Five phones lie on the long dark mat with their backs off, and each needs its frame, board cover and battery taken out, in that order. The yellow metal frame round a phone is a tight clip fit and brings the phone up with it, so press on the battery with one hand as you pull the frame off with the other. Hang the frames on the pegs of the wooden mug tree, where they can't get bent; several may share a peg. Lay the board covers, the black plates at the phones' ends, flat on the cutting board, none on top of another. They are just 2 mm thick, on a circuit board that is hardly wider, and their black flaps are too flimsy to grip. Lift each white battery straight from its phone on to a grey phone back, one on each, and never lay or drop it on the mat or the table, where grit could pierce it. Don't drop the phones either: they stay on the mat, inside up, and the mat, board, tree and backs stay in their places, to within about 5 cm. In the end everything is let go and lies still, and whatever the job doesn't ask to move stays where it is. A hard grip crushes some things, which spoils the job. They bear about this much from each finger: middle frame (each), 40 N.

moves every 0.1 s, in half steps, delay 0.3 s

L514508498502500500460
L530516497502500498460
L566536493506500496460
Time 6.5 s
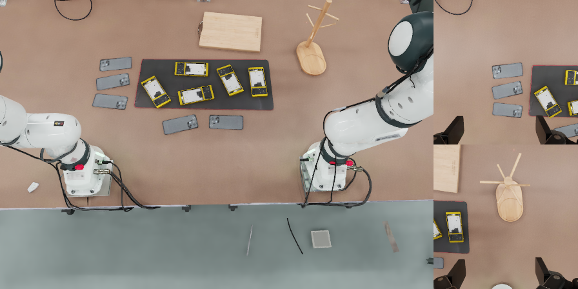C570 R623652459500600494600500506089e622605347 L366648453502600505600498502089e359604335

L600552490510500494460
L636572481514500492460
L659582469516500492460
L667588462518498490461
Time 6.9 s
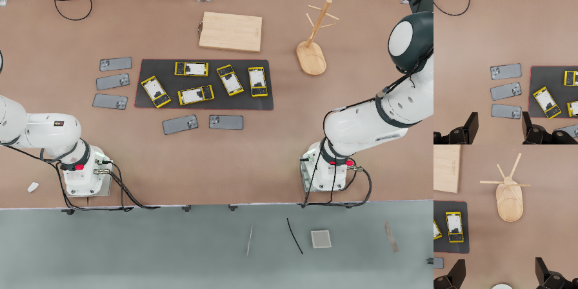C570 R623652459500600494600500506089e622605347 L372652455502600506600498501049e360604333

L667588458520498490476
L663588457520498488490
L659588459518498488500
L657586463518498488500
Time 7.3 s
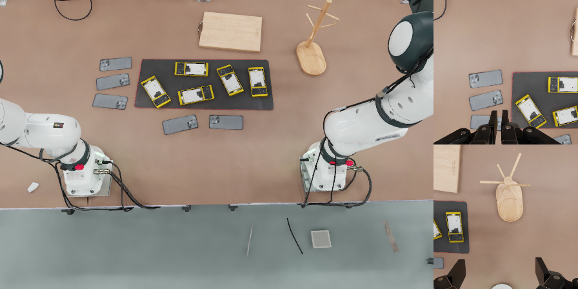C570 R623652459500600494600500506089e622605347 L397666454505599514600495499001e362604329

L657586467518498488500
R492514498 L659584469518498488500
R482528498 L661586475516498490500
R460560495496500500500 L660590481516498490500
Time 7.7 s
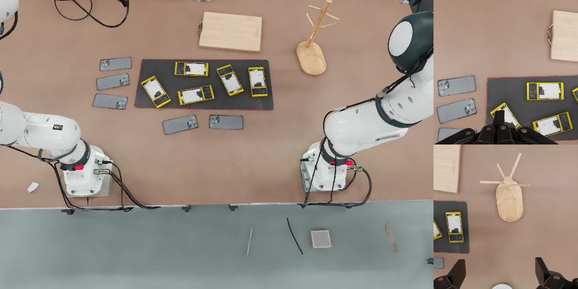C570 R623652459500600494600500506089e622605347 L426681449511596524599490497000e365604327

R438588491 L662592489518498492500
R416620486494500500500 L664594493518500492500
R402640482494502500500 L668594494516500492500
R394652476492502500500 L670594494516500492500
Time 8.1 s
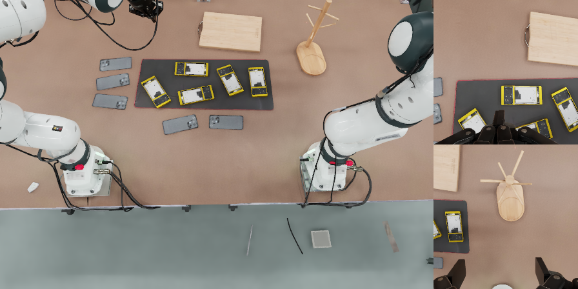C570 R619660460501600491600500507089e621605347 L450694445515593533599485497000e369605333

R393654474492502500500 L676590496514502490500
R392654476492502502500 L682586500514502488500
R394654478494502502500 L686586502514502488500
R394654482492504504500 L688588506514500488500
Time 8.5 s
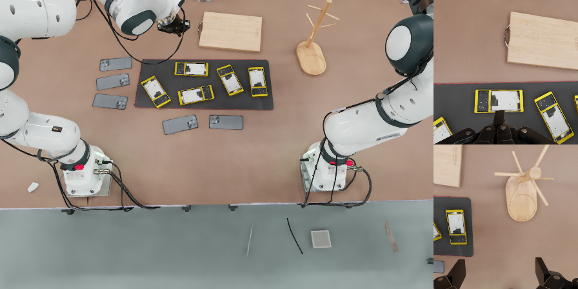C570 R606680458502599487600499508089e619605348 L470708442517590541599484495000e374608345

R394654482492504504500 L688590508516500488500
R392654484492504504500 L688590508516500490500
R392654486492504502500 L686590510518500490500
R390654486492504502500 L684588512520498492500
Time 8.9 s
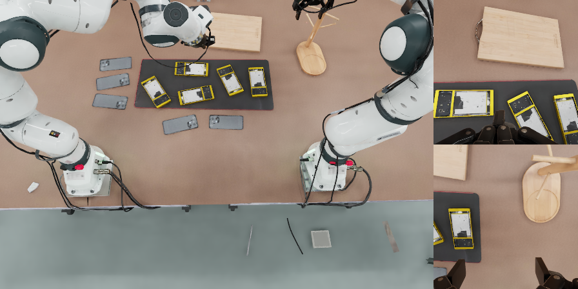C570 R589707454503598483600499508089e616607354 L498723438523585547597478492000e387619362

R390654488490504502500 L684586514522498492500
R390654488490504502500 L686584514522498490500
R392654490490504504500 L688584514522498490500
R400648494492504504500 L678584516522498490500
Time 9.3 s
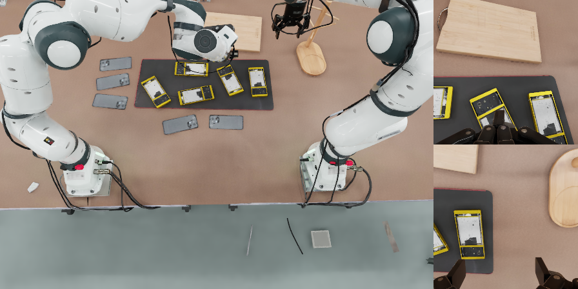C570 R574730451504598478600498508089e611612365 L523737436527581553596475489000e404635370

R406638498492504504500 L666586518522498490500
R424618502494504502500 L638582521520496490500
R438602507494504502500 L612576522518496492500
R456574509 L575556526516496492500
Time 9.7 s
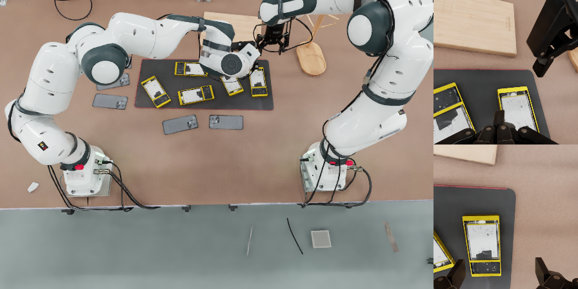C570 R562751448504597475600499509089e605618376 L544750433529577557596474487000e419653370

R470552511 L551538527514498494500
R480526512 L531512527512498496500
R486508510 L519492524510498496500
R486496508 L516480520510500498500
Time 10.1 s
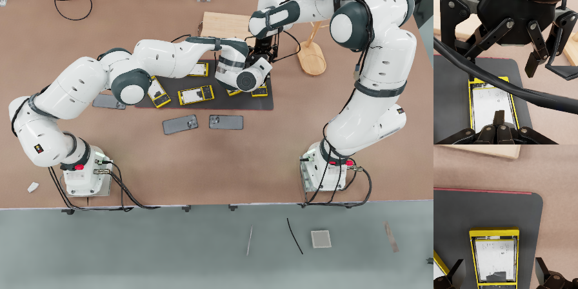C570 R556766448503596472600499508089e601626384 L556764433531574560595472487000e428672367

R488494506 L512478516510500500500
R488494506 L510480512510500500500
R490496504 L508484510510500500500
R490496502 L508488508508500502500
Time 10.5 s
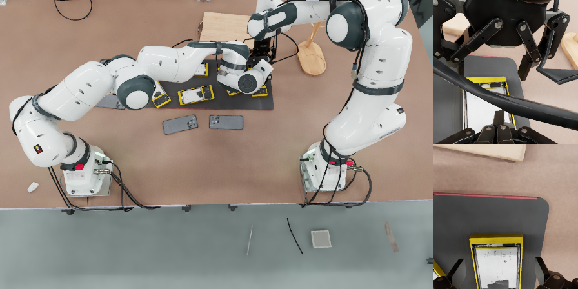C570 R556767449503596472600499508089e600628386 L557764435531573561595470487000e429677367

R492498500 L506494506
R494498498 L504500504
R496500498 L502502502
L498504502
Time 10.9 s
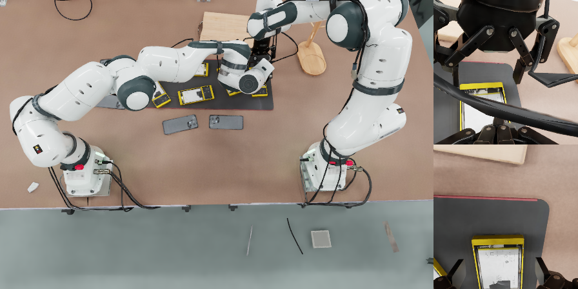C570 R555767449503596472600499507089e600628386 L558762436531571564595471486000e430677366

hold
hold
hold
hold
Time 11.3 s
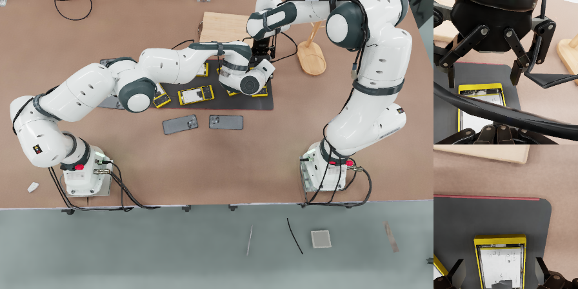C570 R554767449502596472600499507089e600628386 L558762436530570564595472486000e430678366

R498506504 L502508502
R498514506 L502516502
R498524508 L502530504
R498536508 L502544504
R498544508 L504548502
R498548506 L506546500
R500546506 L506534498
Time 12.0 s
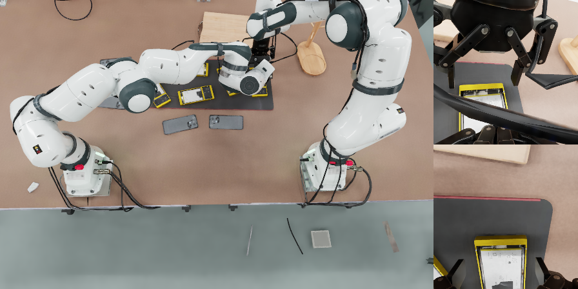C570 R554768449502596472600500507089e599629387 L558765437530571564595472486000e430680366

R500542506 L506522496
R502536506 L504516492
R502530506 L498514488
R504522504 L498514488
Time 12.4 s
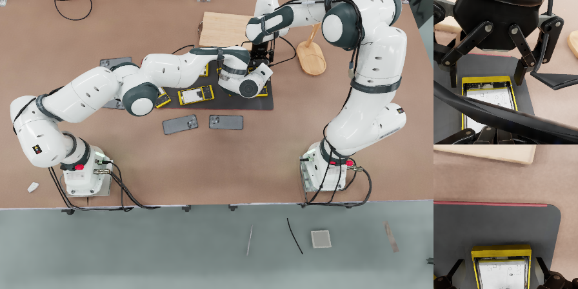C570 R554775449502596472600500506089e598632389 L557771437529571564595473487000e431685365

R506516504 L498514488
R506510504 L496514488496500496500
R506510504 L496514488496500494500
R506510504 L496514488496500494500
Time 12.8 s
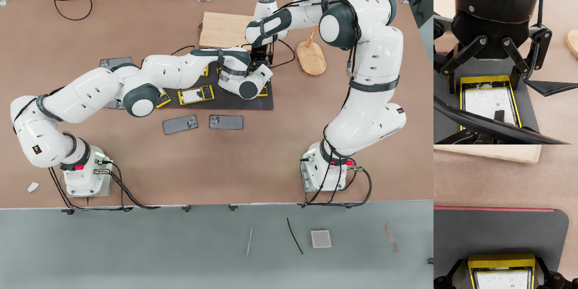C570 R553778449501596472600500506089e598633391 L557771437530570565595474485000e431685365

R506510504 L494514488496498496500
R506510504 L492514488
R506510504 L492514488
R506510504 L492514488
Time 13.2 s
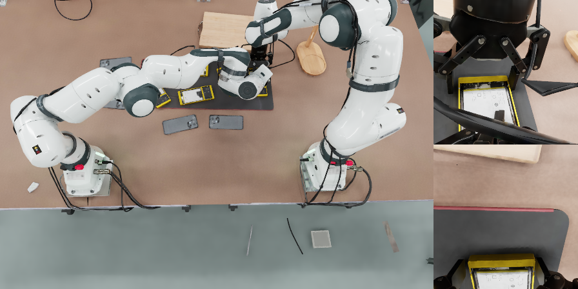C570 R553778449501596472600500506089e598633391 L558771437531569565595472485000e431685365

R506510504 L492514488
R506510504 L492514488
R506496504 L492514488
R506482504 L492514488
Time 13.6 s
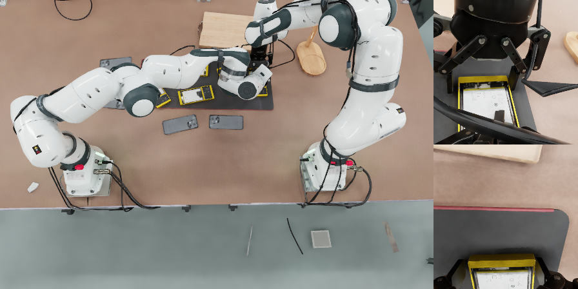C570 R553778449502596472600500506089e598633391 L558771437531569565595471485000e431685365

R506484504 L492514488
R506486504 L492514488
R506488502 L492514488
R506488500 L492514488
R506488500 L492514488
R506488500 L492514488
R506488500 L492514488
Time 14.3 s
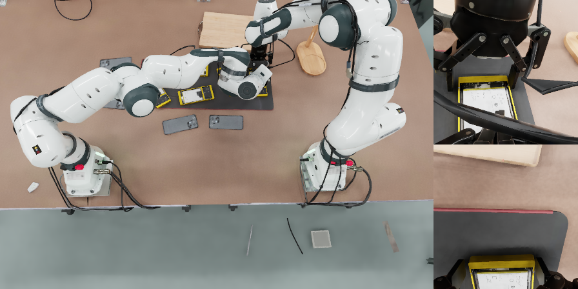C570 R553777450501596472600500506089e598633391 L558771437531569565595471486000e431685365

R506490498 L492514488
R506490498 L492514488
R506490496 L492514488
R506490496 L492514488
R506492496 L492514488
R504494496 L492514488
R504498496 L492514488
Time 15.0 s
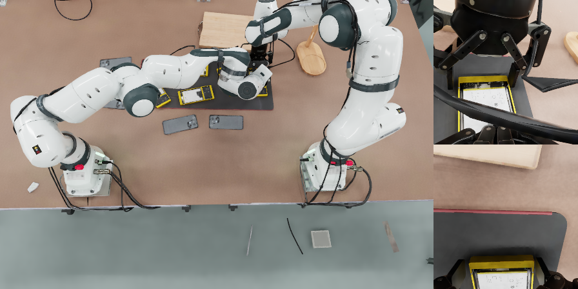C570 R554776450502596472600500506089e598633390 L558771437531569565595471486000e431685365

R504502496 L492514488
R502502496 L492514488
R502502496 L492514488
L492514488
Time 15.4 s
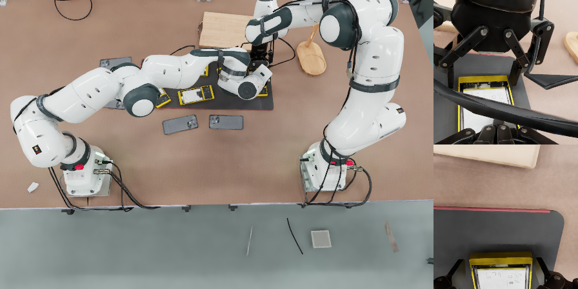C570 R554776450502596472600500507089e598633390 L558771437531569565595471486000e431685365

L492514488
L492514488
L492514488
L492514488
R500500502502502500473 L492514488
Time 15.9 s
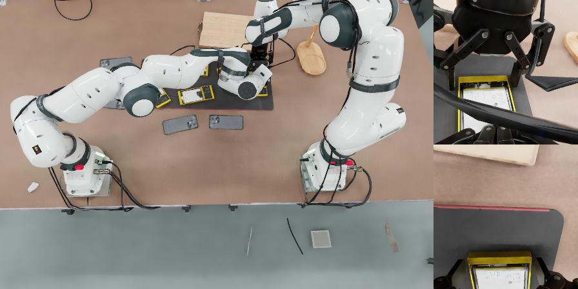C570 R554776449503596472600499507089e598633390 L558771437531569565595471486000e431685365

R500498502502502500473 L492514488
R500498502502502500474 L492514488
R500500500502502500485 L490514490
R500500500500502500485 L490514490
R500498500500502500485 L492514490
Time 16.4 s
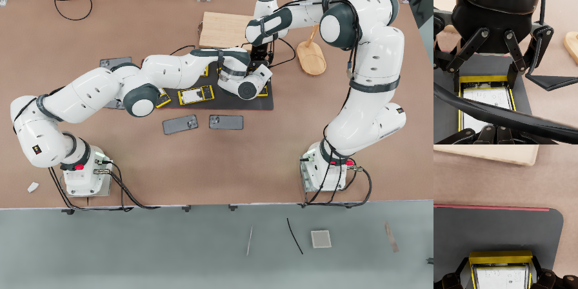C570 R554776449502596472600500507077e598632390 L558771437531569565595471485000e431685365

R500496500 L492514490
R500492500 L492514492
R500484500 L492514492
R500478500 L492514492
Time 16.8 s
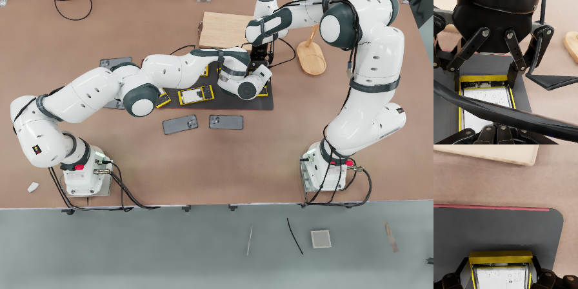C570 R554775449502596472600499507077e598632389 L558771437531570565595471485000e431685365

R500474500 L492514492
R500470500 L492514492
R500472502 L492514492
R500476502 L492514492
R498484500 L492514492
R498492498 L492514492
R500498496 L492514492
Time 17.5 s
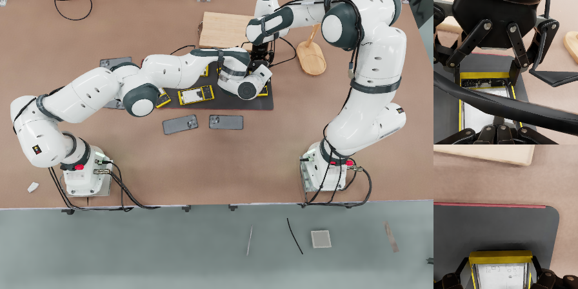C570 R554772450502596474600499507077e598630388 L558771437531570565595471485000e431685365

R498500496 L492514492
L492514492
R496498502 L492514492
R496498504 L492514492
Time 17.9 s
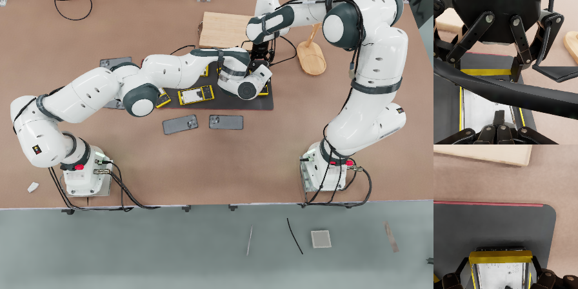C570 R555772449503596473600499507077e599630388 L558771437531570565595471485000e431685365

R496498504 L492514492
R496500504 L492514492
R496502502 L492514492
R496502502 L492514492
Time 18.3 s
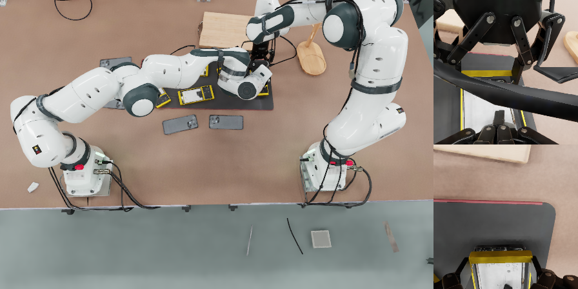C570 R555771449503596472600499507077e599630388 L558771437531570565595471485000e431685365

R496502500 L492514492
R496504500 L492514492
R496504500 L492514492
R498504500 L492514492
R498504500 L492514492
R498504500 L492514492
R496504500 L492514492
R496504500 L492514492
R496502500 L492514492
L492514492
L492514492
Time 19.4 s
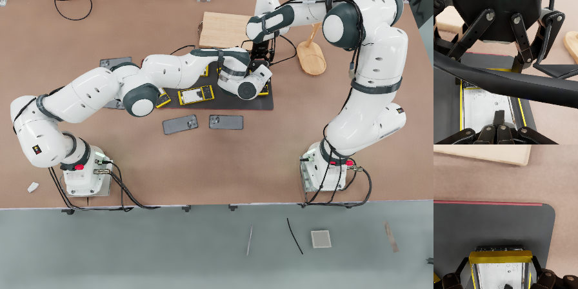C570 R554771449503596472600499506077e599630388 L558771437531570565595471485000e431685365

L492514492
L492514492
L492514492
L490500490
L490484488
L488450484
L486418484
R500482502 L472396485498498502500
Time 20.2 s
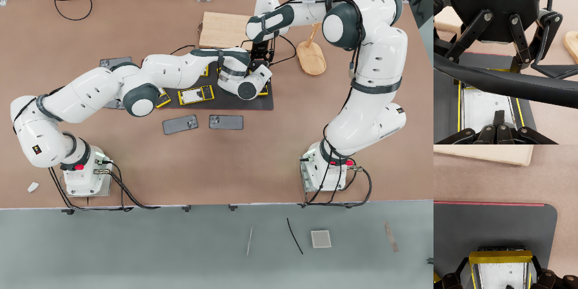C570 R554772449502596472600499506077e599630388 L558771436531570564595471485000e431682365

R502466506 L456384489498494506500
R510440516508508492490 L412408490496488512500
R521416524516518486490 L374438487494482518500
R541398535531534471490 L346472481489478524500
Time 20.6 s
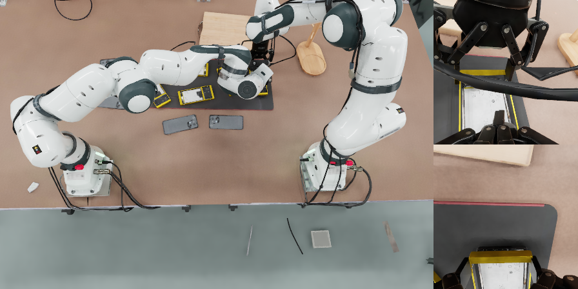C570 R554770450502596472600500506077e599629387 L556760433531570564595471485000e429671366

R561386543541546457490 L334492478489476526500
R575382546549554447490 L354508479490480522500
R577382544555558445490 L378520479492482518500
R579382546557560443490 L420520484494488512500
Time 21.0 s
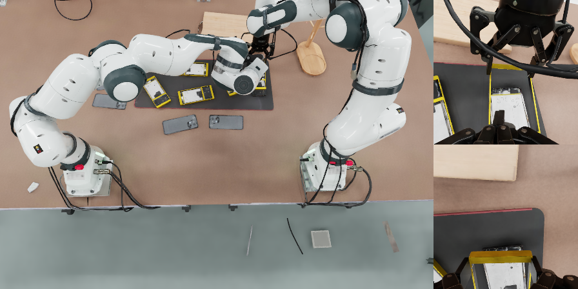C570 R556761457507598481599491491077e599626383 L541757433520573565597479493000e425658366

R579384548557562445490 L452518487494490508500
R579386552557562445490 L478504492496494504500
R577384562557562445490 L492490496498494502500
R573382568559562443490 L498482498
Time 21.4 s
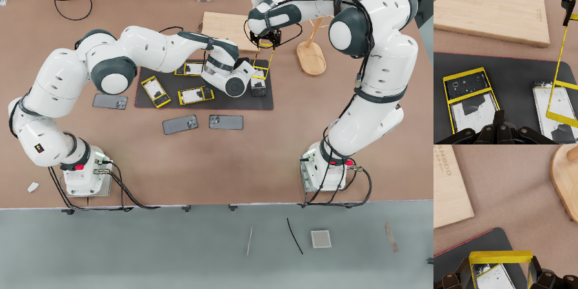C570 R567743465534594501582471451077e596620375 L526764431511576564599486499000e421651366

R570382574559562443490 L502480500
R566386579561562443490 L502478500
R564390585561562441490 L502478500
R558396587559558441490 L502480500
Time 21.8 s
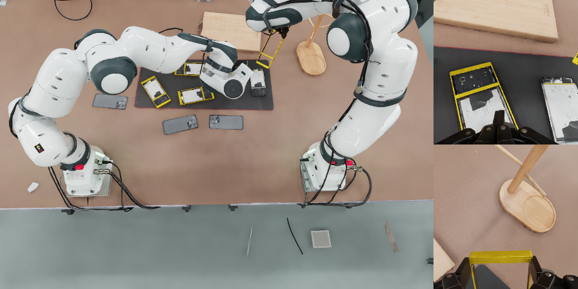C570 R579726472559580508552469420077e592621373 L525765430511576564599486500000e421650366

R554400585555556443490 L504482498
R542412579549548449490 L504490496
R535420571545540455490 L504498496
R523432560535528463490 L502502498
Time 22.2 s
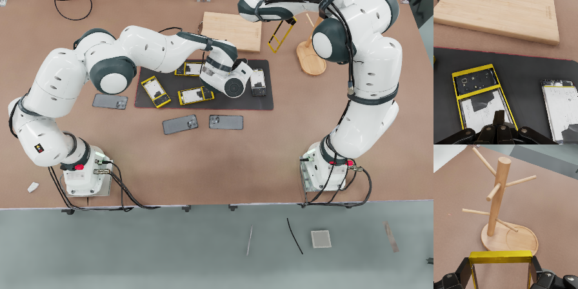C570 R587713479577563504520480404077e586628377 L525762431510576564599485503000e421650366

R515442548529518469490 L502506500
R505452536521508476490 L502504504
R499460526516502482490 L502504504
R500464520512498486490 L502504504
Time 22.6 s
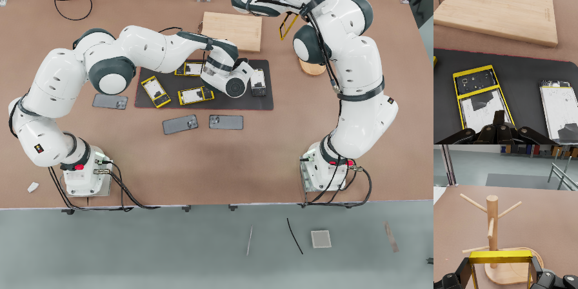C570 R593707485586550495499493400077e580638384 L525762430509576564599486502000e421649365

R500466516512498488490 L502504504
R502466514510496488490 L502504504
R502468514510496488490 L502504504
R502474510508498490490 L502504502
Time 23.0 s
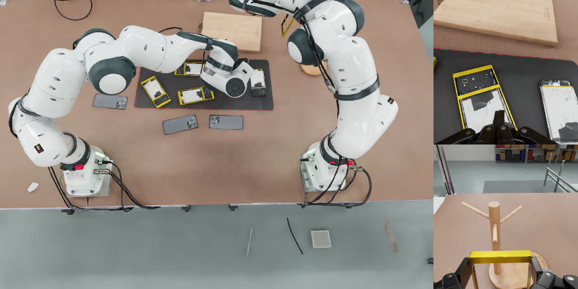C570 R592706487587548495497495400077e578642386 L525762430509576564599487502000e421649365

R500484506506498494490 L502504502
R500492504 L504504502
L504504502
R502502502 L504502500
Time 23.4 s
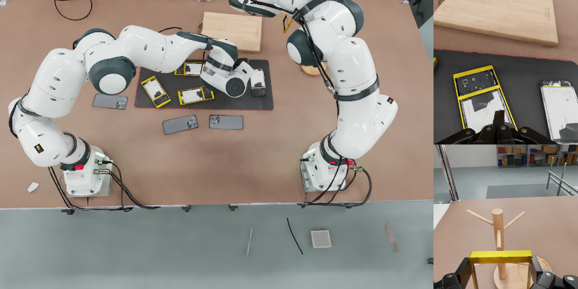C570 R592702488590544498498500400077e578642386 L525762430509576564599487502000e421649365

R502504502 L504502500
R502504500
hold
hold
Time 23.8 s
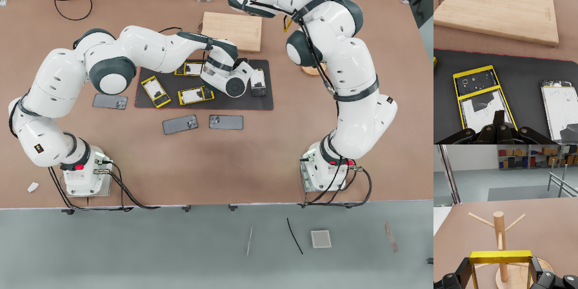C570 R593701488590544498498500400077e577642385 L525762430509576564599487502000e421649366

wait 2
R514506502 L502500498502506492500
R528512503 L504498498506510484500
R550520503 L502498500510512480500
R568526503 L492498502514512478500
R580528500 L484496498512506484500
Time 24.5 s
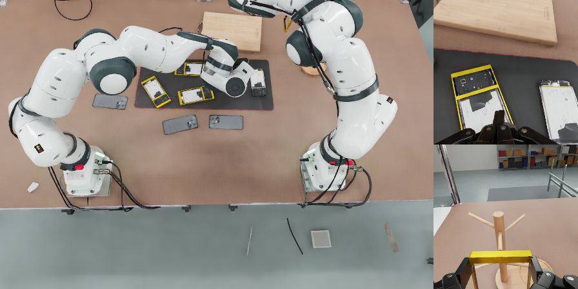C570 R593702488590543498498500400077e578642386 L527762430512576563599484500000e421650366

R584526494 L482490494508504490500
R582524490 L482484492506500494500
R580522488 L486478494506500496500
R574524488 L484478494506500496500
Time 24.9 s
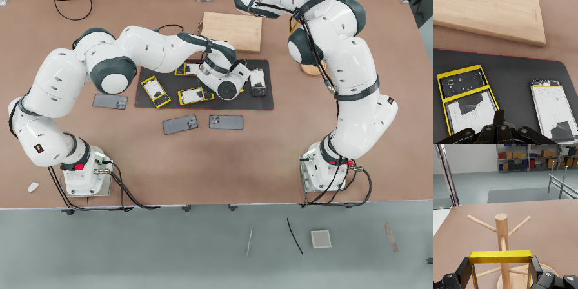C570 R603706491591542498497501400077e580641386 L528765431520573565597477495000e420650366

R570528487 L484480494506500496500
R548530487 L484484494506500496500
R528530487 L484492492
R510520488 L488498494
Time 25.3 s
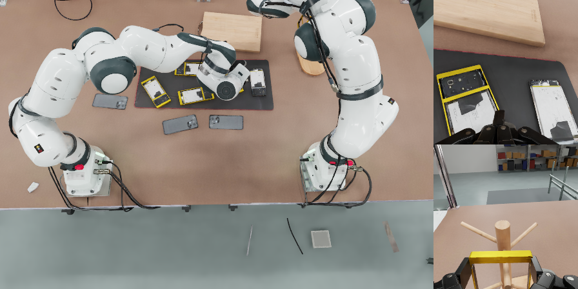C570 R615710491591542497497500400077e583638386 L528763431522572566597477494000e420649366

R500510490 L492504496
R498502492500498504514 L498506500
R496500492500498504512 L502506502
R496500492500498504512 L506504502
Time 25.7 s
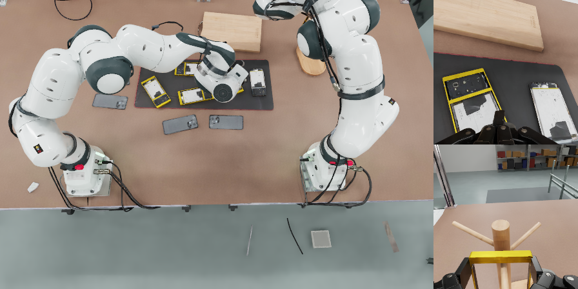C570 R619714490591542497497500400077e585637387 L526761430522570567597476494000e419646364

R496498492500498504506 L506504502
R480494492 L506504502
R466490491 L506504502
R432484493 L506504502
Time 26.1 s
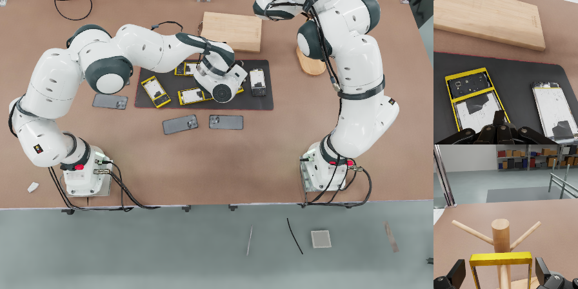C570 R618714490590543498498500400089e585636386 L525761430522570567597476494000e419645364

R404476492 L506504502
R380486483490492504500 L506504502
R366500477480482510500 L506504502
R365534463464466521500 L506504502
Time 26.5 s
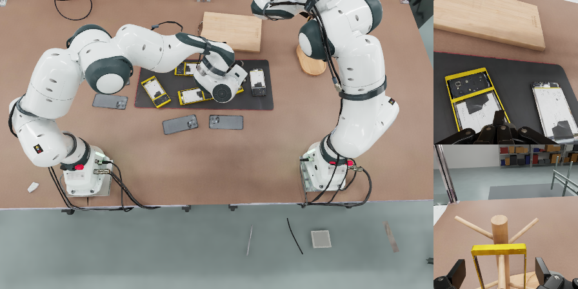C570 R612712489589545500500500400089e584635384 L525761430522570567597476494000e419646364

R371556449449454529500 L506502502
R375572439439444537500 L506502502
R379578429435440541500 L506502502
R384580424433436543500
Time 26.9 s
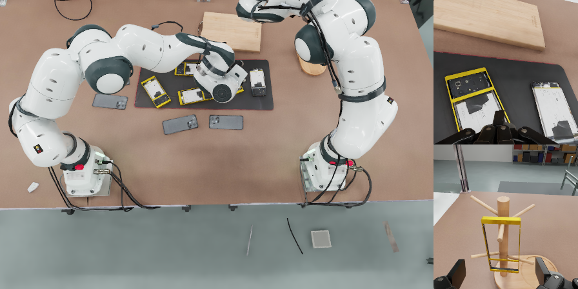C570 R591714487586550509516490402089e582634381 L525762430522570567597476494000e419646364

R384580422433436543500
R386582424433436543500
R386582428433436543500
R385584432433434543500
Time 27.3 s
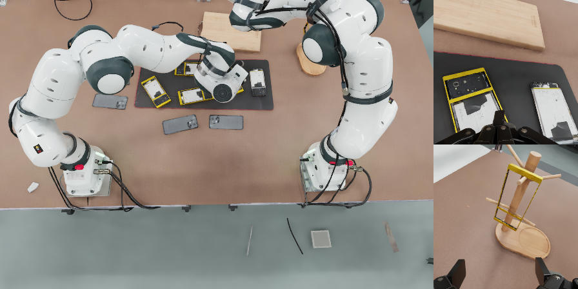C570 R568726476568571518556466424089e584627375 L526762430522570567597475494000e419646365

R385584436433434543500
R383584438433434543500
R381582439433434543500
R377584441433436543500
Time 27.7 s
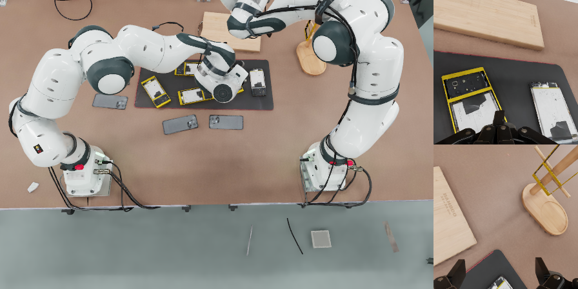C570 R549737465546588512584462462089e587625374 L526762430522570567597475494000e420647365

R373590447435436543500
R373598455437438541500
R373604463439442539500
R389606474447452535500
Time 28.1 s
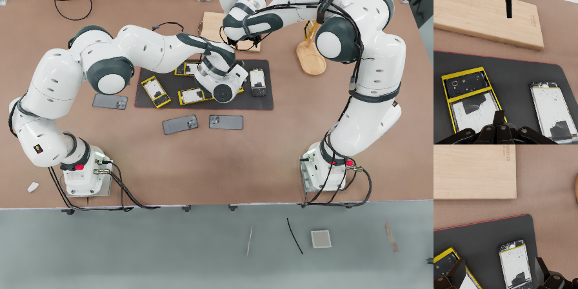C570 R533747454527596496596473505089e587628379 L526762430522570567597475494000e420647365

R406606480453462529500
R434590491464476521500
R456572497472488513500
R472546503480496510500
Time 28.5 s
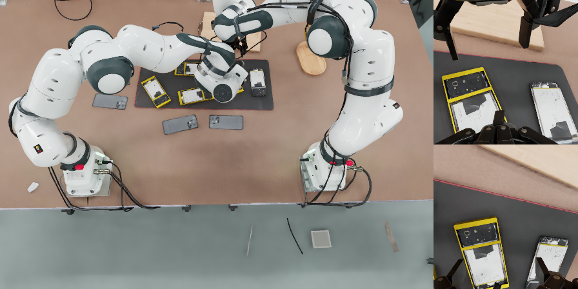C570 R520758448517597482594490533089e585635385 L526762430522571567597475494000e419647365

R482524504484500508500
R486512502486502508500
R490506500486502506500
R492508498486502506500
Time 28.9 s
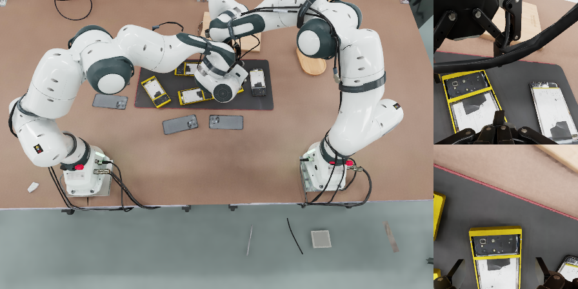C570 R515766448515596478592495540089e583643390 L526762430522571567597475494000e419647365

R492510498486502506500
R492512504490502506500
R492510508494502504500
R494508506
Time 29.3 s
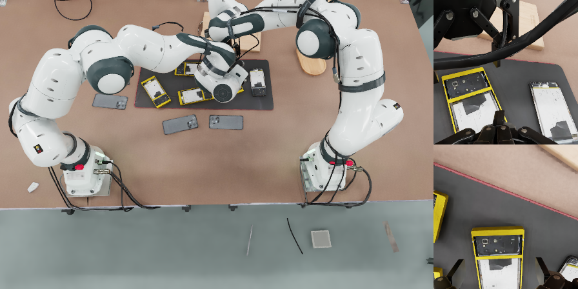C570 R515766447514596475592497540089e582644391 L526762430522571567597475493000e419647365

R494502502
R496498498
R498494498
R502494498
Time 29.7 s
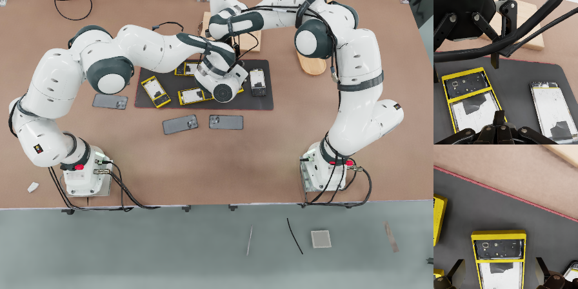C570 R514768448512595471592500539089e583647393 L526762430522571567597475493000e419647365

R504496498
R504496498
R504496498
R504496498
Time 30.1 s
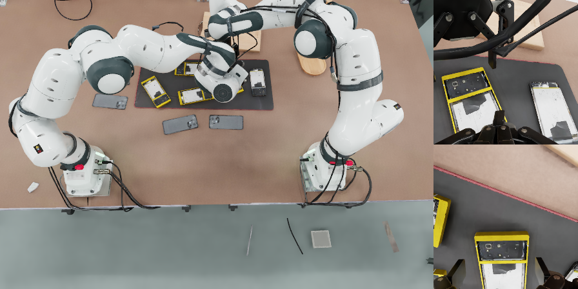C570 R514767448512595471592500539089e582647393 L526762430522571567597475494000e419647365

R504496498
R504496498
R504496498
R504498498
R504498498
R504500498
R506500498
R504502500
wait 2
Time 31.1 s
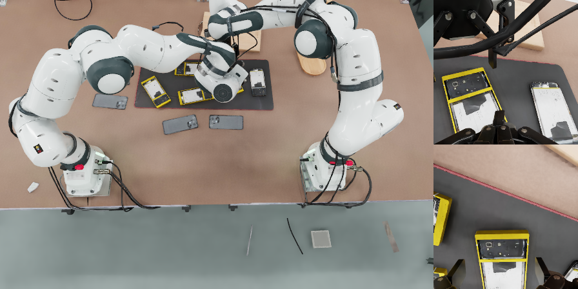C570 R514767448512595471592500539089e582647393 L526762430522570567597476494000e419647365

hold
hold
R494508506 L498508500
R492514510 L498518502
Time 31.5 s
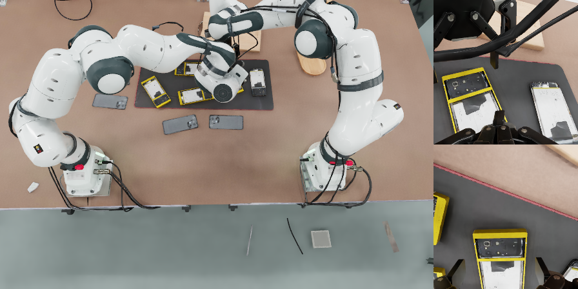C570 R515767448513595472592499539089e582646392 L526762430522571567597476494000e420647365

R492524510 L498530502
R490534512 L500542504
R490542510 L502550504
R488550512 L506554506
R488550512 L508546506
R486546512 L512534508
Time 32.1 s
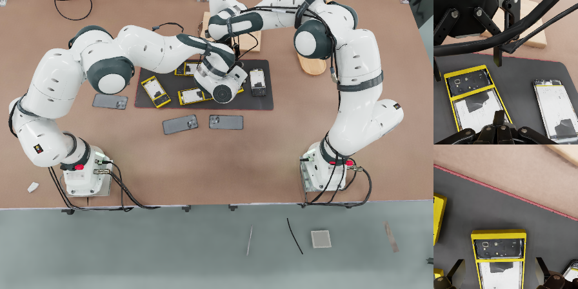C570 R515768448513595472592499539089e582647393 L525765430521571567597477493000e420647365

R486538512 L512526506502498494500
R486530514 L512524504502498494500
R486522514 L512520504502498492500
R488518516 L514518504502498492500
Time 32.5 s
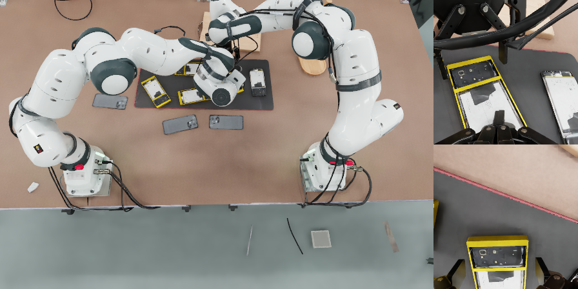C570 R515774447513595471592499539089e581649393 L523770429520572566597479493000e421649366

R490518514 L514514506502498494500
R492518510 L514512506502498494500
R492516510 L514512506502498494500
R492516508 L514512506502498494500
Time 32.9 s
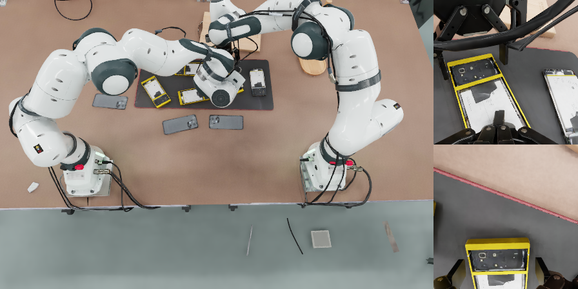C570 R515774447513595471592499539089e581650393 L523771429521572567597478493000e421650366

R492516508 L514512504
R492516508 L514512502
R492516508 L512512500
R492516508 L508512498
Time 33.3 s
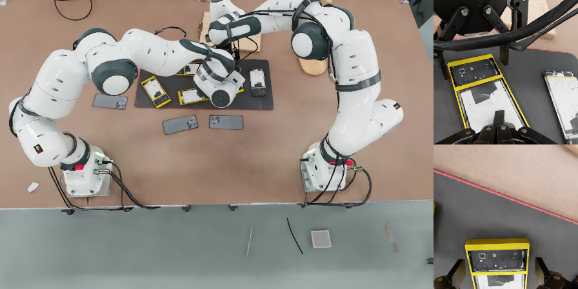C570 R515774447513595471592499539089e581650394 L524771429521571568597477494000e421650365

R492516508 L502512498
R494512506 L500512496
R496508506 L498512496
R496502508 L498512496
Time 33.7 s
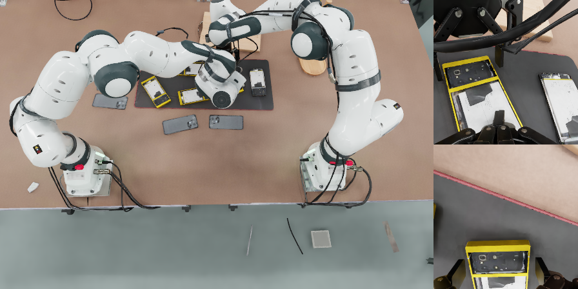C570 R515776447512595472592500539089e581650394 L525771430522570568597476494000e422651365

R496498508 L496512496
R498496506 L496512496
L496512496
L496512496
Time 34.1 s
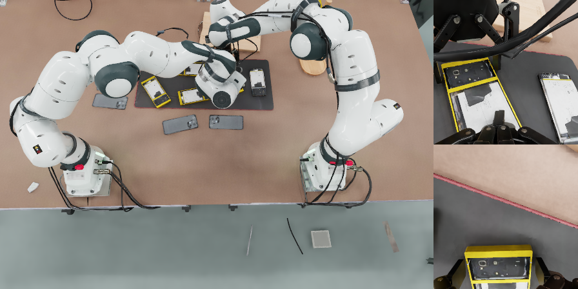C570 R514776448512595472592500538089e581651394 L525771430522570568597476494000e422651365

R502500496 L496512496
R502500496 L496512496
R504500496 L496512496
R504498496 L496512496
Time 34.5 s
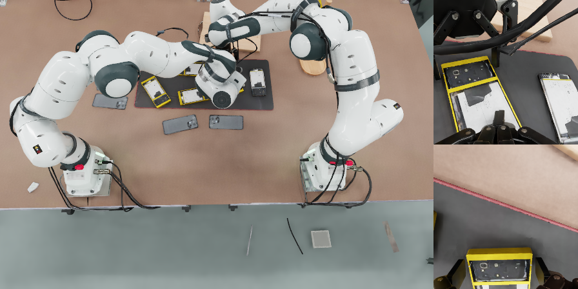C570 R514776449512595472592500539089e581651394 L525771430522570568597476494000e422651365

L496512496
L496512496
L496512496
R500498500500502500474 L496512496
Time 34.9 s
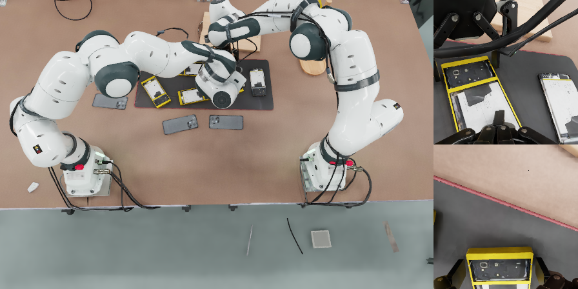C570 R514776448512595472592500539089e581652394 L525771430522570568597476494000e422651365

R500496500500502500474 L496512496
R500496500500502500474 L496512496
R502496500498502500485 L496512496
R502496500498502500485 L496512496
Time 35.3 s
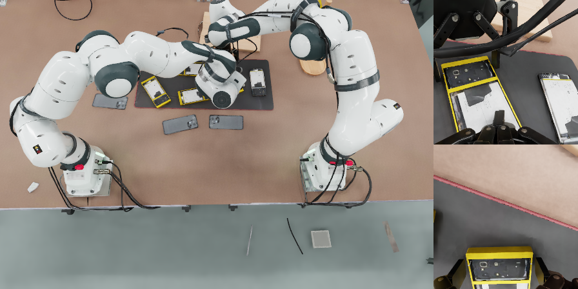C570 R514776448512595472592500539077e581652394 L525771430522570568597476494000e422652365

R502496500498502500485 L496512496
R502492500 L496512496
R502488500 L496512496
R500482500 L496512494
R500474498 L494512494
R500468498 L494512494
R500462498 L494512494
R500464500 L494512494
R500470500 L494512494
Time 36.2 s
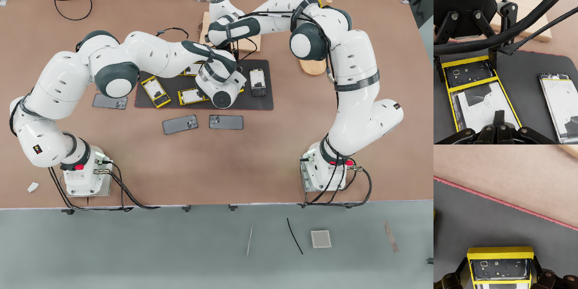C570 R514776448513595471592499539077e581651394 L525771430522570568597476494000e422652365

R500480496 L494512494
R500488494 L494512494
R502492492 L494512494
R502492492 L494512494
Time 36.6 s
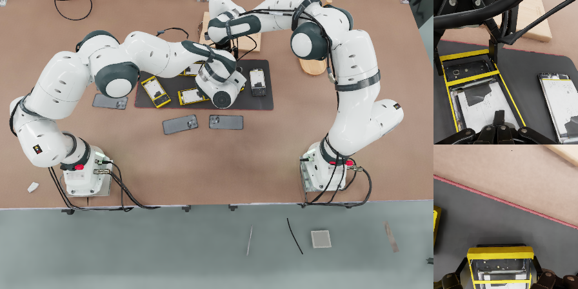C570 R514772449513595472592499539077e581650394 L526771430522570568597476494000e422652365

R502494492 L494512494
R502494492 L494512494
R502496492 L494512494
R500498494 L494512494
L494512494
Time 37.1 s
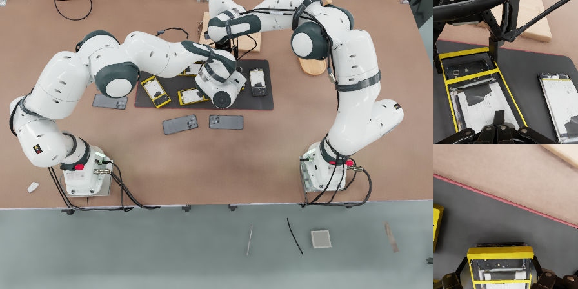C570 R514771449513595472592499539077e581650394 L526771430522570568597476494000e422652365

L494512494
R496502500 L494512494
R496502502 L494512494
R498502504 L494512494
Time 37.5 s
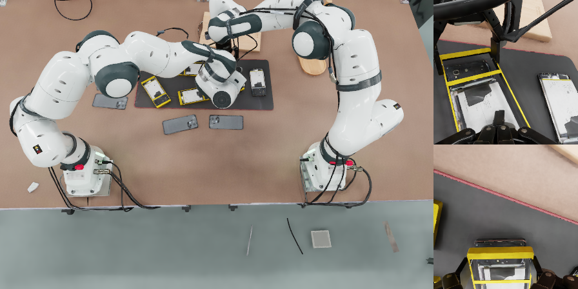C570 R515771448513595471592499539077e582649393 L526771430522570568597476494000e422652365

R498502504 L494512494
R498502504 L494512494
R498502504 L494512494
R498502502 L494512494
R498502502 L494512494
L494512494
L494512494
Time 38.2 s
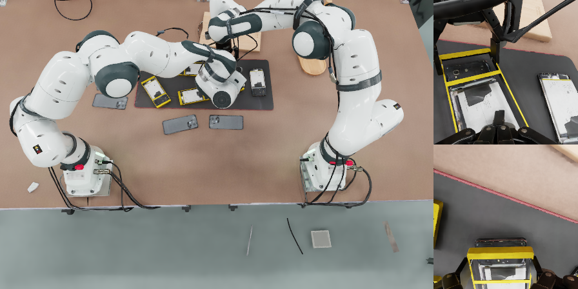C570 R514771448512595471592500538077e582649393 L526771430522570568597476494000e422652365

L494496492
L492480490
L490444486
L488410482
R500486504 L475392475488496500500
R498468506 L455384469480492498500
R514444516508508494490 L417406460464482495500
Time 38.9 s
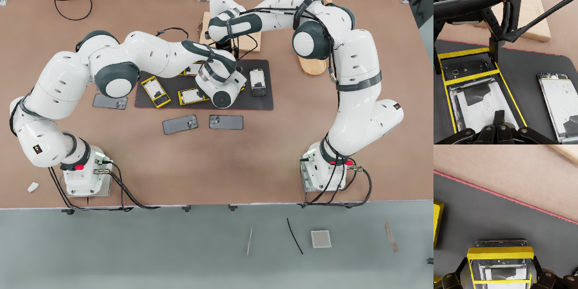C570 R514771448512595471592500538077e582649393 L527768430523569568596474494000e421649365

R527424525516516490490 L385432456450476493500
R561410535528534479490 L355458449434468489500
R593406542541548469490 L339472445424464484500
R619404549551558459490 L331476440420462480500
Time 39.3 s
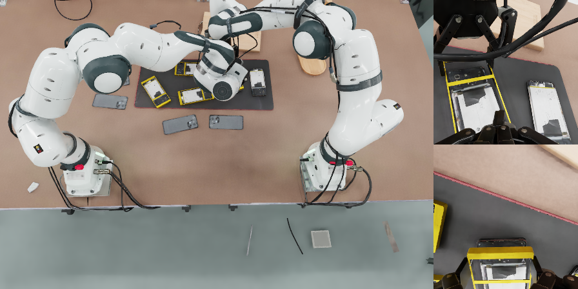C570 R514767450511596473593499536077e583646392 L524758427522576561595468505000e415642366

R629404551559564455490 L329476434418462478500
R633404551561566453490 L331476430420462478500
R631404553563566453490 L336478427422462478500
R629404555563566453490 L345484429428464478500
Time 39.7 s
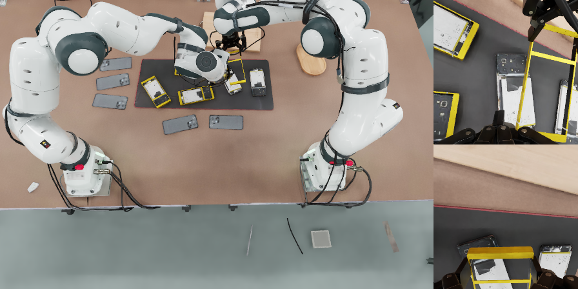C570 R529752459522597490597477501077e585635384 L503758421523593527584467543000e397631373

R629402555561568453490 L355492429434468481500
R629400557561568453490 L377506435446474483500
R627396561561568453490 L399520440454480485500
R625394563563568453490 L435528447468488489500
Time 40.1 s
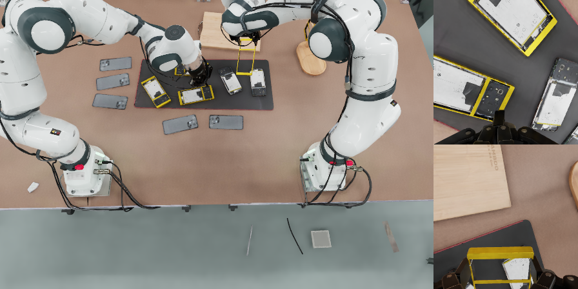C570 R545741466539592505586465464077e586628378 L485758416531595499570478568000e380627379

R621390567563568453490 L467530451478496492500
R619388571563568451490 L489516458488502494500
R614388574565568449490 L499502462492504494500
R604396578563564451490 L497492470496506496500
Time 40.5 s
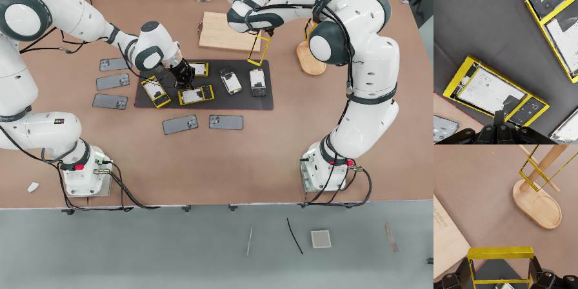C570 R565729473560579510559465427077e585627375 L472762413537592486560488579000e367628384

R596404578559562451490 L493486476500506498500
R579416572553552455490 L490484478500506498500
R565424563547544459490 L490486478500506500500
R541438553537532465490 L486488480500506500500
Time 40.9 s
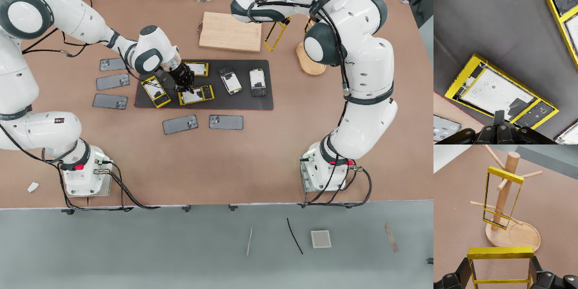C570 R583715480577564504523479405077e583630378 L473764411539591484559489580000e366631387

R527446543529522471490 L482492486
R511456532520512478490 L480492494
R503462526514506482490 L484494500
R500466520512504484490 L490496502
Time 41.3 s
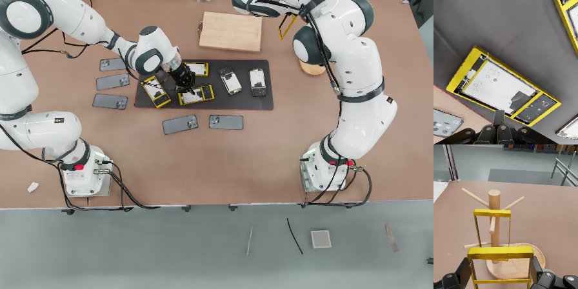C570 R592709485585553497501493400077e580637383 L474763408540590482561489579000e366630386

R500468516510502486490
R500470516508502486490
R502472516508500486490 L504502500
R500478514506500488490 L506502498
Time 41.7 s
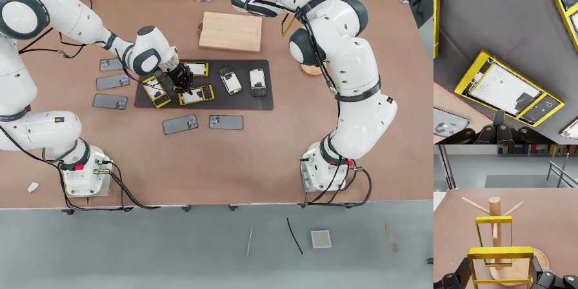C570 R593708486585552496498496400077e579640384 L471762408539591483561489578000e365628385

R498486512506500492490 L506502498
R498494506 L506502498
R498496502 L506502498
L506502500
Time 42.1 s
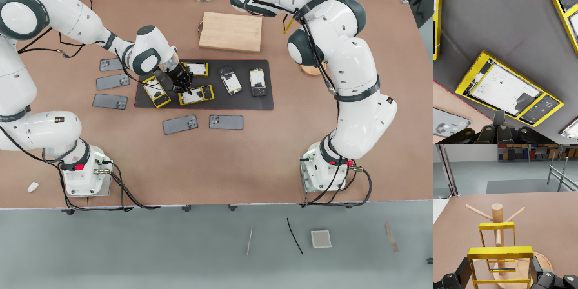C570 R593705488588548498498499400077e578641385 L471762408539591483561488578000e365628384

R500498496 L506502500
R500498496 L504502502
R502500496 L504502504
R502500496 L504502504
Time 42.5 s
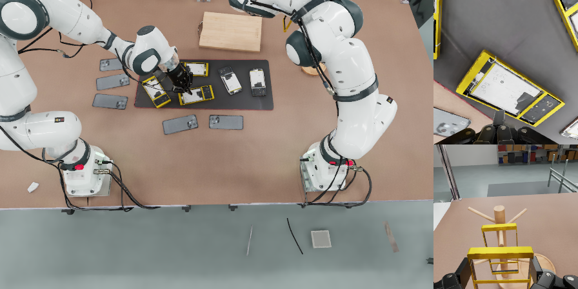C570 R592704489589546498498500400077e577643386 L471762408539591483562489578000e365628384

R502500496 L504502504
R502500496 L504502504
R502500496 L504502502
R502500496 L504504502
R502500496 L502504500
R502500496 L502504500
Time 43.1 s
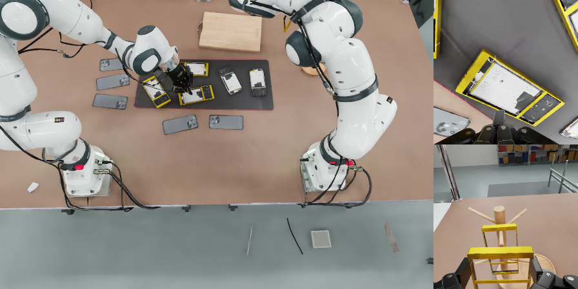C570 R592704489589546498498501400077e577643385 L472762408539591483562489578000e365628384

hold
hold
hold
hold
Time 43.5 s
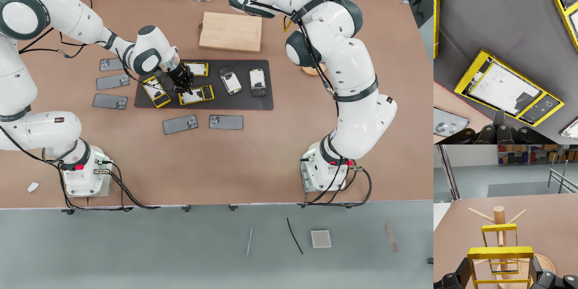C570 R593704489589546498498500400077e577642385 L472763408539590482561489578000e365628385

hold
R496502502
R496504502
R498504502
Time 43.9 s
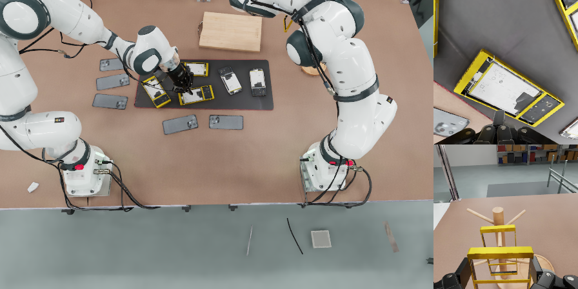C570 R593704488589546498497500400077e577642385 L472763408539590482561489578000e365629385

R498504502
R498504504
R498502504
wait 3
R516508502
R534512503
R560520503
R582524502
R596524502
R600524498
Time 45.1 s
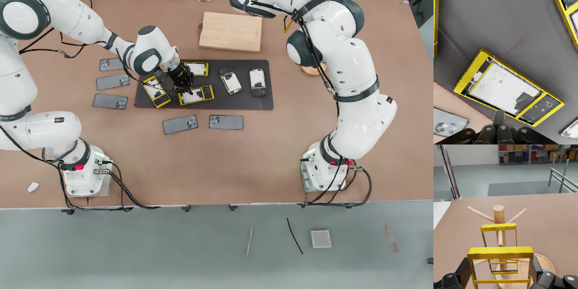C570 R595706489588547498498500400077e578641385 L472763408539590482561489578000e365629385

R596524496
R592524496
R566526495
R542528495
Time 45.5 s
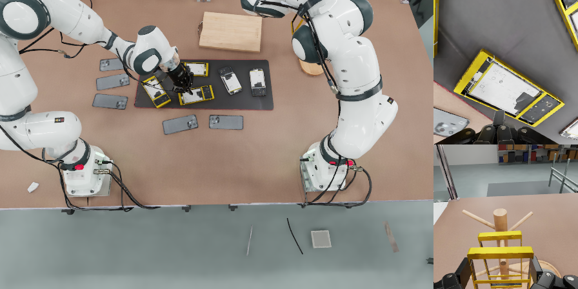C570 R610711490588547498498500400077e582637385 L472763408539590482561489578000e365629385

R522516496
R510506498
R506496502502500498514
R504492502502500498512
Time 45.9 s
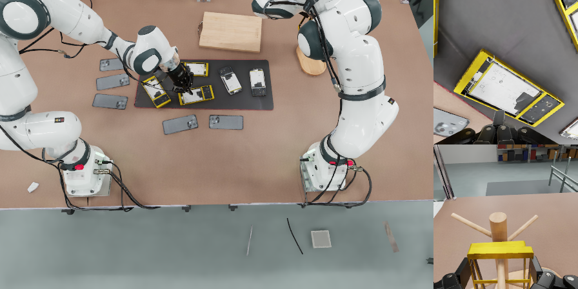C570 R616716489588548497498499400077e584636385 L472763408539590482561489578000e365629385

R504492502502500498512
R502492502502500498506
R486488502
R468486499
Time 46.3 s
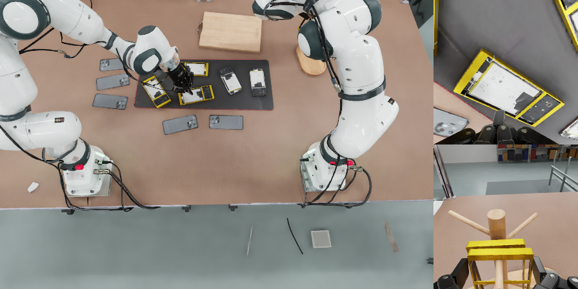C570 R616716489588547498498499400089e584635385 L472763408539590482561489578000e365629385

R432478497500498500500
R400470494
R382478482490486500500
R375490473482472502500
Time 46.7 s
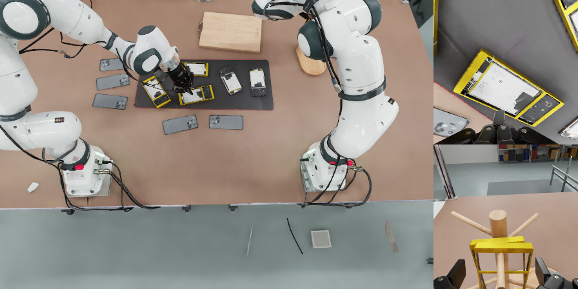C570 R613715490588548499499500400089e584635384 L472763408539590482561489578000e365629385

R385514458470450505500
R399526446460434507500
R411536434454420511500
R422538422452414513500
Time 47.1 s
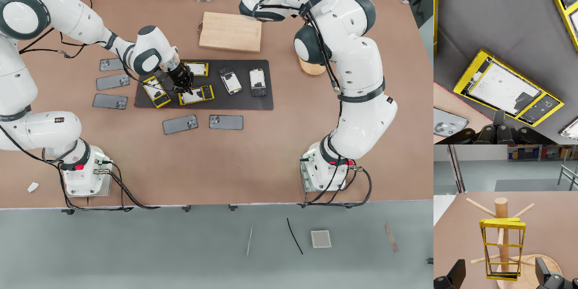C570 R592713487586549511516494401089e581632379 L472763408539590482561489578000e365629385

R426538416450410513500
R426538412450408513500
R426538414450408513500
R424540416452408513500
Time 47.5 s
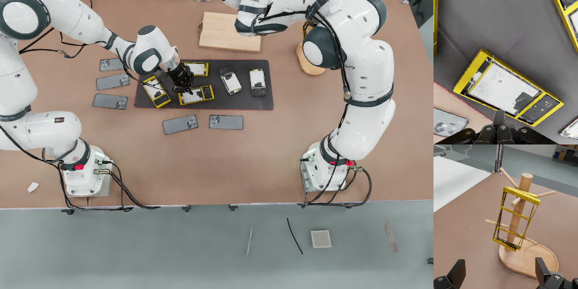C570 R578719481576557531551478417089e585624371 L472762408539590482561489578000e365628385

R422540420454408511500
R422540422456408509500
R420542424460408507500
R418542426462406505500
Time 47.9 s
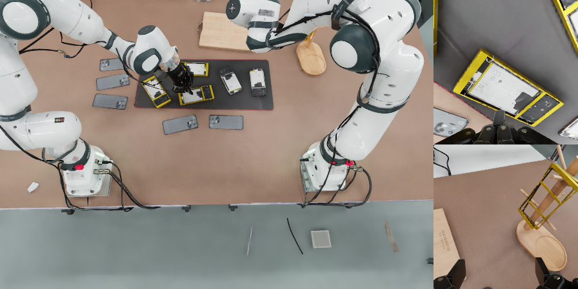C570 R563726469551572547584467457089e594614361 L472762408539590482561489578000e365628385

R413542428466406505500
R411542428466406505500
R408544426468406505500
R404546426470408505500
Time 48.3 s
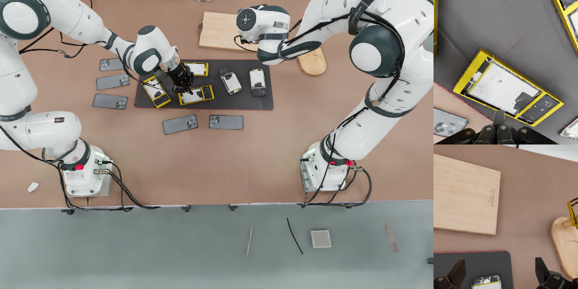C570 R546734456520585549594469516089e601610356 L472762408539590482561489578000e365628385

R400548426474408505500
R394550426476408505500
R393556432480412506500
R421548458486436504500
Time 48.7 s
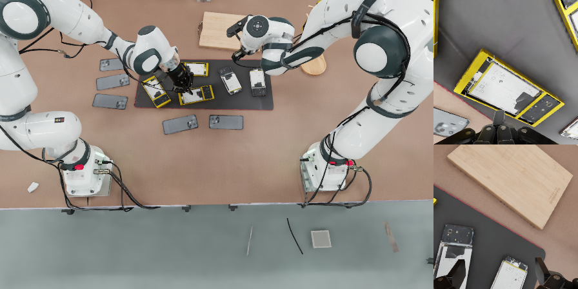C570 R532740444497591541577476559089e601610356 L472763408539590482561489578000e365628385

R417554462486436506500
R442542483490458504500
R423548470488444506500
R401554458484432508500
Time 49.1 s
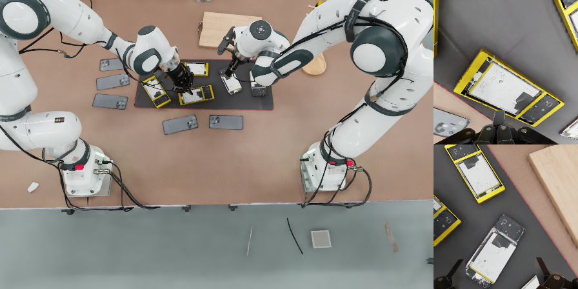C570 R518745432481594528547484587089e599611358 L472763408539590482561489578000e365628385

R383566448480422510500
R375574447478420512500
R389584460478434510500
R401588470476446507500
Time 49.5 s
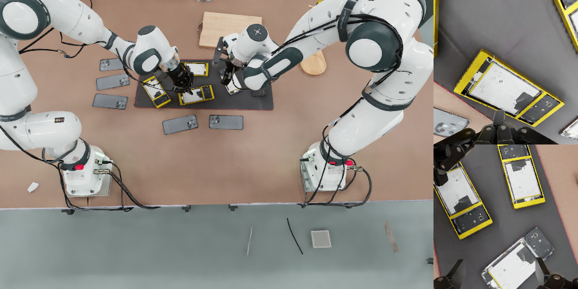C570 R507751422472595515514488598089e597615365 L472763408539590482561489578000e365628385

R426580486480466506500
R448568499484480506500
R468544509490490504500
R482526514494496502500
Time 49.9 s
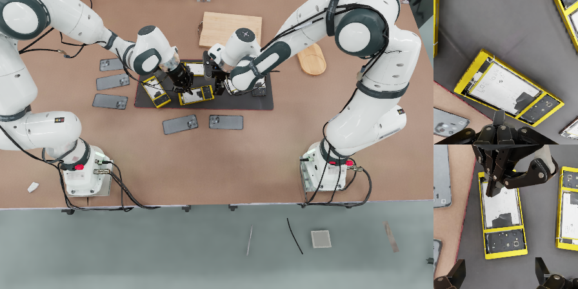C570 R494761414468595498482496598089e595623378 L472763408539590482561489578000e365628385

R488512516
R490506516
R492506514
R492506514
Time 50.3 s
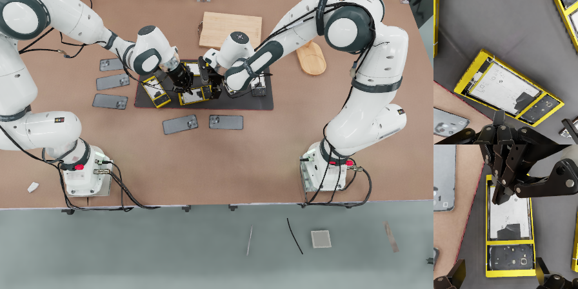C570 R491766413467594494478498598089e593629384 L472763408539590482561489578000e365628385

R494508512
R496508510
R498508506
R500506504
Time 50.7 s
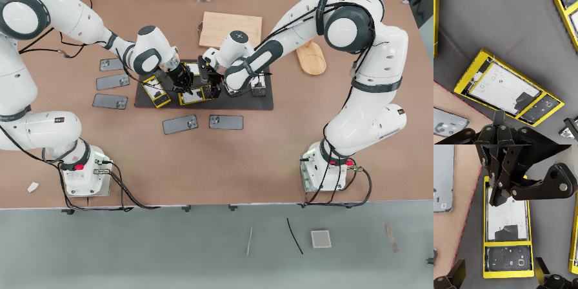C570 R491766414467594494478499598089e593630385 L472763408539590482561489578000e365628385

hold
hold
R502496496
R502496496
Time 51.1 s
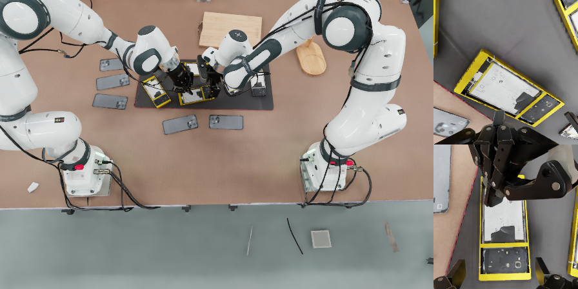C570 R490768415467594493478500598089e593631386 L472763408539590482561489578000e365628385

R502496496
R502496496
R502496498
R504496498
R504496500
R504496500
R504498498
R504498498
R504498498
R504498498
R504498498
R502504502 L500508502
R498510506 L500518506
R496520510 L498532510
R496530512 L500542510
R494540512 L506548504
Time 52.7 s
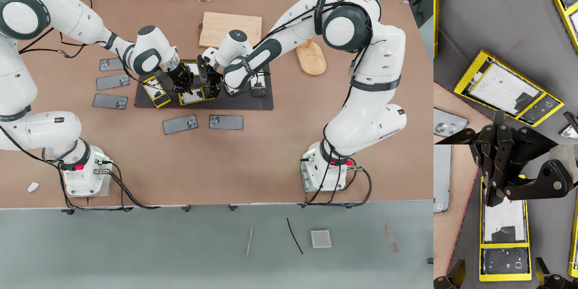C570 R490767415467594492478500598089e593631386 L471763409538591483561489578000e366629385

R492548508 L514550498
R486550506 L520546492
R482548506 L520540492
R480540508 L516536494
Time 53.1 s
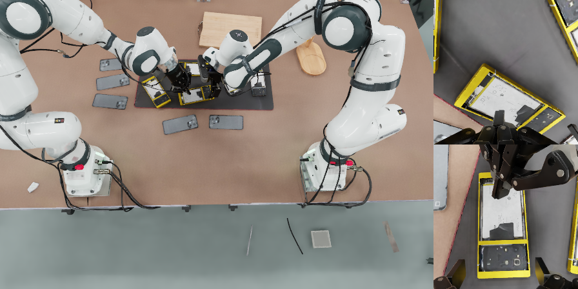C570 R492770416468594492479501598089e592632387 L469767410537591484561489578000e366630386

R480534510 L512532496
R480528512 L512528498
R480524512 L512524496
R478522512 L514520496
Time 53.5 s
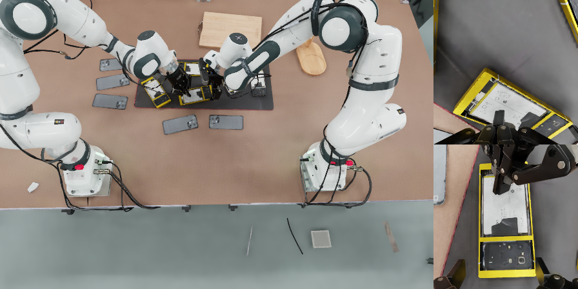C570 R493773415468594491479502598089e592633388 L469770410538591484561489579000e367631387

R478522512504498504500 L516518494
R478522512 L516518494
R478522512 L516518494
R480520510 L516516496
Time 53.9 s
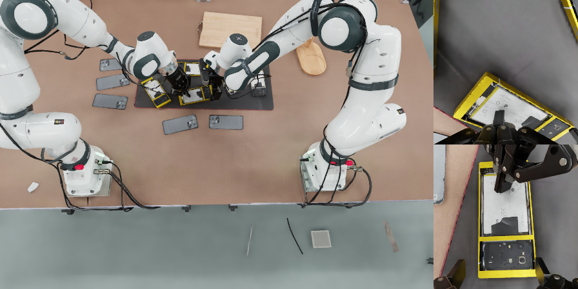C570 R493773415468594492478501598089e591634388 L468771410538591484561489579000e367632388

R484516506 L514512500
R490508504 L508510502
R496500504 L506510502
R502496502 L504510502
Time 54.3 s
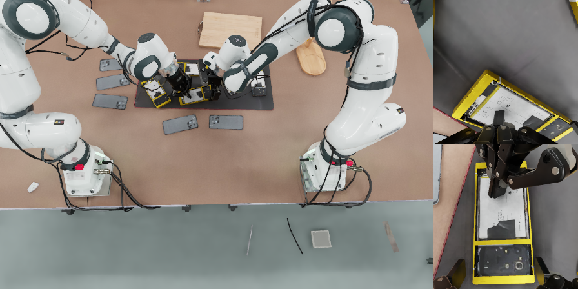C570 R490776416467594493478500597089e590636389 L470772409539591483560489579000e368633388

R504492500 L502510502
R506494498 L500510502
R506494498 L500510502
R506494498 L500510502
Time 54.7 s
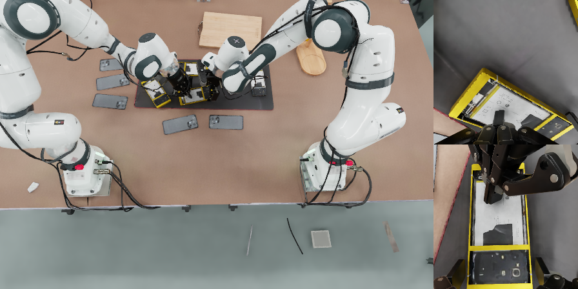C570 R489777416466594493478500597089e589637390 L470772409539591483561488579000e368633389

R506494498 L500510502
R506494498 L500510502
R506494498 L500510502
R506494498 L500510502
R506496496 L500510502
R506498496 L500510502
R506498496 L500510502
R506500496 L500510502
R504500498 L500510502
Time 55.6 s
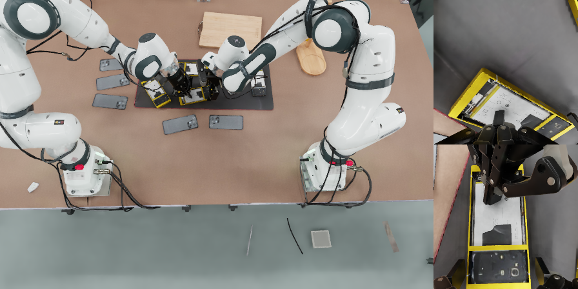C570 R489776416466594493478499597089e589637390 L470772409539591483561488579000e368633389

L500510502
L500510502
L500510502
L500510502
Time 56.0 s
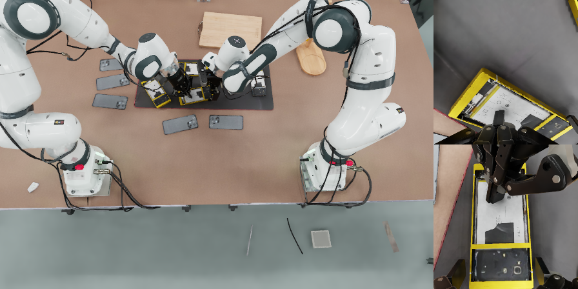C570 R490776416467594493477499597089e589636389 L470772409539591483561488579000e368633389

R498498500498500500474 L500510502
R498498498498500500474 L500510502
R498498498498500500474 L500510502
R498498498498500500485 L500510500
R496498498498500500485 L500510500
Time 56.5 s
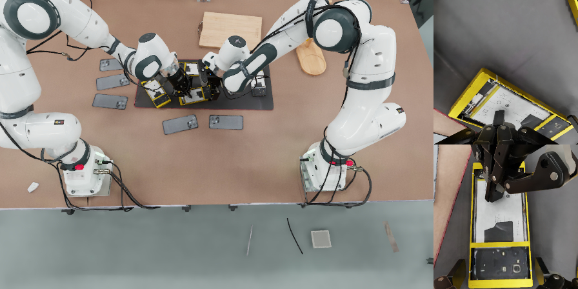C570 R490776416467594493478500597077e590636389 L470772409539591483561488579000e368633389

R496496498498500500485 L500510500
R496494500 L500510500
R496490500 L498510502
R496484500 L498510502
R496478500 L498510502
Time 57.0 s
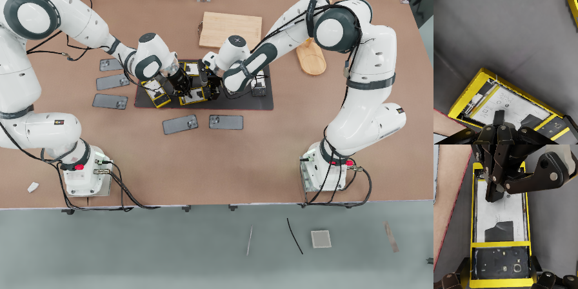C570 R491776416467594492478500598077e590636390 L470772409539591483561488579000e368633389

R496470502 L498510502
R496466502 L498510502
R496472502 L498510502
R498482500 L498510500
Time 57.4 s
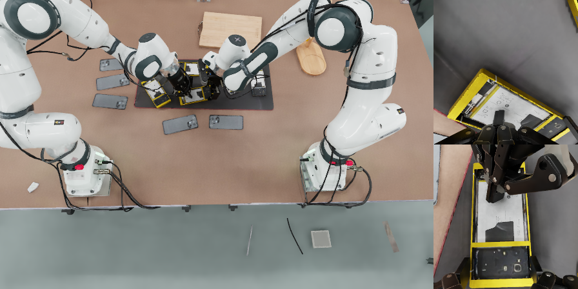C570 R490774416467594492478501598077e591635389 L471772409539591483561488579000e368633389

R502494498 L498510500
L498510500
L498510500
L498510500
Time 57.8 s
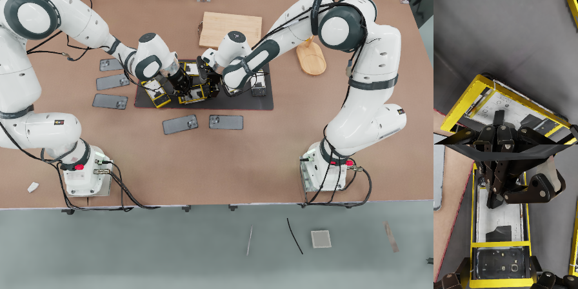C570 R490771416467594492477500597077e592634388 L471772409539591483561488578000e368633389

L498510500
L498510500
L498510500
L496490502
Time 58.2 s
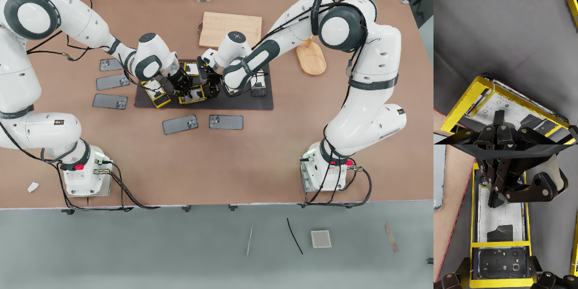C570 R490771416467594492477501597077e592634388 L471772409539591483561488578000e368633389

L494472502
L492434504
L488396506
R502482502 L485382528496494502500
R506466502 L479386550496486504500
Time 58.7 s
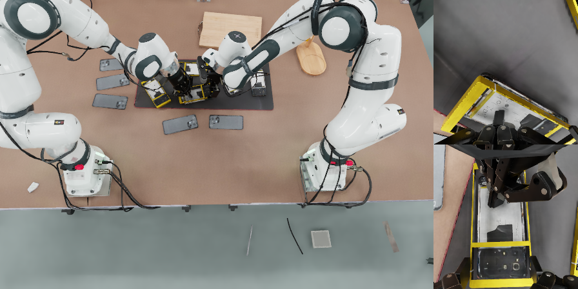C570 R490771416467594492478501598077e592634388 L472769409540590483561488578000e366632388

R528442519502500492490 L482422594492470504500
R553426531502500482490 L493454628486458502500
R595416560505502466490 L507480650480448500500
R622410581505504454490 L519498662476442497500
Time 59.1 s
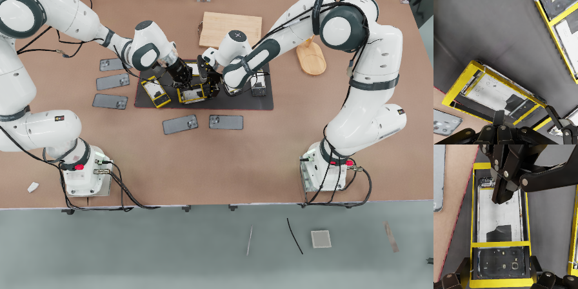C570 R490768417467594492479501598077e593631386 L471757416542589484557488582000e362629386

R640406597507508446490 L531516641476448493500
R644406609507510440490 L538532615478456492500
R644408617509510438490 L537536571480470494500
R641414621511508438490 L531534541484478494500
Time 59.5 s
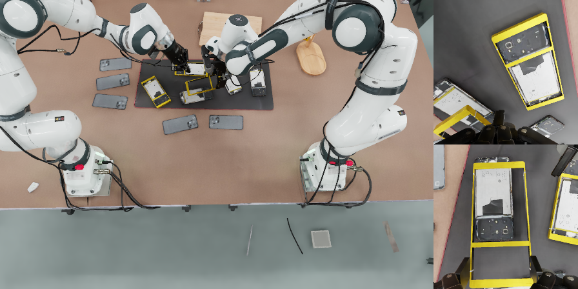C570 R506756425486599493480504598077e597623379 L469757441545589491534493594000e363632388

R637420625511508438490 L528512519488486496500
R637424625511508436490 L522492508492490496500
R637424627511508436490 L516478506494492496500
R635424631511508436490 L512472504494492498500
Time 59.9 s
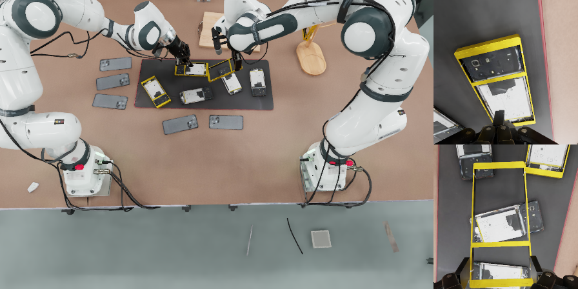C570 R533739442520598496486507599077e599619374 L472766449547587490525498597000e366641395

R631428635511510436490 L510472502494492498500
R631434637511510436490 L510472500494492498500
R631436641511510434490 L508474498496494498500
R631438641509508434490 L504478496
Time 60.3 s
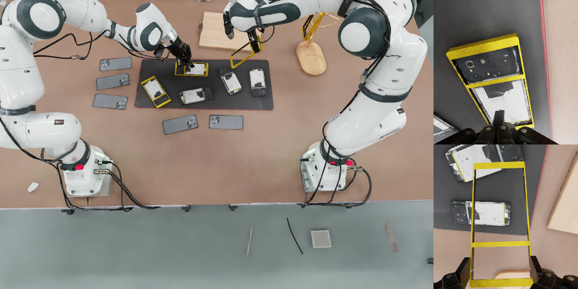C570 R553726455545589498491507599077e598620375 L472766450548587490523498597000e366642396

R625438637509506436490 L498484494
R621438633507506438490 L494490494
R602446616507506446490 L494496496
R586452604507504452490 L494502496
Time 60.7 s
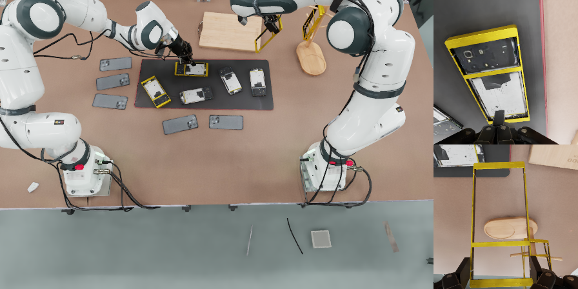C570 R577713472572569498499504600077e594627383 L474763451550586490521499598000e367642395

R558466581507502462490 L496504494
R541474565505500468490 L496506494
R521484548505500476490 L496504496
R507490538504498482490 L496504498
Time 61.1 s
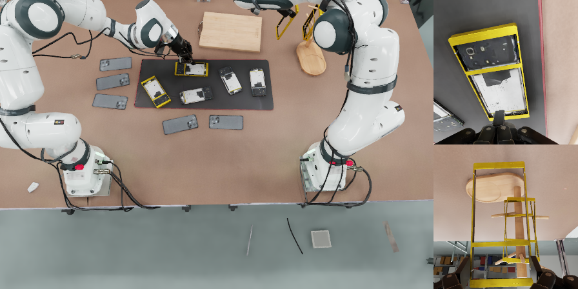C570 R591706483584555497503502600077e591634388 L474762450549586490521500598000e367641395

R501494532504498486490
R501494530504496486490 L498500504
R503494528504496486490 L498500504
R503496528504496486490 L498500504
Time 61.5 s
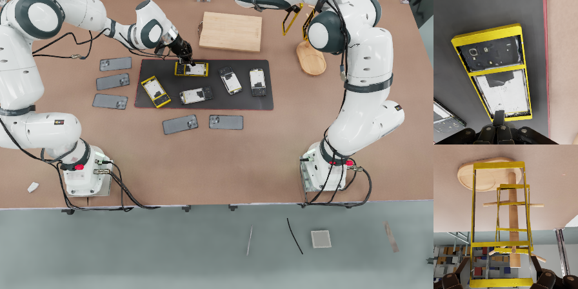C570 R592705485585552496503502600077e590637390 L474763449549586489521500598000e367641395

R501500524502498490490 L498500504
R500502518502500494490
R500502512
R500498508
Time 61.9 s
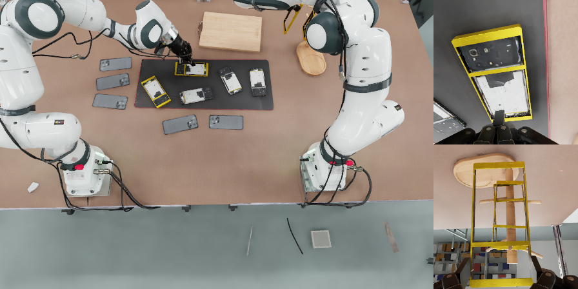C570 R592704487588548498502501600077e589639391 L474763450549586489521500598000e367641395

R500494502
R500494498
R500496496
R500498496
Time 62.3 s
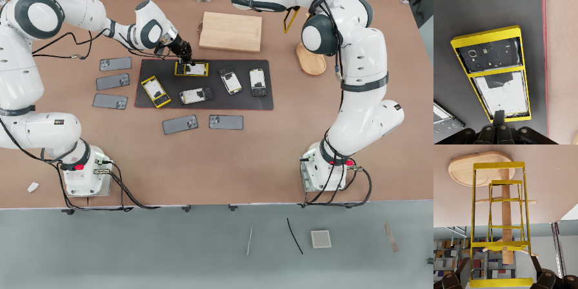C570 R592705489588547498503500600077e588642392 L474763450549586490521500598000e366641395

R502500494
R502500494
R502500494
R502500494
R502500494
R502500494
R500500496
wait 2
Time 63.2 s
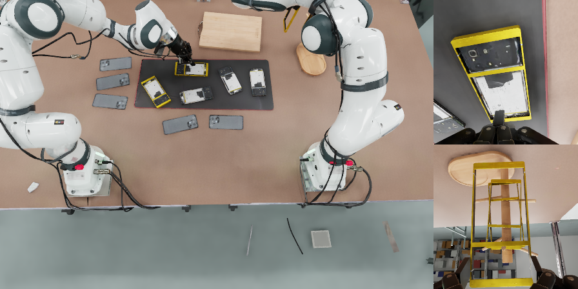C570 R592704489588547498502500600077e588642392 L473763450549586490521500598000e366641395

hold
hold
hold
R498504502
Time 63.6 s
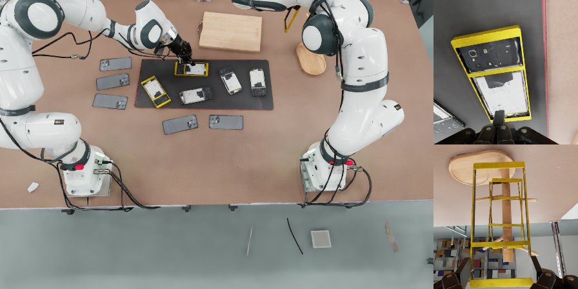C570 R593704489588547498502500600077e588641392 L473763450549586490521500598000e366641395

R514508502
R528514503
R554522503
R576528504
R590530504
R594528502
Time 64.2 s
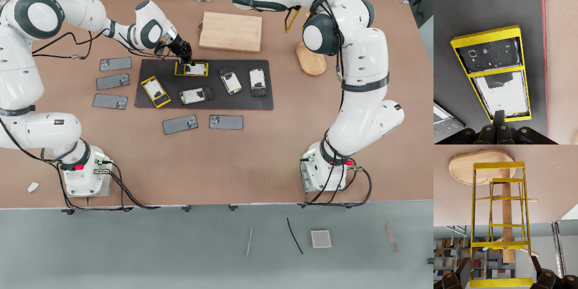C570 R594705489588547498502501600077e590640392 L473763450549586490521500598000e366641395

R590528502
R584528502
R558528501
R538528503
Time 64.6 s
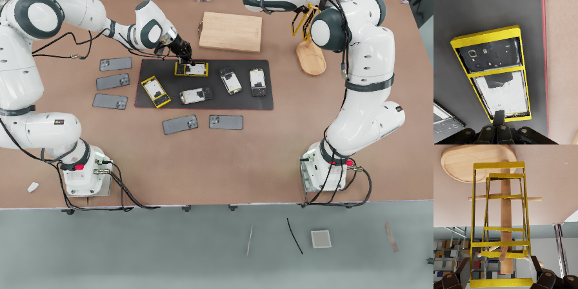C570 R607710489588548496503502600077e594636392 L473763450549586490521500598000e366641395

R518518504504498496490
R508508508506498496490
R504500510506498496514
R504496514506498496512
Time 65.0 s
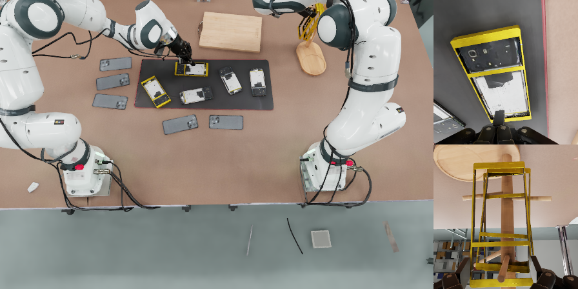C570 R614715488588548496503503600077e598634391 L473763450549586490521500598000e366641395

R504494514506498496512
R502494512506498496506
R486492510
R470492505
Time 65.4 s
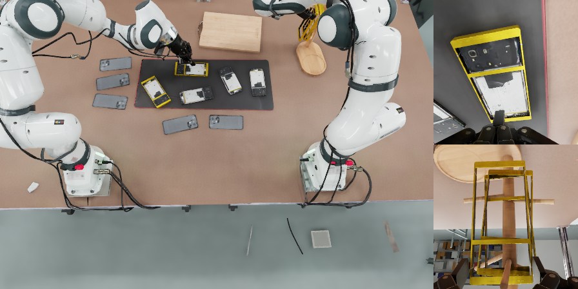C570 R614715488588548496503502600089e598634391 L473763450549586490521500598000e366641395

R436484503
R406476502
R374484491500502508500
R352502483498504518500
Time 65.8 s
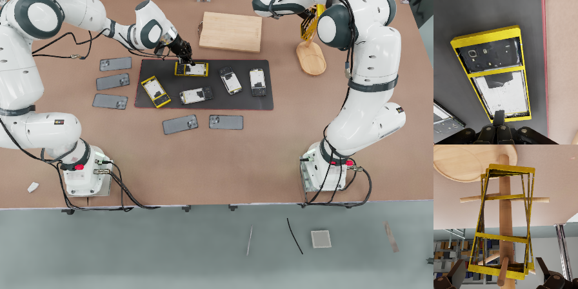C570 R611714489588547499501500600089e596634391 L473763450549586490521500598000e366641395

R339540465495506536500
R335566453495508550500
R333584444495508560500
R333590444497508566500
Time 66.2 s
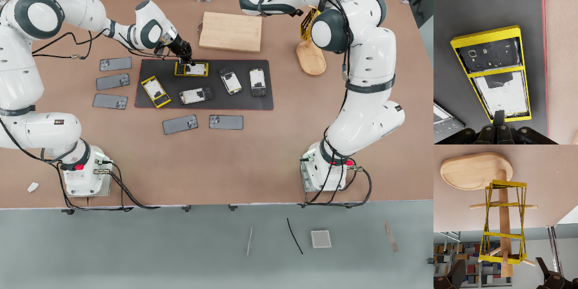C570 R589712486583555502498498600089e591635389 L473763450549586490521500598000e366641395

R333586442497506568500
R337582437497506568500
R341578431495506568500
R344576427495506566500
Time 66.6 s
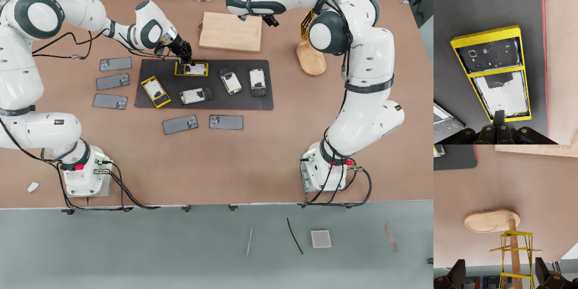C570 R562725479563578502499498600089e590635388 L473763450549586490521500598000e366641395

R344574425495506566500
R344574425495506566500
R342572425495506566500
R344570427495506566500
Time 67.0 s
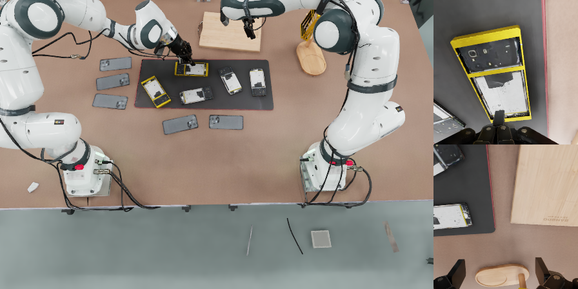C570 R540736472537593502500498600089e592633387 L473763450549586490521500598000e366641395

R343568429495506566500
R343568431495506566500
R353572439493506562500
R361578445493506558500
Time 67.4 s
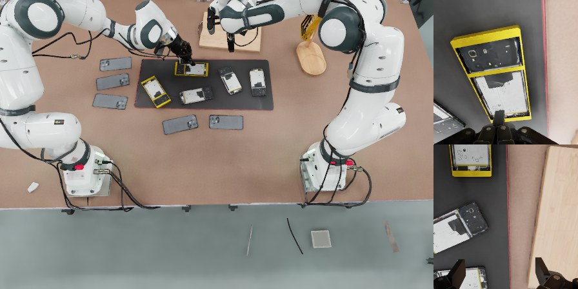C570 R514747462505600503500497600089e593632387 L473763450549586490521500598000e366641395

R387580462491506546500
R409580474491504538500
R440566491491504526500
R460554501492504518500
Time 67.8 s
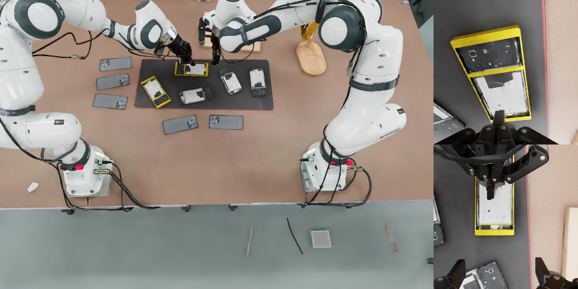C570 R492759451475597504501496600089e592636390 L473763450549586490521500598000e366641395

R476530507494504512500
R482512512494504508500
R486502516496502508500
R486500516496502506500
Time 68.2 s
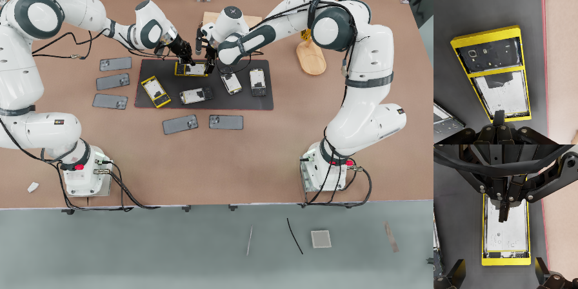C570 R488767449469595502502498600089e591641393 L473763450549586490521500598000e366641395

R488500514496502506500
R488502512494502506500
R490502510494502506500
R492506508496502504500
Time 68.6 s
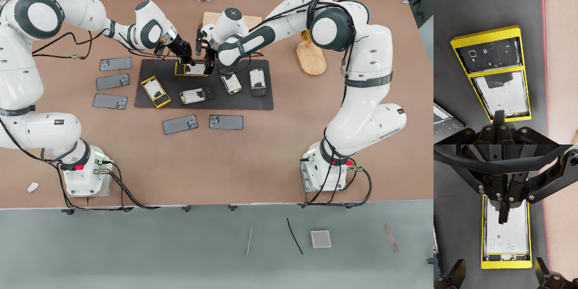C570 R487767449468595503502498600089e591642394 L473763450549586490521500598000e366641395

R496506504
R498504500
R498500496
R500498496
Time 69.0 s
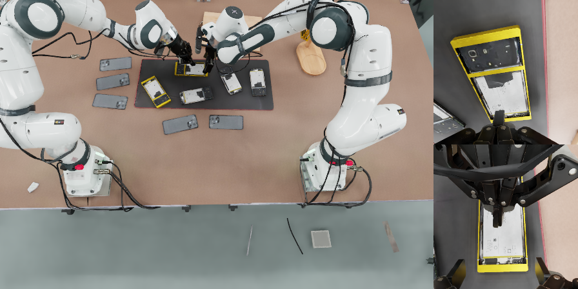C570 R486767451466594502503499600089e591643395 L473763450549586490521500598000e366641395

R502496496
R504496498
R504498498
R504498498
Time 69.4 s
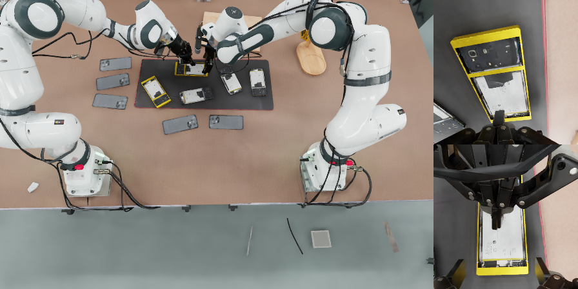C570 R486767451465594501503500600089e591644396 L473763450549586490521500598000e366641395

R504498498
R504498498
R504498498
R504498498
R504498500
R504496500
R504496500
R504496500
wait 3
R502502498
R502502498
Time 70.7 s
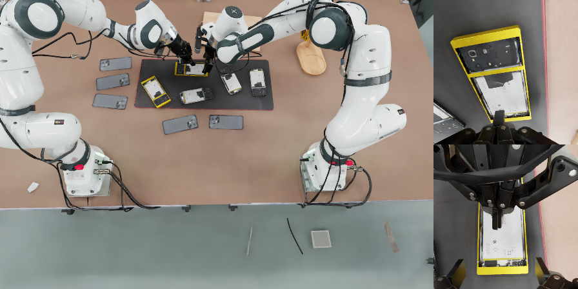C570 R486767451465594501503500600089e591643395 L473763450549586490521500598000e366641395

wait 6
R496508502 L500508502
R494514506 L500518504
R492524506 L500530504
R490532506 L502542506
R488538506 L508546506
R486544506 L512548508
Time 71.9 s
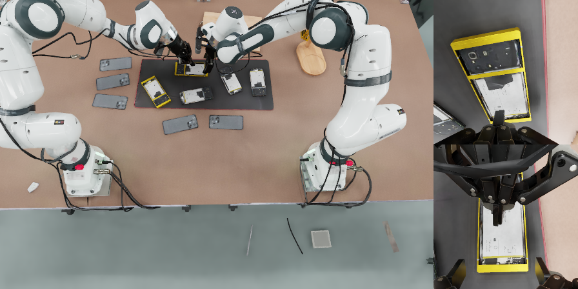C570 R487768451466594501503500600089e591643395 L473764450548587490521500598000e367641395

R482544508 L514538510
R480544510 L516530512
R480536512 L512524510
R478530512 L506520510
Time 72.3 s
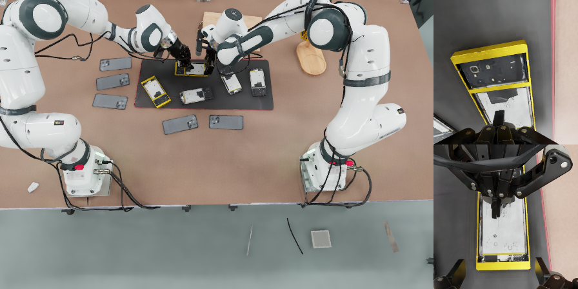C570 R488771450468595501503500600089e590644395 L471770449548587489521501598000e368643396

R478522514 L506516510
R478518514 L506514510
R480516512 L506514510
R482516512 L506514510
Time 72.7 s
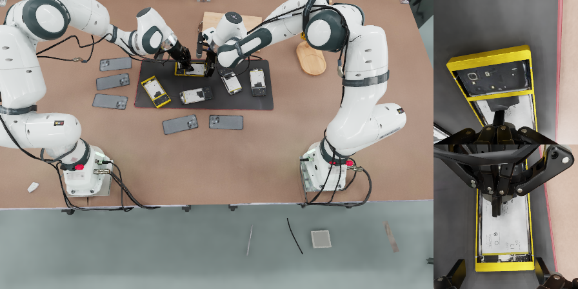C570 R488774450468595500503501600089e589646396 L471772449548587489521501598000e368644397

R484516510 L506514508
R486514508 L506514506
R488510508 L506514504
R488510510 L504514504
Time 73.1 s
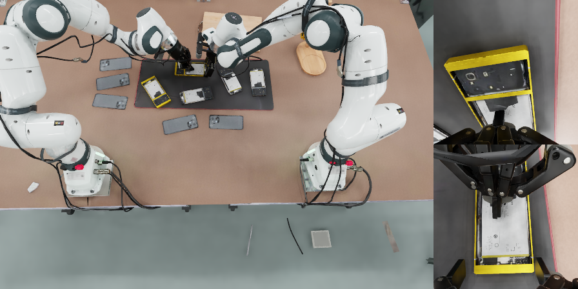C570 R488775450467594501504501600089e589647397 L472772449548587490521500598000e368645397

R488508508 L504514504
R492508506 L504514504
R494506504 L504514504
L504514504
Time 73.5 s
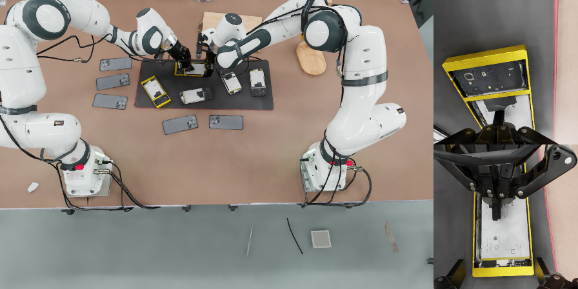C570 R486775451466594501504500600089e589648397 L472772450548587490521500598000e368645397

L504514504
R502496498 L504514504
R502496498 L504514504
R502496498 L504514504
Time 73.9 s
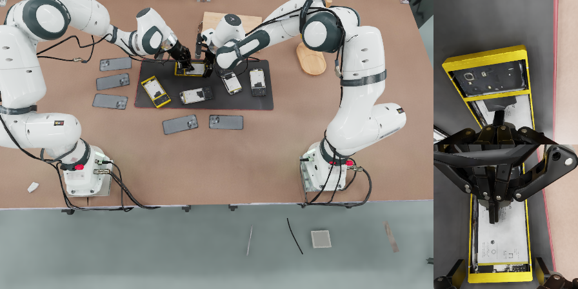C570 R486776451466594501503500600089e589649398 L472772450548587490521500598000e368645397

R502496498 L504514504
R502496498 L504514504
R502496498 L504514504
R502496498 L504514504
R504496498 L504514504
R504496498 L504514504
R504496498 L504514504
R504496498 L504514504
R504496498 L504514504
R504498498 L504514504
R504498498 L504514504
R504498498 L504514504
R504500498 L504514504
R504500496 L504514504
R504500496 L504514504
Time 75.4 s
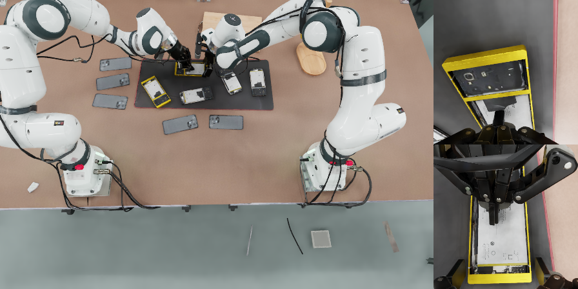C570 R486776451465594502503500600089e589649398 L472772450549587490521500598000e368645397

R504500496 L504514504
R502500498498500498474 L504514504
R502498498498500500474 L504514504
R500498500498500500474 L504514504
R500498500500500500485 L504514502
R500498500500500500485 L504514502
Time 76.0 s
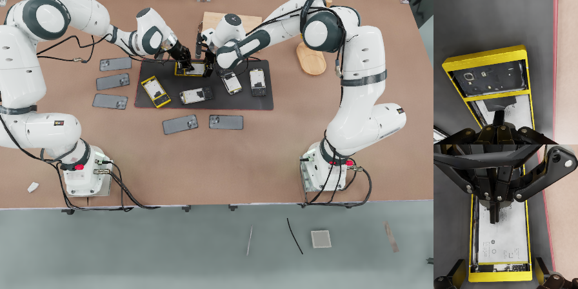C570 R486776451466594501503500600077e589649398 L472772450549587490521499598000e368645397

R500496500500500500485 L504514502
R500494500 L504514502
R500490500 L504514502
R500482500 L504514502
R500476500 L504514502
R500472500 L504514502
R500470500 L504514502
R500474500 L504514502
R502486498 L504514502
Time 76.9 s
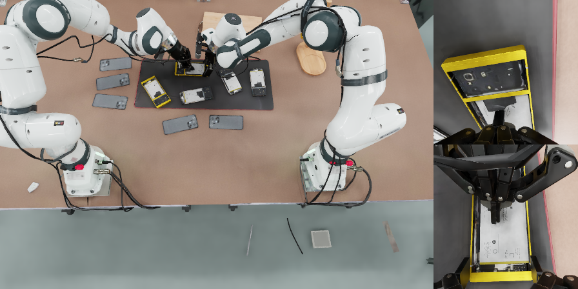C570 R486775451466594501503500600077e589648397 L472772450549587490521499598000e368645397

R502496498 L504514502
L504514502
R500504498 L504514502
L504514502
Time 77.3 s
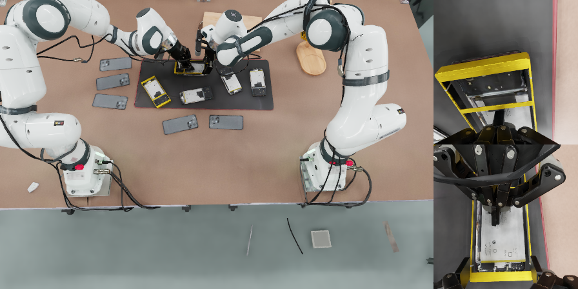C570 R486771451466594501503499600077e590646397 L472772450549587490521499598000e368645397

L504514502
L504514502
L504514502
L504514502
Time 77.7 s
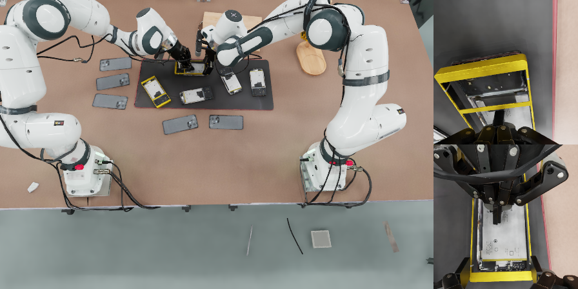C570 R486771451466594501503500600077e590646397 L472772450549587490521499598000e368645397

L504514502
L504514502
L504514502
L504514502
L504514502
L504514502
L504514502
L504514502
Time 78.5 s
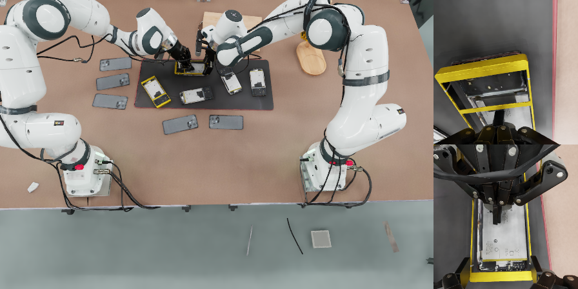C570 R486772451466594501503500600077e590646397 L472772450549587490521499598000e367644397

L504514502
L504514502
L504514502
L504514502
L504514502
L504514502
L504514502
L502496502
L500478502
L496440504
L492402504
R502484500 L470386489498504502500
R504468500 L447384473496506508500
R528444507498500492490 L399416442496512516500
R552422511498498484490 L364450413494516520500
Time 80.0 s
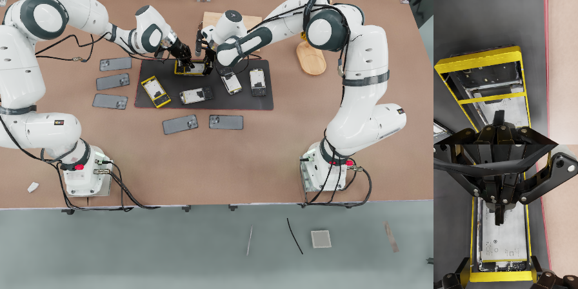C570 R486772451466594501503500600077e590645396 L472765452550586491521499598000e366641395

R598408524497498466490 L332476388493518524500
R633400535497498454490 L315490376493520526500
R659396545497500444490 L315498376493520528500
R671398550499500440490 L321500378495520528500
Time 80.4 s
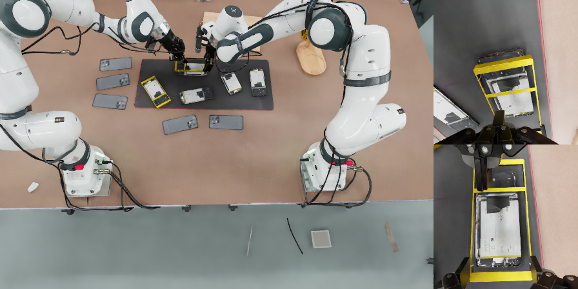C570 R492763454473596501503500600077e592640393 L456756444543589484529503596000e360629386

R675402554499500436490 L350510395497516524500
R673408558501498434490 L376520411498514522500
R671410560501498432490 L415526436498510516500
R669412564503498434490 L447528457498506512500
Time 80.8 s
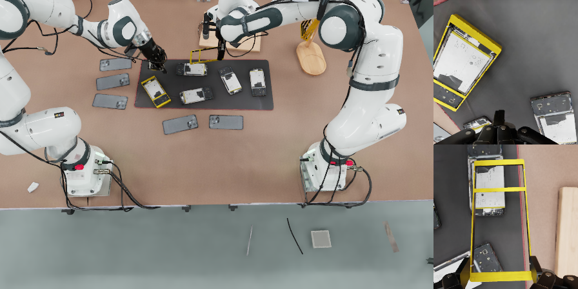C570 R512749460497600498504502600077e594632388 L435758431533592479536509593000e356622377

R669412566503498434490 L469518475500504508500
R671410568501496434490 L480508488502504506500
R671406568501496432490 L488502494504504504500
R669404570501496432490 L490500496504504504500
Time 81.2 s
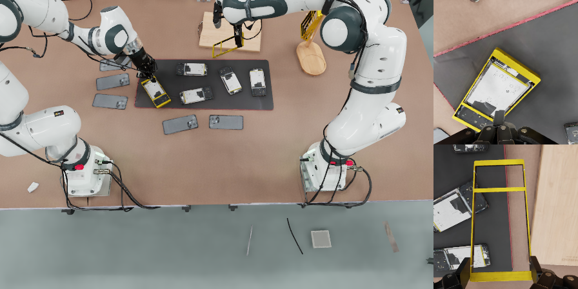C570 R536736467528596497504502600077e594630385 L425762423527593475538513591000e355618373

R666408574501498432490 L490500496504502504500
R664412573499498432490 L490500496504502504500
R655418571499500436490 L490500496504502504500
R647422569499500438490 L490498496504502506500
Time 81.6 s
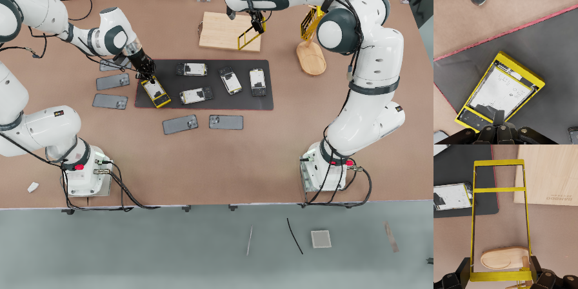C570 R560720475556583498503501600077e592631386 L425763423527593475539513591000e355618373

R625432561499500446490 L492496498504502504500
R607440552501500452490 L494496500
R581452540501500464490 L496496500
R561460531501500470490
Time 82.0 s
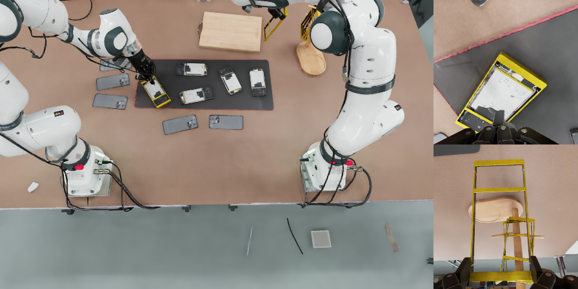C570 R581709483577564498502501600077e590635388 L424763423526593476540512591000e355618372

R542470523500500478490
R528476517500498482490
R520482514500498486490
R518484512500498486490
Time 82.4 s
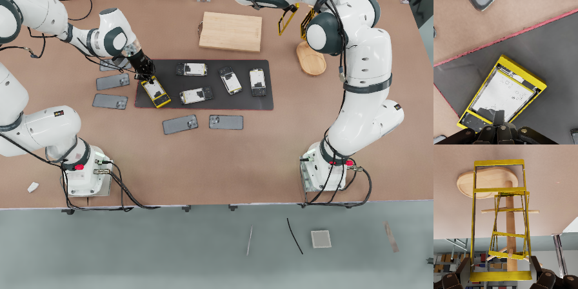C570 R590705487583555497503501600077e589637390 L423763423525594477540511591000e356617371

R520484512500500486490
R522484514502500486490
R518490512502500490490
R510496510
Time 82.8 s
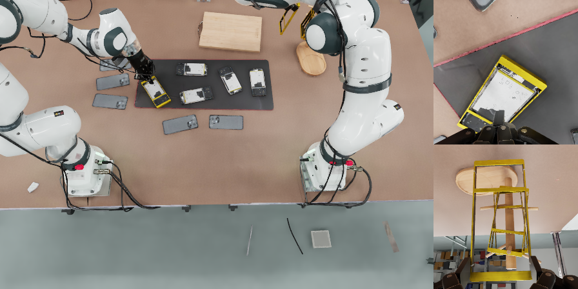C570 R590704487584554498502501600077e589638390 L423763422525594477540511591000e356617371

R506498506
hold
hold
hold
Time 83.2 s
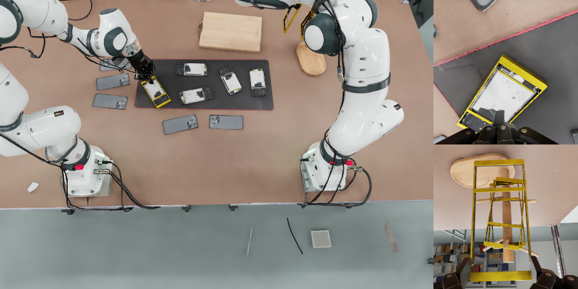C570 R592703489587550498502500600077e589639391 L423763422525594477540512591000e356617371

hold
hold
hold
R514506498
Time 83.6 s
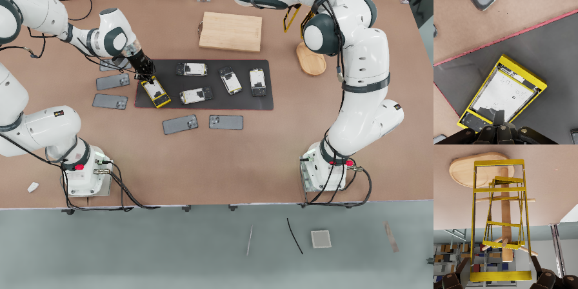C570 R592702489587550498502500600077e589639391 L424763422525594477540512591000e356617371

R528510501
R550518503
R570524503
R582530506
R586528504
R580526500
R574526496
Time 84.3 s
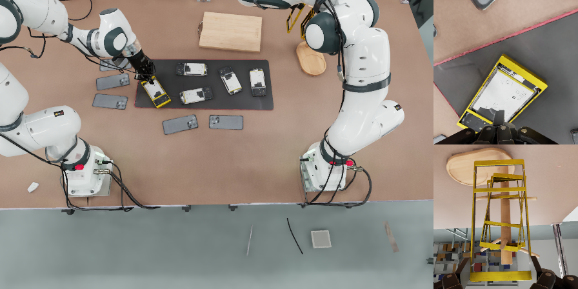C570 R600705491587549496504501600077e591639392 L424763422525594477540512591000e356617371

R550528491
R530530489
R512520488
R502512490
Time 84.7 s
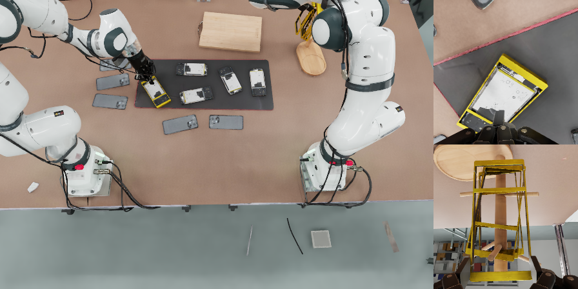C570 R612710492587549496503502600077e595637392 L424763422525594477540512591000e356617371

R500504492506498502514
R500500492506498502512
R498500492506498502512
R498500492506498502506
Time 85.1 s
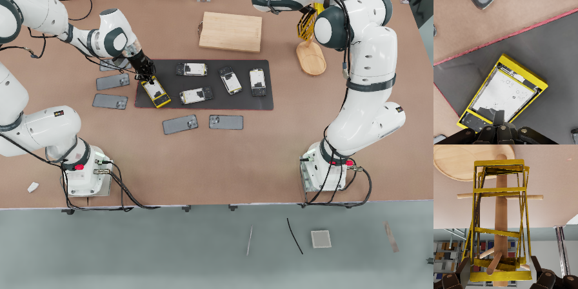C570 R613712492587549496503503600077e596636392 L424763422525594477540512591000e356617371

R484496492
R468492491
R432484491
R402480490
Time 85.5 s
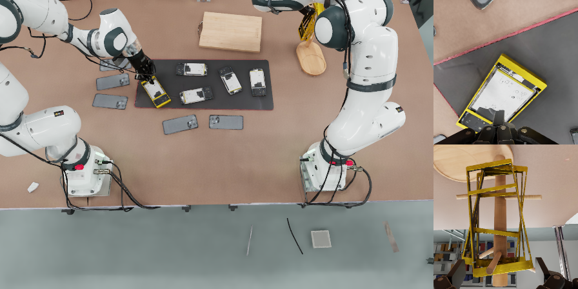C570 R612712492587549497502501600089e596635391 L424763423525594477539511591000e356617371

R370486477502506506500
R351498467506512512500
R335530447509520526500
R331556430511526534500
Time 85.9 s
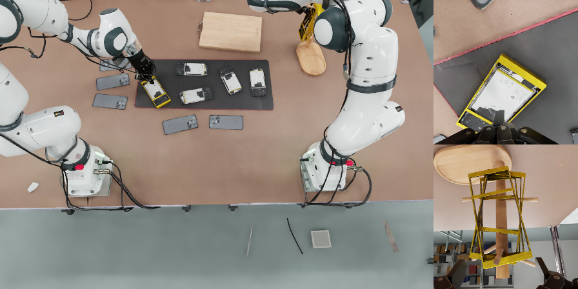C570 R599707490587550502499498600089e592635389 L424763423525594477539511591000e356617371

R332570418513530540500
R334572412513532542500
R332570410515532542500
R330570412515530544500
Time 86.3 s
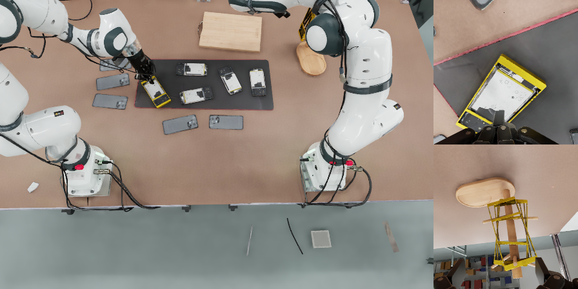C570 R577711481579561500507490599089e587636388 L424763423525594477539511591000e356617371

R328566412517528544500
R330564408515528544500
R334562404515528544500
R336560401515528542500
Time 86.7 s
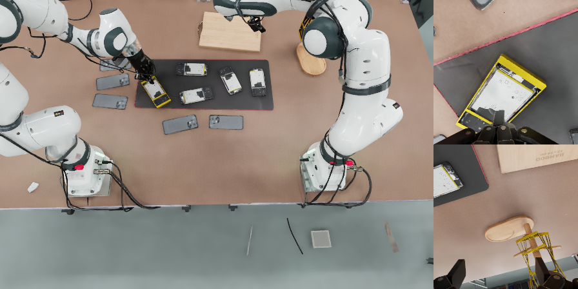C570 R552721469565576498523483596089e584636385 L424763423525594477539511591000e356617371

R338556399515528542500
R340556399515528542500
R340554399515528542500
R342554399515528542500
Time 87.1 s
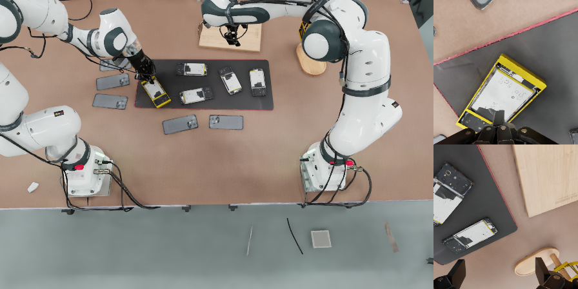C570 R523731455544590502540479589089e581634381 L424763423525594477539511591000e356617371

R342554399515528542500
R342554401513528542500
R342552401513528542500
R342552405513528540500
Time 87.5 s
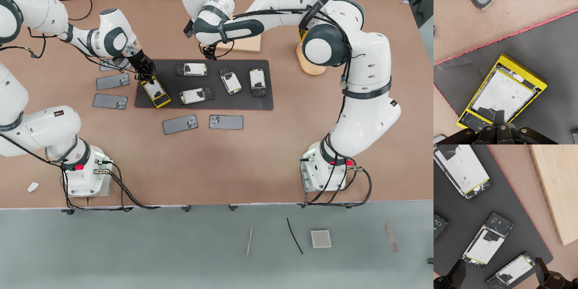C570 R501738443527596508553478582089e578633377 L424763422525594477539512591000e356617371

R340554409513528540500
R338558415515528540500
R338566425519528538500
R335570431519526538500
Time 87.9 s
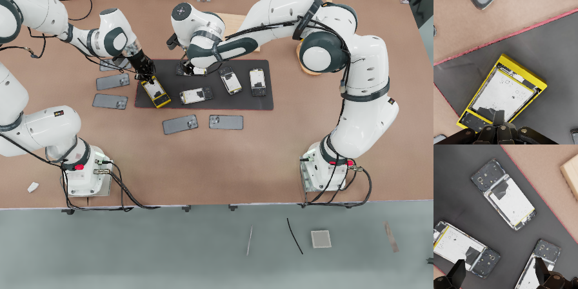C570 R476744427506599515566485573089e573633372 L424763422525594477539512591000e356617371

R343574437519526534500
R345574445517524534500
R369576465515520528500
R388580480514516522500
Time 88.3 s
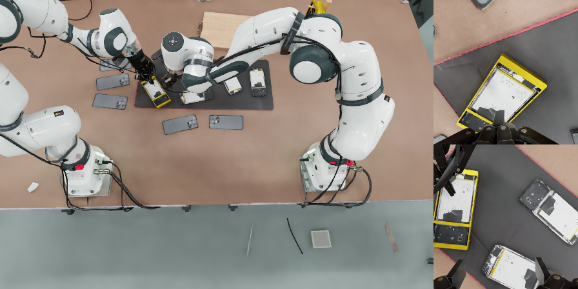C570 R453752412489596525577493563089e565638366 L424763422525594477539512591000e356617371

R422572500510512514500
R446562515506510508500
R464542523504506506500
R475524525504506504500
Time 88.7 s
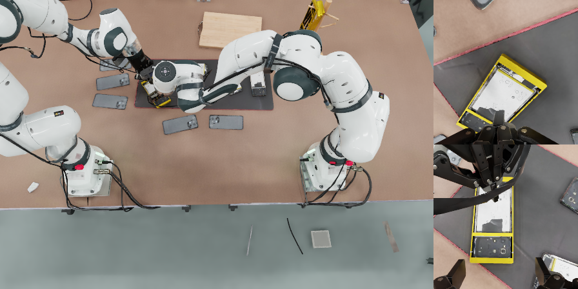C570 R438763403479593532582499557089e556648361 L424763423525594477539512591000e356617371

R479512524504504504500
R484508520
R484508516
R486510516
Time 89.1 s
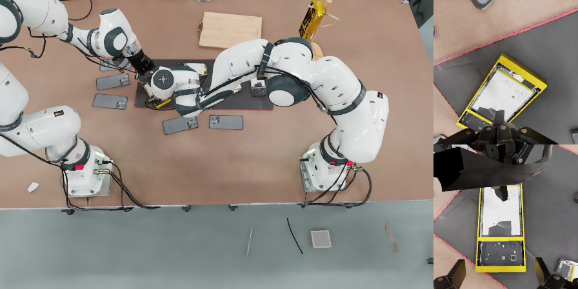C570 R436766404478592533583500556089e553652360 L424763423525594477539512591000e356617371

R488512512
R490512508
R494510504
R496504502
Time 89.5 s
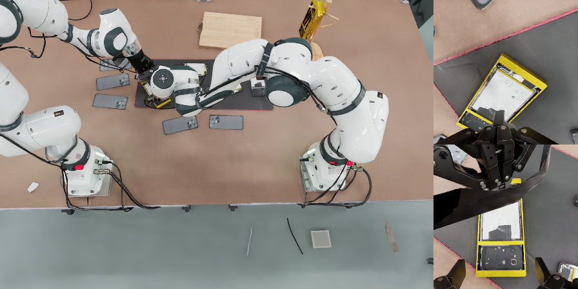C570 R435766406478591534583500555089e552653361 L424763423525594477539512591000e356617371

hold
R502496500
R504494500
R506496500
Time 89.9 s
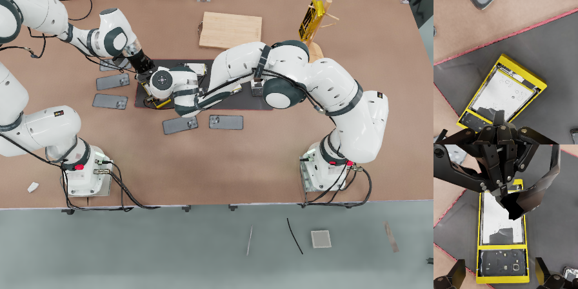C570 R433767406477591534584500555089e552655361 L424763423525594477539512591000e356617371

R506498498
R506498498
R506498498
R506498498
R506498498
R506498498
R506498498
R506496498
R506496498
R504496498
R504498498
R504500498
hold
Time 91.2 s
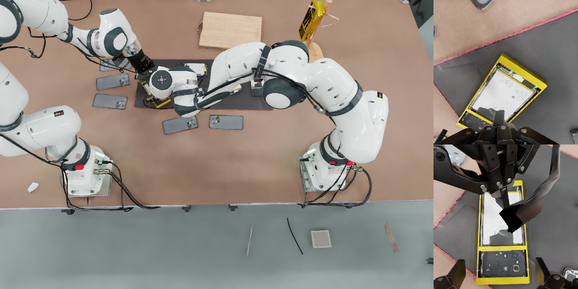C570 R434767406478591534584500555089e552655361 L424763423525594477540512591000e356617371

hold
hold
hold
hold
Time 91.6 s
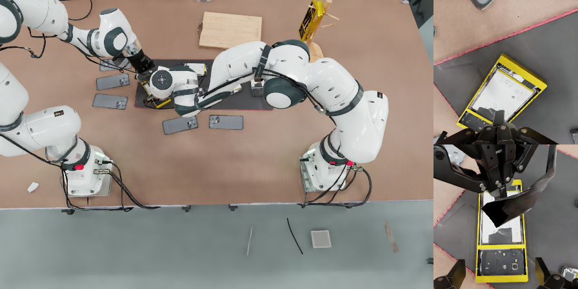C570 R434767406478591534584500555089e552654360 L424763423525594477540512591000e355617372

R494506502 L500508500
R490512504 L502518500
R490522502 L502532500
R490532502 L502544500
R490542502 L504550504
R488548502 L508552504
R486546504 L510542504
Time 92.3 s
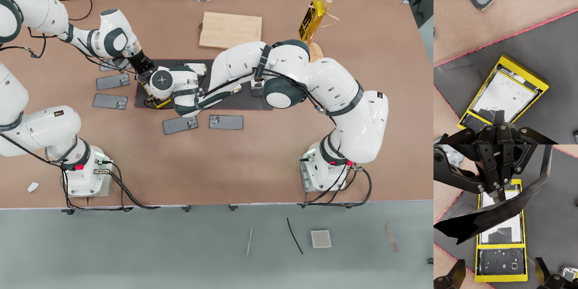C570 R434768406478591534584499555089e552655361 L423765422525594476541512590000e355619373

R482540506 L510532504
R478532506 L506526506
R476524505 L500522506
R474518507 L500518506
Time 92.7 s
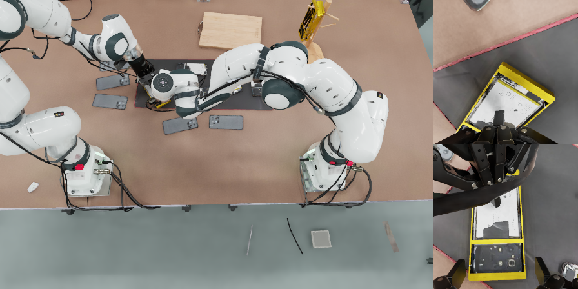C570 R436773405480592533584498555089e551656361 L423771421526593475541513590000e354621377

R474514507 L500514506
R478514506 L500514506
R482514504 L500514506
R482514504 L500514506
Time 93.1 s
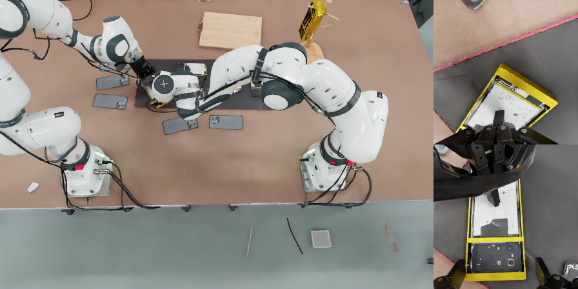C570 R436774405480592533584498555089e551657361 L423772421526593475541513590000e354623378

R482514502 L500514506
R482514502 L500514504
R484514502 L498514502
R486514504 L498514502
R488510504 L498514502
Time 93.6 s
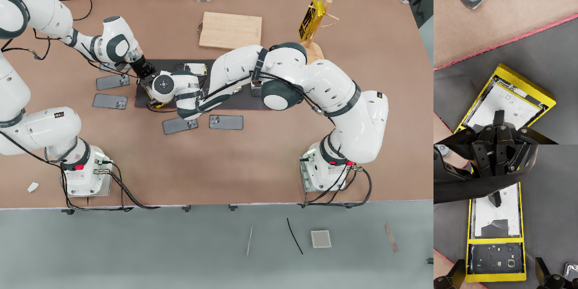C570 R436774405480592534584499555089e551658361 L423772422526594476541512591000e354623379

R488504506 L498514502
R490498504 L498514502
R494496502 L498514502
L498514502
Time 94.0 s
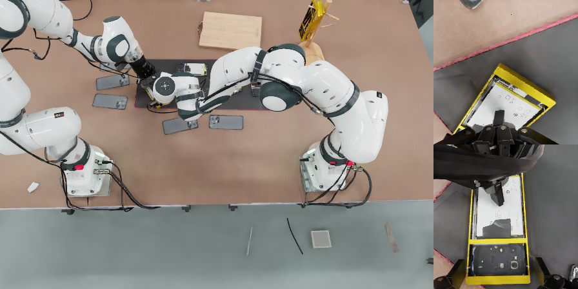C570 R435776405478592534584500555089e550659361 L424772422526594476541512591000e354623379

L498514502
R504500500 L498514502
R504500500 L498514502
R504500500 L498514502
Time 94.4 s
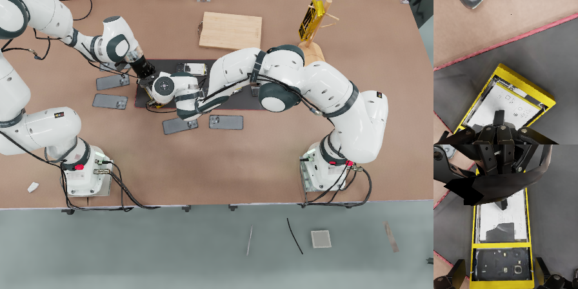C570 R434776406477591534584500555089e550660361 L424772422526594476541512591000e354623379

R504500500 L498514502
R504500500 L498514502
R504500500 L498514502
R504500500 L498514502
R504500500 L498514502
L498514502
L498514502
L498514502
L498514502
R502498500500500498474 L498514502
R502498500500500498474 L498514502
R500496498500500500474 L498514502
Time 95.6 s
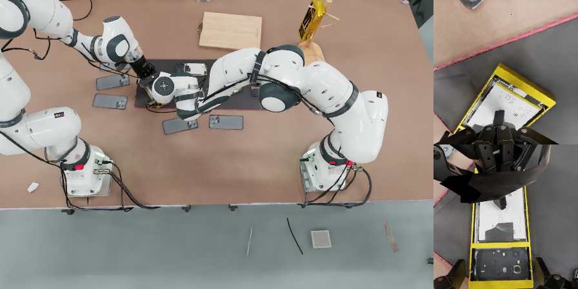C570 R434776406478591534584500555089e550660361 L424772422526594476541512591000e354623379

R500496500500500500485 L498514500
R500494500500500500485 L498514500
R500494500500500500485 L498514500
R500490500 L498514500
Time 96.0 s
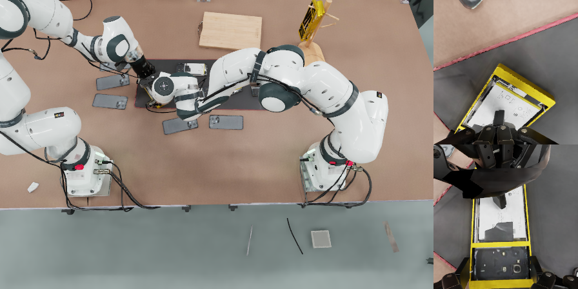C570 R434776406478591534584499555077e550660361 L424772422526594476541512591000e354623379

R500488500 L498514500
R500480500 L498514500
R500474500 L498514500
R500466500 L498514500
R500458500 L498514500
R500460500 L498514500
R500462498 L498514500
R502472498 L498514500
R506486494 L498514500
R508496492 L498514500
R508498490 L498514500
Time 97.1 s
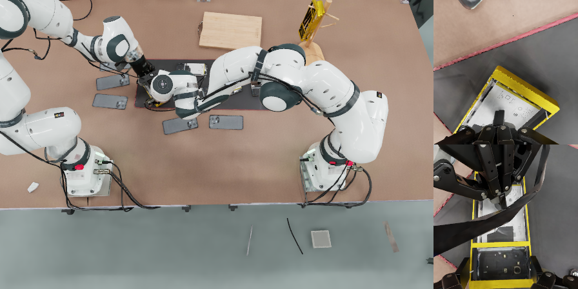C570 R433771407478591535584499554077e550658360 L424772422526594476541512591000e355623379

R508498492 L498514500
R506496492 L498514500
R504494496 L498514500
R502496498 L498514500
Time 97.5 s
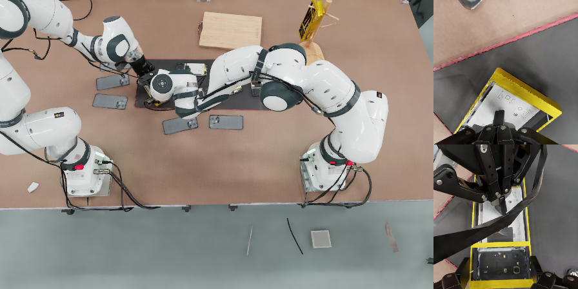C570 R434771406478591535584499554077e551658360 L424772422526594476541512591000e355623379

L498514500
L498514500
L498514500
L498514500
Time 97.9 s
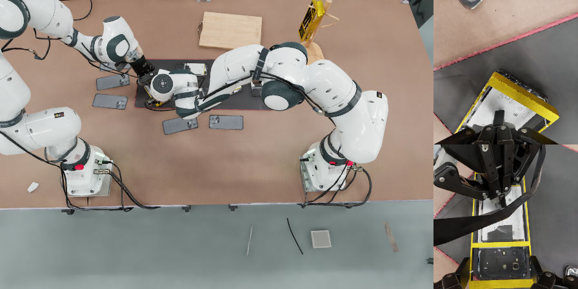C570 R434770406478591535584499555077e551656360 L424772422526594476541512591000e355623379

L498514500
L498514500
R496502500 L498514500
R496502500 L498514500
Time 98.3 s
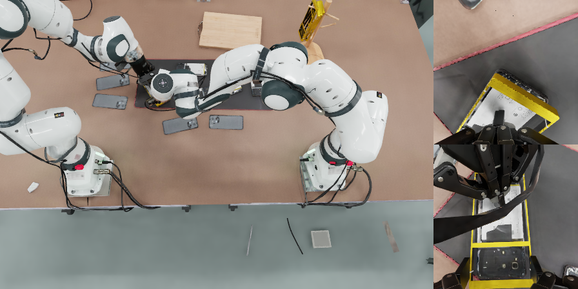C570 R435771406478591535584499555077e551656360 L424772422526594476541512591000e355623379

R496502500 L498514500
R496502500 L498514500
L498514500
L498514500
L498514500
L498514500
L498514500
L496500500
L496486500
L494454502
L492422504
R500486498 L490400502
R502468496 L486388500
R524450505496496496490 L484406496
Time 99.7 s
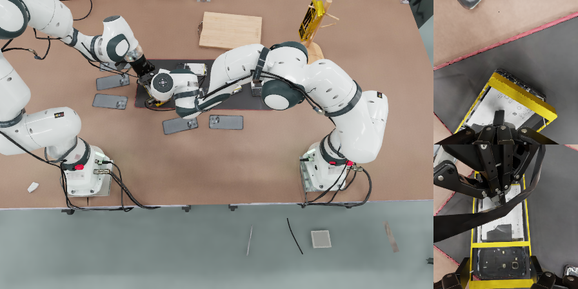C570 R435771406478591534584500555077e551656360 L424768423526593476540512591000e355620375

R548432515494494490490 L484426492
R597424538488488478490 L490454484502510502540
R641422557485486468490 L496474478504518500540
R673422570483482462490 L505490470506538498540
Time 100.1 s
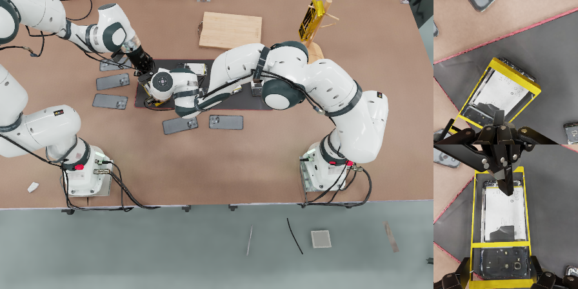C570 R435766407478592532582500557077e554653363 L423756425524594477539512591000e356616368

R689424572481480460490 L509498466510556498540
R695426568479478458490 L513502460516576500540
R695430564479476458490 L517506456520588502537
R691430562479476458490 L521508452520594502525
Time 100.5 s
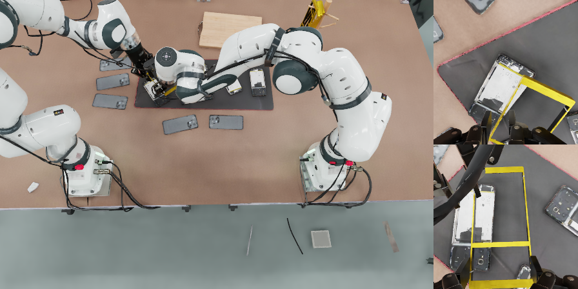C570 R455756420491597522576492565077e563643369 L424755422521595476556508583043e358614366

R687432562479476458490 L519512452520596502513
R685432562479478458490 L517512454520594502500
R681432562479478458490 L515514458520592502500
R677430564479478460490 L515516462520590500500
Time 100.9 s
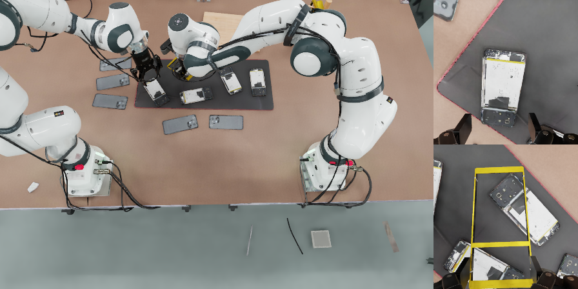C570 R477748432507599512566486574077e572636374 L428756418511597478583503555074e360614365

R673428568479480460490 L517516464520588500500
R671426572481480460490 L515518464520584498500
R670426576481480460490 L515520464518582500500
R670426582483478458490 L513522466518578500500
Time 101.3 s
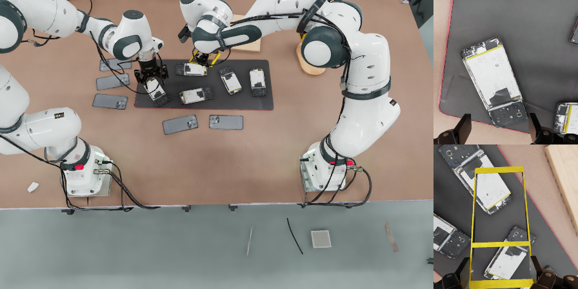C570 R503739443526597503552483584077e579632378 L431758413501599485599501513074e363614365

R674424588485478456490 L513522468516576500500
R674424592485478454490 L513526470514568498500
R672426594485478454490 L511530472512562498500
R670430596485478454490 L506536478510548498500
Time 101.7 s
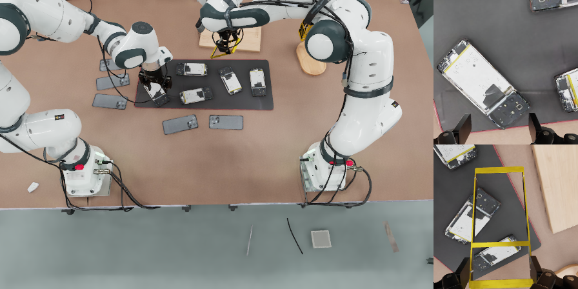C570 R527730454543590495539487591077e583632381 L434761409496600495597502474074e366614365

R668434598487478454490 L504538482506536498500
R668432598487478454490 L502530486502522498500
R670430598485478454490 L502520488498512498500
R662428591487480454490 L502510490498506498500
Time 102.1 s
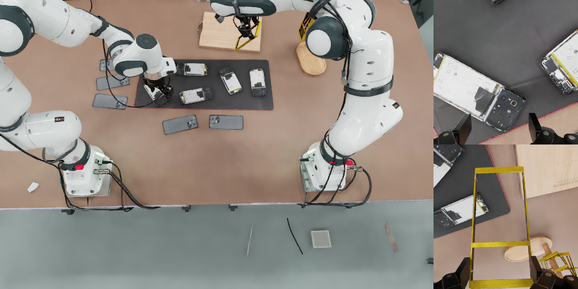C570 R552720467560580493524490597077e586634384 L435765407495600503587506450074e367614365

R654428587487480456490 L502504494
R630434573491484460490
R611440560493486466490
R581448544497492472490
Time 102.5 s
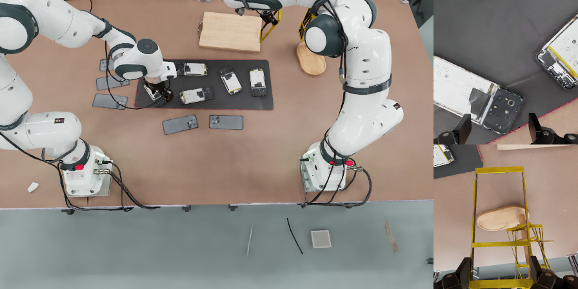C570 R578712482576565495508498600077e588637389 L435767405495600502585505448074e368615367

R561454533499494476490
R540460521502498480490 L498500496
R526466515504498484490 L496500498
R520470510506500486490 L496500498
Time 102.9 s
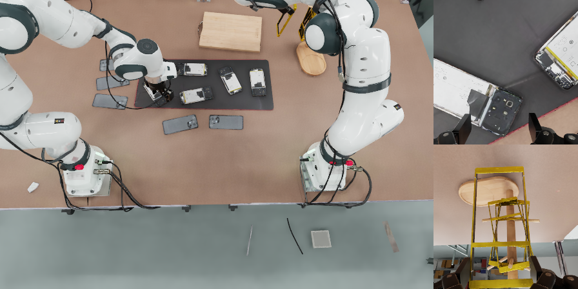C570 R589709488581559497503502600077e589638390 L436767405496600502584505446074e368615367

R518470508506500486490 L496500498
R518470508506500486490
R518470508506502486490
R512476506504502490490
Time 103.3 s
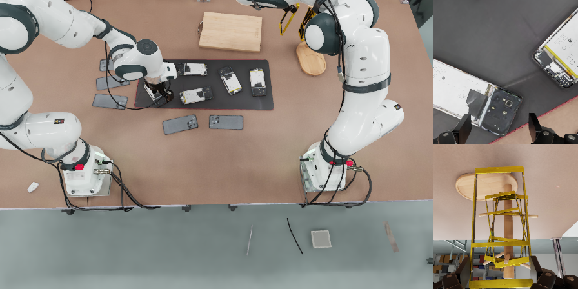C570 R590708488582558497502503600077e589638391 L435768405496600502584504446074e368615367

R506484504504502494490
R500492502 L500496502
L500496502
L500496502
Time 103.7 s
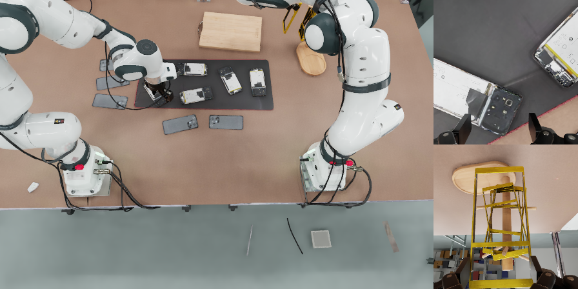C570 R592705489584554498502501600077e589639391 L435768405496600502584504446074e368615367

L500496502
L500496502
L500496502
hold
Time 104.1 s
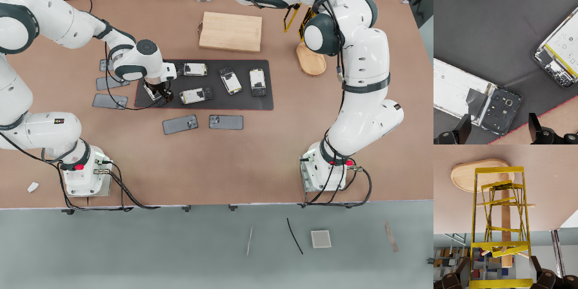C570 R592704489585553498502501600077e589639391 L435768405496600502584504446074e368615367

hold
hold
hold
hold
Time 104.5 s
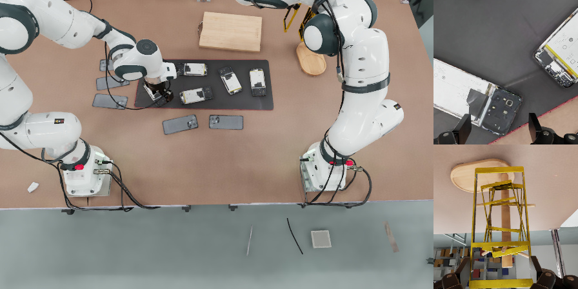C570 R592704489585553498502500600077e589639391 L435768405496600502584505446074e368615367

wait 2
R518506500
R536512501
R562522501
R584532502
R594536500
R598532496
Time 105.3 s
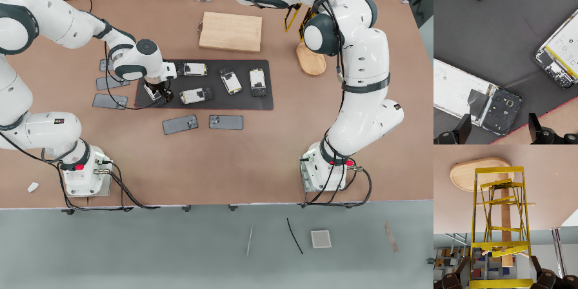C570 R596706490585552497504501600077e590638391 L435767405496600503584505446074e368615367

R572530492
R546530487
R520520486502494502490
R506510488502494502490
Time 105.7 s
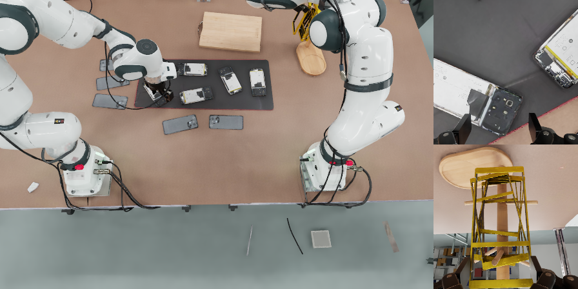C570 R609712492585552495505501600077e594637392 L435767405496600502584505446074e368615367

R502502490502494502514
R500496490502494502512
R500494492502496502512
R498494492502496502506
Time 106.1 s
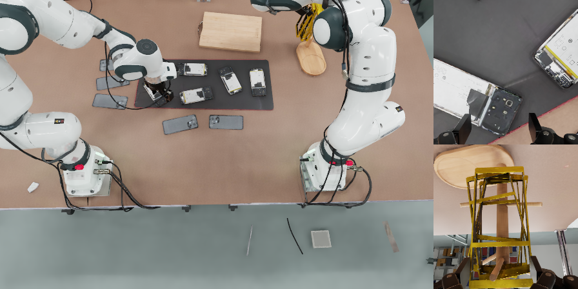C570 R610714491585552496504501600077e595636392 L436767405496600502584505446074e368615367

R484492490
R468492489
R432490489
R402484486
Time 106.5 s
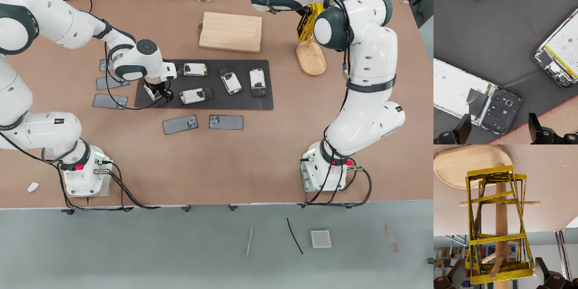C570 R610713491585553497503500600089e595635391 L435767405496600502584505446074e368615367

R374498475494494508500
R355520467488490518500
R347564447479480532486
R347594431471474543486
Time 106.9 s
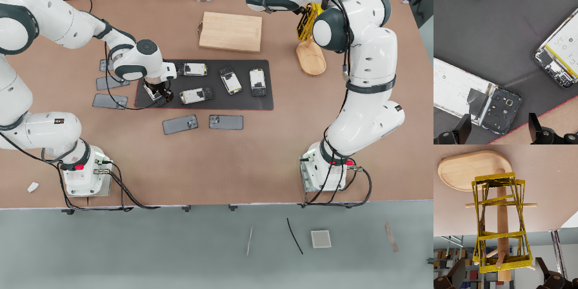C570 R599709490585553501499498600089e593634389 L435767405496600502584505446074e368615367

R350612423467466549486 L500506500
R356614413467462553500 L500512500
R360610405465460555500 L500522500500498500500
R362606401465460557500 L502530502
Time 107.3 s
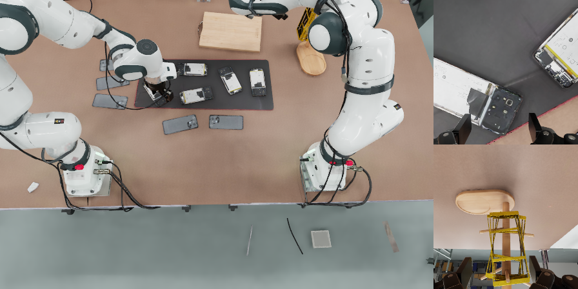C570 R570721482572569508483506598075e590633386 L435768405496600502584505446074e369615367

R364602401465460557500 L502536502
R364602401467460555500 L506540502
R364602403467458555500 L510540502
R362604403467458555500 L514536502
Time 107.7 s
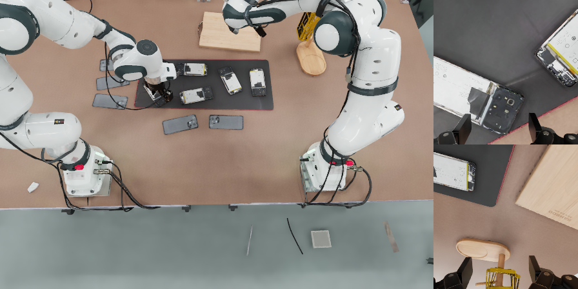C570 R549735471551585511462511592075e591630384 L434769405495600502584506446074e369615367

R370602409467462551500 L518534504500496494500
R376604417469466549500 L520532506502496494500
R397604436473472541500 L520532508502496494500
R415604450477478534500 L520532508
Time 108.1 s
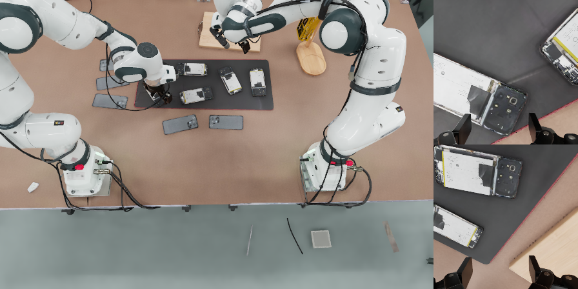C570 R525751456522597506437509578075e592630385 L433771404494600502584506446074e370616369

R445588469481488524500 L520530508
R464572481484494516500 L520530508
R478544490488498512500 L520526508
R484524496490500510500 L520524508
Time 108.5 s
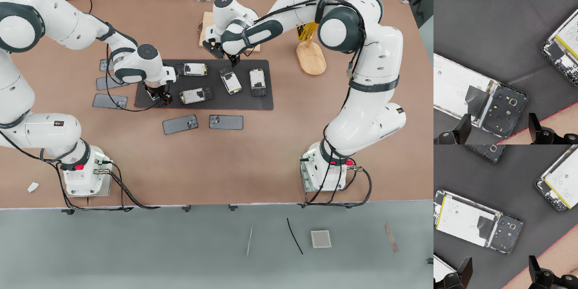C570 R515763450509600502428505569075e592633388 L433773404494600502584506446074e370617370

R486510500490502508500 L520522508
R488506500492502506500 L518522510
R490506500490502506500 L516522506
R490508498490502506500 L512518504
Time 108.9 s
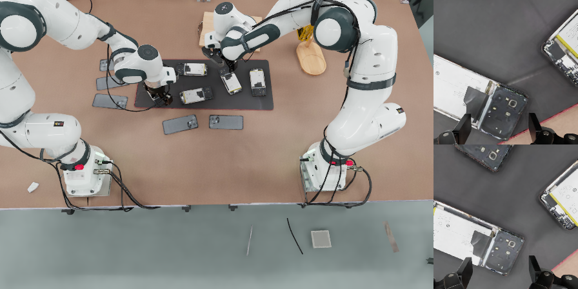C570 R514767449507600500427505568075e591636390 L433773404494600502584506447074e370618371

R492508498492502506500 L508510500
R496510500494502504500 L502506498
R498508498 L498508494
R498504498 L498508494
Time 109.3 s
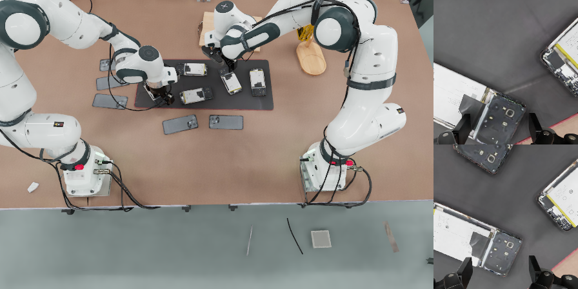C570 R513767449505600498427505568075e592637391 L436775406496600503585505448074e371620373

L498506494
R498496498 L498506494
R500496498 L498506494
R502496498 L498506494
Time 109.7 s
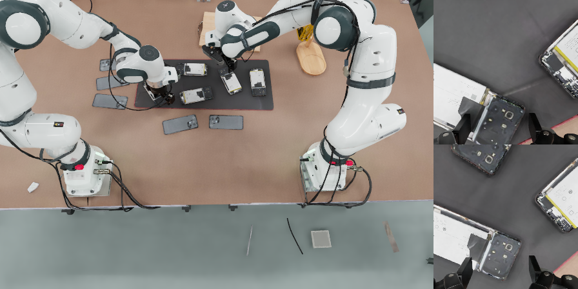C570 R512769449503600496428505569075e592638392 L436775406496600503585505448074e371620374

R504498500 L498506494
R504498500 L498506494
R504498500 L498506494
R504498500 L498506494
R504498500 L498506494
R504498500 L498506494
R504498500 L498506494
R502498500 L498506494
L498506494
L498506494
L498506494
L496504486
L496500478
L495500470498502500492
L493498462498502500492
L493498456498502500487
L489502444496502500494
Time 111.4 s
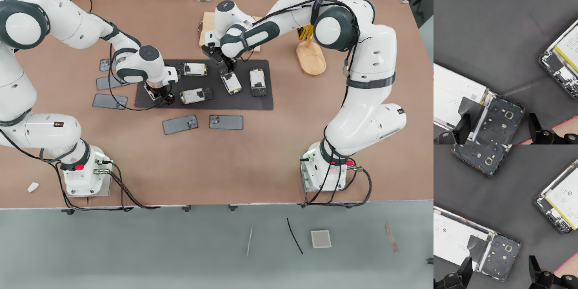C570 R512768449503600496428505569075e592638392 L436775406496600503585505448074e371620373

L485502446496504502490
L483504446496508502495
L481504452496524502500
L479506454496538502500
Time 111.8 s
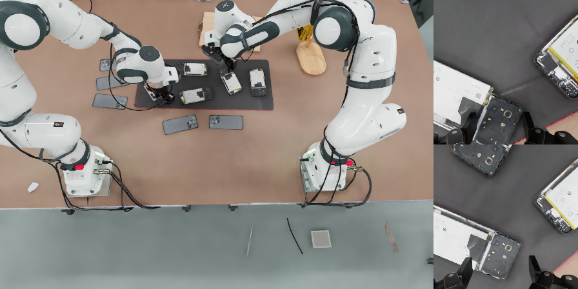C570 R512768449504600496427505569075e592638392 L437774405497600504585505447061e371619372

L479504462496548502500
L479504466496552502500
L479504470496546502500
L479504472496538500500
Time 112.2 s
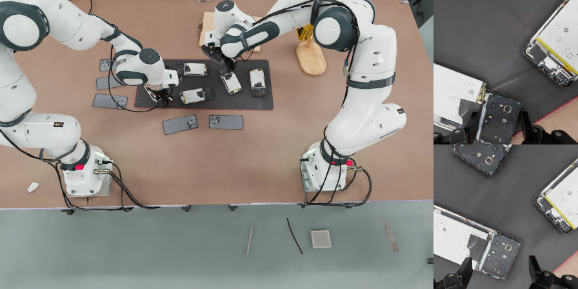C570 R512768449504600496427505569075e592638392 L437774402497600505578506437057e371619372

L479504474496526500491
L479502476496516500491
L478504478496512500479
L481508472494510500488
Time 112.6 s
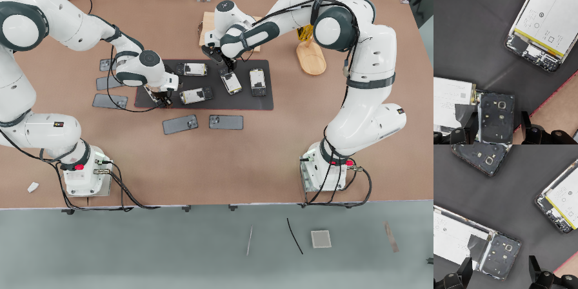C570 R512768448504600496427505569075e592638392 L437774402497600506565506425057e371619372

L481508472494508500488
L483508470494508500492
L483508470494508500492
L483508470494508500492
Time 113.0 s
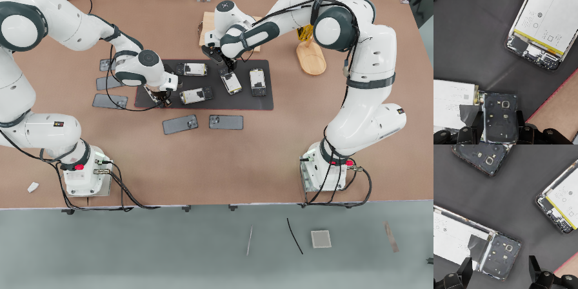C570 R512768448504600496428505569075e592638392 L437774402497600507564507423044e371618371

L483508470494508500490
L483508470494506500490
L483508470494506500490
L483508470494506500490
R500506502 L483508470494506500490
R498512502 L483508470494506500490
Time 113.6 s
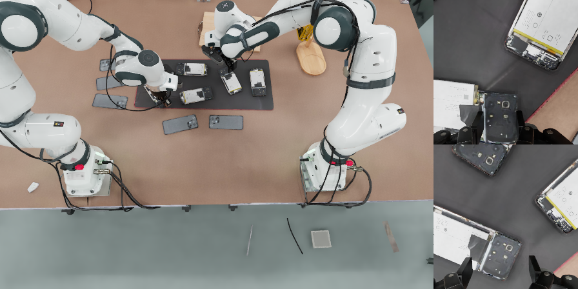C570 R512768448504600496428506569075e592638392 L437774402497600507564507423044e371618371

R498520502 L483508470494506500490
R494528504 L483508470494506500490
R492534504 L483508470494506500490
R490538506 L483508470494506500490
R486538506 L483508470494506500490
R486536508 L483508470494506500490
R486532510 L483508470494506500490
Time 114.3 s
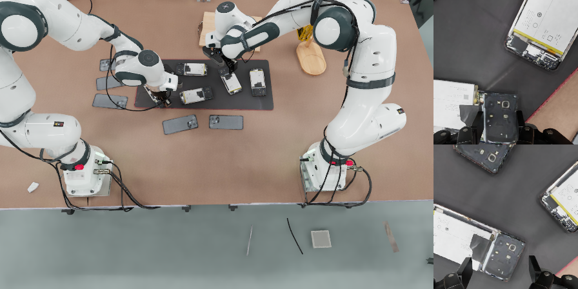C570 R513770448505600496428507569075e592638392 L437774402497600507564507423044e371618371

R486530510 L483508470494506500490
R486528510 L483508470494506500490
R486530510 L483508470494506500490
R486530510 L483508470494506500490
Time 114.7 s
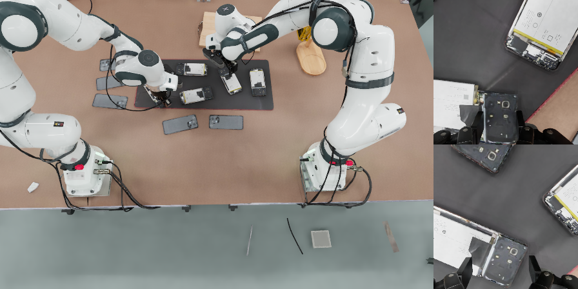C570 R514772447505600495428507569075e591639393 L437774402497600507564507423044e371618371

R488530510 L483508470494506500490
R488526510 L483508470494506500490
R488522510 L483508470494506500490
R488520510 L483508470494506500490
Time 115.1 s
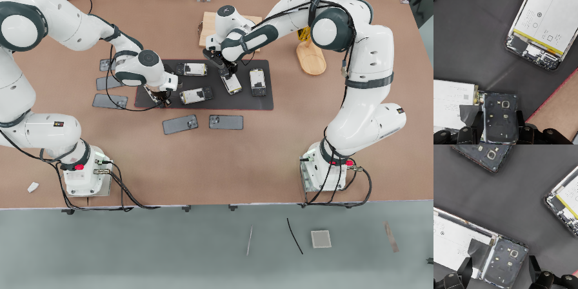C570 R514774447504600495428507569075e591640393 L437774402497600507564507423044e371618371

R488520510 L483508470494506500490
R488520510 L483508470494506500490
R490518510 L483508470494506500490
R492514510 L483508470494506500490
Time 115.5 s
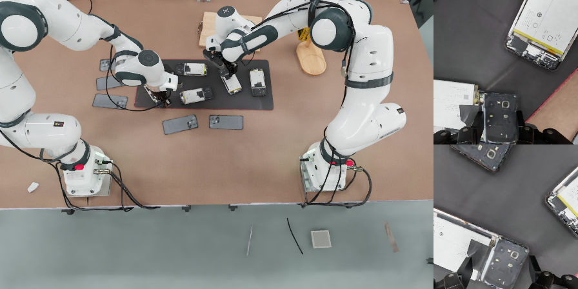C570 R513774447504600495428507569075e591640393 L437774402497600507564507423044e371618371

R494508510 L483508470494506500490
R494508510 L483508470494506500490
R496508508 L483508470494506500490
R496508506 L483508470494506500490
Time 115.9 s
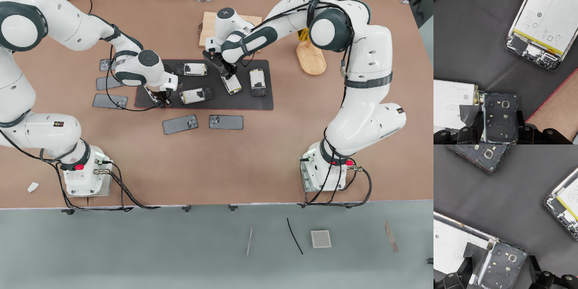C570 R513776447504600496428506569075e591641394 L437774402497600507564507423044e371618371

R500506504500498500495 L483508470494506500490
R502504504498498500495 L483508470494506500490
R504504504498498498491 L483508470494506500490
R508502502 L483508470494506500490
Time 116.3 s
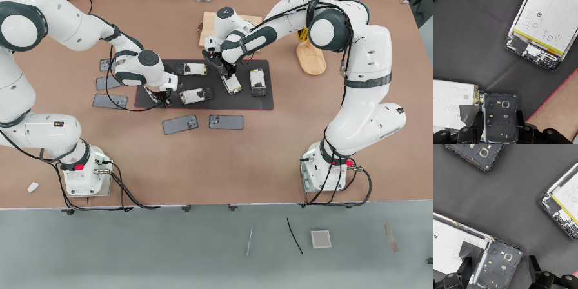C570 R512775449503600497428505569075e590642394 L437774402497600507564507423044e371618371

R510504502498498498492 L483508470494506500490
R512506502498498498495 L483508470494506500490
R512506502498502498491 L483508470494506500490
R512506500498506498494 L483508470494506500490
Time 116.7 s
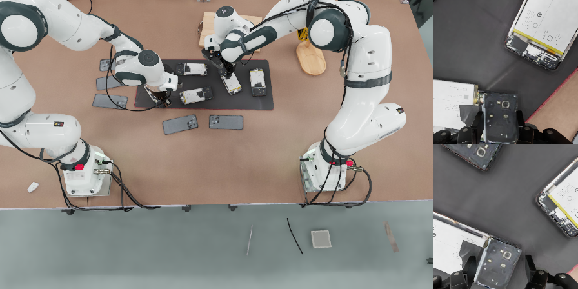C570 R512775449503600497428504569066e590642394 L437774402497600507564507423044e371618371

R512508500498522498495 L483508470494506500490
R512510498498536498500 L483508470494506500490
R510510496496544500500 L483508470494506500490
R508508492496548500500 L483508470494506500490
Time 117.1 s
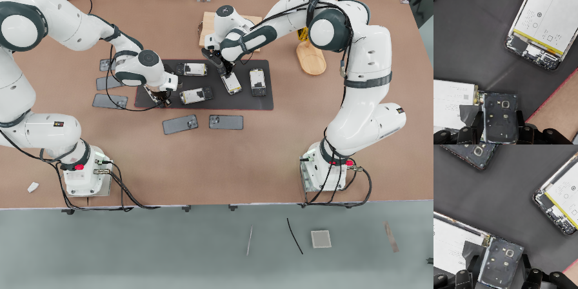C570 R512774451504600497432504573056e590642394 L437774402497600507564507423044e371618371

R506508490496540502500 L483508470494506500490
R504510488496534502500 L483508470494506500490
R502508484496522502491 L483508470494506500490
R502508484494514502491 L483508470494506500490
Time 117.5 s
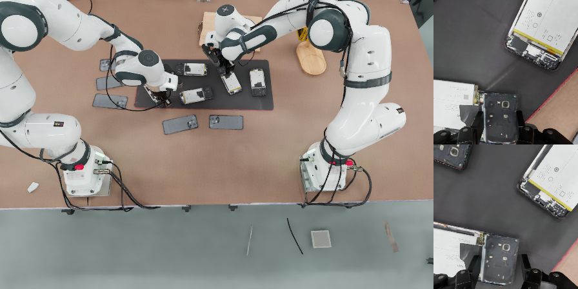C570 R513774452504600498447504585056e590642394 L437774402497600507564507423044e371618371

R502508482494508502479 L483508470494506500490
R504512482494506502487 L483508470494506500490
R504512484494504502488 L483508470494506500490
R504514482494504502492 L483508470494506500490
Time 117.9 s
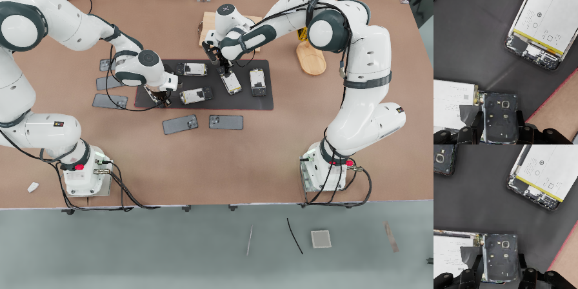C570 R513774452504600498454504588047e590641393 L437774402497600507564507423044e371618371

R504514482494504502492 L483508470494506500490
R504514482494504502492 L483508470494506500490
R504514482494504502490 L483508470494506500490
R504514482494504502490 L483508470494506500490
R504514482494504502490 L483508470494506500490
R504514482494504502490 L483508470494506500490
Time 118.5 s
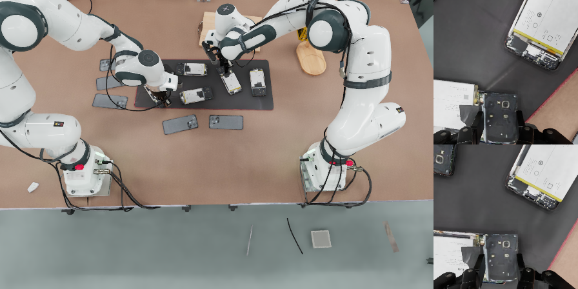C570 R513774452504600498454504589044e590641393 L437774402497600507564507423044e371618371

R504502482494504502490 L483496470494506500490
R504488482494504502490 L483482470494506500490
R504470484494504502490 L483462470494506500490
R504452484494504502490 L481444476494506500490
R516438502496508502490 L494434510502510500490
R528426521498510504490 L499432540510514502490
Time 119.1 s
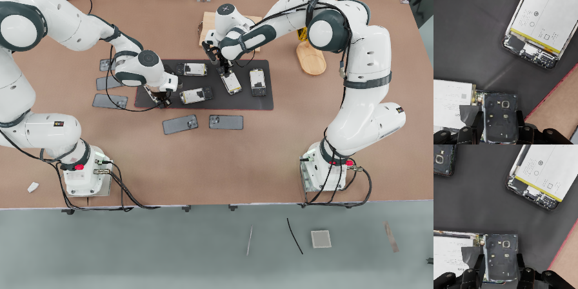C570 R513774452503600498454504589044e590641393 L438773400498600505563505423044e370618370

R553426561500520504490 L528444581520522502490
R576434594500526504490 L560452609524528503490
R593444622502534506490 L589462636528534501490
R599452636502536506490 L609472650528538499490
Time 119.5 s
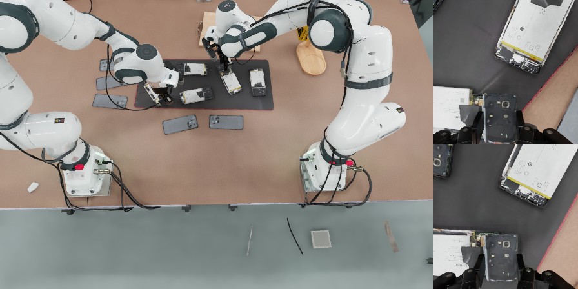C570 R515768459501600500459500591044e592640393 L443765406503600507559504419044e369617369

R595458642502538508490 L621486653526538497490
R587464644502538510490 L625496655524538497490
R579470644502540510490 L627500657524538497490
R575474646502540512490 L629496661524540497490
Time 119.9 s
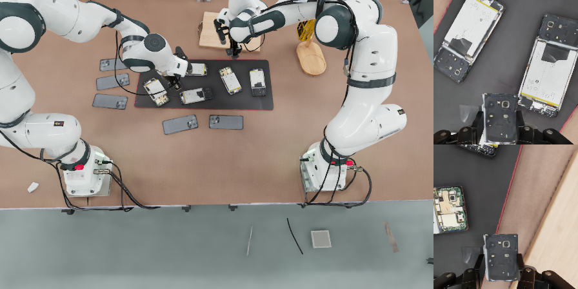C570 R529763478500600505473495596044e597640395 L457759425507597522547516413044e373620373

R571476644502538512490 L631490663526540497490
R567476643502538512490 L633484665528540495490
R557480627502534512490 L635480667528538495490
R548486613502530512490 L638476669530538493490
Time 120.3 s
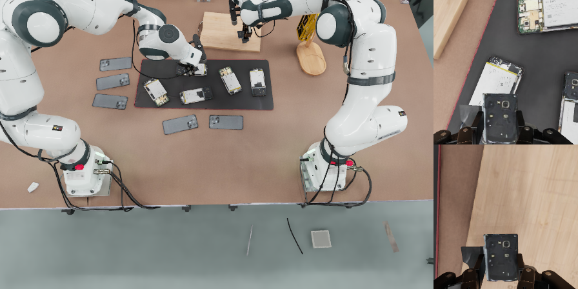C570 R544759504499599512494488599044e601647401 L477759450517593532530526408044e380634385

R528500581500522510490 L640474669530538493490
R515512554496516510490 L640474669530538491490
R501522526494510510490 L631476657528536491490
R494526510494506508490 L621480647526532491490
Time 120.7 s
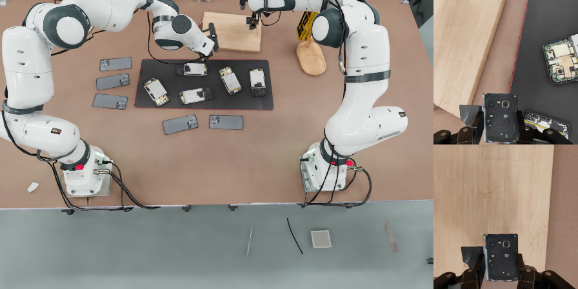C570 R554760521499599516508484598044e602656406 L496758472526587541515538409044e388650393

R492520502494504508490 L595492620520524490490
R490510500496502508490 L576500596514518490490
R488500500496502508490 L551508565508512492490
R488494500498502508490 L531512543502506492490
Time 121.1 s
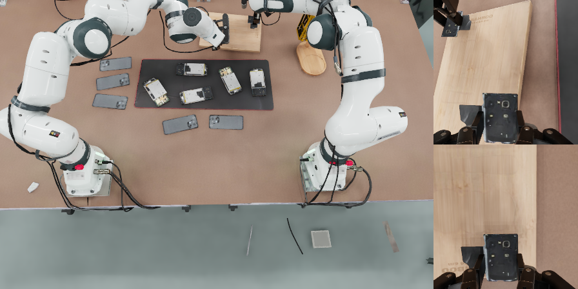C570 R555765524498599515510485598044e602662408 L510758488534582546503548412044e395666397

R488488500498502508490 L519504528500504492490
R488486500498502508490 L514494522500502494490
R488484500498502506490 L512482520500502494490
R488482500498502506490 L508482516
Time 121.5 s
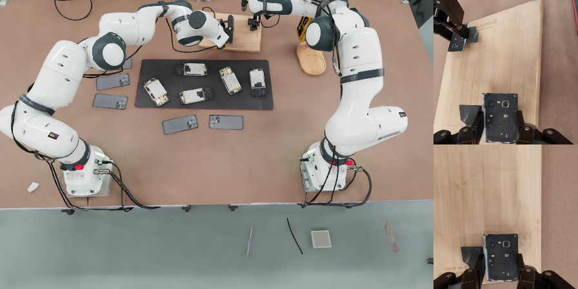C570 R555768524498599515511485598044e602664409 L515766494537580548500551414044e401681397

R488482500498502506490 L506482512
R490482500498502506490 L504482512
R492484500498500506490 L504482512
R496488498 L502482512
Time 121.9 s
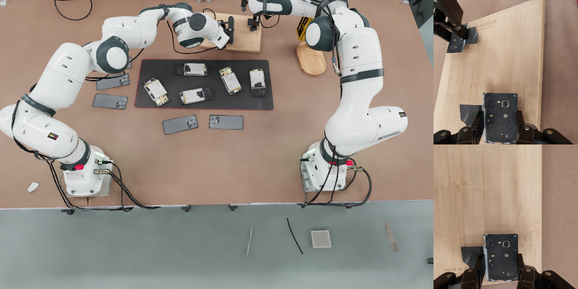C570 R554768524498599515511485598044e602665409 L516766495538579548501552415044e402683396

R500492496 L502482512
R502496494 L502482510
R504496494 L502482510
R504496494 L504482508
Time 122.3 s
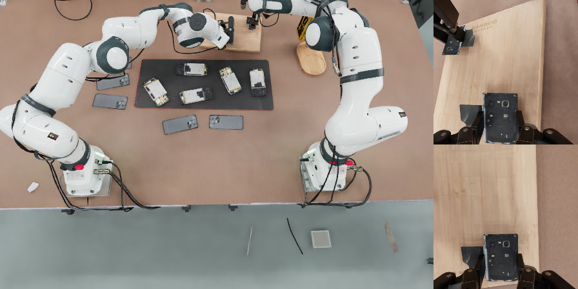C570 R553766524495599515512486598044e602665409 L516766495538579548501552414044e402684396

R504496494 L504484506
R504496496 L504488502
R504496496 L504494498
R502498498 L502498496
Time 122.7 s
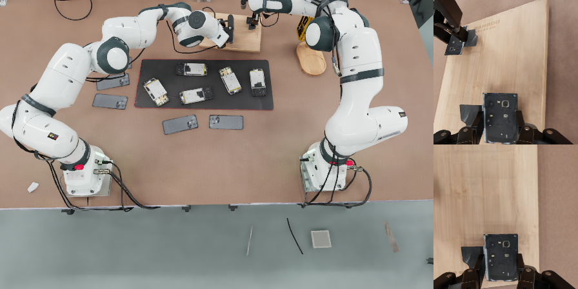C570 R553766524495599514511486598044e602664409 L516765497539579548501552414044e402684396

hold
hold
L496502498
L496502498
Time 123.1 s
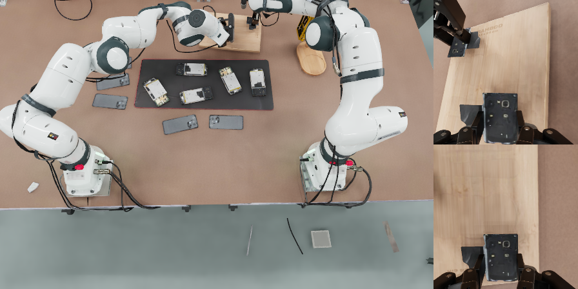C570 R553766524495599514511486598044e602664409 L517764496539579548501552414044e402684396

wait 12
R500506502 L492502496
R500512502 L486508490
R500516502 L486510492
R498518504 L488508496
R498514506500500500516 L490502500502498500516
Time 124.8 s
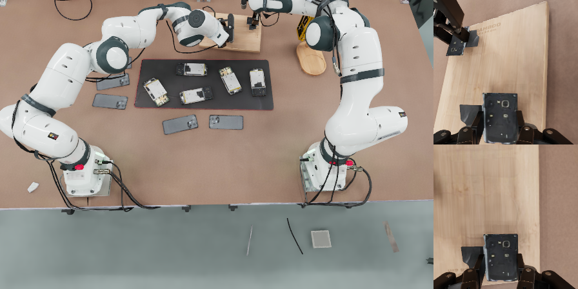C570 R554766523495599514511487599044e602664409 L516766495539579546500550414044e401684397

R498512508502502500516 L492498502502498500516
R498510508502502500516 L492498502502498502516
R498508508502502500508 L494496502504498500508
R496488506 L492480500502498502500
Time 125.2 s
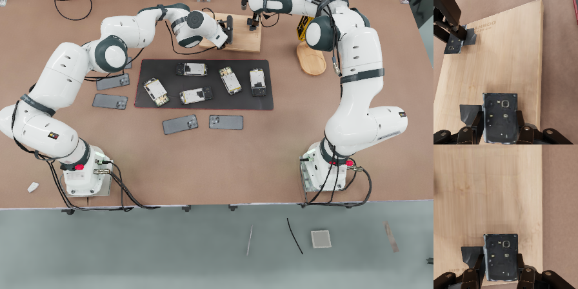C570 R554767523495599513511487599055e602664409 L515766495540579546500550413056e400683397

R496466502 L490460500502496502500
R497446468500504500500 L472442487494486502500
R497428434 L453432475488474502500
R501442372496510498515 L415448450474456503515
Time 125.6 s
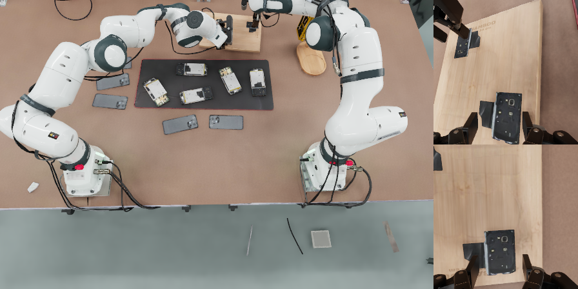C570 R554767523495599513511487599059e602662408 L515765495540579546500550413059e399680397

R506460322494512498515 L383466430464442507515
R511480282494514498514 L358488409456430509515
R517490262494516498500 L342500397450424507500
R521494256494516496500 L338506391448422507500
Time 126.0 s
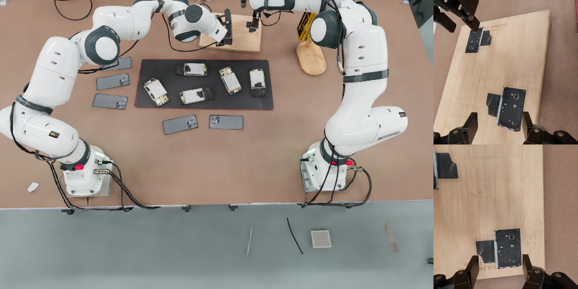C570 R552759511496599513514488598073e603648402 L506757489532584543519539410073e394666397

R521492258494516496500 L338506389446420505500
R519488264496514496500 L344504389448420505500
R515486272496514496500 L354500387448420503500
R511486276498514496500 L368502391452424501500
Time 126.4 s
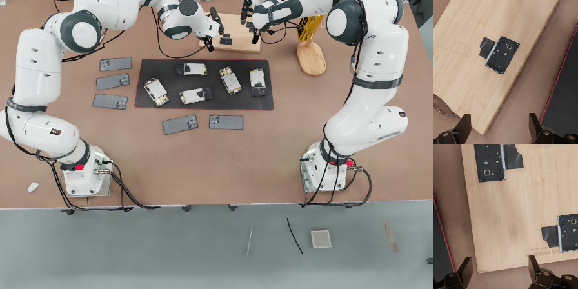C570 R553761478498600509521492597074e605629388 L483760475514595529552517417075e385650395

R511486280498516498500 L382506399454428501500
R508490290500514498500 L408516416462440501500
R508492300500514498500 L429524432468450499500
R508504334502512498500 L465526453480466498500
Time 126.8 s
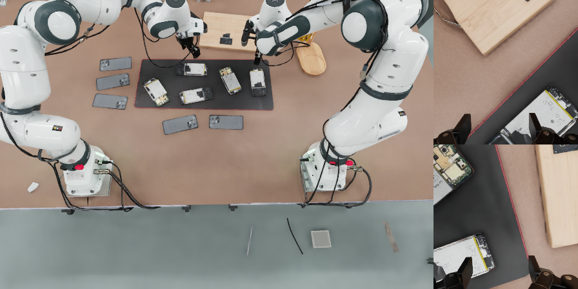C570 R554762446501600505528495596074e605617374 L461763461505600508580501440075e376640392

R505516366502510500500 L493522470488478498500
R502522416502506500500 L512508486494486496500
R497526454 L526496497496492494500
R494516486 L530492505498494494500
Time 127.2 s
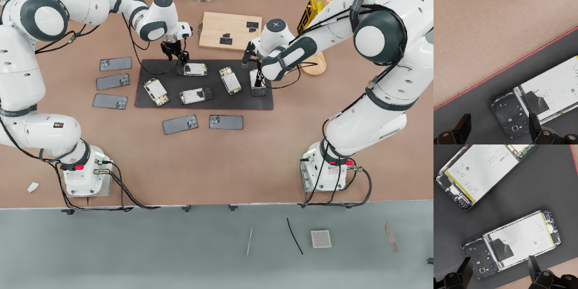C570 R555764423502600503533496594074e605612364 L451768454502600498588497453075e372638391

R490508502 L530490509498494494500
R490504506 L530490509500496494500
R488504506 L530490509500496494500
R488504506 L528490511500496494500
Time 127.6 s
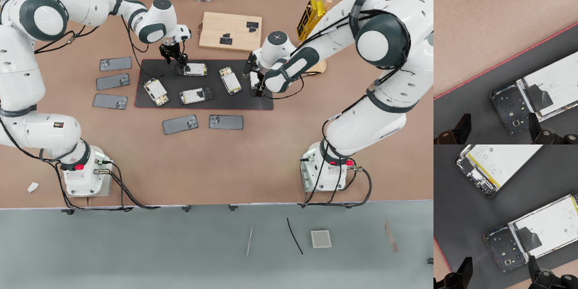C570 R557767416502600502535497594074e605611362 L451769452502600497589497455075e371638392

R488504506 L522492508
R490504504 L516494508
R492504504 L508500506
R494502504 L502504504
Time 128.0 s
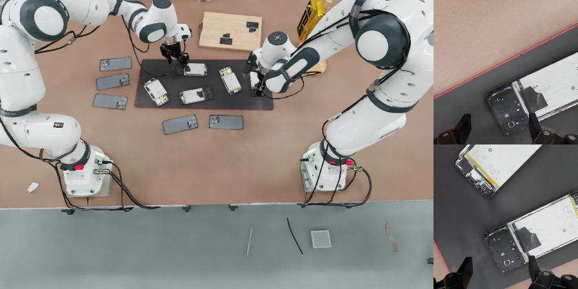C570 R556767417502600504535496594074e605611362 L453768453505600497590494456075e372638391

R496502504 L500506502
R498500506 L498506500
R498500504 L498506500
L498506500
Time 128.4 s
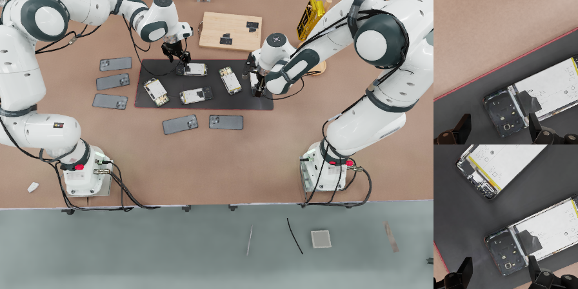C570 R555768417502600504534495594074e604611362 L454767453505600498590494457075e372638392

hold
hold
hold
hold
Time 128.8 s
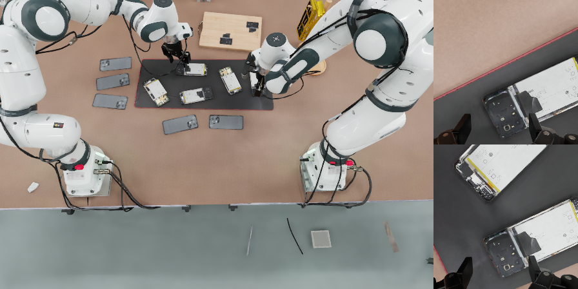C570 R555768417502600505534495594074e604612363 L454768453505600497590494457075e372638392

hold
R500504500 L502504500
R500512502 L504510498
R498520502 L506520496500498502500
R496528504 L508526496
R496530504 L506530498
R496530502 L506530502
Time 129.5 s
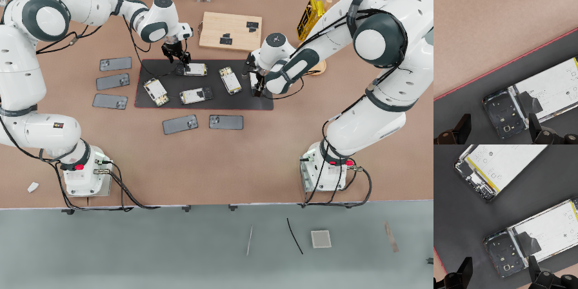C570 R555768417502600505534495594074e604612364 L454769453505600497590494457075e373639392

R496524502 L504524506
R496518502 L504520508
R496514502 L502516508
R496510502 L502514508
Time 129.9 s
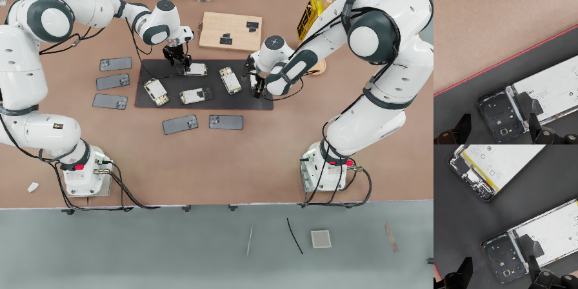C570 R555773417503600504534495594074e602614367 L455773452504600495590494458075e374640393

R496510502 L502512508
R496510502 L502512506
R496510502 L500512506
R498510502 L500512506
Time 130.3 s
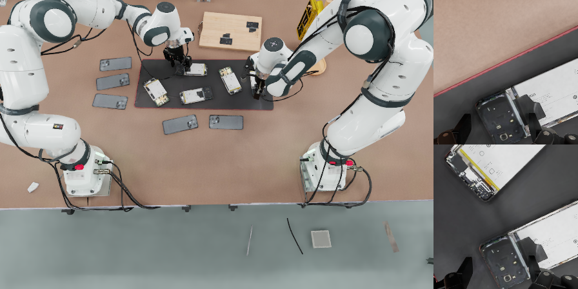C570 R555775417503600504534495594074e601615369 L455775452505600495591494458075e375642394

R498508502 L500510506
R498508500 L500510506
R498508500 L500510506
R498506500 L500510506
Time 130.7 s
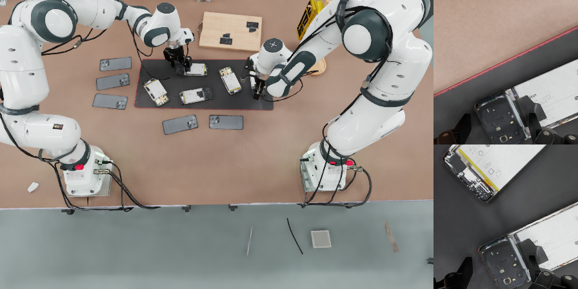C570 R555775418503600505534495594074e601616370 L455775452505600495591494458075e375642394

R498506500 L498510504
R498506500 L496510502
R500506498 L496510500
R500506498 L494510498
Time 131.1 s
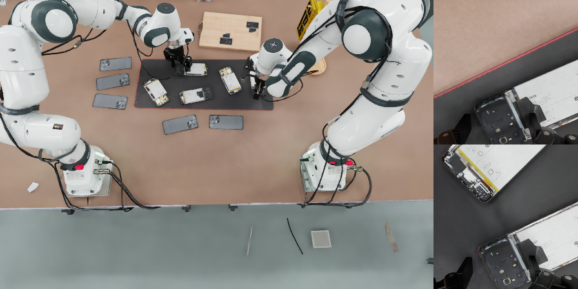C570 R555775418502600505534495594074e601616370 L456775453505600497591494458075e375642394

R500506498 L494510498
R500506498 L494510498
R500506498 L486506492500500500495
R500506498 L480502488500500500495
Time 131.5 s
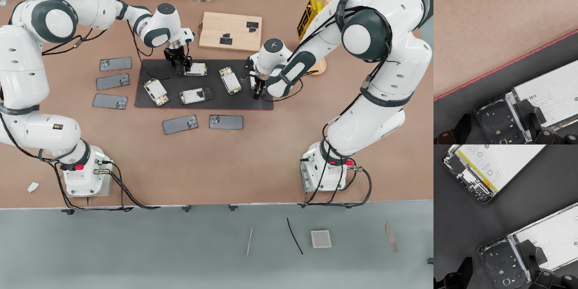C570 R555775418502600505534495594074e601616370 L456775453505600497590494458075e375642394

R500506498 L472502483500500500491
R500506498 L460502477500500502495
R500506498 L453502473498500502491
R500506498 L443504469498500504495
R500506498 L443502467498496504491
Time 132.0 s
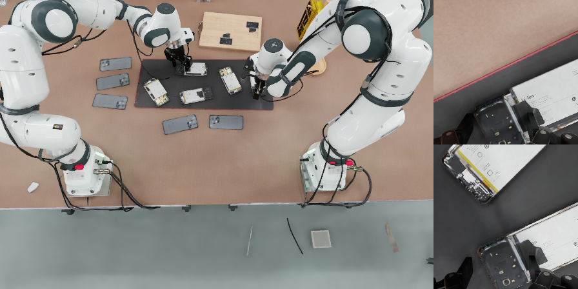C570 R555775418502600505534495594074e601616370 L457774453507600498590493458066e375642394

R500506498 L443504465496492506495
R500506498 L451504469496478506495
R500506496 L455506469496464506500
R500506496 L459504473496456506500
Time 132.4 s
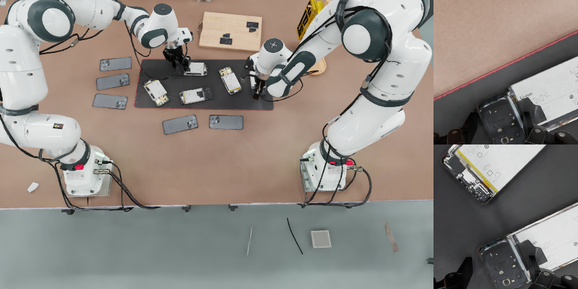C570 R555775418502600505534495594074e601616370 L454774453508600499591493460057e373640393

R500506496 L463504475496454506500
R500506496 L464504477496460506495
R500506496 L468506477496468506495
R500506496 L470506477494480504491
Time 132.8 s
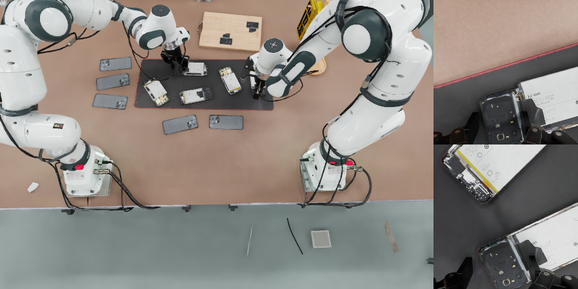C570 R555775418502600505534495594074e601616370 L453774452507600501597493478057e373639392

R500506496 L468506479494488504500
R500506496 L468508479494492502484
R500506496 L466510479494494504488
R500506496 L466510479494496504488
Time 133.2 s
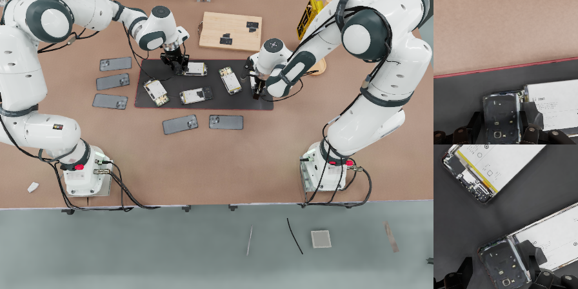C570 R555775418502600505534495594074e601616370 L453774452507600502599493489048e374637391

R500506496 L464510477494496504492
R500506496 L464510477494496504492
R500506496 L464510477494496504492
R500506496 L464510477494496504490
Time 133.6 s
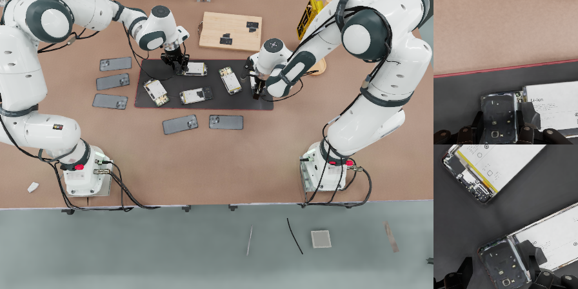C570 R555775418502600505534495594074e601616370 L453773452507600502599493490044e375637391

R500506496 L464510477492498504490
R500506496 L464510477492498506490
R500506496 L464510477492498506490
R504504488 L464510477492498506490
R508500480 L464510477492498506490
R511498472500502500491 L464510477492498506490
R515496464500502500491 L464510477492498506490
R519496456500500500487 L464510477492498506490
R523500442498500498495 L464510477492498506490
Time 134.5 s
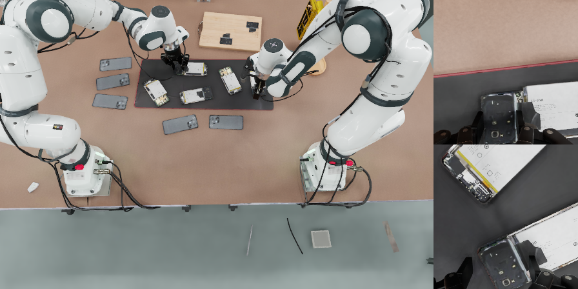C570 R555775418502600505534495594074e601616369 L453773452507600502599493490044e374637391

R525500443496496498491 L464510477492498506490
R527500445496492496495 L464510477492498506490
R525500455496476496495 L464510477492498506490
R523502456496462496500 L464510477492498506490
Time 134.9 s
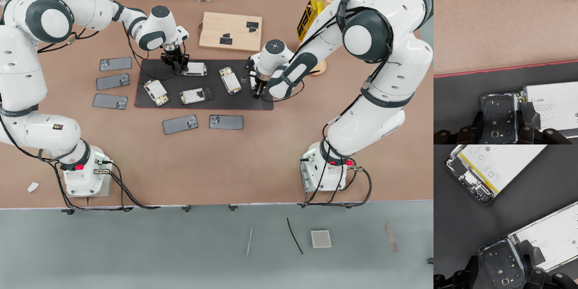C570 R555775416500600507534493594059e601615368 L453773452507600502599493490044e374637391

R523502460496452496500 L464510477492498506490
R521500464496450498500 L464510477492498506490
R519502468496458498500 L464510477492498506490
R519502470496466500500 L464510477492498506490
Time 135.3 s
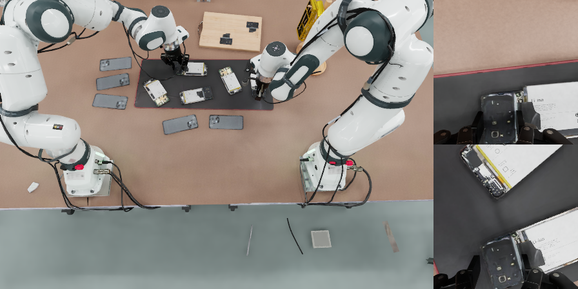C570 R555775415501600507519493598056e602615368 L453773452507600502599493490044e374637391

R517502472496476500491 L464510477492498506490
R515500472496484500491 L464510477492498504490
R515502472496490498479 L464510477492498504490
R515506468494494498487 L464510477492498504490
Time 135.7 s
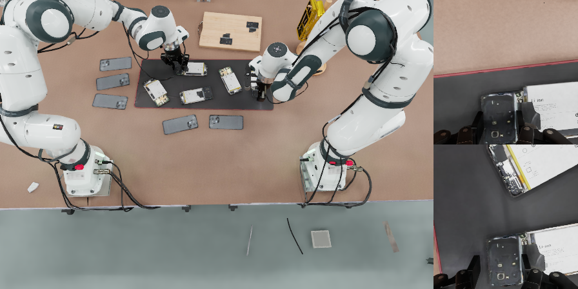C570 R556775414500600507505493600056e603614368 L453773452507600502599493490044e374637391

R515506468494494498488 L464510477492498506490
R517506468494496498492 L464510477492498506490
R517506468494496498492 L464510477492498506490
R519506468494496498492 L464510477492498506490
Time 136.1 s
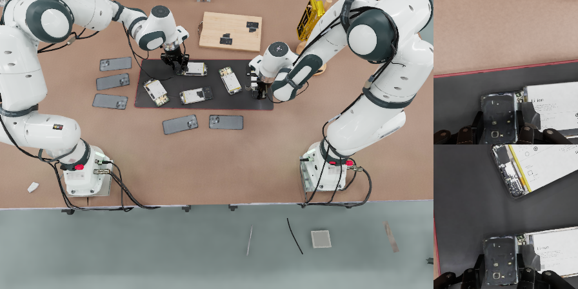C570 R556774415499600508502493600044e603614368 L453773452507600502599493490044e374637391

R519506468494496498490 L464510477492498506490
R519506468494496496490 L464510477492498506490
R519506470494496496490 L464510477492498506490
R519506470494496496490 L464510477492498504490
R519494470494496496490 L464498477492498504490
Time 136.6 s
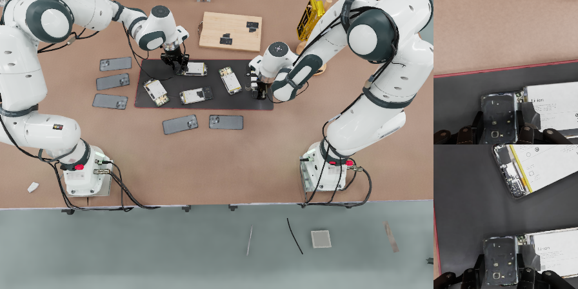C570 R555774415499600507502493600044e603614368 L453773452507600502599493490044e374637391

R519480470494496496490 L464484477492498504490
R519460470494496496490 L466464477494498504490
R521440474 L466444477494498506490
R520430510 L488430500498500502490
R521424546502500496490 L509420524502502498490
R518432600 L547424563508504492490
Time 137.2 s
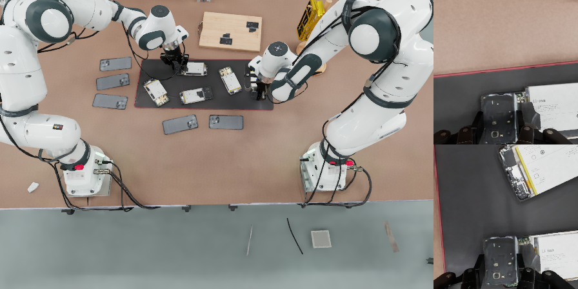C570 R554773412498600504501496600044e604613366 L452773452507600502599493492044e374637390

R509446642 L578432598512506488490
R498460672500504498490 L603446624516506484490
R490474688 L621460643516506482490
R482488694496506500490 L627476653518508482490
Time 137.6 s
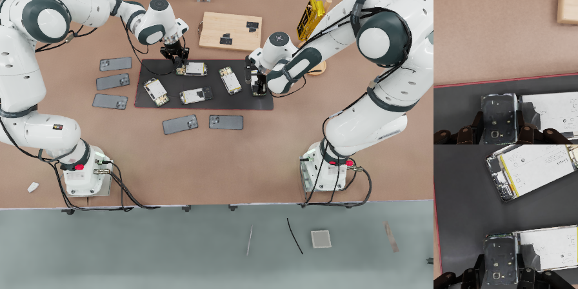C570 R555765423499600507501493600044e606612365 L457764460510599508599491492044e376636390

R478496698494504502490 L629484659518508482490
R474498697496506502490 L617490651518508484490
R474494697496506502490 L605492640518508484490
R474494679496506502490 L580502614514506488490
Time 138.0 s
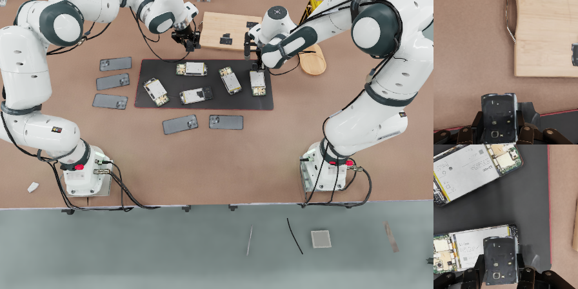C570 R554760452500600509505491599044e607618375 L474758480519596519598483490044e383646393

R475492663496506502490 L558510591510506492490
R477502628 L531522561506504496490
R480510598 L515528540
R483522556 L503522526
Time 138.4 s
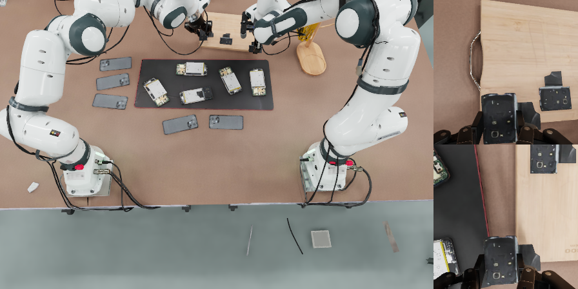C570 R552761479500600509511491599044e605629389 L488759496526593527596477486044e391661398

R487526528 L500514520
R490520510 L498502518
R492510504 L498494516
R492498504 L498488514
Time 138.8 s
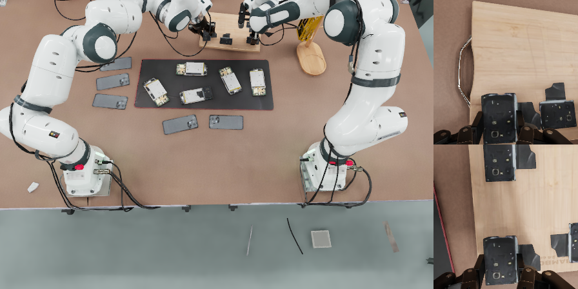C570 R550767490499600508513492599044e604639397 L490766499527592527596476487044e395670399

R492490506 L498484514
R492484508 L498482514502506500490
R492482506 L498482514
R492482506 L498482514
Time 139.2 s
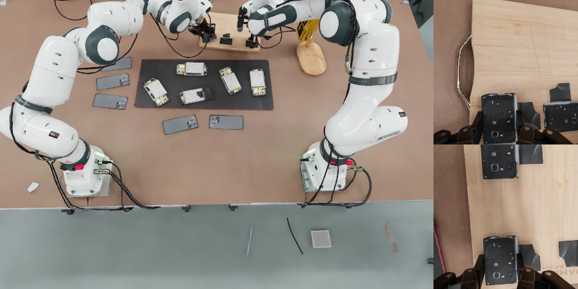C570 R550771490500600506513494599044e603642399 L490768499527592527596476487044e395672399

R492482506 L498482514
R494482506 L498484510
R494484506 L498490506
R496486502
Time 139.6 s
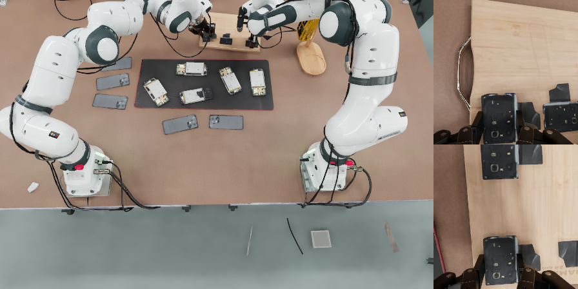C570 R550771490500600507512493599044e603642399 L490766501527592528596476485044e395672399

R498490498 L498500496
R498494494 L500502494
R500494492 L502502494
R500496492 L502500494
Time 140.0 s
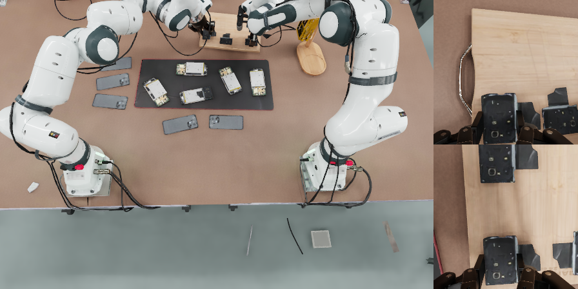C570 R549770492499600508511492599044e602642399 L489765502527592528596477484044e395672399

R500496492 L502500496
R500496492
R502496494
R502494496
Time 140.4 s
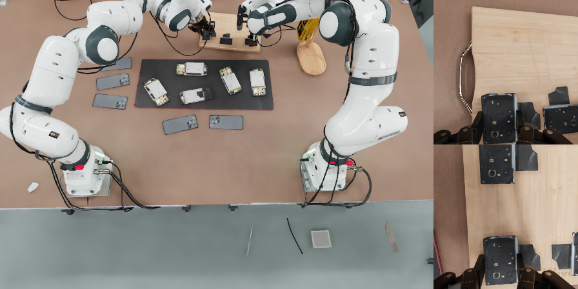C570 R549770492499600508510492599044e602642399 L490765501527592528596477484044e395672399

R502496496
R502496498
hold
hold
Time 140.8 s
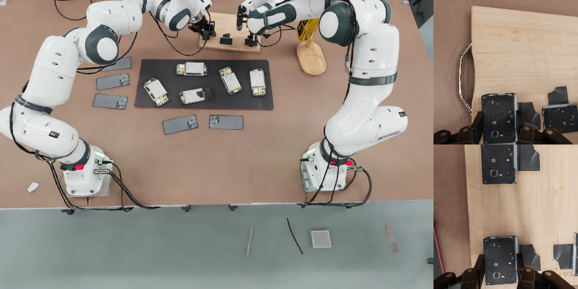C570 R549769491500600507510493599044e602642399 L489765501527592527596476484044e395672399

hold
hold
hold
hold
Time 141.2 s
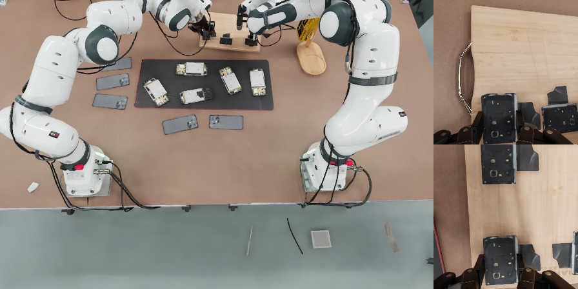C570 R549769491500600507511493599044e603642399 L490765501528592527596476484044e395672399

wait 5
R498504502 L500506494
R498510504 L500512490
R498512504 L500514490
R498516504 L500514490
R498514506502502500516 L500508494502500500516
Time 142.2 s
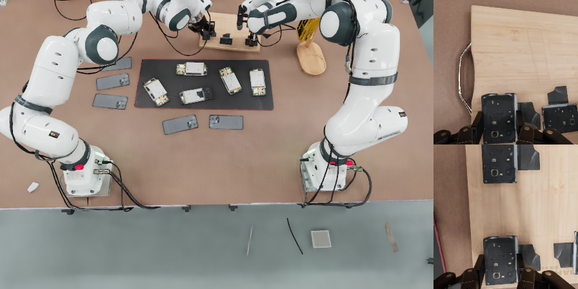C570 R549769491499600507511494599044e603642399 L490766501527592527596476484044e395672399

R498512506502502500516 L502504498502498500516
R496510508502502500516 L502500500504498500516
R496508510502502500508 L502498500504498500508
R496488506502504500500 L500478498504500500500
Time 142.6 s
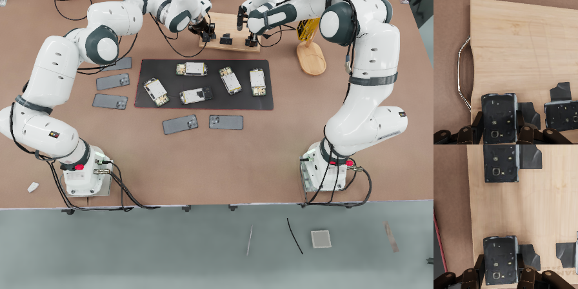C570 R549769490500600506511494599052e603642399 L489768500527593526596476484051e395673399

R496468504502506500500 L498460496502504502500
R498450482502522500500 L490446480502518506500
R501436458500538500500 L483436462502532512500
R508446416498562500530 L469446431498554518530
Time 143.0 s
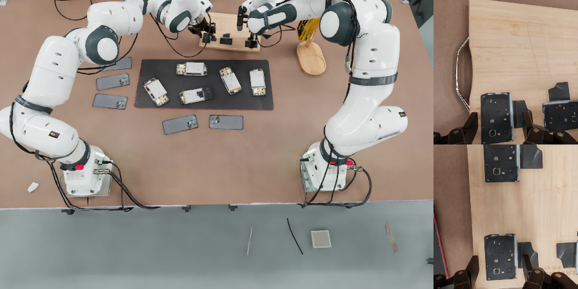C570 R549769490499600506511494599060e603640398 L490767500528592527596476484059e394671399

R512460384496578500530 L456460409497568524530
R517478362496590500529 L446480395497580528530
R521490356498596500516 L442494387497588532517
R523496356498600500500 L440504383497592534505
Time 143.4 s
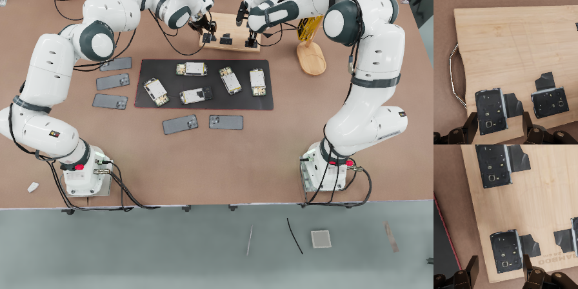C570 R549763484499600505536496593072e603634393 L490760495528593522591481463072e392665399

R525496356498602500500 L442506385499594534500
R523496364500600500500 L442504391503592532500
R521494370500596500500 L442504397503590532500
R518498384500588500500 L440504405505586530500
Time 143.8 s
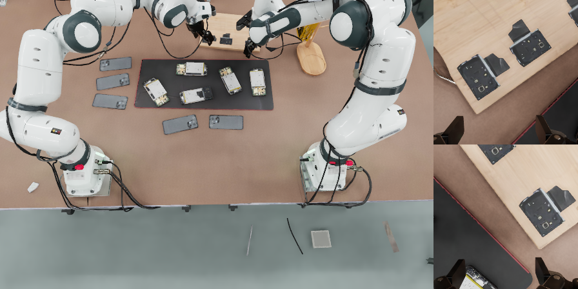C570 R550763463500600501576499565089e601625383 L485761479523597507567490427089e386657398

R516502396500580502500 L440504411505584530500
R514510422502562502500 L444506423505574526500
R511520442504548502500 L445510431505566524500
R507534468504530500500 L453516451506552520500
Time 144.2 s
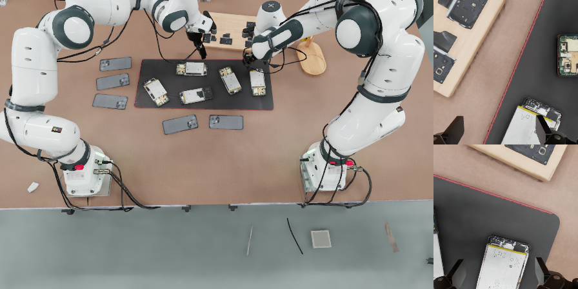C570 R552765444501600499597499524089e600619374 L481763464512599499529496405089e384653397

R502546486504518500500 L459522465506540516500
R498546500504510500500 L466532483506524512500
R494548508502506500500 L472542495508514510500
R492538512 L476542505508508506500
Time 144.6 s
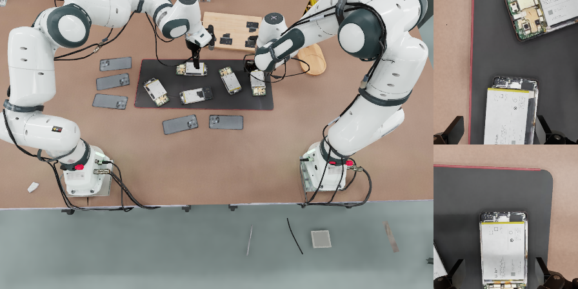C570 R555770436500600499600500505089e599618372 L477768453503600496500496400089e383650396

R490526514 L484542512508506504500
R488514516 L492532514508504502500
R486506518 L496520514508504502500
R486504518 L498508514508504502500
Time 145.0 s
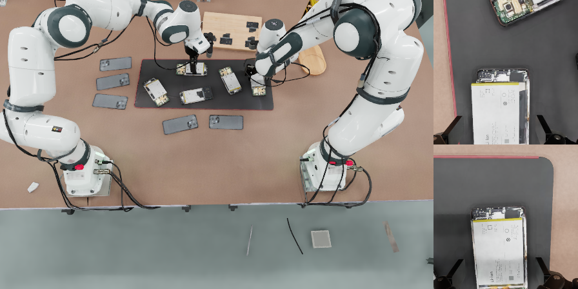C570 R555774435500600498600500504089e598619374 L474773452501600496497496400089e383651397

R488506516 L500502516508504502500
R492508510 L500500516508504502500
R496508506 L500500518508504502500
R500504502 L500500514506502502500
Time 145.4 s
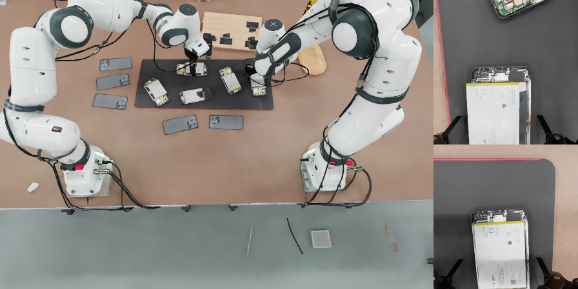C570 R554774436500600499600500503089e597620375 L473775452501600496497496400089e383652397

L500500510
R504496500 L500500508
R504496500 L500500506
R504496498 L502500504
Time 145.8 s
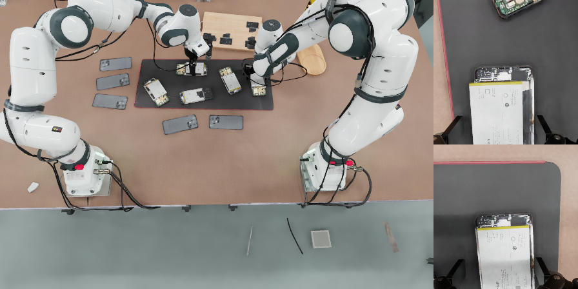C570 R553776437500600499600500503089e596621375 L473775453500600498495498400089e383652397

R502496498
R502496498
R502496498
R502496498
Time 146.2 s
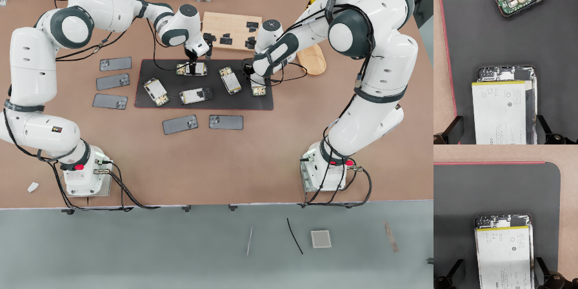C570 R553776437500600499600500502089e596621376 L473775454500600499495499400089e384652397

R502496498
R502496498
R502496498
R502496498
R502496498
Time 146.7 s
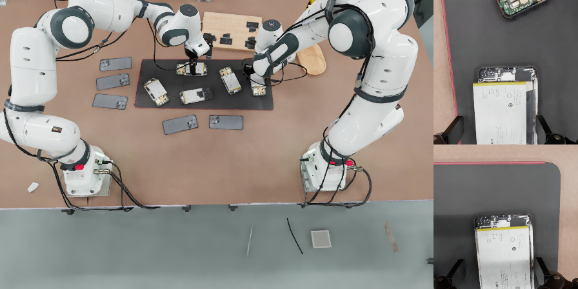C570 R553776437500600500600500503089e596621376 L473775454500600499495499400089e384652397

R502496498
R502496498
R502496498
R504498496
R504500496
R504500496
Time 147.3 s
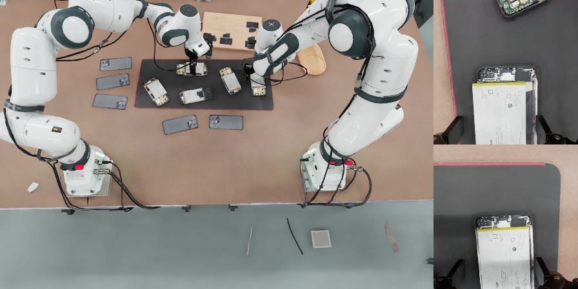C570 R553775437500600500600500503089e596621375 L473775453500600499495499400089e384653397

hold
hold
hold
hold
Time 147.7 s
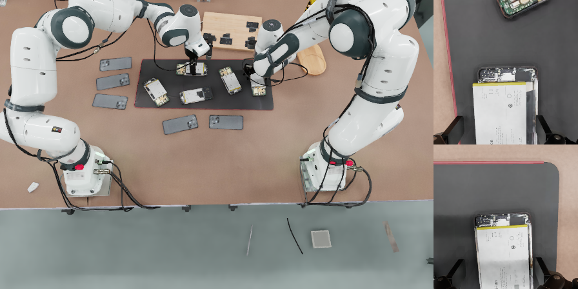C570 R554775437500600500600500503089e597621375 L474775453500600499495499400089e384653397

R504502502500496500500 L498500500500500500492
R508502502500492500500 L498500500500500500492
R508502502500492500500 L498500500500500500486
R506500500500492500500 L498498500500500500493
R502500500500494502493 L498500500500500500489
R498500500500494502493 L498500500500500500494
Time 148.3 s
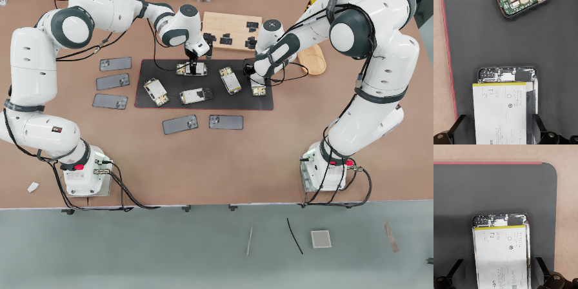C570 R555775437501600500600499504089e597620375 L474775453500600499495499400081e384653397

R498500500500494502486 L498500500500500500491
R496500500500494502492 L498498500500500500495
R496500498500496502488 L498500500500500500486
R498500498500498502494 L498500500500500500490
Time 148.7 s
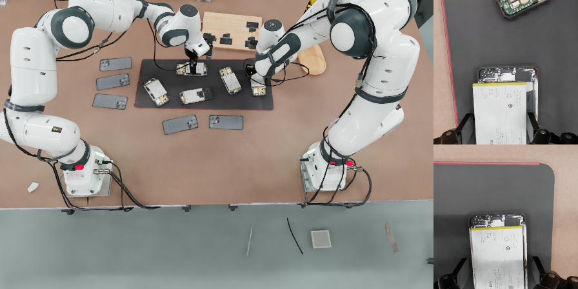C570 R555775437501600500600499505078e597620375 L474775454500600499495499400068e384653397

R498500498500500500491 L498500500500500500491
R500500500500500500495 L498502500500500500492
R498500500500500500486 L498502500500500500492
R498500500500500500490 L498502500500500500492
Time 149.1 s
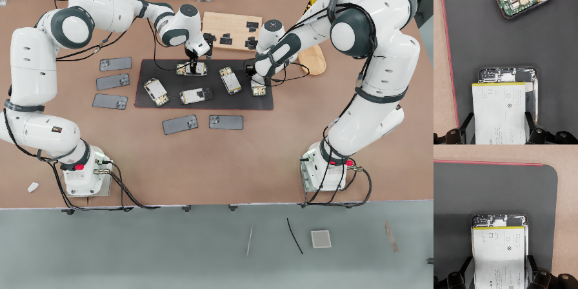C570 R555775437500600500600500507067e597620375 L474775454500600499495499400064e384653397

R498500500500500500491
R500500500500500500492
R498500500500502500492
R498500500500500500492
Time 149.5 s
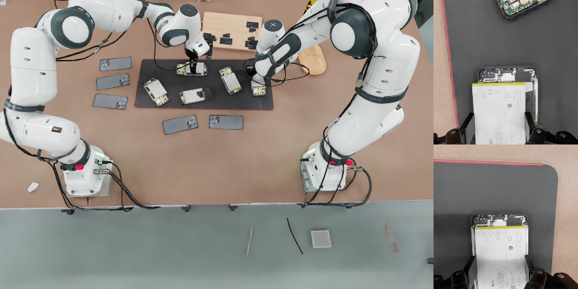C570 R555775437500600500600500507064e598620375 L474775454500600499495499400064e384653397

R498488500 L498488500
R498476500 L498476500
R500458500 L498456500
R500444496 L498438498
R492442480498492500490 L474428499
R485444464496482500490 L450426497
R463458429496462500490 L400440496498498500490
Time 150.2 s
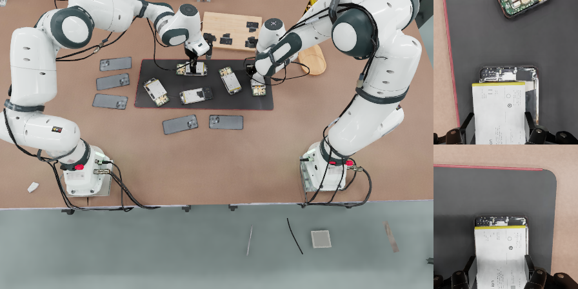C570 R555772438500600502600500507064e598619373 L473774454500600500496500400064e383651397

R448472405496444498490 L356454489496496500490
R431484379496426498490 L322468486496496500490
R421492366498416496490 L306474484496496496490
R417494362500408496490 L302478478496496496490
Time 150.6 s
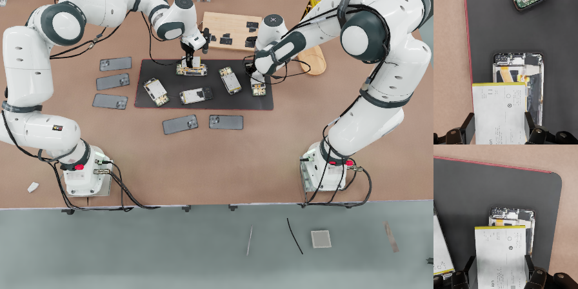C570 R550765432499600501597500523064e600615367 L464767458498600501498501400064e376646395

R415496364502406498490 L304476476496494496490
R415496368502404498490 L309474474496494496490
R415496372502404498490 L314474476498494496490
R417496380504406500490 L318472480498496496490
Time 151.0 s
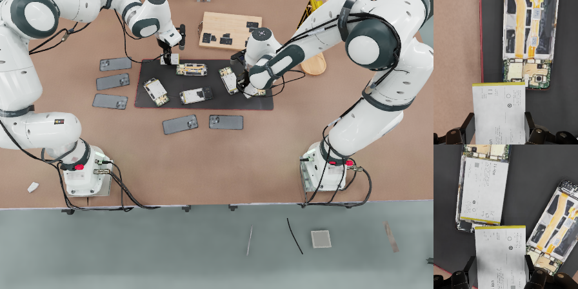C570 R536765410500600499577501563064e598613361 L434767461498600500503501400064e362636392

R416496384504410500490 L318474482500494496490
R428502400504422500490 L322474484500494496490
R436508415502430500490 L326476486500494496490
R451522441502448498490 L344480489
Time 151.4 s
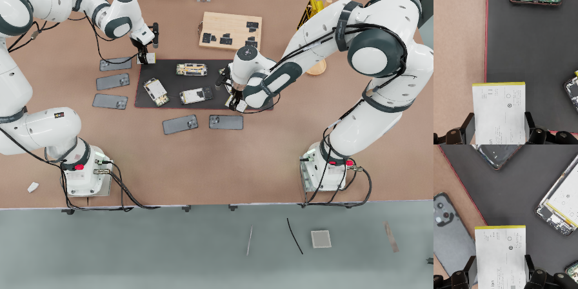C570 R522764388500600499534501594064e595612357 L401766461498600499507499400064e348629384

R461534461500464498490 L364486491502496496490
R470548483500480498490 L404498492
R474556495498488500490 L436510491
R476556505 L472518489
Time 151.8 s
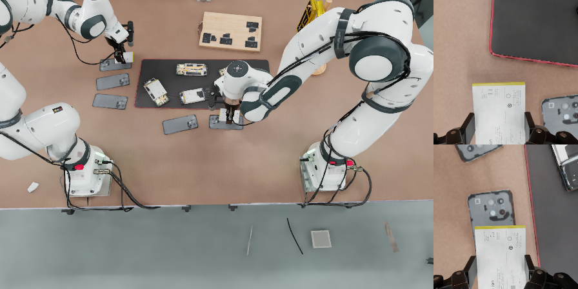C570 R517764378500600501509499600064e592613355 L378766462499600499510499401064e340626379

R478552508 L494524492
R478542508 L506524494
R476534505 L510524500
R476524505 L510520502
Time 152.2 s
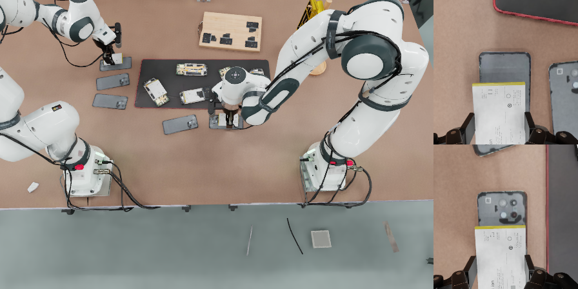C570 R517770376500600500503500600064e589615358 L369769460499600499513499401064e337626378

R478518506 L508516504
R480514506 L506508506
R480514506 L506502508
R482514506 L504498510
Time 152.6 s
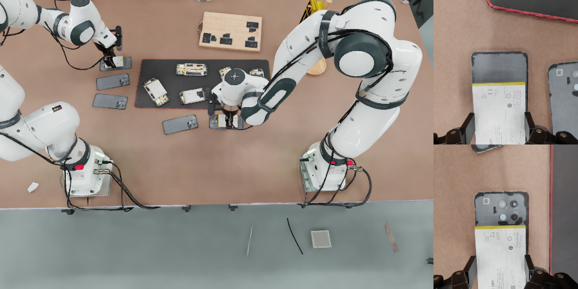C570 R516772377500600500503500600064e587617360 L369773459500600498512498401064e337627379

R482514506 L504498510
R484514504 L504498508
R488512502 L502498506
R492508500 L500496504
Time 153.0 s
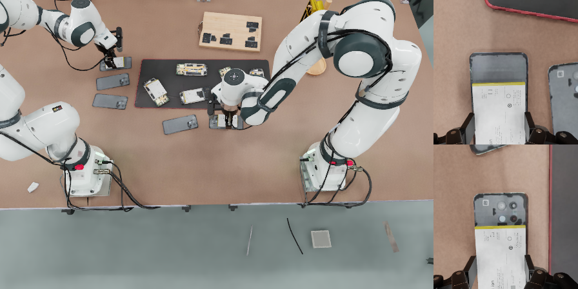C570 R515773377500600500503500600064e587617360 L370774460500600499511499401064e337627380

R498504500 L498496502
L496496502
R502496500 L496496502
R502494500 L496496502
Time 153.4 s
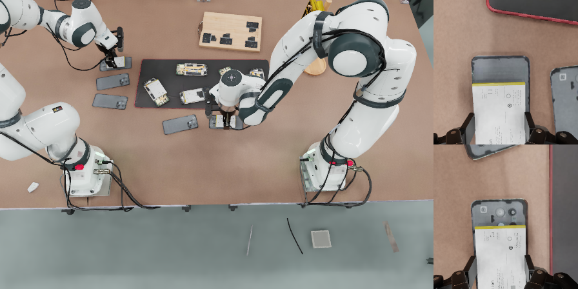C570 R513775377500600500504500600064e585619362 L370774460501600500511500401064e338628380

R502494500 L498496500
R502494500 L498496498
R502494500 L498498498
R502494500 L498498498
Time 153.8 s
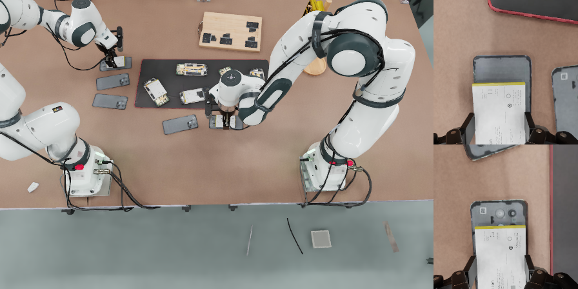C570 R513775377500600500504500600063e585619362 L370774461501600500511500401064e338627380

R502494500 L498498498
R504494500 L498498498
R504494500 L498498498
R504494500 L498498496
R504496500 L498498496
R504498498 L498500496
R506498496 L500500496
R506500496 L500500496
R504500496 L500500496
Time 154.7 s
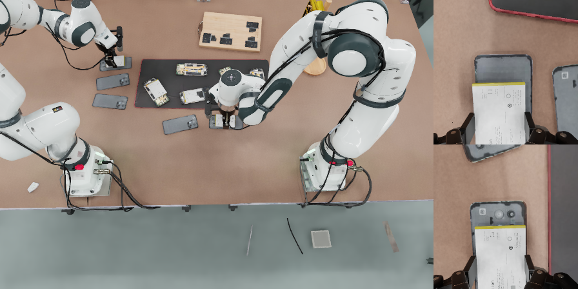C570 R513774378500600500504500600063e585619362 L370773461500600500511500401064e338627380

L500500496
L500500496
L500500496
hold
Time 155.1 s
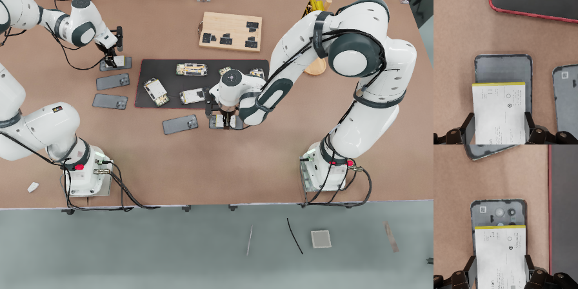C570 R514774377500600500504500600063e585619362 L370773461500600500511500401064e338627380

hold
R498504502 L502504494
R498506504 L502510490
R498508504 L502512492
R498510504 L502512496
R498510504500502500526 L502508500500498500526
R498510504500502500526 L504506504502498500526
R498508504500500500526 L504504506502498500526
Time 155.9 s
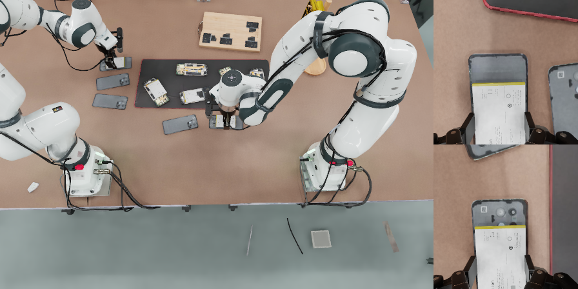C570 R514774377500600500504500600063e585618361 L370774459500600499511499401064e338627380

R498508504500500500516 L504504506502498500516
R496492506 L506484504
R496474508500502500500 L510462502502500500500
R485452526498514500500 L534440485502514500500
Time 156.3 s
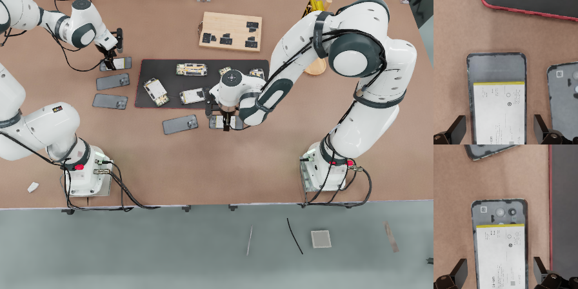C570 R514774377500600500504500600089e586618361 L370775459500600499510499401089e338627380

R475430543498526500500 L559426463500528500500
R456432579496548500486 L600436424498552498500
R442442607494566502486 L626454397496568500500
R427462626492580502486 L645472377496580500500
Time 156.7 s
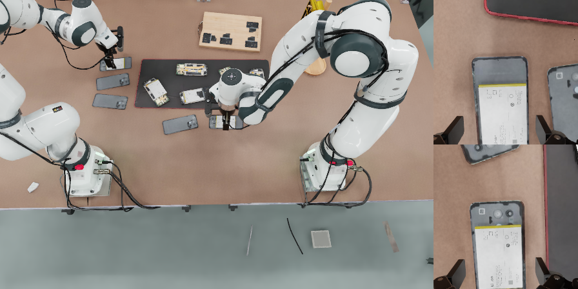C570 R512770379500600501509499600089e587617361 L374770459499600501505501400089e340624377

R419480638488588504500 L655484371496586500500
R417504632486586504500 L657488377498590498500
R415522622484582504500 L658488385500590498500
R424546600486568502500 L646492403502584498500
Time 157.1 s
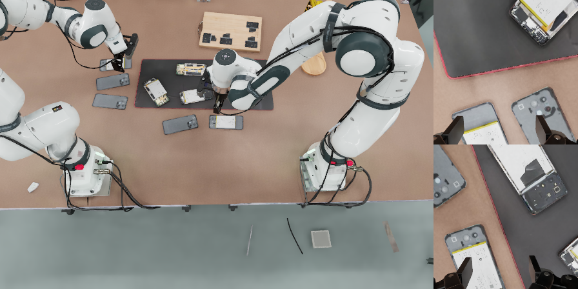C570 R503759400498600503548499588075e587618363 L398764441499600499461499408089e347619372

R430560581486558502500 L634496417502578498500
R445564549488538502500 L603510440504562498500
R460562523488524500500 L581522458502548496500
R474546507490512500500 L550544479500530496500
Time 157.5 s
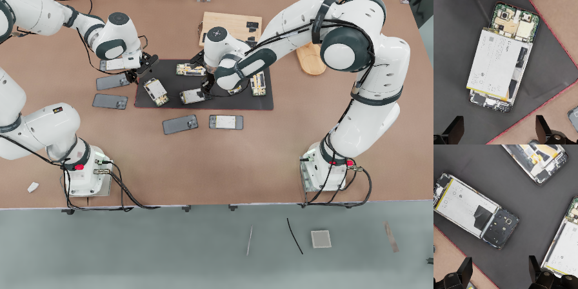C570 R496760415496600501573502568075e583623369 L418764426498600498430498429089e353617370

R480530500492508500500 L532562495498516494500
R486518500492506500500 L522566504496506492500
R488512500494504500500 L526562509494500490500
R490512500494504500500 L530544511496498490500
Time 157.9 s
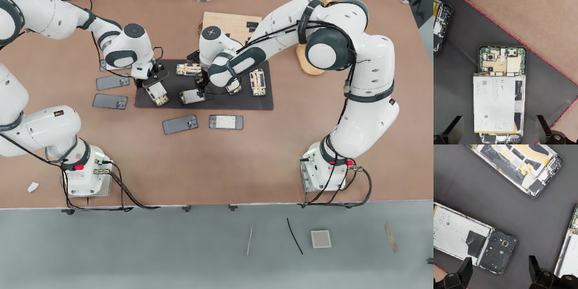C570 R492766418496600500579503561075e579629373 L424768419495600501416497445089e358619373

R492514498492504500500 L534526513498496490500
R492514498494502500500 L532514515498496492500
R494514500 L530506515500496492500
R496510502 L528504515500496492500
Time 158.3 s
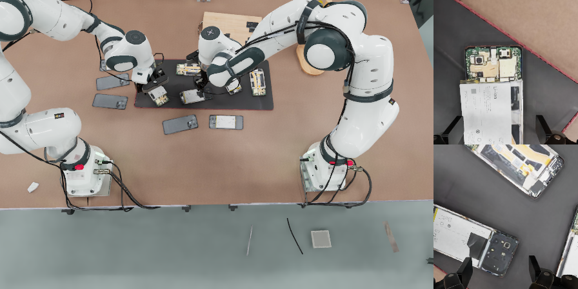C570 R492766418496600499580504560075e578630373 L424774419496600499416496446089e358621377

R498506502 L528504513500496494500
L524506509500498494500
R502496500 L520506504
R502494498 L512506500
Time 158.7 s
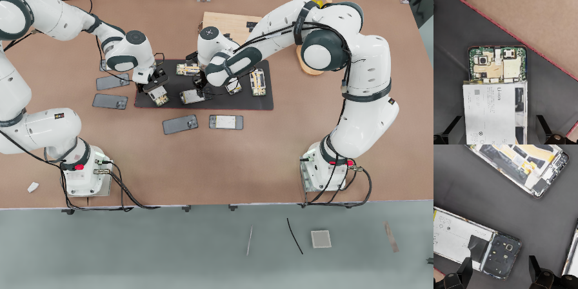C570 R491768418496600497580505559075e577631374 L425774420497600500416498445089e357623379

R502496498 L504502500
R502496498
R502496498 L496496502
R504496498 L494496502
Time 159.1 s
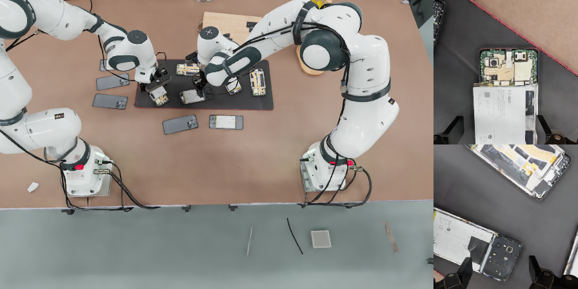C570 R491769418496600497580505560075e577632374 L428775420500600499417499445089e357624381

R504496498 L494496502
R504496498 L494496502
R504496498 L494496500
R504496498 L494496500
R504496498 L494496500
R504496498 L496496500
R504498498 L496496500
R504498498 L496496498
R504500498 L496496498
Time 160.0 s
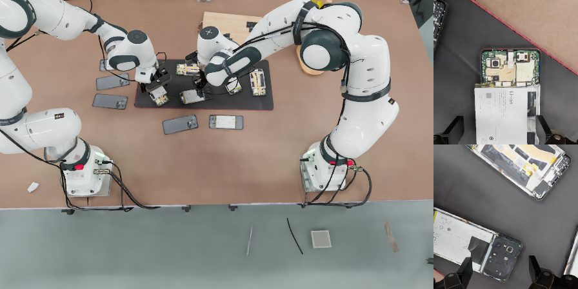C570 R490768418496600497580505560075e577632374 L428775421500600499417499445089e357625381

L496496498
L498496498
L498498496
L498500494
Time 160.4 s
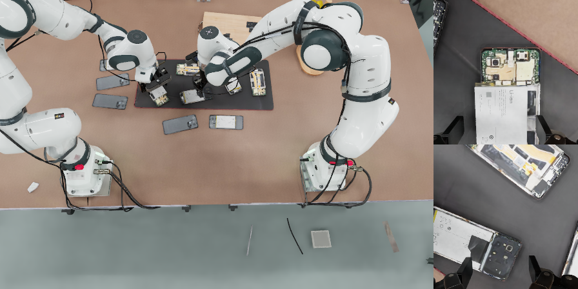C570 R491768418497600497580505560075e577631374 L428775421500600499417500445089e357625381

L498500494
hold
hold
hold
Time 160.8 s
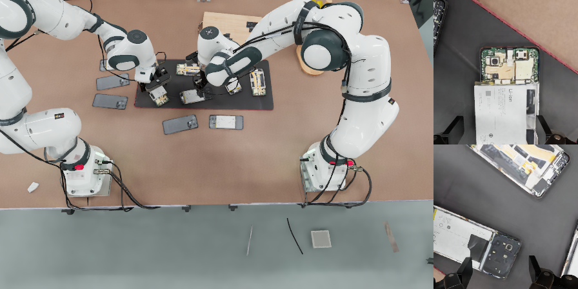C570 R491768418497600497580505560075e577631374 L427775421499600500416499445089e357624381

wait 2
R498506502
R500512502
R500522504 L498500498500498500500
R500530504 L496502496500496500500
R496536504 L496502496500496500492
R492540504 L496500498500496500492
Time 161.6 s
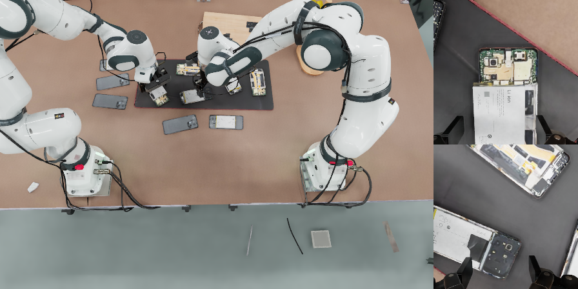C570 R491768418497600497580504560075e577631374 L427775421500600500416499445089e357624380

R488540504 L496500500500496500486
R488536506 L498500500500496500493
R488532506 L498500500500498500489
R486530508 L500500500500498500494
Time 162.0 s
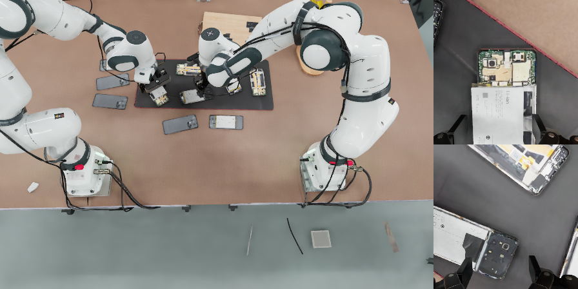C570 R493771417497600496580504560075e577632374 L427775420500600499417500444078e357624380

R486528506 L500500500500500500491
R486528506 L500500500500500500495
R488528506 L500500500500500500486
R488528506 L500500498500500500490
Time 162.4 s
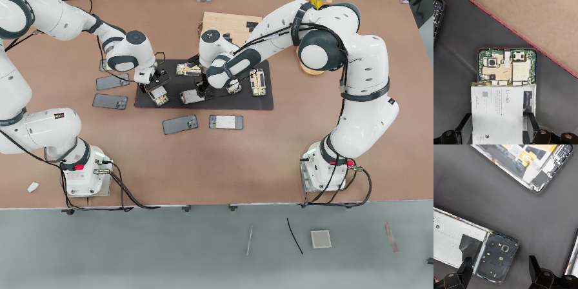C570 R493773417497600496580505559075e576633375 L427775420500600500417500444070e357624380

R488526506 L500500498500500500491
R488524506 L500500500500500500492
R488520506 L500500500500500500493
R488520508 L500500500500500500493
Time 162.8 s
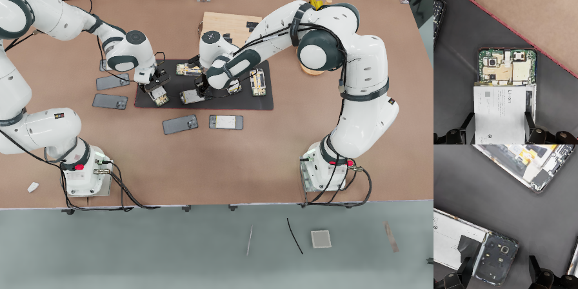C570 R493774417497600496580505559075e576634376 L427775420500600500417500444063e357624380

R488518506
R490514506
R492508506
R496508506
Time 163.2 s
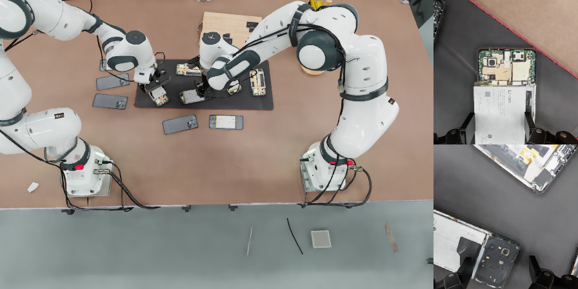C570 R492776417496600496580505559075e575634376 L427775420500600500417500444063e357624380

R498508504
R500508504
R502508504
R502508502
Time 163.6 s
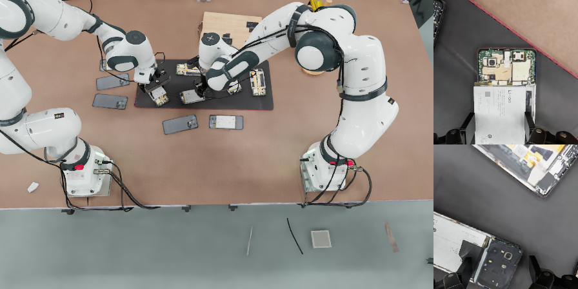C570 R491776418496600497580505560075e575635376 L427775420500600500417500444063e357624380

R502508502
R504508502
R512504500500500500495
R520502496500500500495
R530500495500500500490
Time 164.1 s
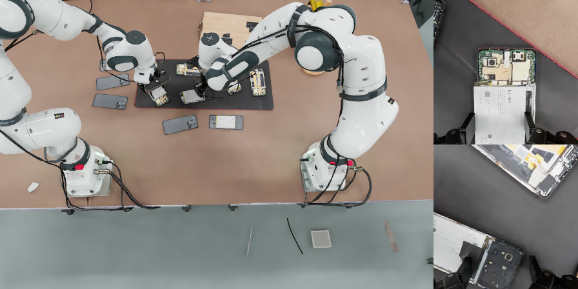C570 R491776418496600497580505560075e575635376 L427775420500600500417500444063e357624380

R542502491498502498495
R550500489498500498491
R560504485498502496495
R562502485498504496491
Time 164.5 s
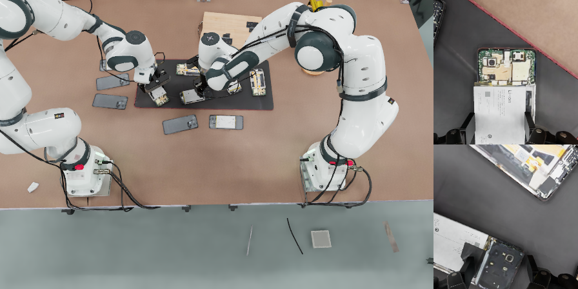C570 R490775418494600498580506560065e575635376 L427775420500600500417500444063e357624380

R562504483496508496495
R556504483496524496500
R550506485496540496500
R544504485496548496500
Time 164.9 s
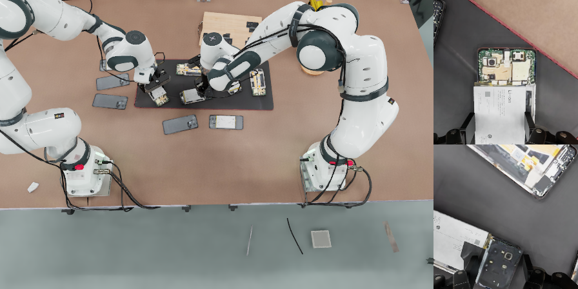C570 R492774418494600499580506560057e576633375 L427775420500600500417500444063e357624380

R540504485496552496500
R536504485496544496500
R532506485494538498500
R530506485494526498491
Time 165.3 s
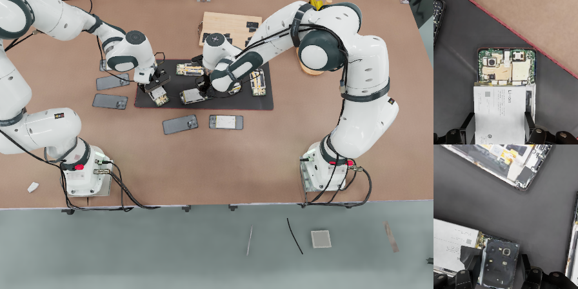C570 R494774418494600500590506544056e576632374 L427775420500600500417500444063e357624380

R528504487494518498491
R528504487496512498479
R532508487496508496487
R532508487496508498488
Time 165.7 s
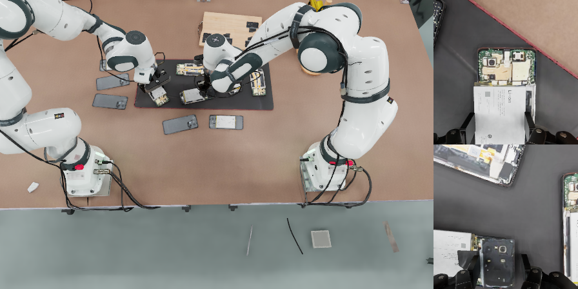C570 R494774418494600500594506533048e576632373 L427775420500600500417500444063e357624380

R534510487494508496492
R534510487494508496492
R534510487494506496492
R534510487494506496490
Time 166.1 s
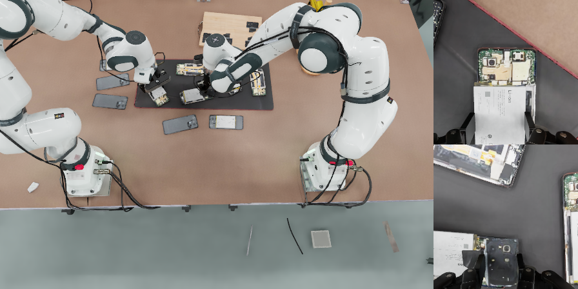C570 R494774418494600500595506532044e576632373 L427775420500600500417500444063e357624380

R534510487494506496490
R534510487494506496490
R534510487494506496490
R534496487494506496490 L500488500
R534484487494506496490 L500474500
R534464487494506496490 L500456500
R534444487494506496490 L498442500
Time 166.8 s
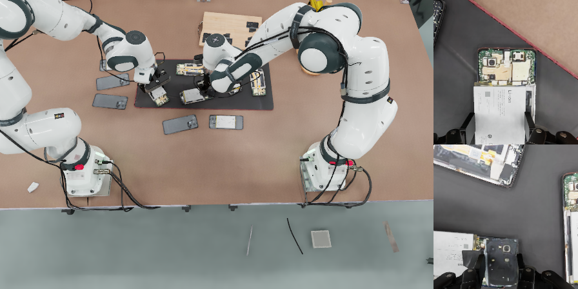C570 R494774418494600501595506532044e576631373 L427774420500600499418500443063e357623379

R540432511496510498490 L468440493500494502490
R543424535498512500490 L440446487500486504490
R556430583500516504490 L391464474500466506490
R567440619500520506490 L353476463500452506490
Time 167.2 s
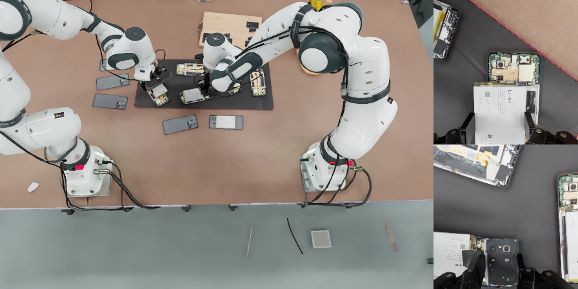C570 R496772419495600501595505531044e577630373 L429768420502600499419501441063e357620375

R575452650500522506490 L321488454502438504490
R572460668500524508490 L301494450504430504490
R566466671500524508490 L289498450506428508490
R556474671500522508490 L283502449506426514490e658472333
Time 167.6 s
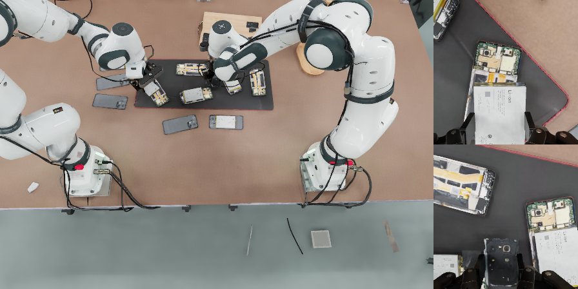C570 R505765440493600506597505522044e582629375 L412763415504600496439499421063e358612360

R548480671500522510490 L297500456508426514490e633484365
R544482673500522510490 L307496464510428514490e594492394
R542484677502522510490 L346502475510446512490e545496445
R542482679502522510490 L396516480506464508490
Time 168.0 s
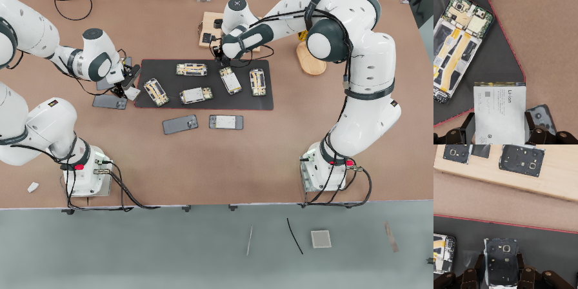C570 R516762467492599511599507511044e585633383 L387765408503600495470496405063e368607344

R542480679502522512490 L460534487502484500490
R540480679502522512490 L498548492498492494490
R535484665500520512490 L522550494494500492490
R529488651500516512490 L540548499494500486490e334512603
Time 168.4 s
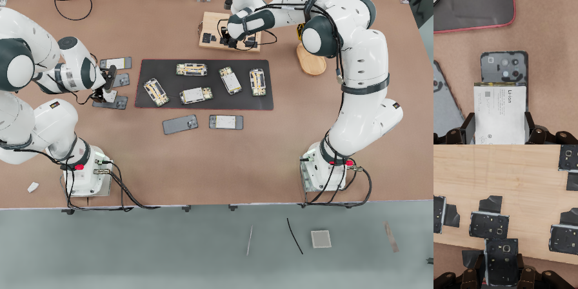C570 R526760494491598516600509500044e587643392 L366766405495600502490501401063e373606339

R514500616498512512490 L548538505496500480490e340516589
R504512588498510512490 L550532507496500480490e358518575
R495522552498506510490 L544526507496502482490e391518560
R489528528496504510490 L542520507496502486490
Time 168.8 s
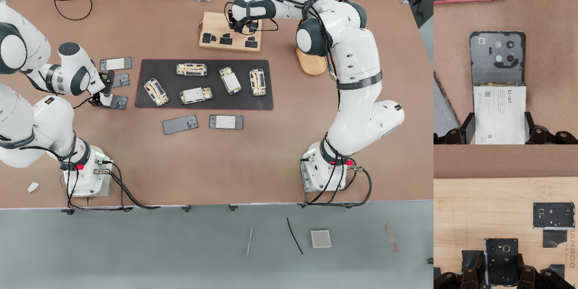C570 R533761515491598519599511492044e588655400 L364770404493600501491500400063e363607346

R488520512496502510490 L538514507496504490490
R488510506496502510490 L530508509498504494490
R490498506496502510490 L526506509498504494490
R490490506498502510490 L522506508498504494490
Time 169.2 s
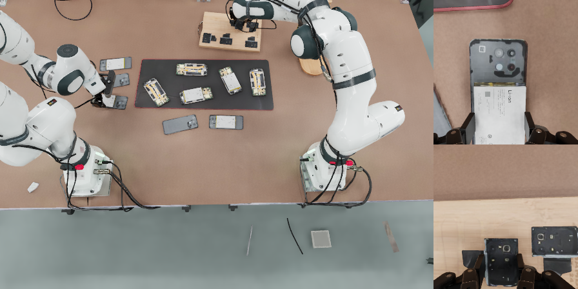C570 R533768519490598520599512491044e588664404 L367773403498600500492500400063e355608350

R490484506498502510490 L520506508498504494490
R490482506498500510490 L518506504498504496490
R490480504498500510490 L512506500
R490480504498500510490 L502504498
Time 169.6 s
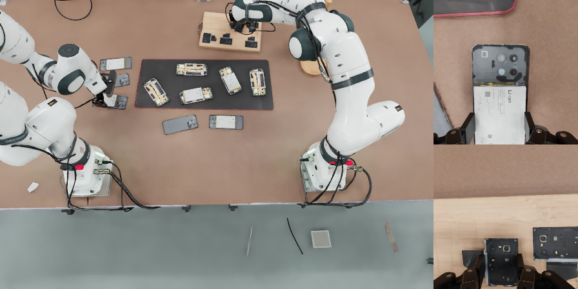C570 R533770519490598519599511491044e588666404 L368773404498600500491500400063e353608352

R490480504498502510490 L496502498
R490480504498502510490 L492500498
R492482504498502508490 L492498500
R498486504 L492498500
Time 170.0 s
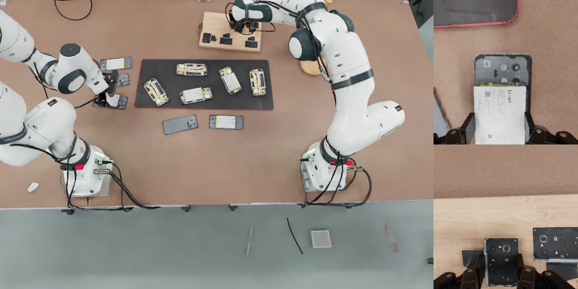C570 R533770519490598519599512491044e588666404 L371774405501600499491499400063e351609353

R500492500 L494498500
R500496496 L494498500
R500498494 L494498500
R498498492 L496498500
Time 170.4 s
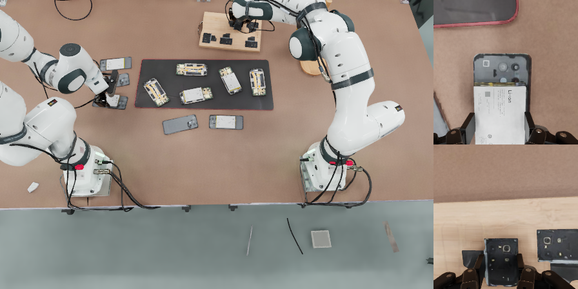C570 R532768521487597520598515490044e589666405 L370774404500600499491499400063e350609354

R500498494 L496498500
R502498494
R502498496
R502498498
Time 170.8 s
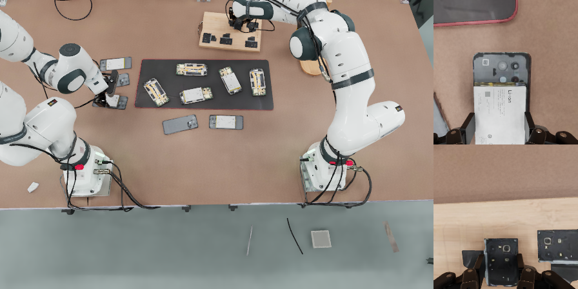C570 R531768521486597519598516490044e589666405 L370774404500600499490499400063e350609354

R502498498
hold
hold
hold
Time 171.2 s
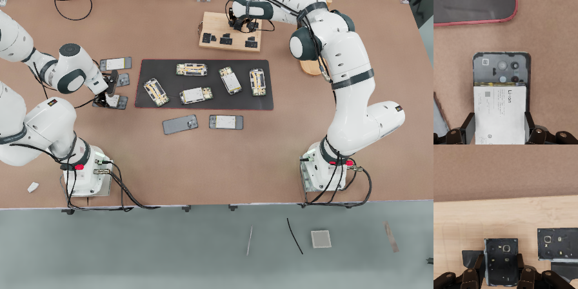C570 R531768520486597518598516490044e589666405 L370774404500600499490499400063e350609354

hold
hold
hold
hold
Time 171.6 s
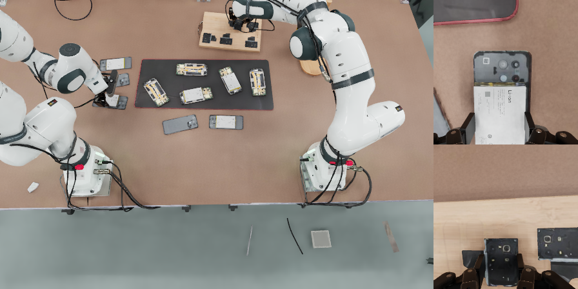C570 R531768520486597518598516490044e589666405 L370773405500600499490499400063e351609353

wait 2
R502506500 L500504494
R502512500 L500508494
R500514500 L502508496
R500516500 L506508498
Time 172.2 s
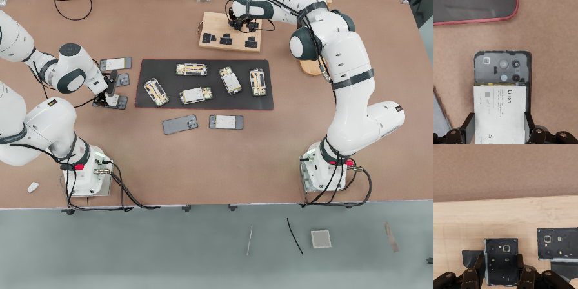C570 R531768520486597518598516490044e589666405 L370773405499600500490499401063e351609353

R500512502500500500516 L510506500500500496526
R498510504502500500516 L510504502498500496526
R498508504502500500516 L512504502498498494526
R498506504502500500508 L512502504498498494516
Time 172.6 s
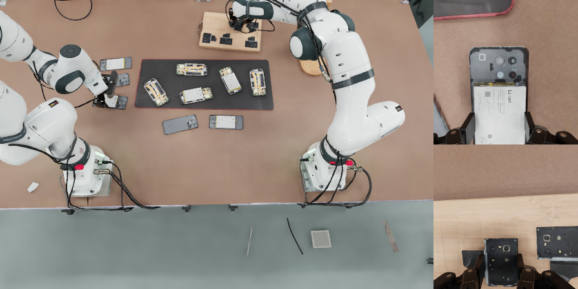C570 R532769520487597518598515490044e589666405 L368774404498600500489499401063e351609353

R498486502 L514486504
R498464498502498500500 L516478508
R498464498 L506472500e609482440
R495450464500492498500 L514456492500500504500e654480401
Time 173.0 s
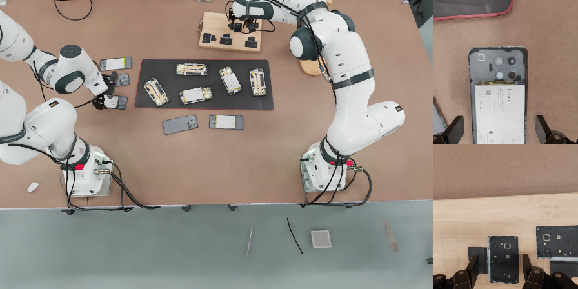C570 R532769519487598518598515490059e589666405 L370774404499600500491499400089e352609353

R492442428496488494500 L526440489500500508500e677484368
R487456370492480492530 L578442494502496510500e665490375
R484468326492474488530 L636440507506492510500e640494393
R484484294492470486529 L678446520508492510500e602500426
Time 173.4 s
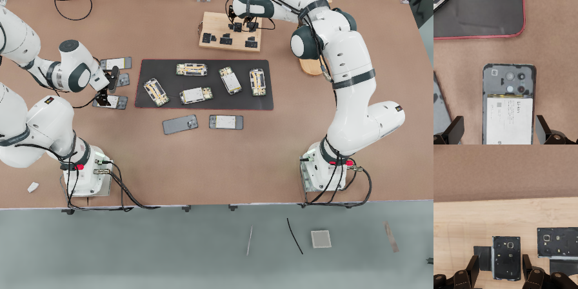C570 R531764518486597518598516492059e589660403 L373771405505600497494497400089e360607348

R491494280492466484516 L690462524506488508500
R497498276494466484500 L684480524502482504500
R501498280494466484500 L675490528498480500500
R503496286496466484500 L685492534496478496500e602534502
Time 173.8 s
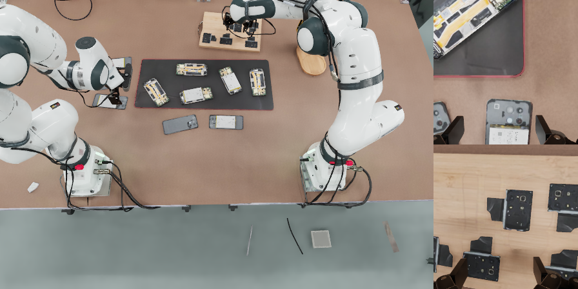C570 R525761494488599510599511505089e588645395 L396764405499600501497501400089e375607340

R502496292496466484500 L707490534496476496500e630546487
R500498308498466486500 L729494531496476498500e657562471
R500502326498470488500 L725504527498478506500
R503512364500476492500 L701516532500480512500
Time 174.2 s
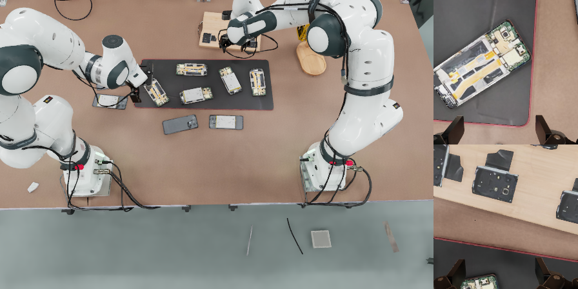C570 R522763461494600502598505521089e588631383 L418762408502600501506500400089e384609338

R504524398502482494500 L685518540502480510500
R507540446506490496500 L669518546502482506500
R508554480506494498500 L657516545502484502500
R506552502506498498500 L625522541500486500500
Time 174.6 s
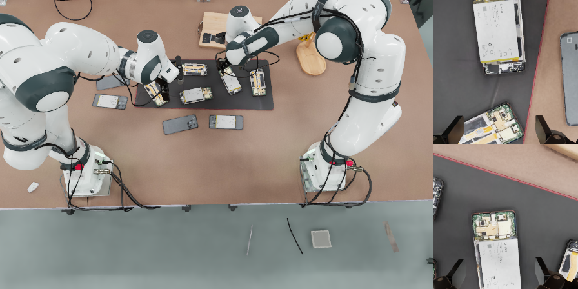C570 R521766434500600497593502536089e587625375 L453762408500600499517499401089e403618334

R500550514506500500500 L601530536500488498500
R496536518508502500500 L567542529498492496500
R494524520508502500500 L545552525498494494500
R494512520508502500500 L530546521498496494500e540546511
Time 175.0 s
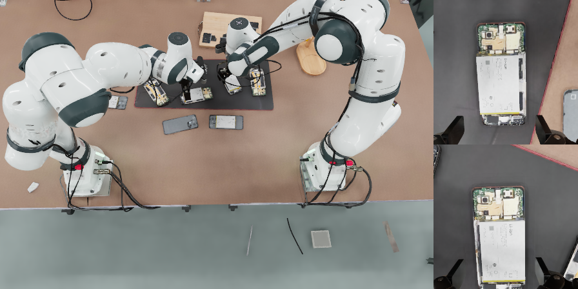C570 R522773431500600497593501538089e586626375 L469767411497600500522501402089e416628333

R494506520506502498500 L528534523500498494500e532538509
R494504520506502498500 L529514525502500492500
R494504520506502498500 L534500523502502492500
R494504516506502500500 L534490523500504490500
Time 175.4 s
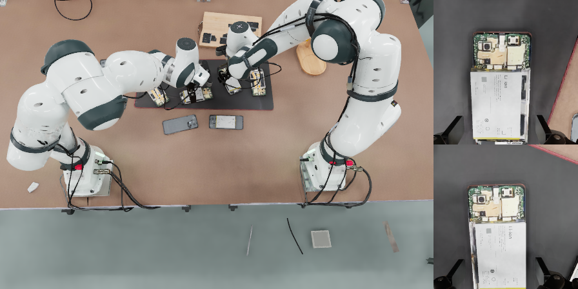C570 R522775431500600497592501538089e585627376 L469775411496600499525500403089e421634334

R494506510 L532486521500504490500
R494506506 L530486521500502490500
R498504502 L530488519500502490500
L524488517500502492500
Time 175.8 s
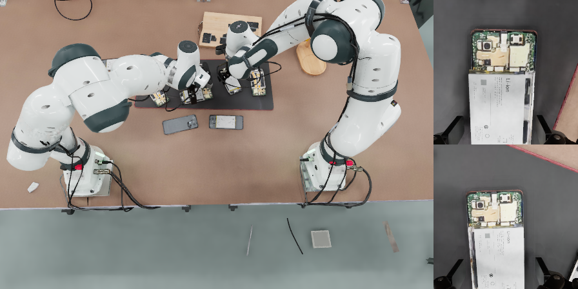C570 R522775433500600500593500537089e585627376 L470776412496600499525501403089e423636334

L516494512
L508498506
hold
hold
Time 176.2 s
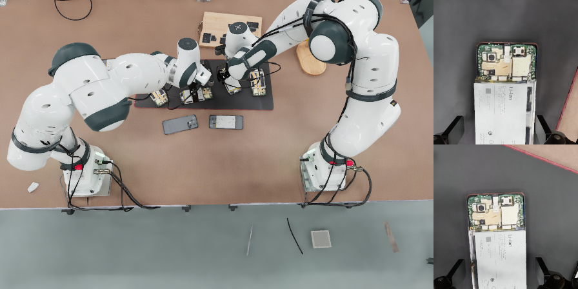C570 R521775433500600500593500537089e584628377 L473774414499600499525500403089e423636335

L498504498
hold
hold
hold
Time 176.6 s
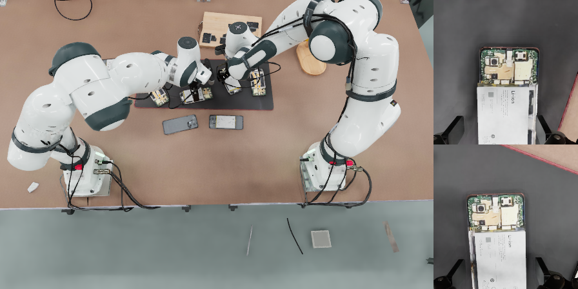C570 R521775434500600500593500537089e584628377 L474775414500600499524500403089e423636335

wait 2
R500498498500500500493 L500498496500504500493
R500498498500500500493 L500498494500508500493
R500498498500500500486 L500498494500508500486
R500498498500500500492 L500498494500506500493
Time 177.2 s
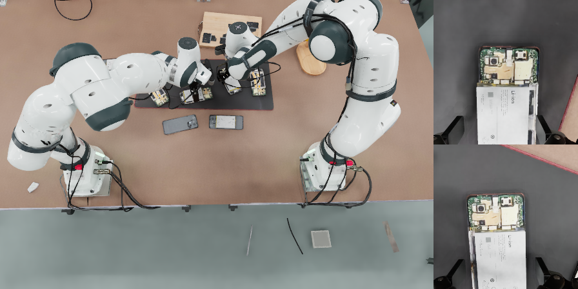C570 R521775434500600500593500537085e584628377 L474775414499600500524500403086e423636335

R500498498500500500488 L500498496500504500488
R500498498500500500494 L500498496500502500494
R500498498500500500491 L500496496500500500490
R500498498500500500495 L500496498500500500495
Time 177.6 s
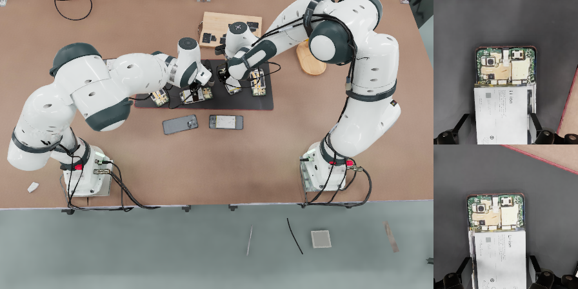C570 R521775434500600500593500537072e584628377 L474775414499600499521499402072e423636335

R500498498500500500486 L498496498500500500486
R500498498500500500490 L498498498500500500490
R500498498500500500491 L496498498500500500491
R502500498500500500492 L496500498500500500492
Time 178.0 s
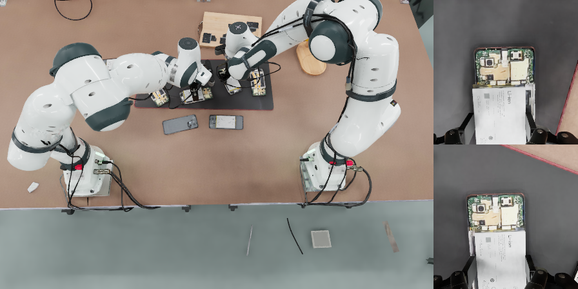C570 R521775434500600500593500537065e584628377 L474775414500600499521499402065e423636335

R502500498500500500492 L496498498500500500492
R502500498500500500492 L496498498500500500492
L496498498
L496498498
L496498498
L496498498
L496498498
L496498498
L496498498
L496498498
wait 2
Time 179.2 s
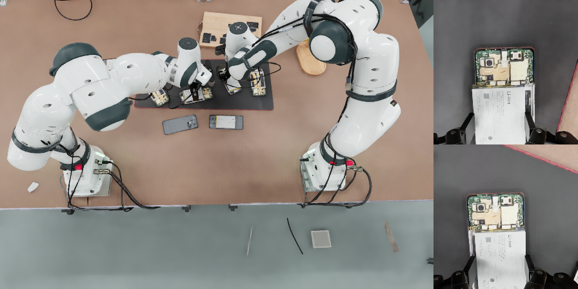C570 R521775433500600500593500537064e585628377 L474775414500600499521499402064e423636335

hold
hold
hold
L502486500
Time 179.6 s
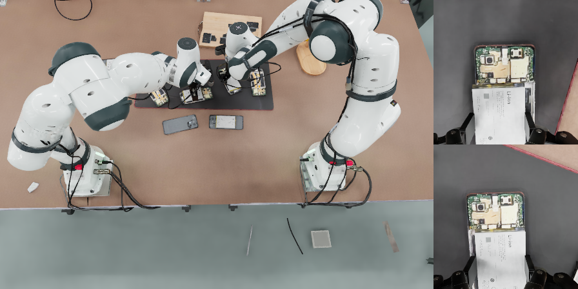C570 R522775433500600500593500537064e585628376 L474775413500600499521499402064e422635335

L502474500
R500486502 L500454502
R500474502 L498440502
R500456500 L468438503
R502444498 L442442505
R490442480498490498490 L392460512498494502490
R477446464496480498490 L354474517498494502490
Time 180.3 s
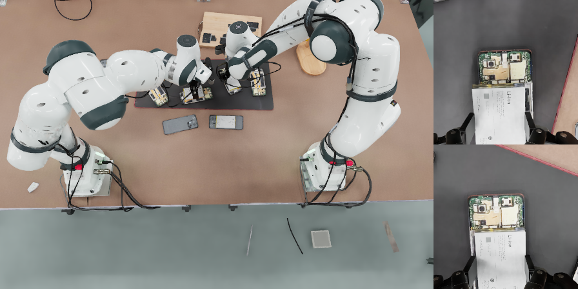C570 R521773434499600501593500537064e585626375 L474769414501600501519500402064e420632335

R441462431496458496490 L323484524
R416478406496438496490 L309488526
R388492384496422496490 L307488526e430448521
R373500373496412496490 L309488526e429452525
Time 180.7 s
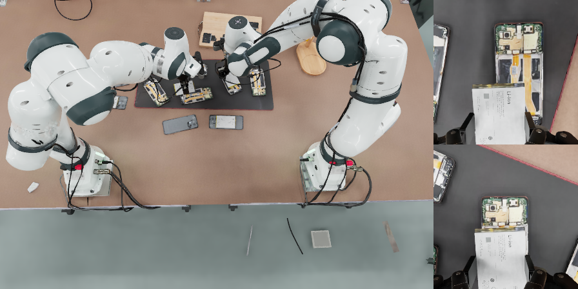C570 R517765431499600502590500544064e586623372 L457765418500600500521501402064e413625335

R363502375496408496490 L313488530
R357506379498406496490 L317490532
R352514385496404496490 L321492534498496496490
R350520387496404496490 L321490536
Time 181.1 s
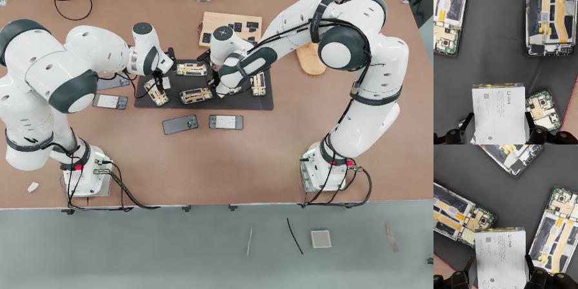C570 R498762408499600502561499580064e582623367 L423764423498600500521500402064e403618340

R350524389496408496490 L321490540
R350524393496410496490 L323488542
R366528405496420496490 L341492541
R380532417494430496490 L359496539
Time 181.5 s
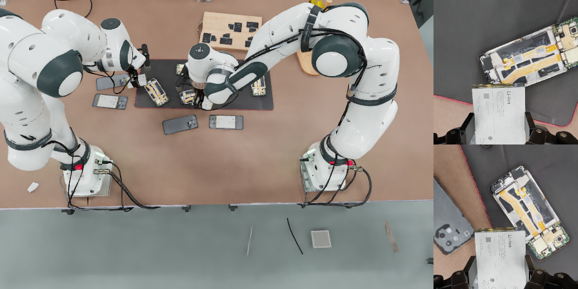C570 R478761389499600502517498599064e574628365 L394765427499600499522499402064e394615346

R407542446494448496490 L395508534
R431550467494462496490 L423520530
R456560489496476496490 L462532523
R472564499496486496490 L486540522
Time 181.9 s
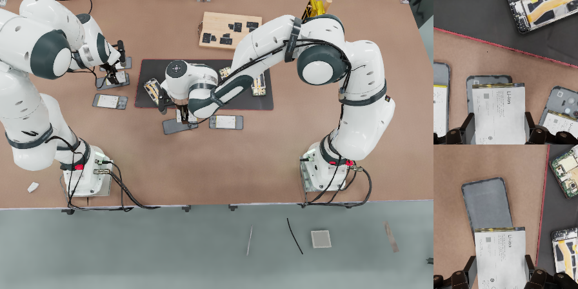C570 R463763375499600502484498599064e566635364 L373765431500600498522498402064e387614352

R482558504496492496490 L496538522504496502490
R484548504496494498490 L491536524504496504490
R484538504 L487532526502496506490
R482532504 L483528528502496506490
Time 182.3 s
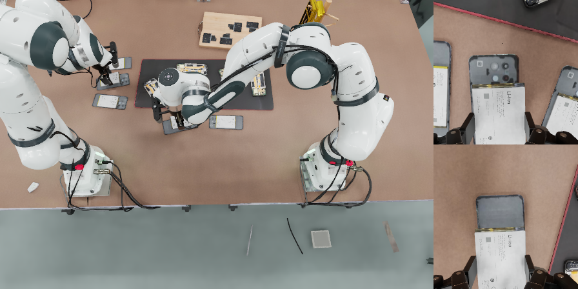C570 R460769374500600501478499597064e562640365 L371769430503600499521498402064e386615356

R482526506 L485520530502496506490
R482524506 L485516532502496506490
R482522506 L487512532504496506490
R484520504 L489510532504494504490
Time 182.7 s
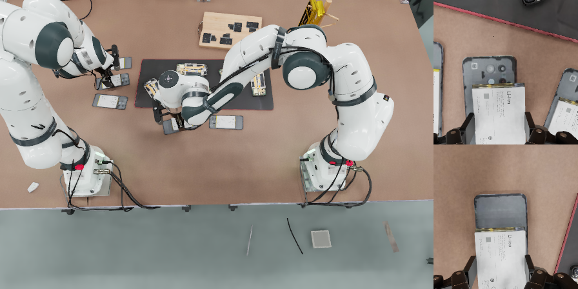C570 R460771374501600501477499597064e562642366 L371772429502600498521498402064e387616358

R484520504 L489510530502494504490
R486520504 L489510528502496504490
R488516502 L487510524
R492508500 L490512516
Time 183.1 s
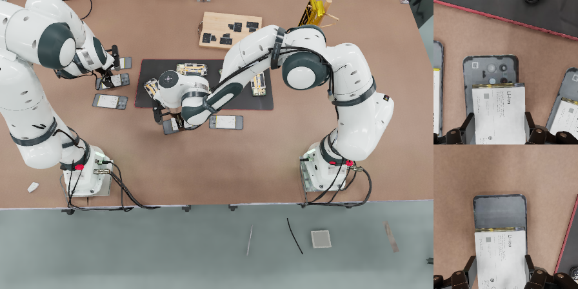C570 R459773374500600501476500597064e561644366 L371772431502600499522499402064e389617359

R496502498 L492510506
R500494498 L496506500
R504492498
R506494498 L502496496
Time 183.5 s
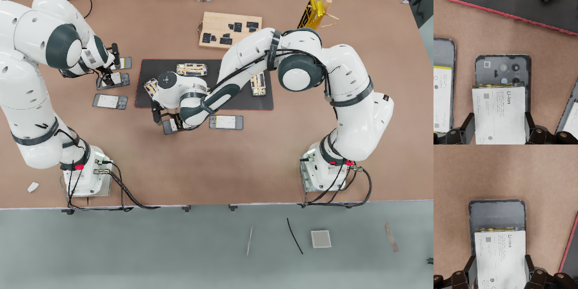C570 R458775375500600500475500597064e559646367 L370773434500600500523500403064e391619360

R506494498 L504494496
R506494498 L504494496
R506494498 L504494496
R506494498 L504494496
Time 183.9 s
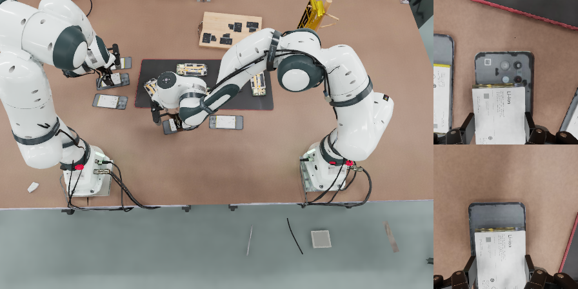C570 R457775375500600500475500597064e559646367 L369774434499600499523500403064e393620361

R506494498 L504494496
R506494498 L504494496
R508496498 L504494496
R508498498 L504494496
R508500498 L502496496
R506500498 L500498494
R504500500 L498500494
L496502494
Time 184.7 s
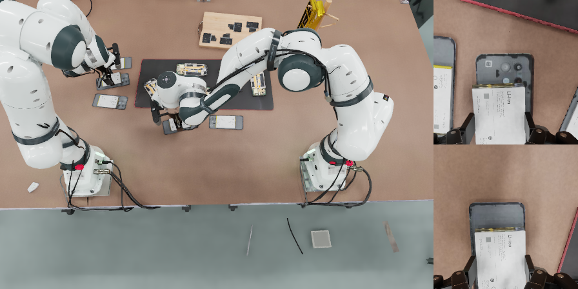C570 R458774374500600500475500597064e560645367 L370773434500600500523500403064e392619361

L498502498
hold
hold
hold
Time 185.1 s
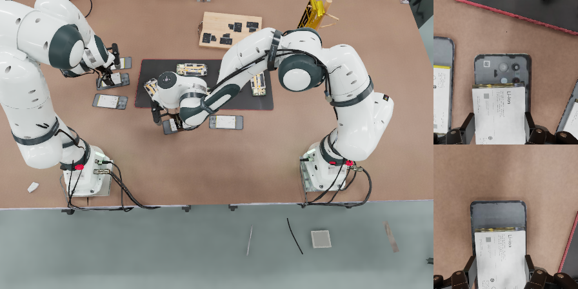C570 R458774374500600500475500597064e560645366 L370773433501600499523499403064e391619361

hold
R498504498 L500506500
R498508496 L500510500
R498510496 L500514500
R498512498 L500516500
R496510498500500500526 L498514502502498502526
R494510498500500500526 L496512502502498502526
R494508498500500500526 L496508504502498504526
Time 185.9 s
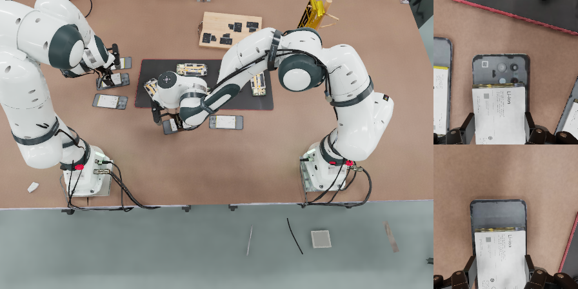C570 R459774374501600500475500597064e560645366 L370774433501600499522499403064e391619361

R494508498500500500516 L496508504502500504516
R494488498 L496490504
R494468498 L496474504
R494428498 L496440516
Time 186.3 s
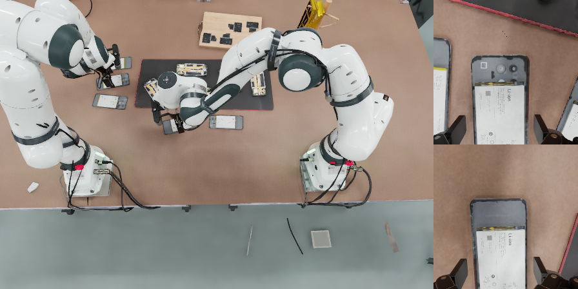C570 R459775374501600500475500597089e560645366 L370774433501600499523499403089e391619361

R494392498 L497408528
R496374496 L505392550
R500372498 L513388570496496496500
R502402500 L512404576496496496500
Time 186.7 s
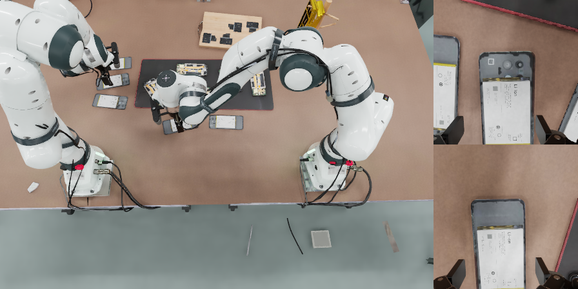C570 R458769374501600500476500597089e561642365 L368769436498600501521502402089e390618359

R504432500 L504420576496496500500
R506468500 L499442556496496504500
R506492500 L495458540494496506500
R504502498 L490476522494496506500
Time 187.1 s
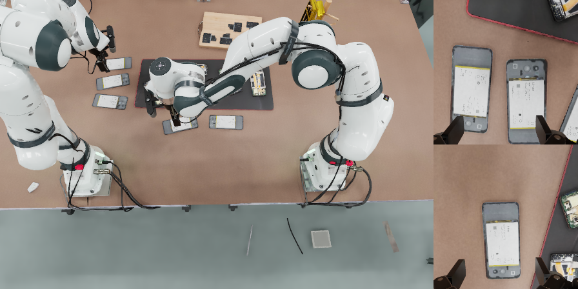C570 R457750374501600501476499597089e565635363 L370753448503600502521502402089e386614354

R504504498 L486486512494496508500
L482492506494496510500
L484494502494496510500
L486494502494496510500
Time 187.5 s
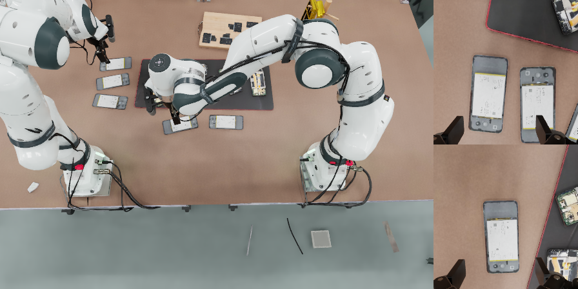C570 R458750374501600501476499597089e567634363 L371750451504600502522501402089e386614355

L486494502494496510500
L486494504496498508500
R496502498 L488496506498498506500
R496502500 L490500504
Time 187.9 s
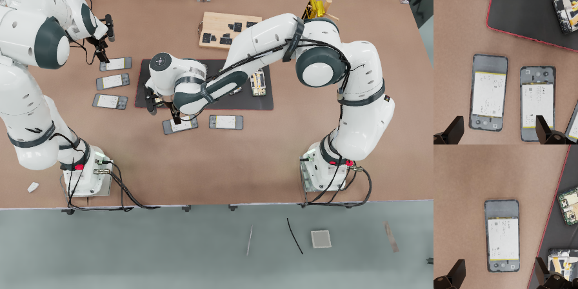C570 R458750374501600500475500597089e567634363 L371750451503600501522500402089e386614355

R496502500 L494502502
R496502500
R496502500
R496502500
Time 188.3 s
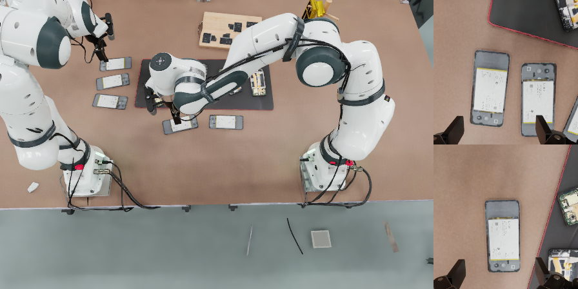C570 R458750374501600500475500597089e567634363 L369749452501600500523500403089e386614355

R496502500
R496502500 L504498498
R496502500 L504498498
R496502500 L504498498
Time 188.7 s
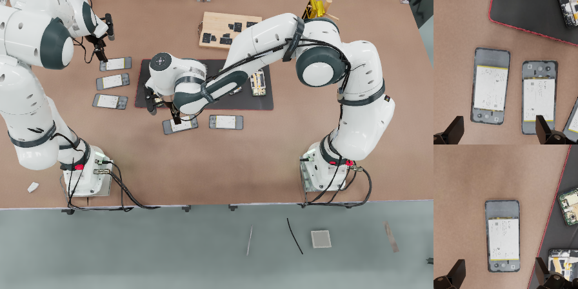C570 R458750374501600500475500597089e567634363 L369749452499600500523500403089e387615355

L504498498
L504498498
L504498498
L504498498
L504498498
L504498498
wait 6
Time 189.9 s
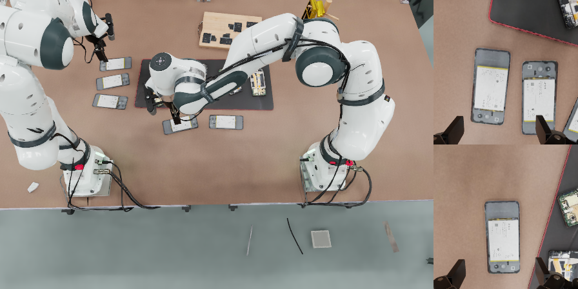C570 R458750374501600500475501597089e567634363 L369749452500600500523500403089e387615355

hold
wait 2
L498502498
hold
hold
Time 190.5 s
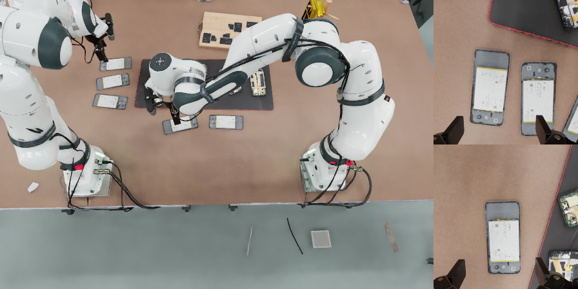C570 R457750374500600500475501597089e567634363 L369749452500600500523500403089e387614355

done
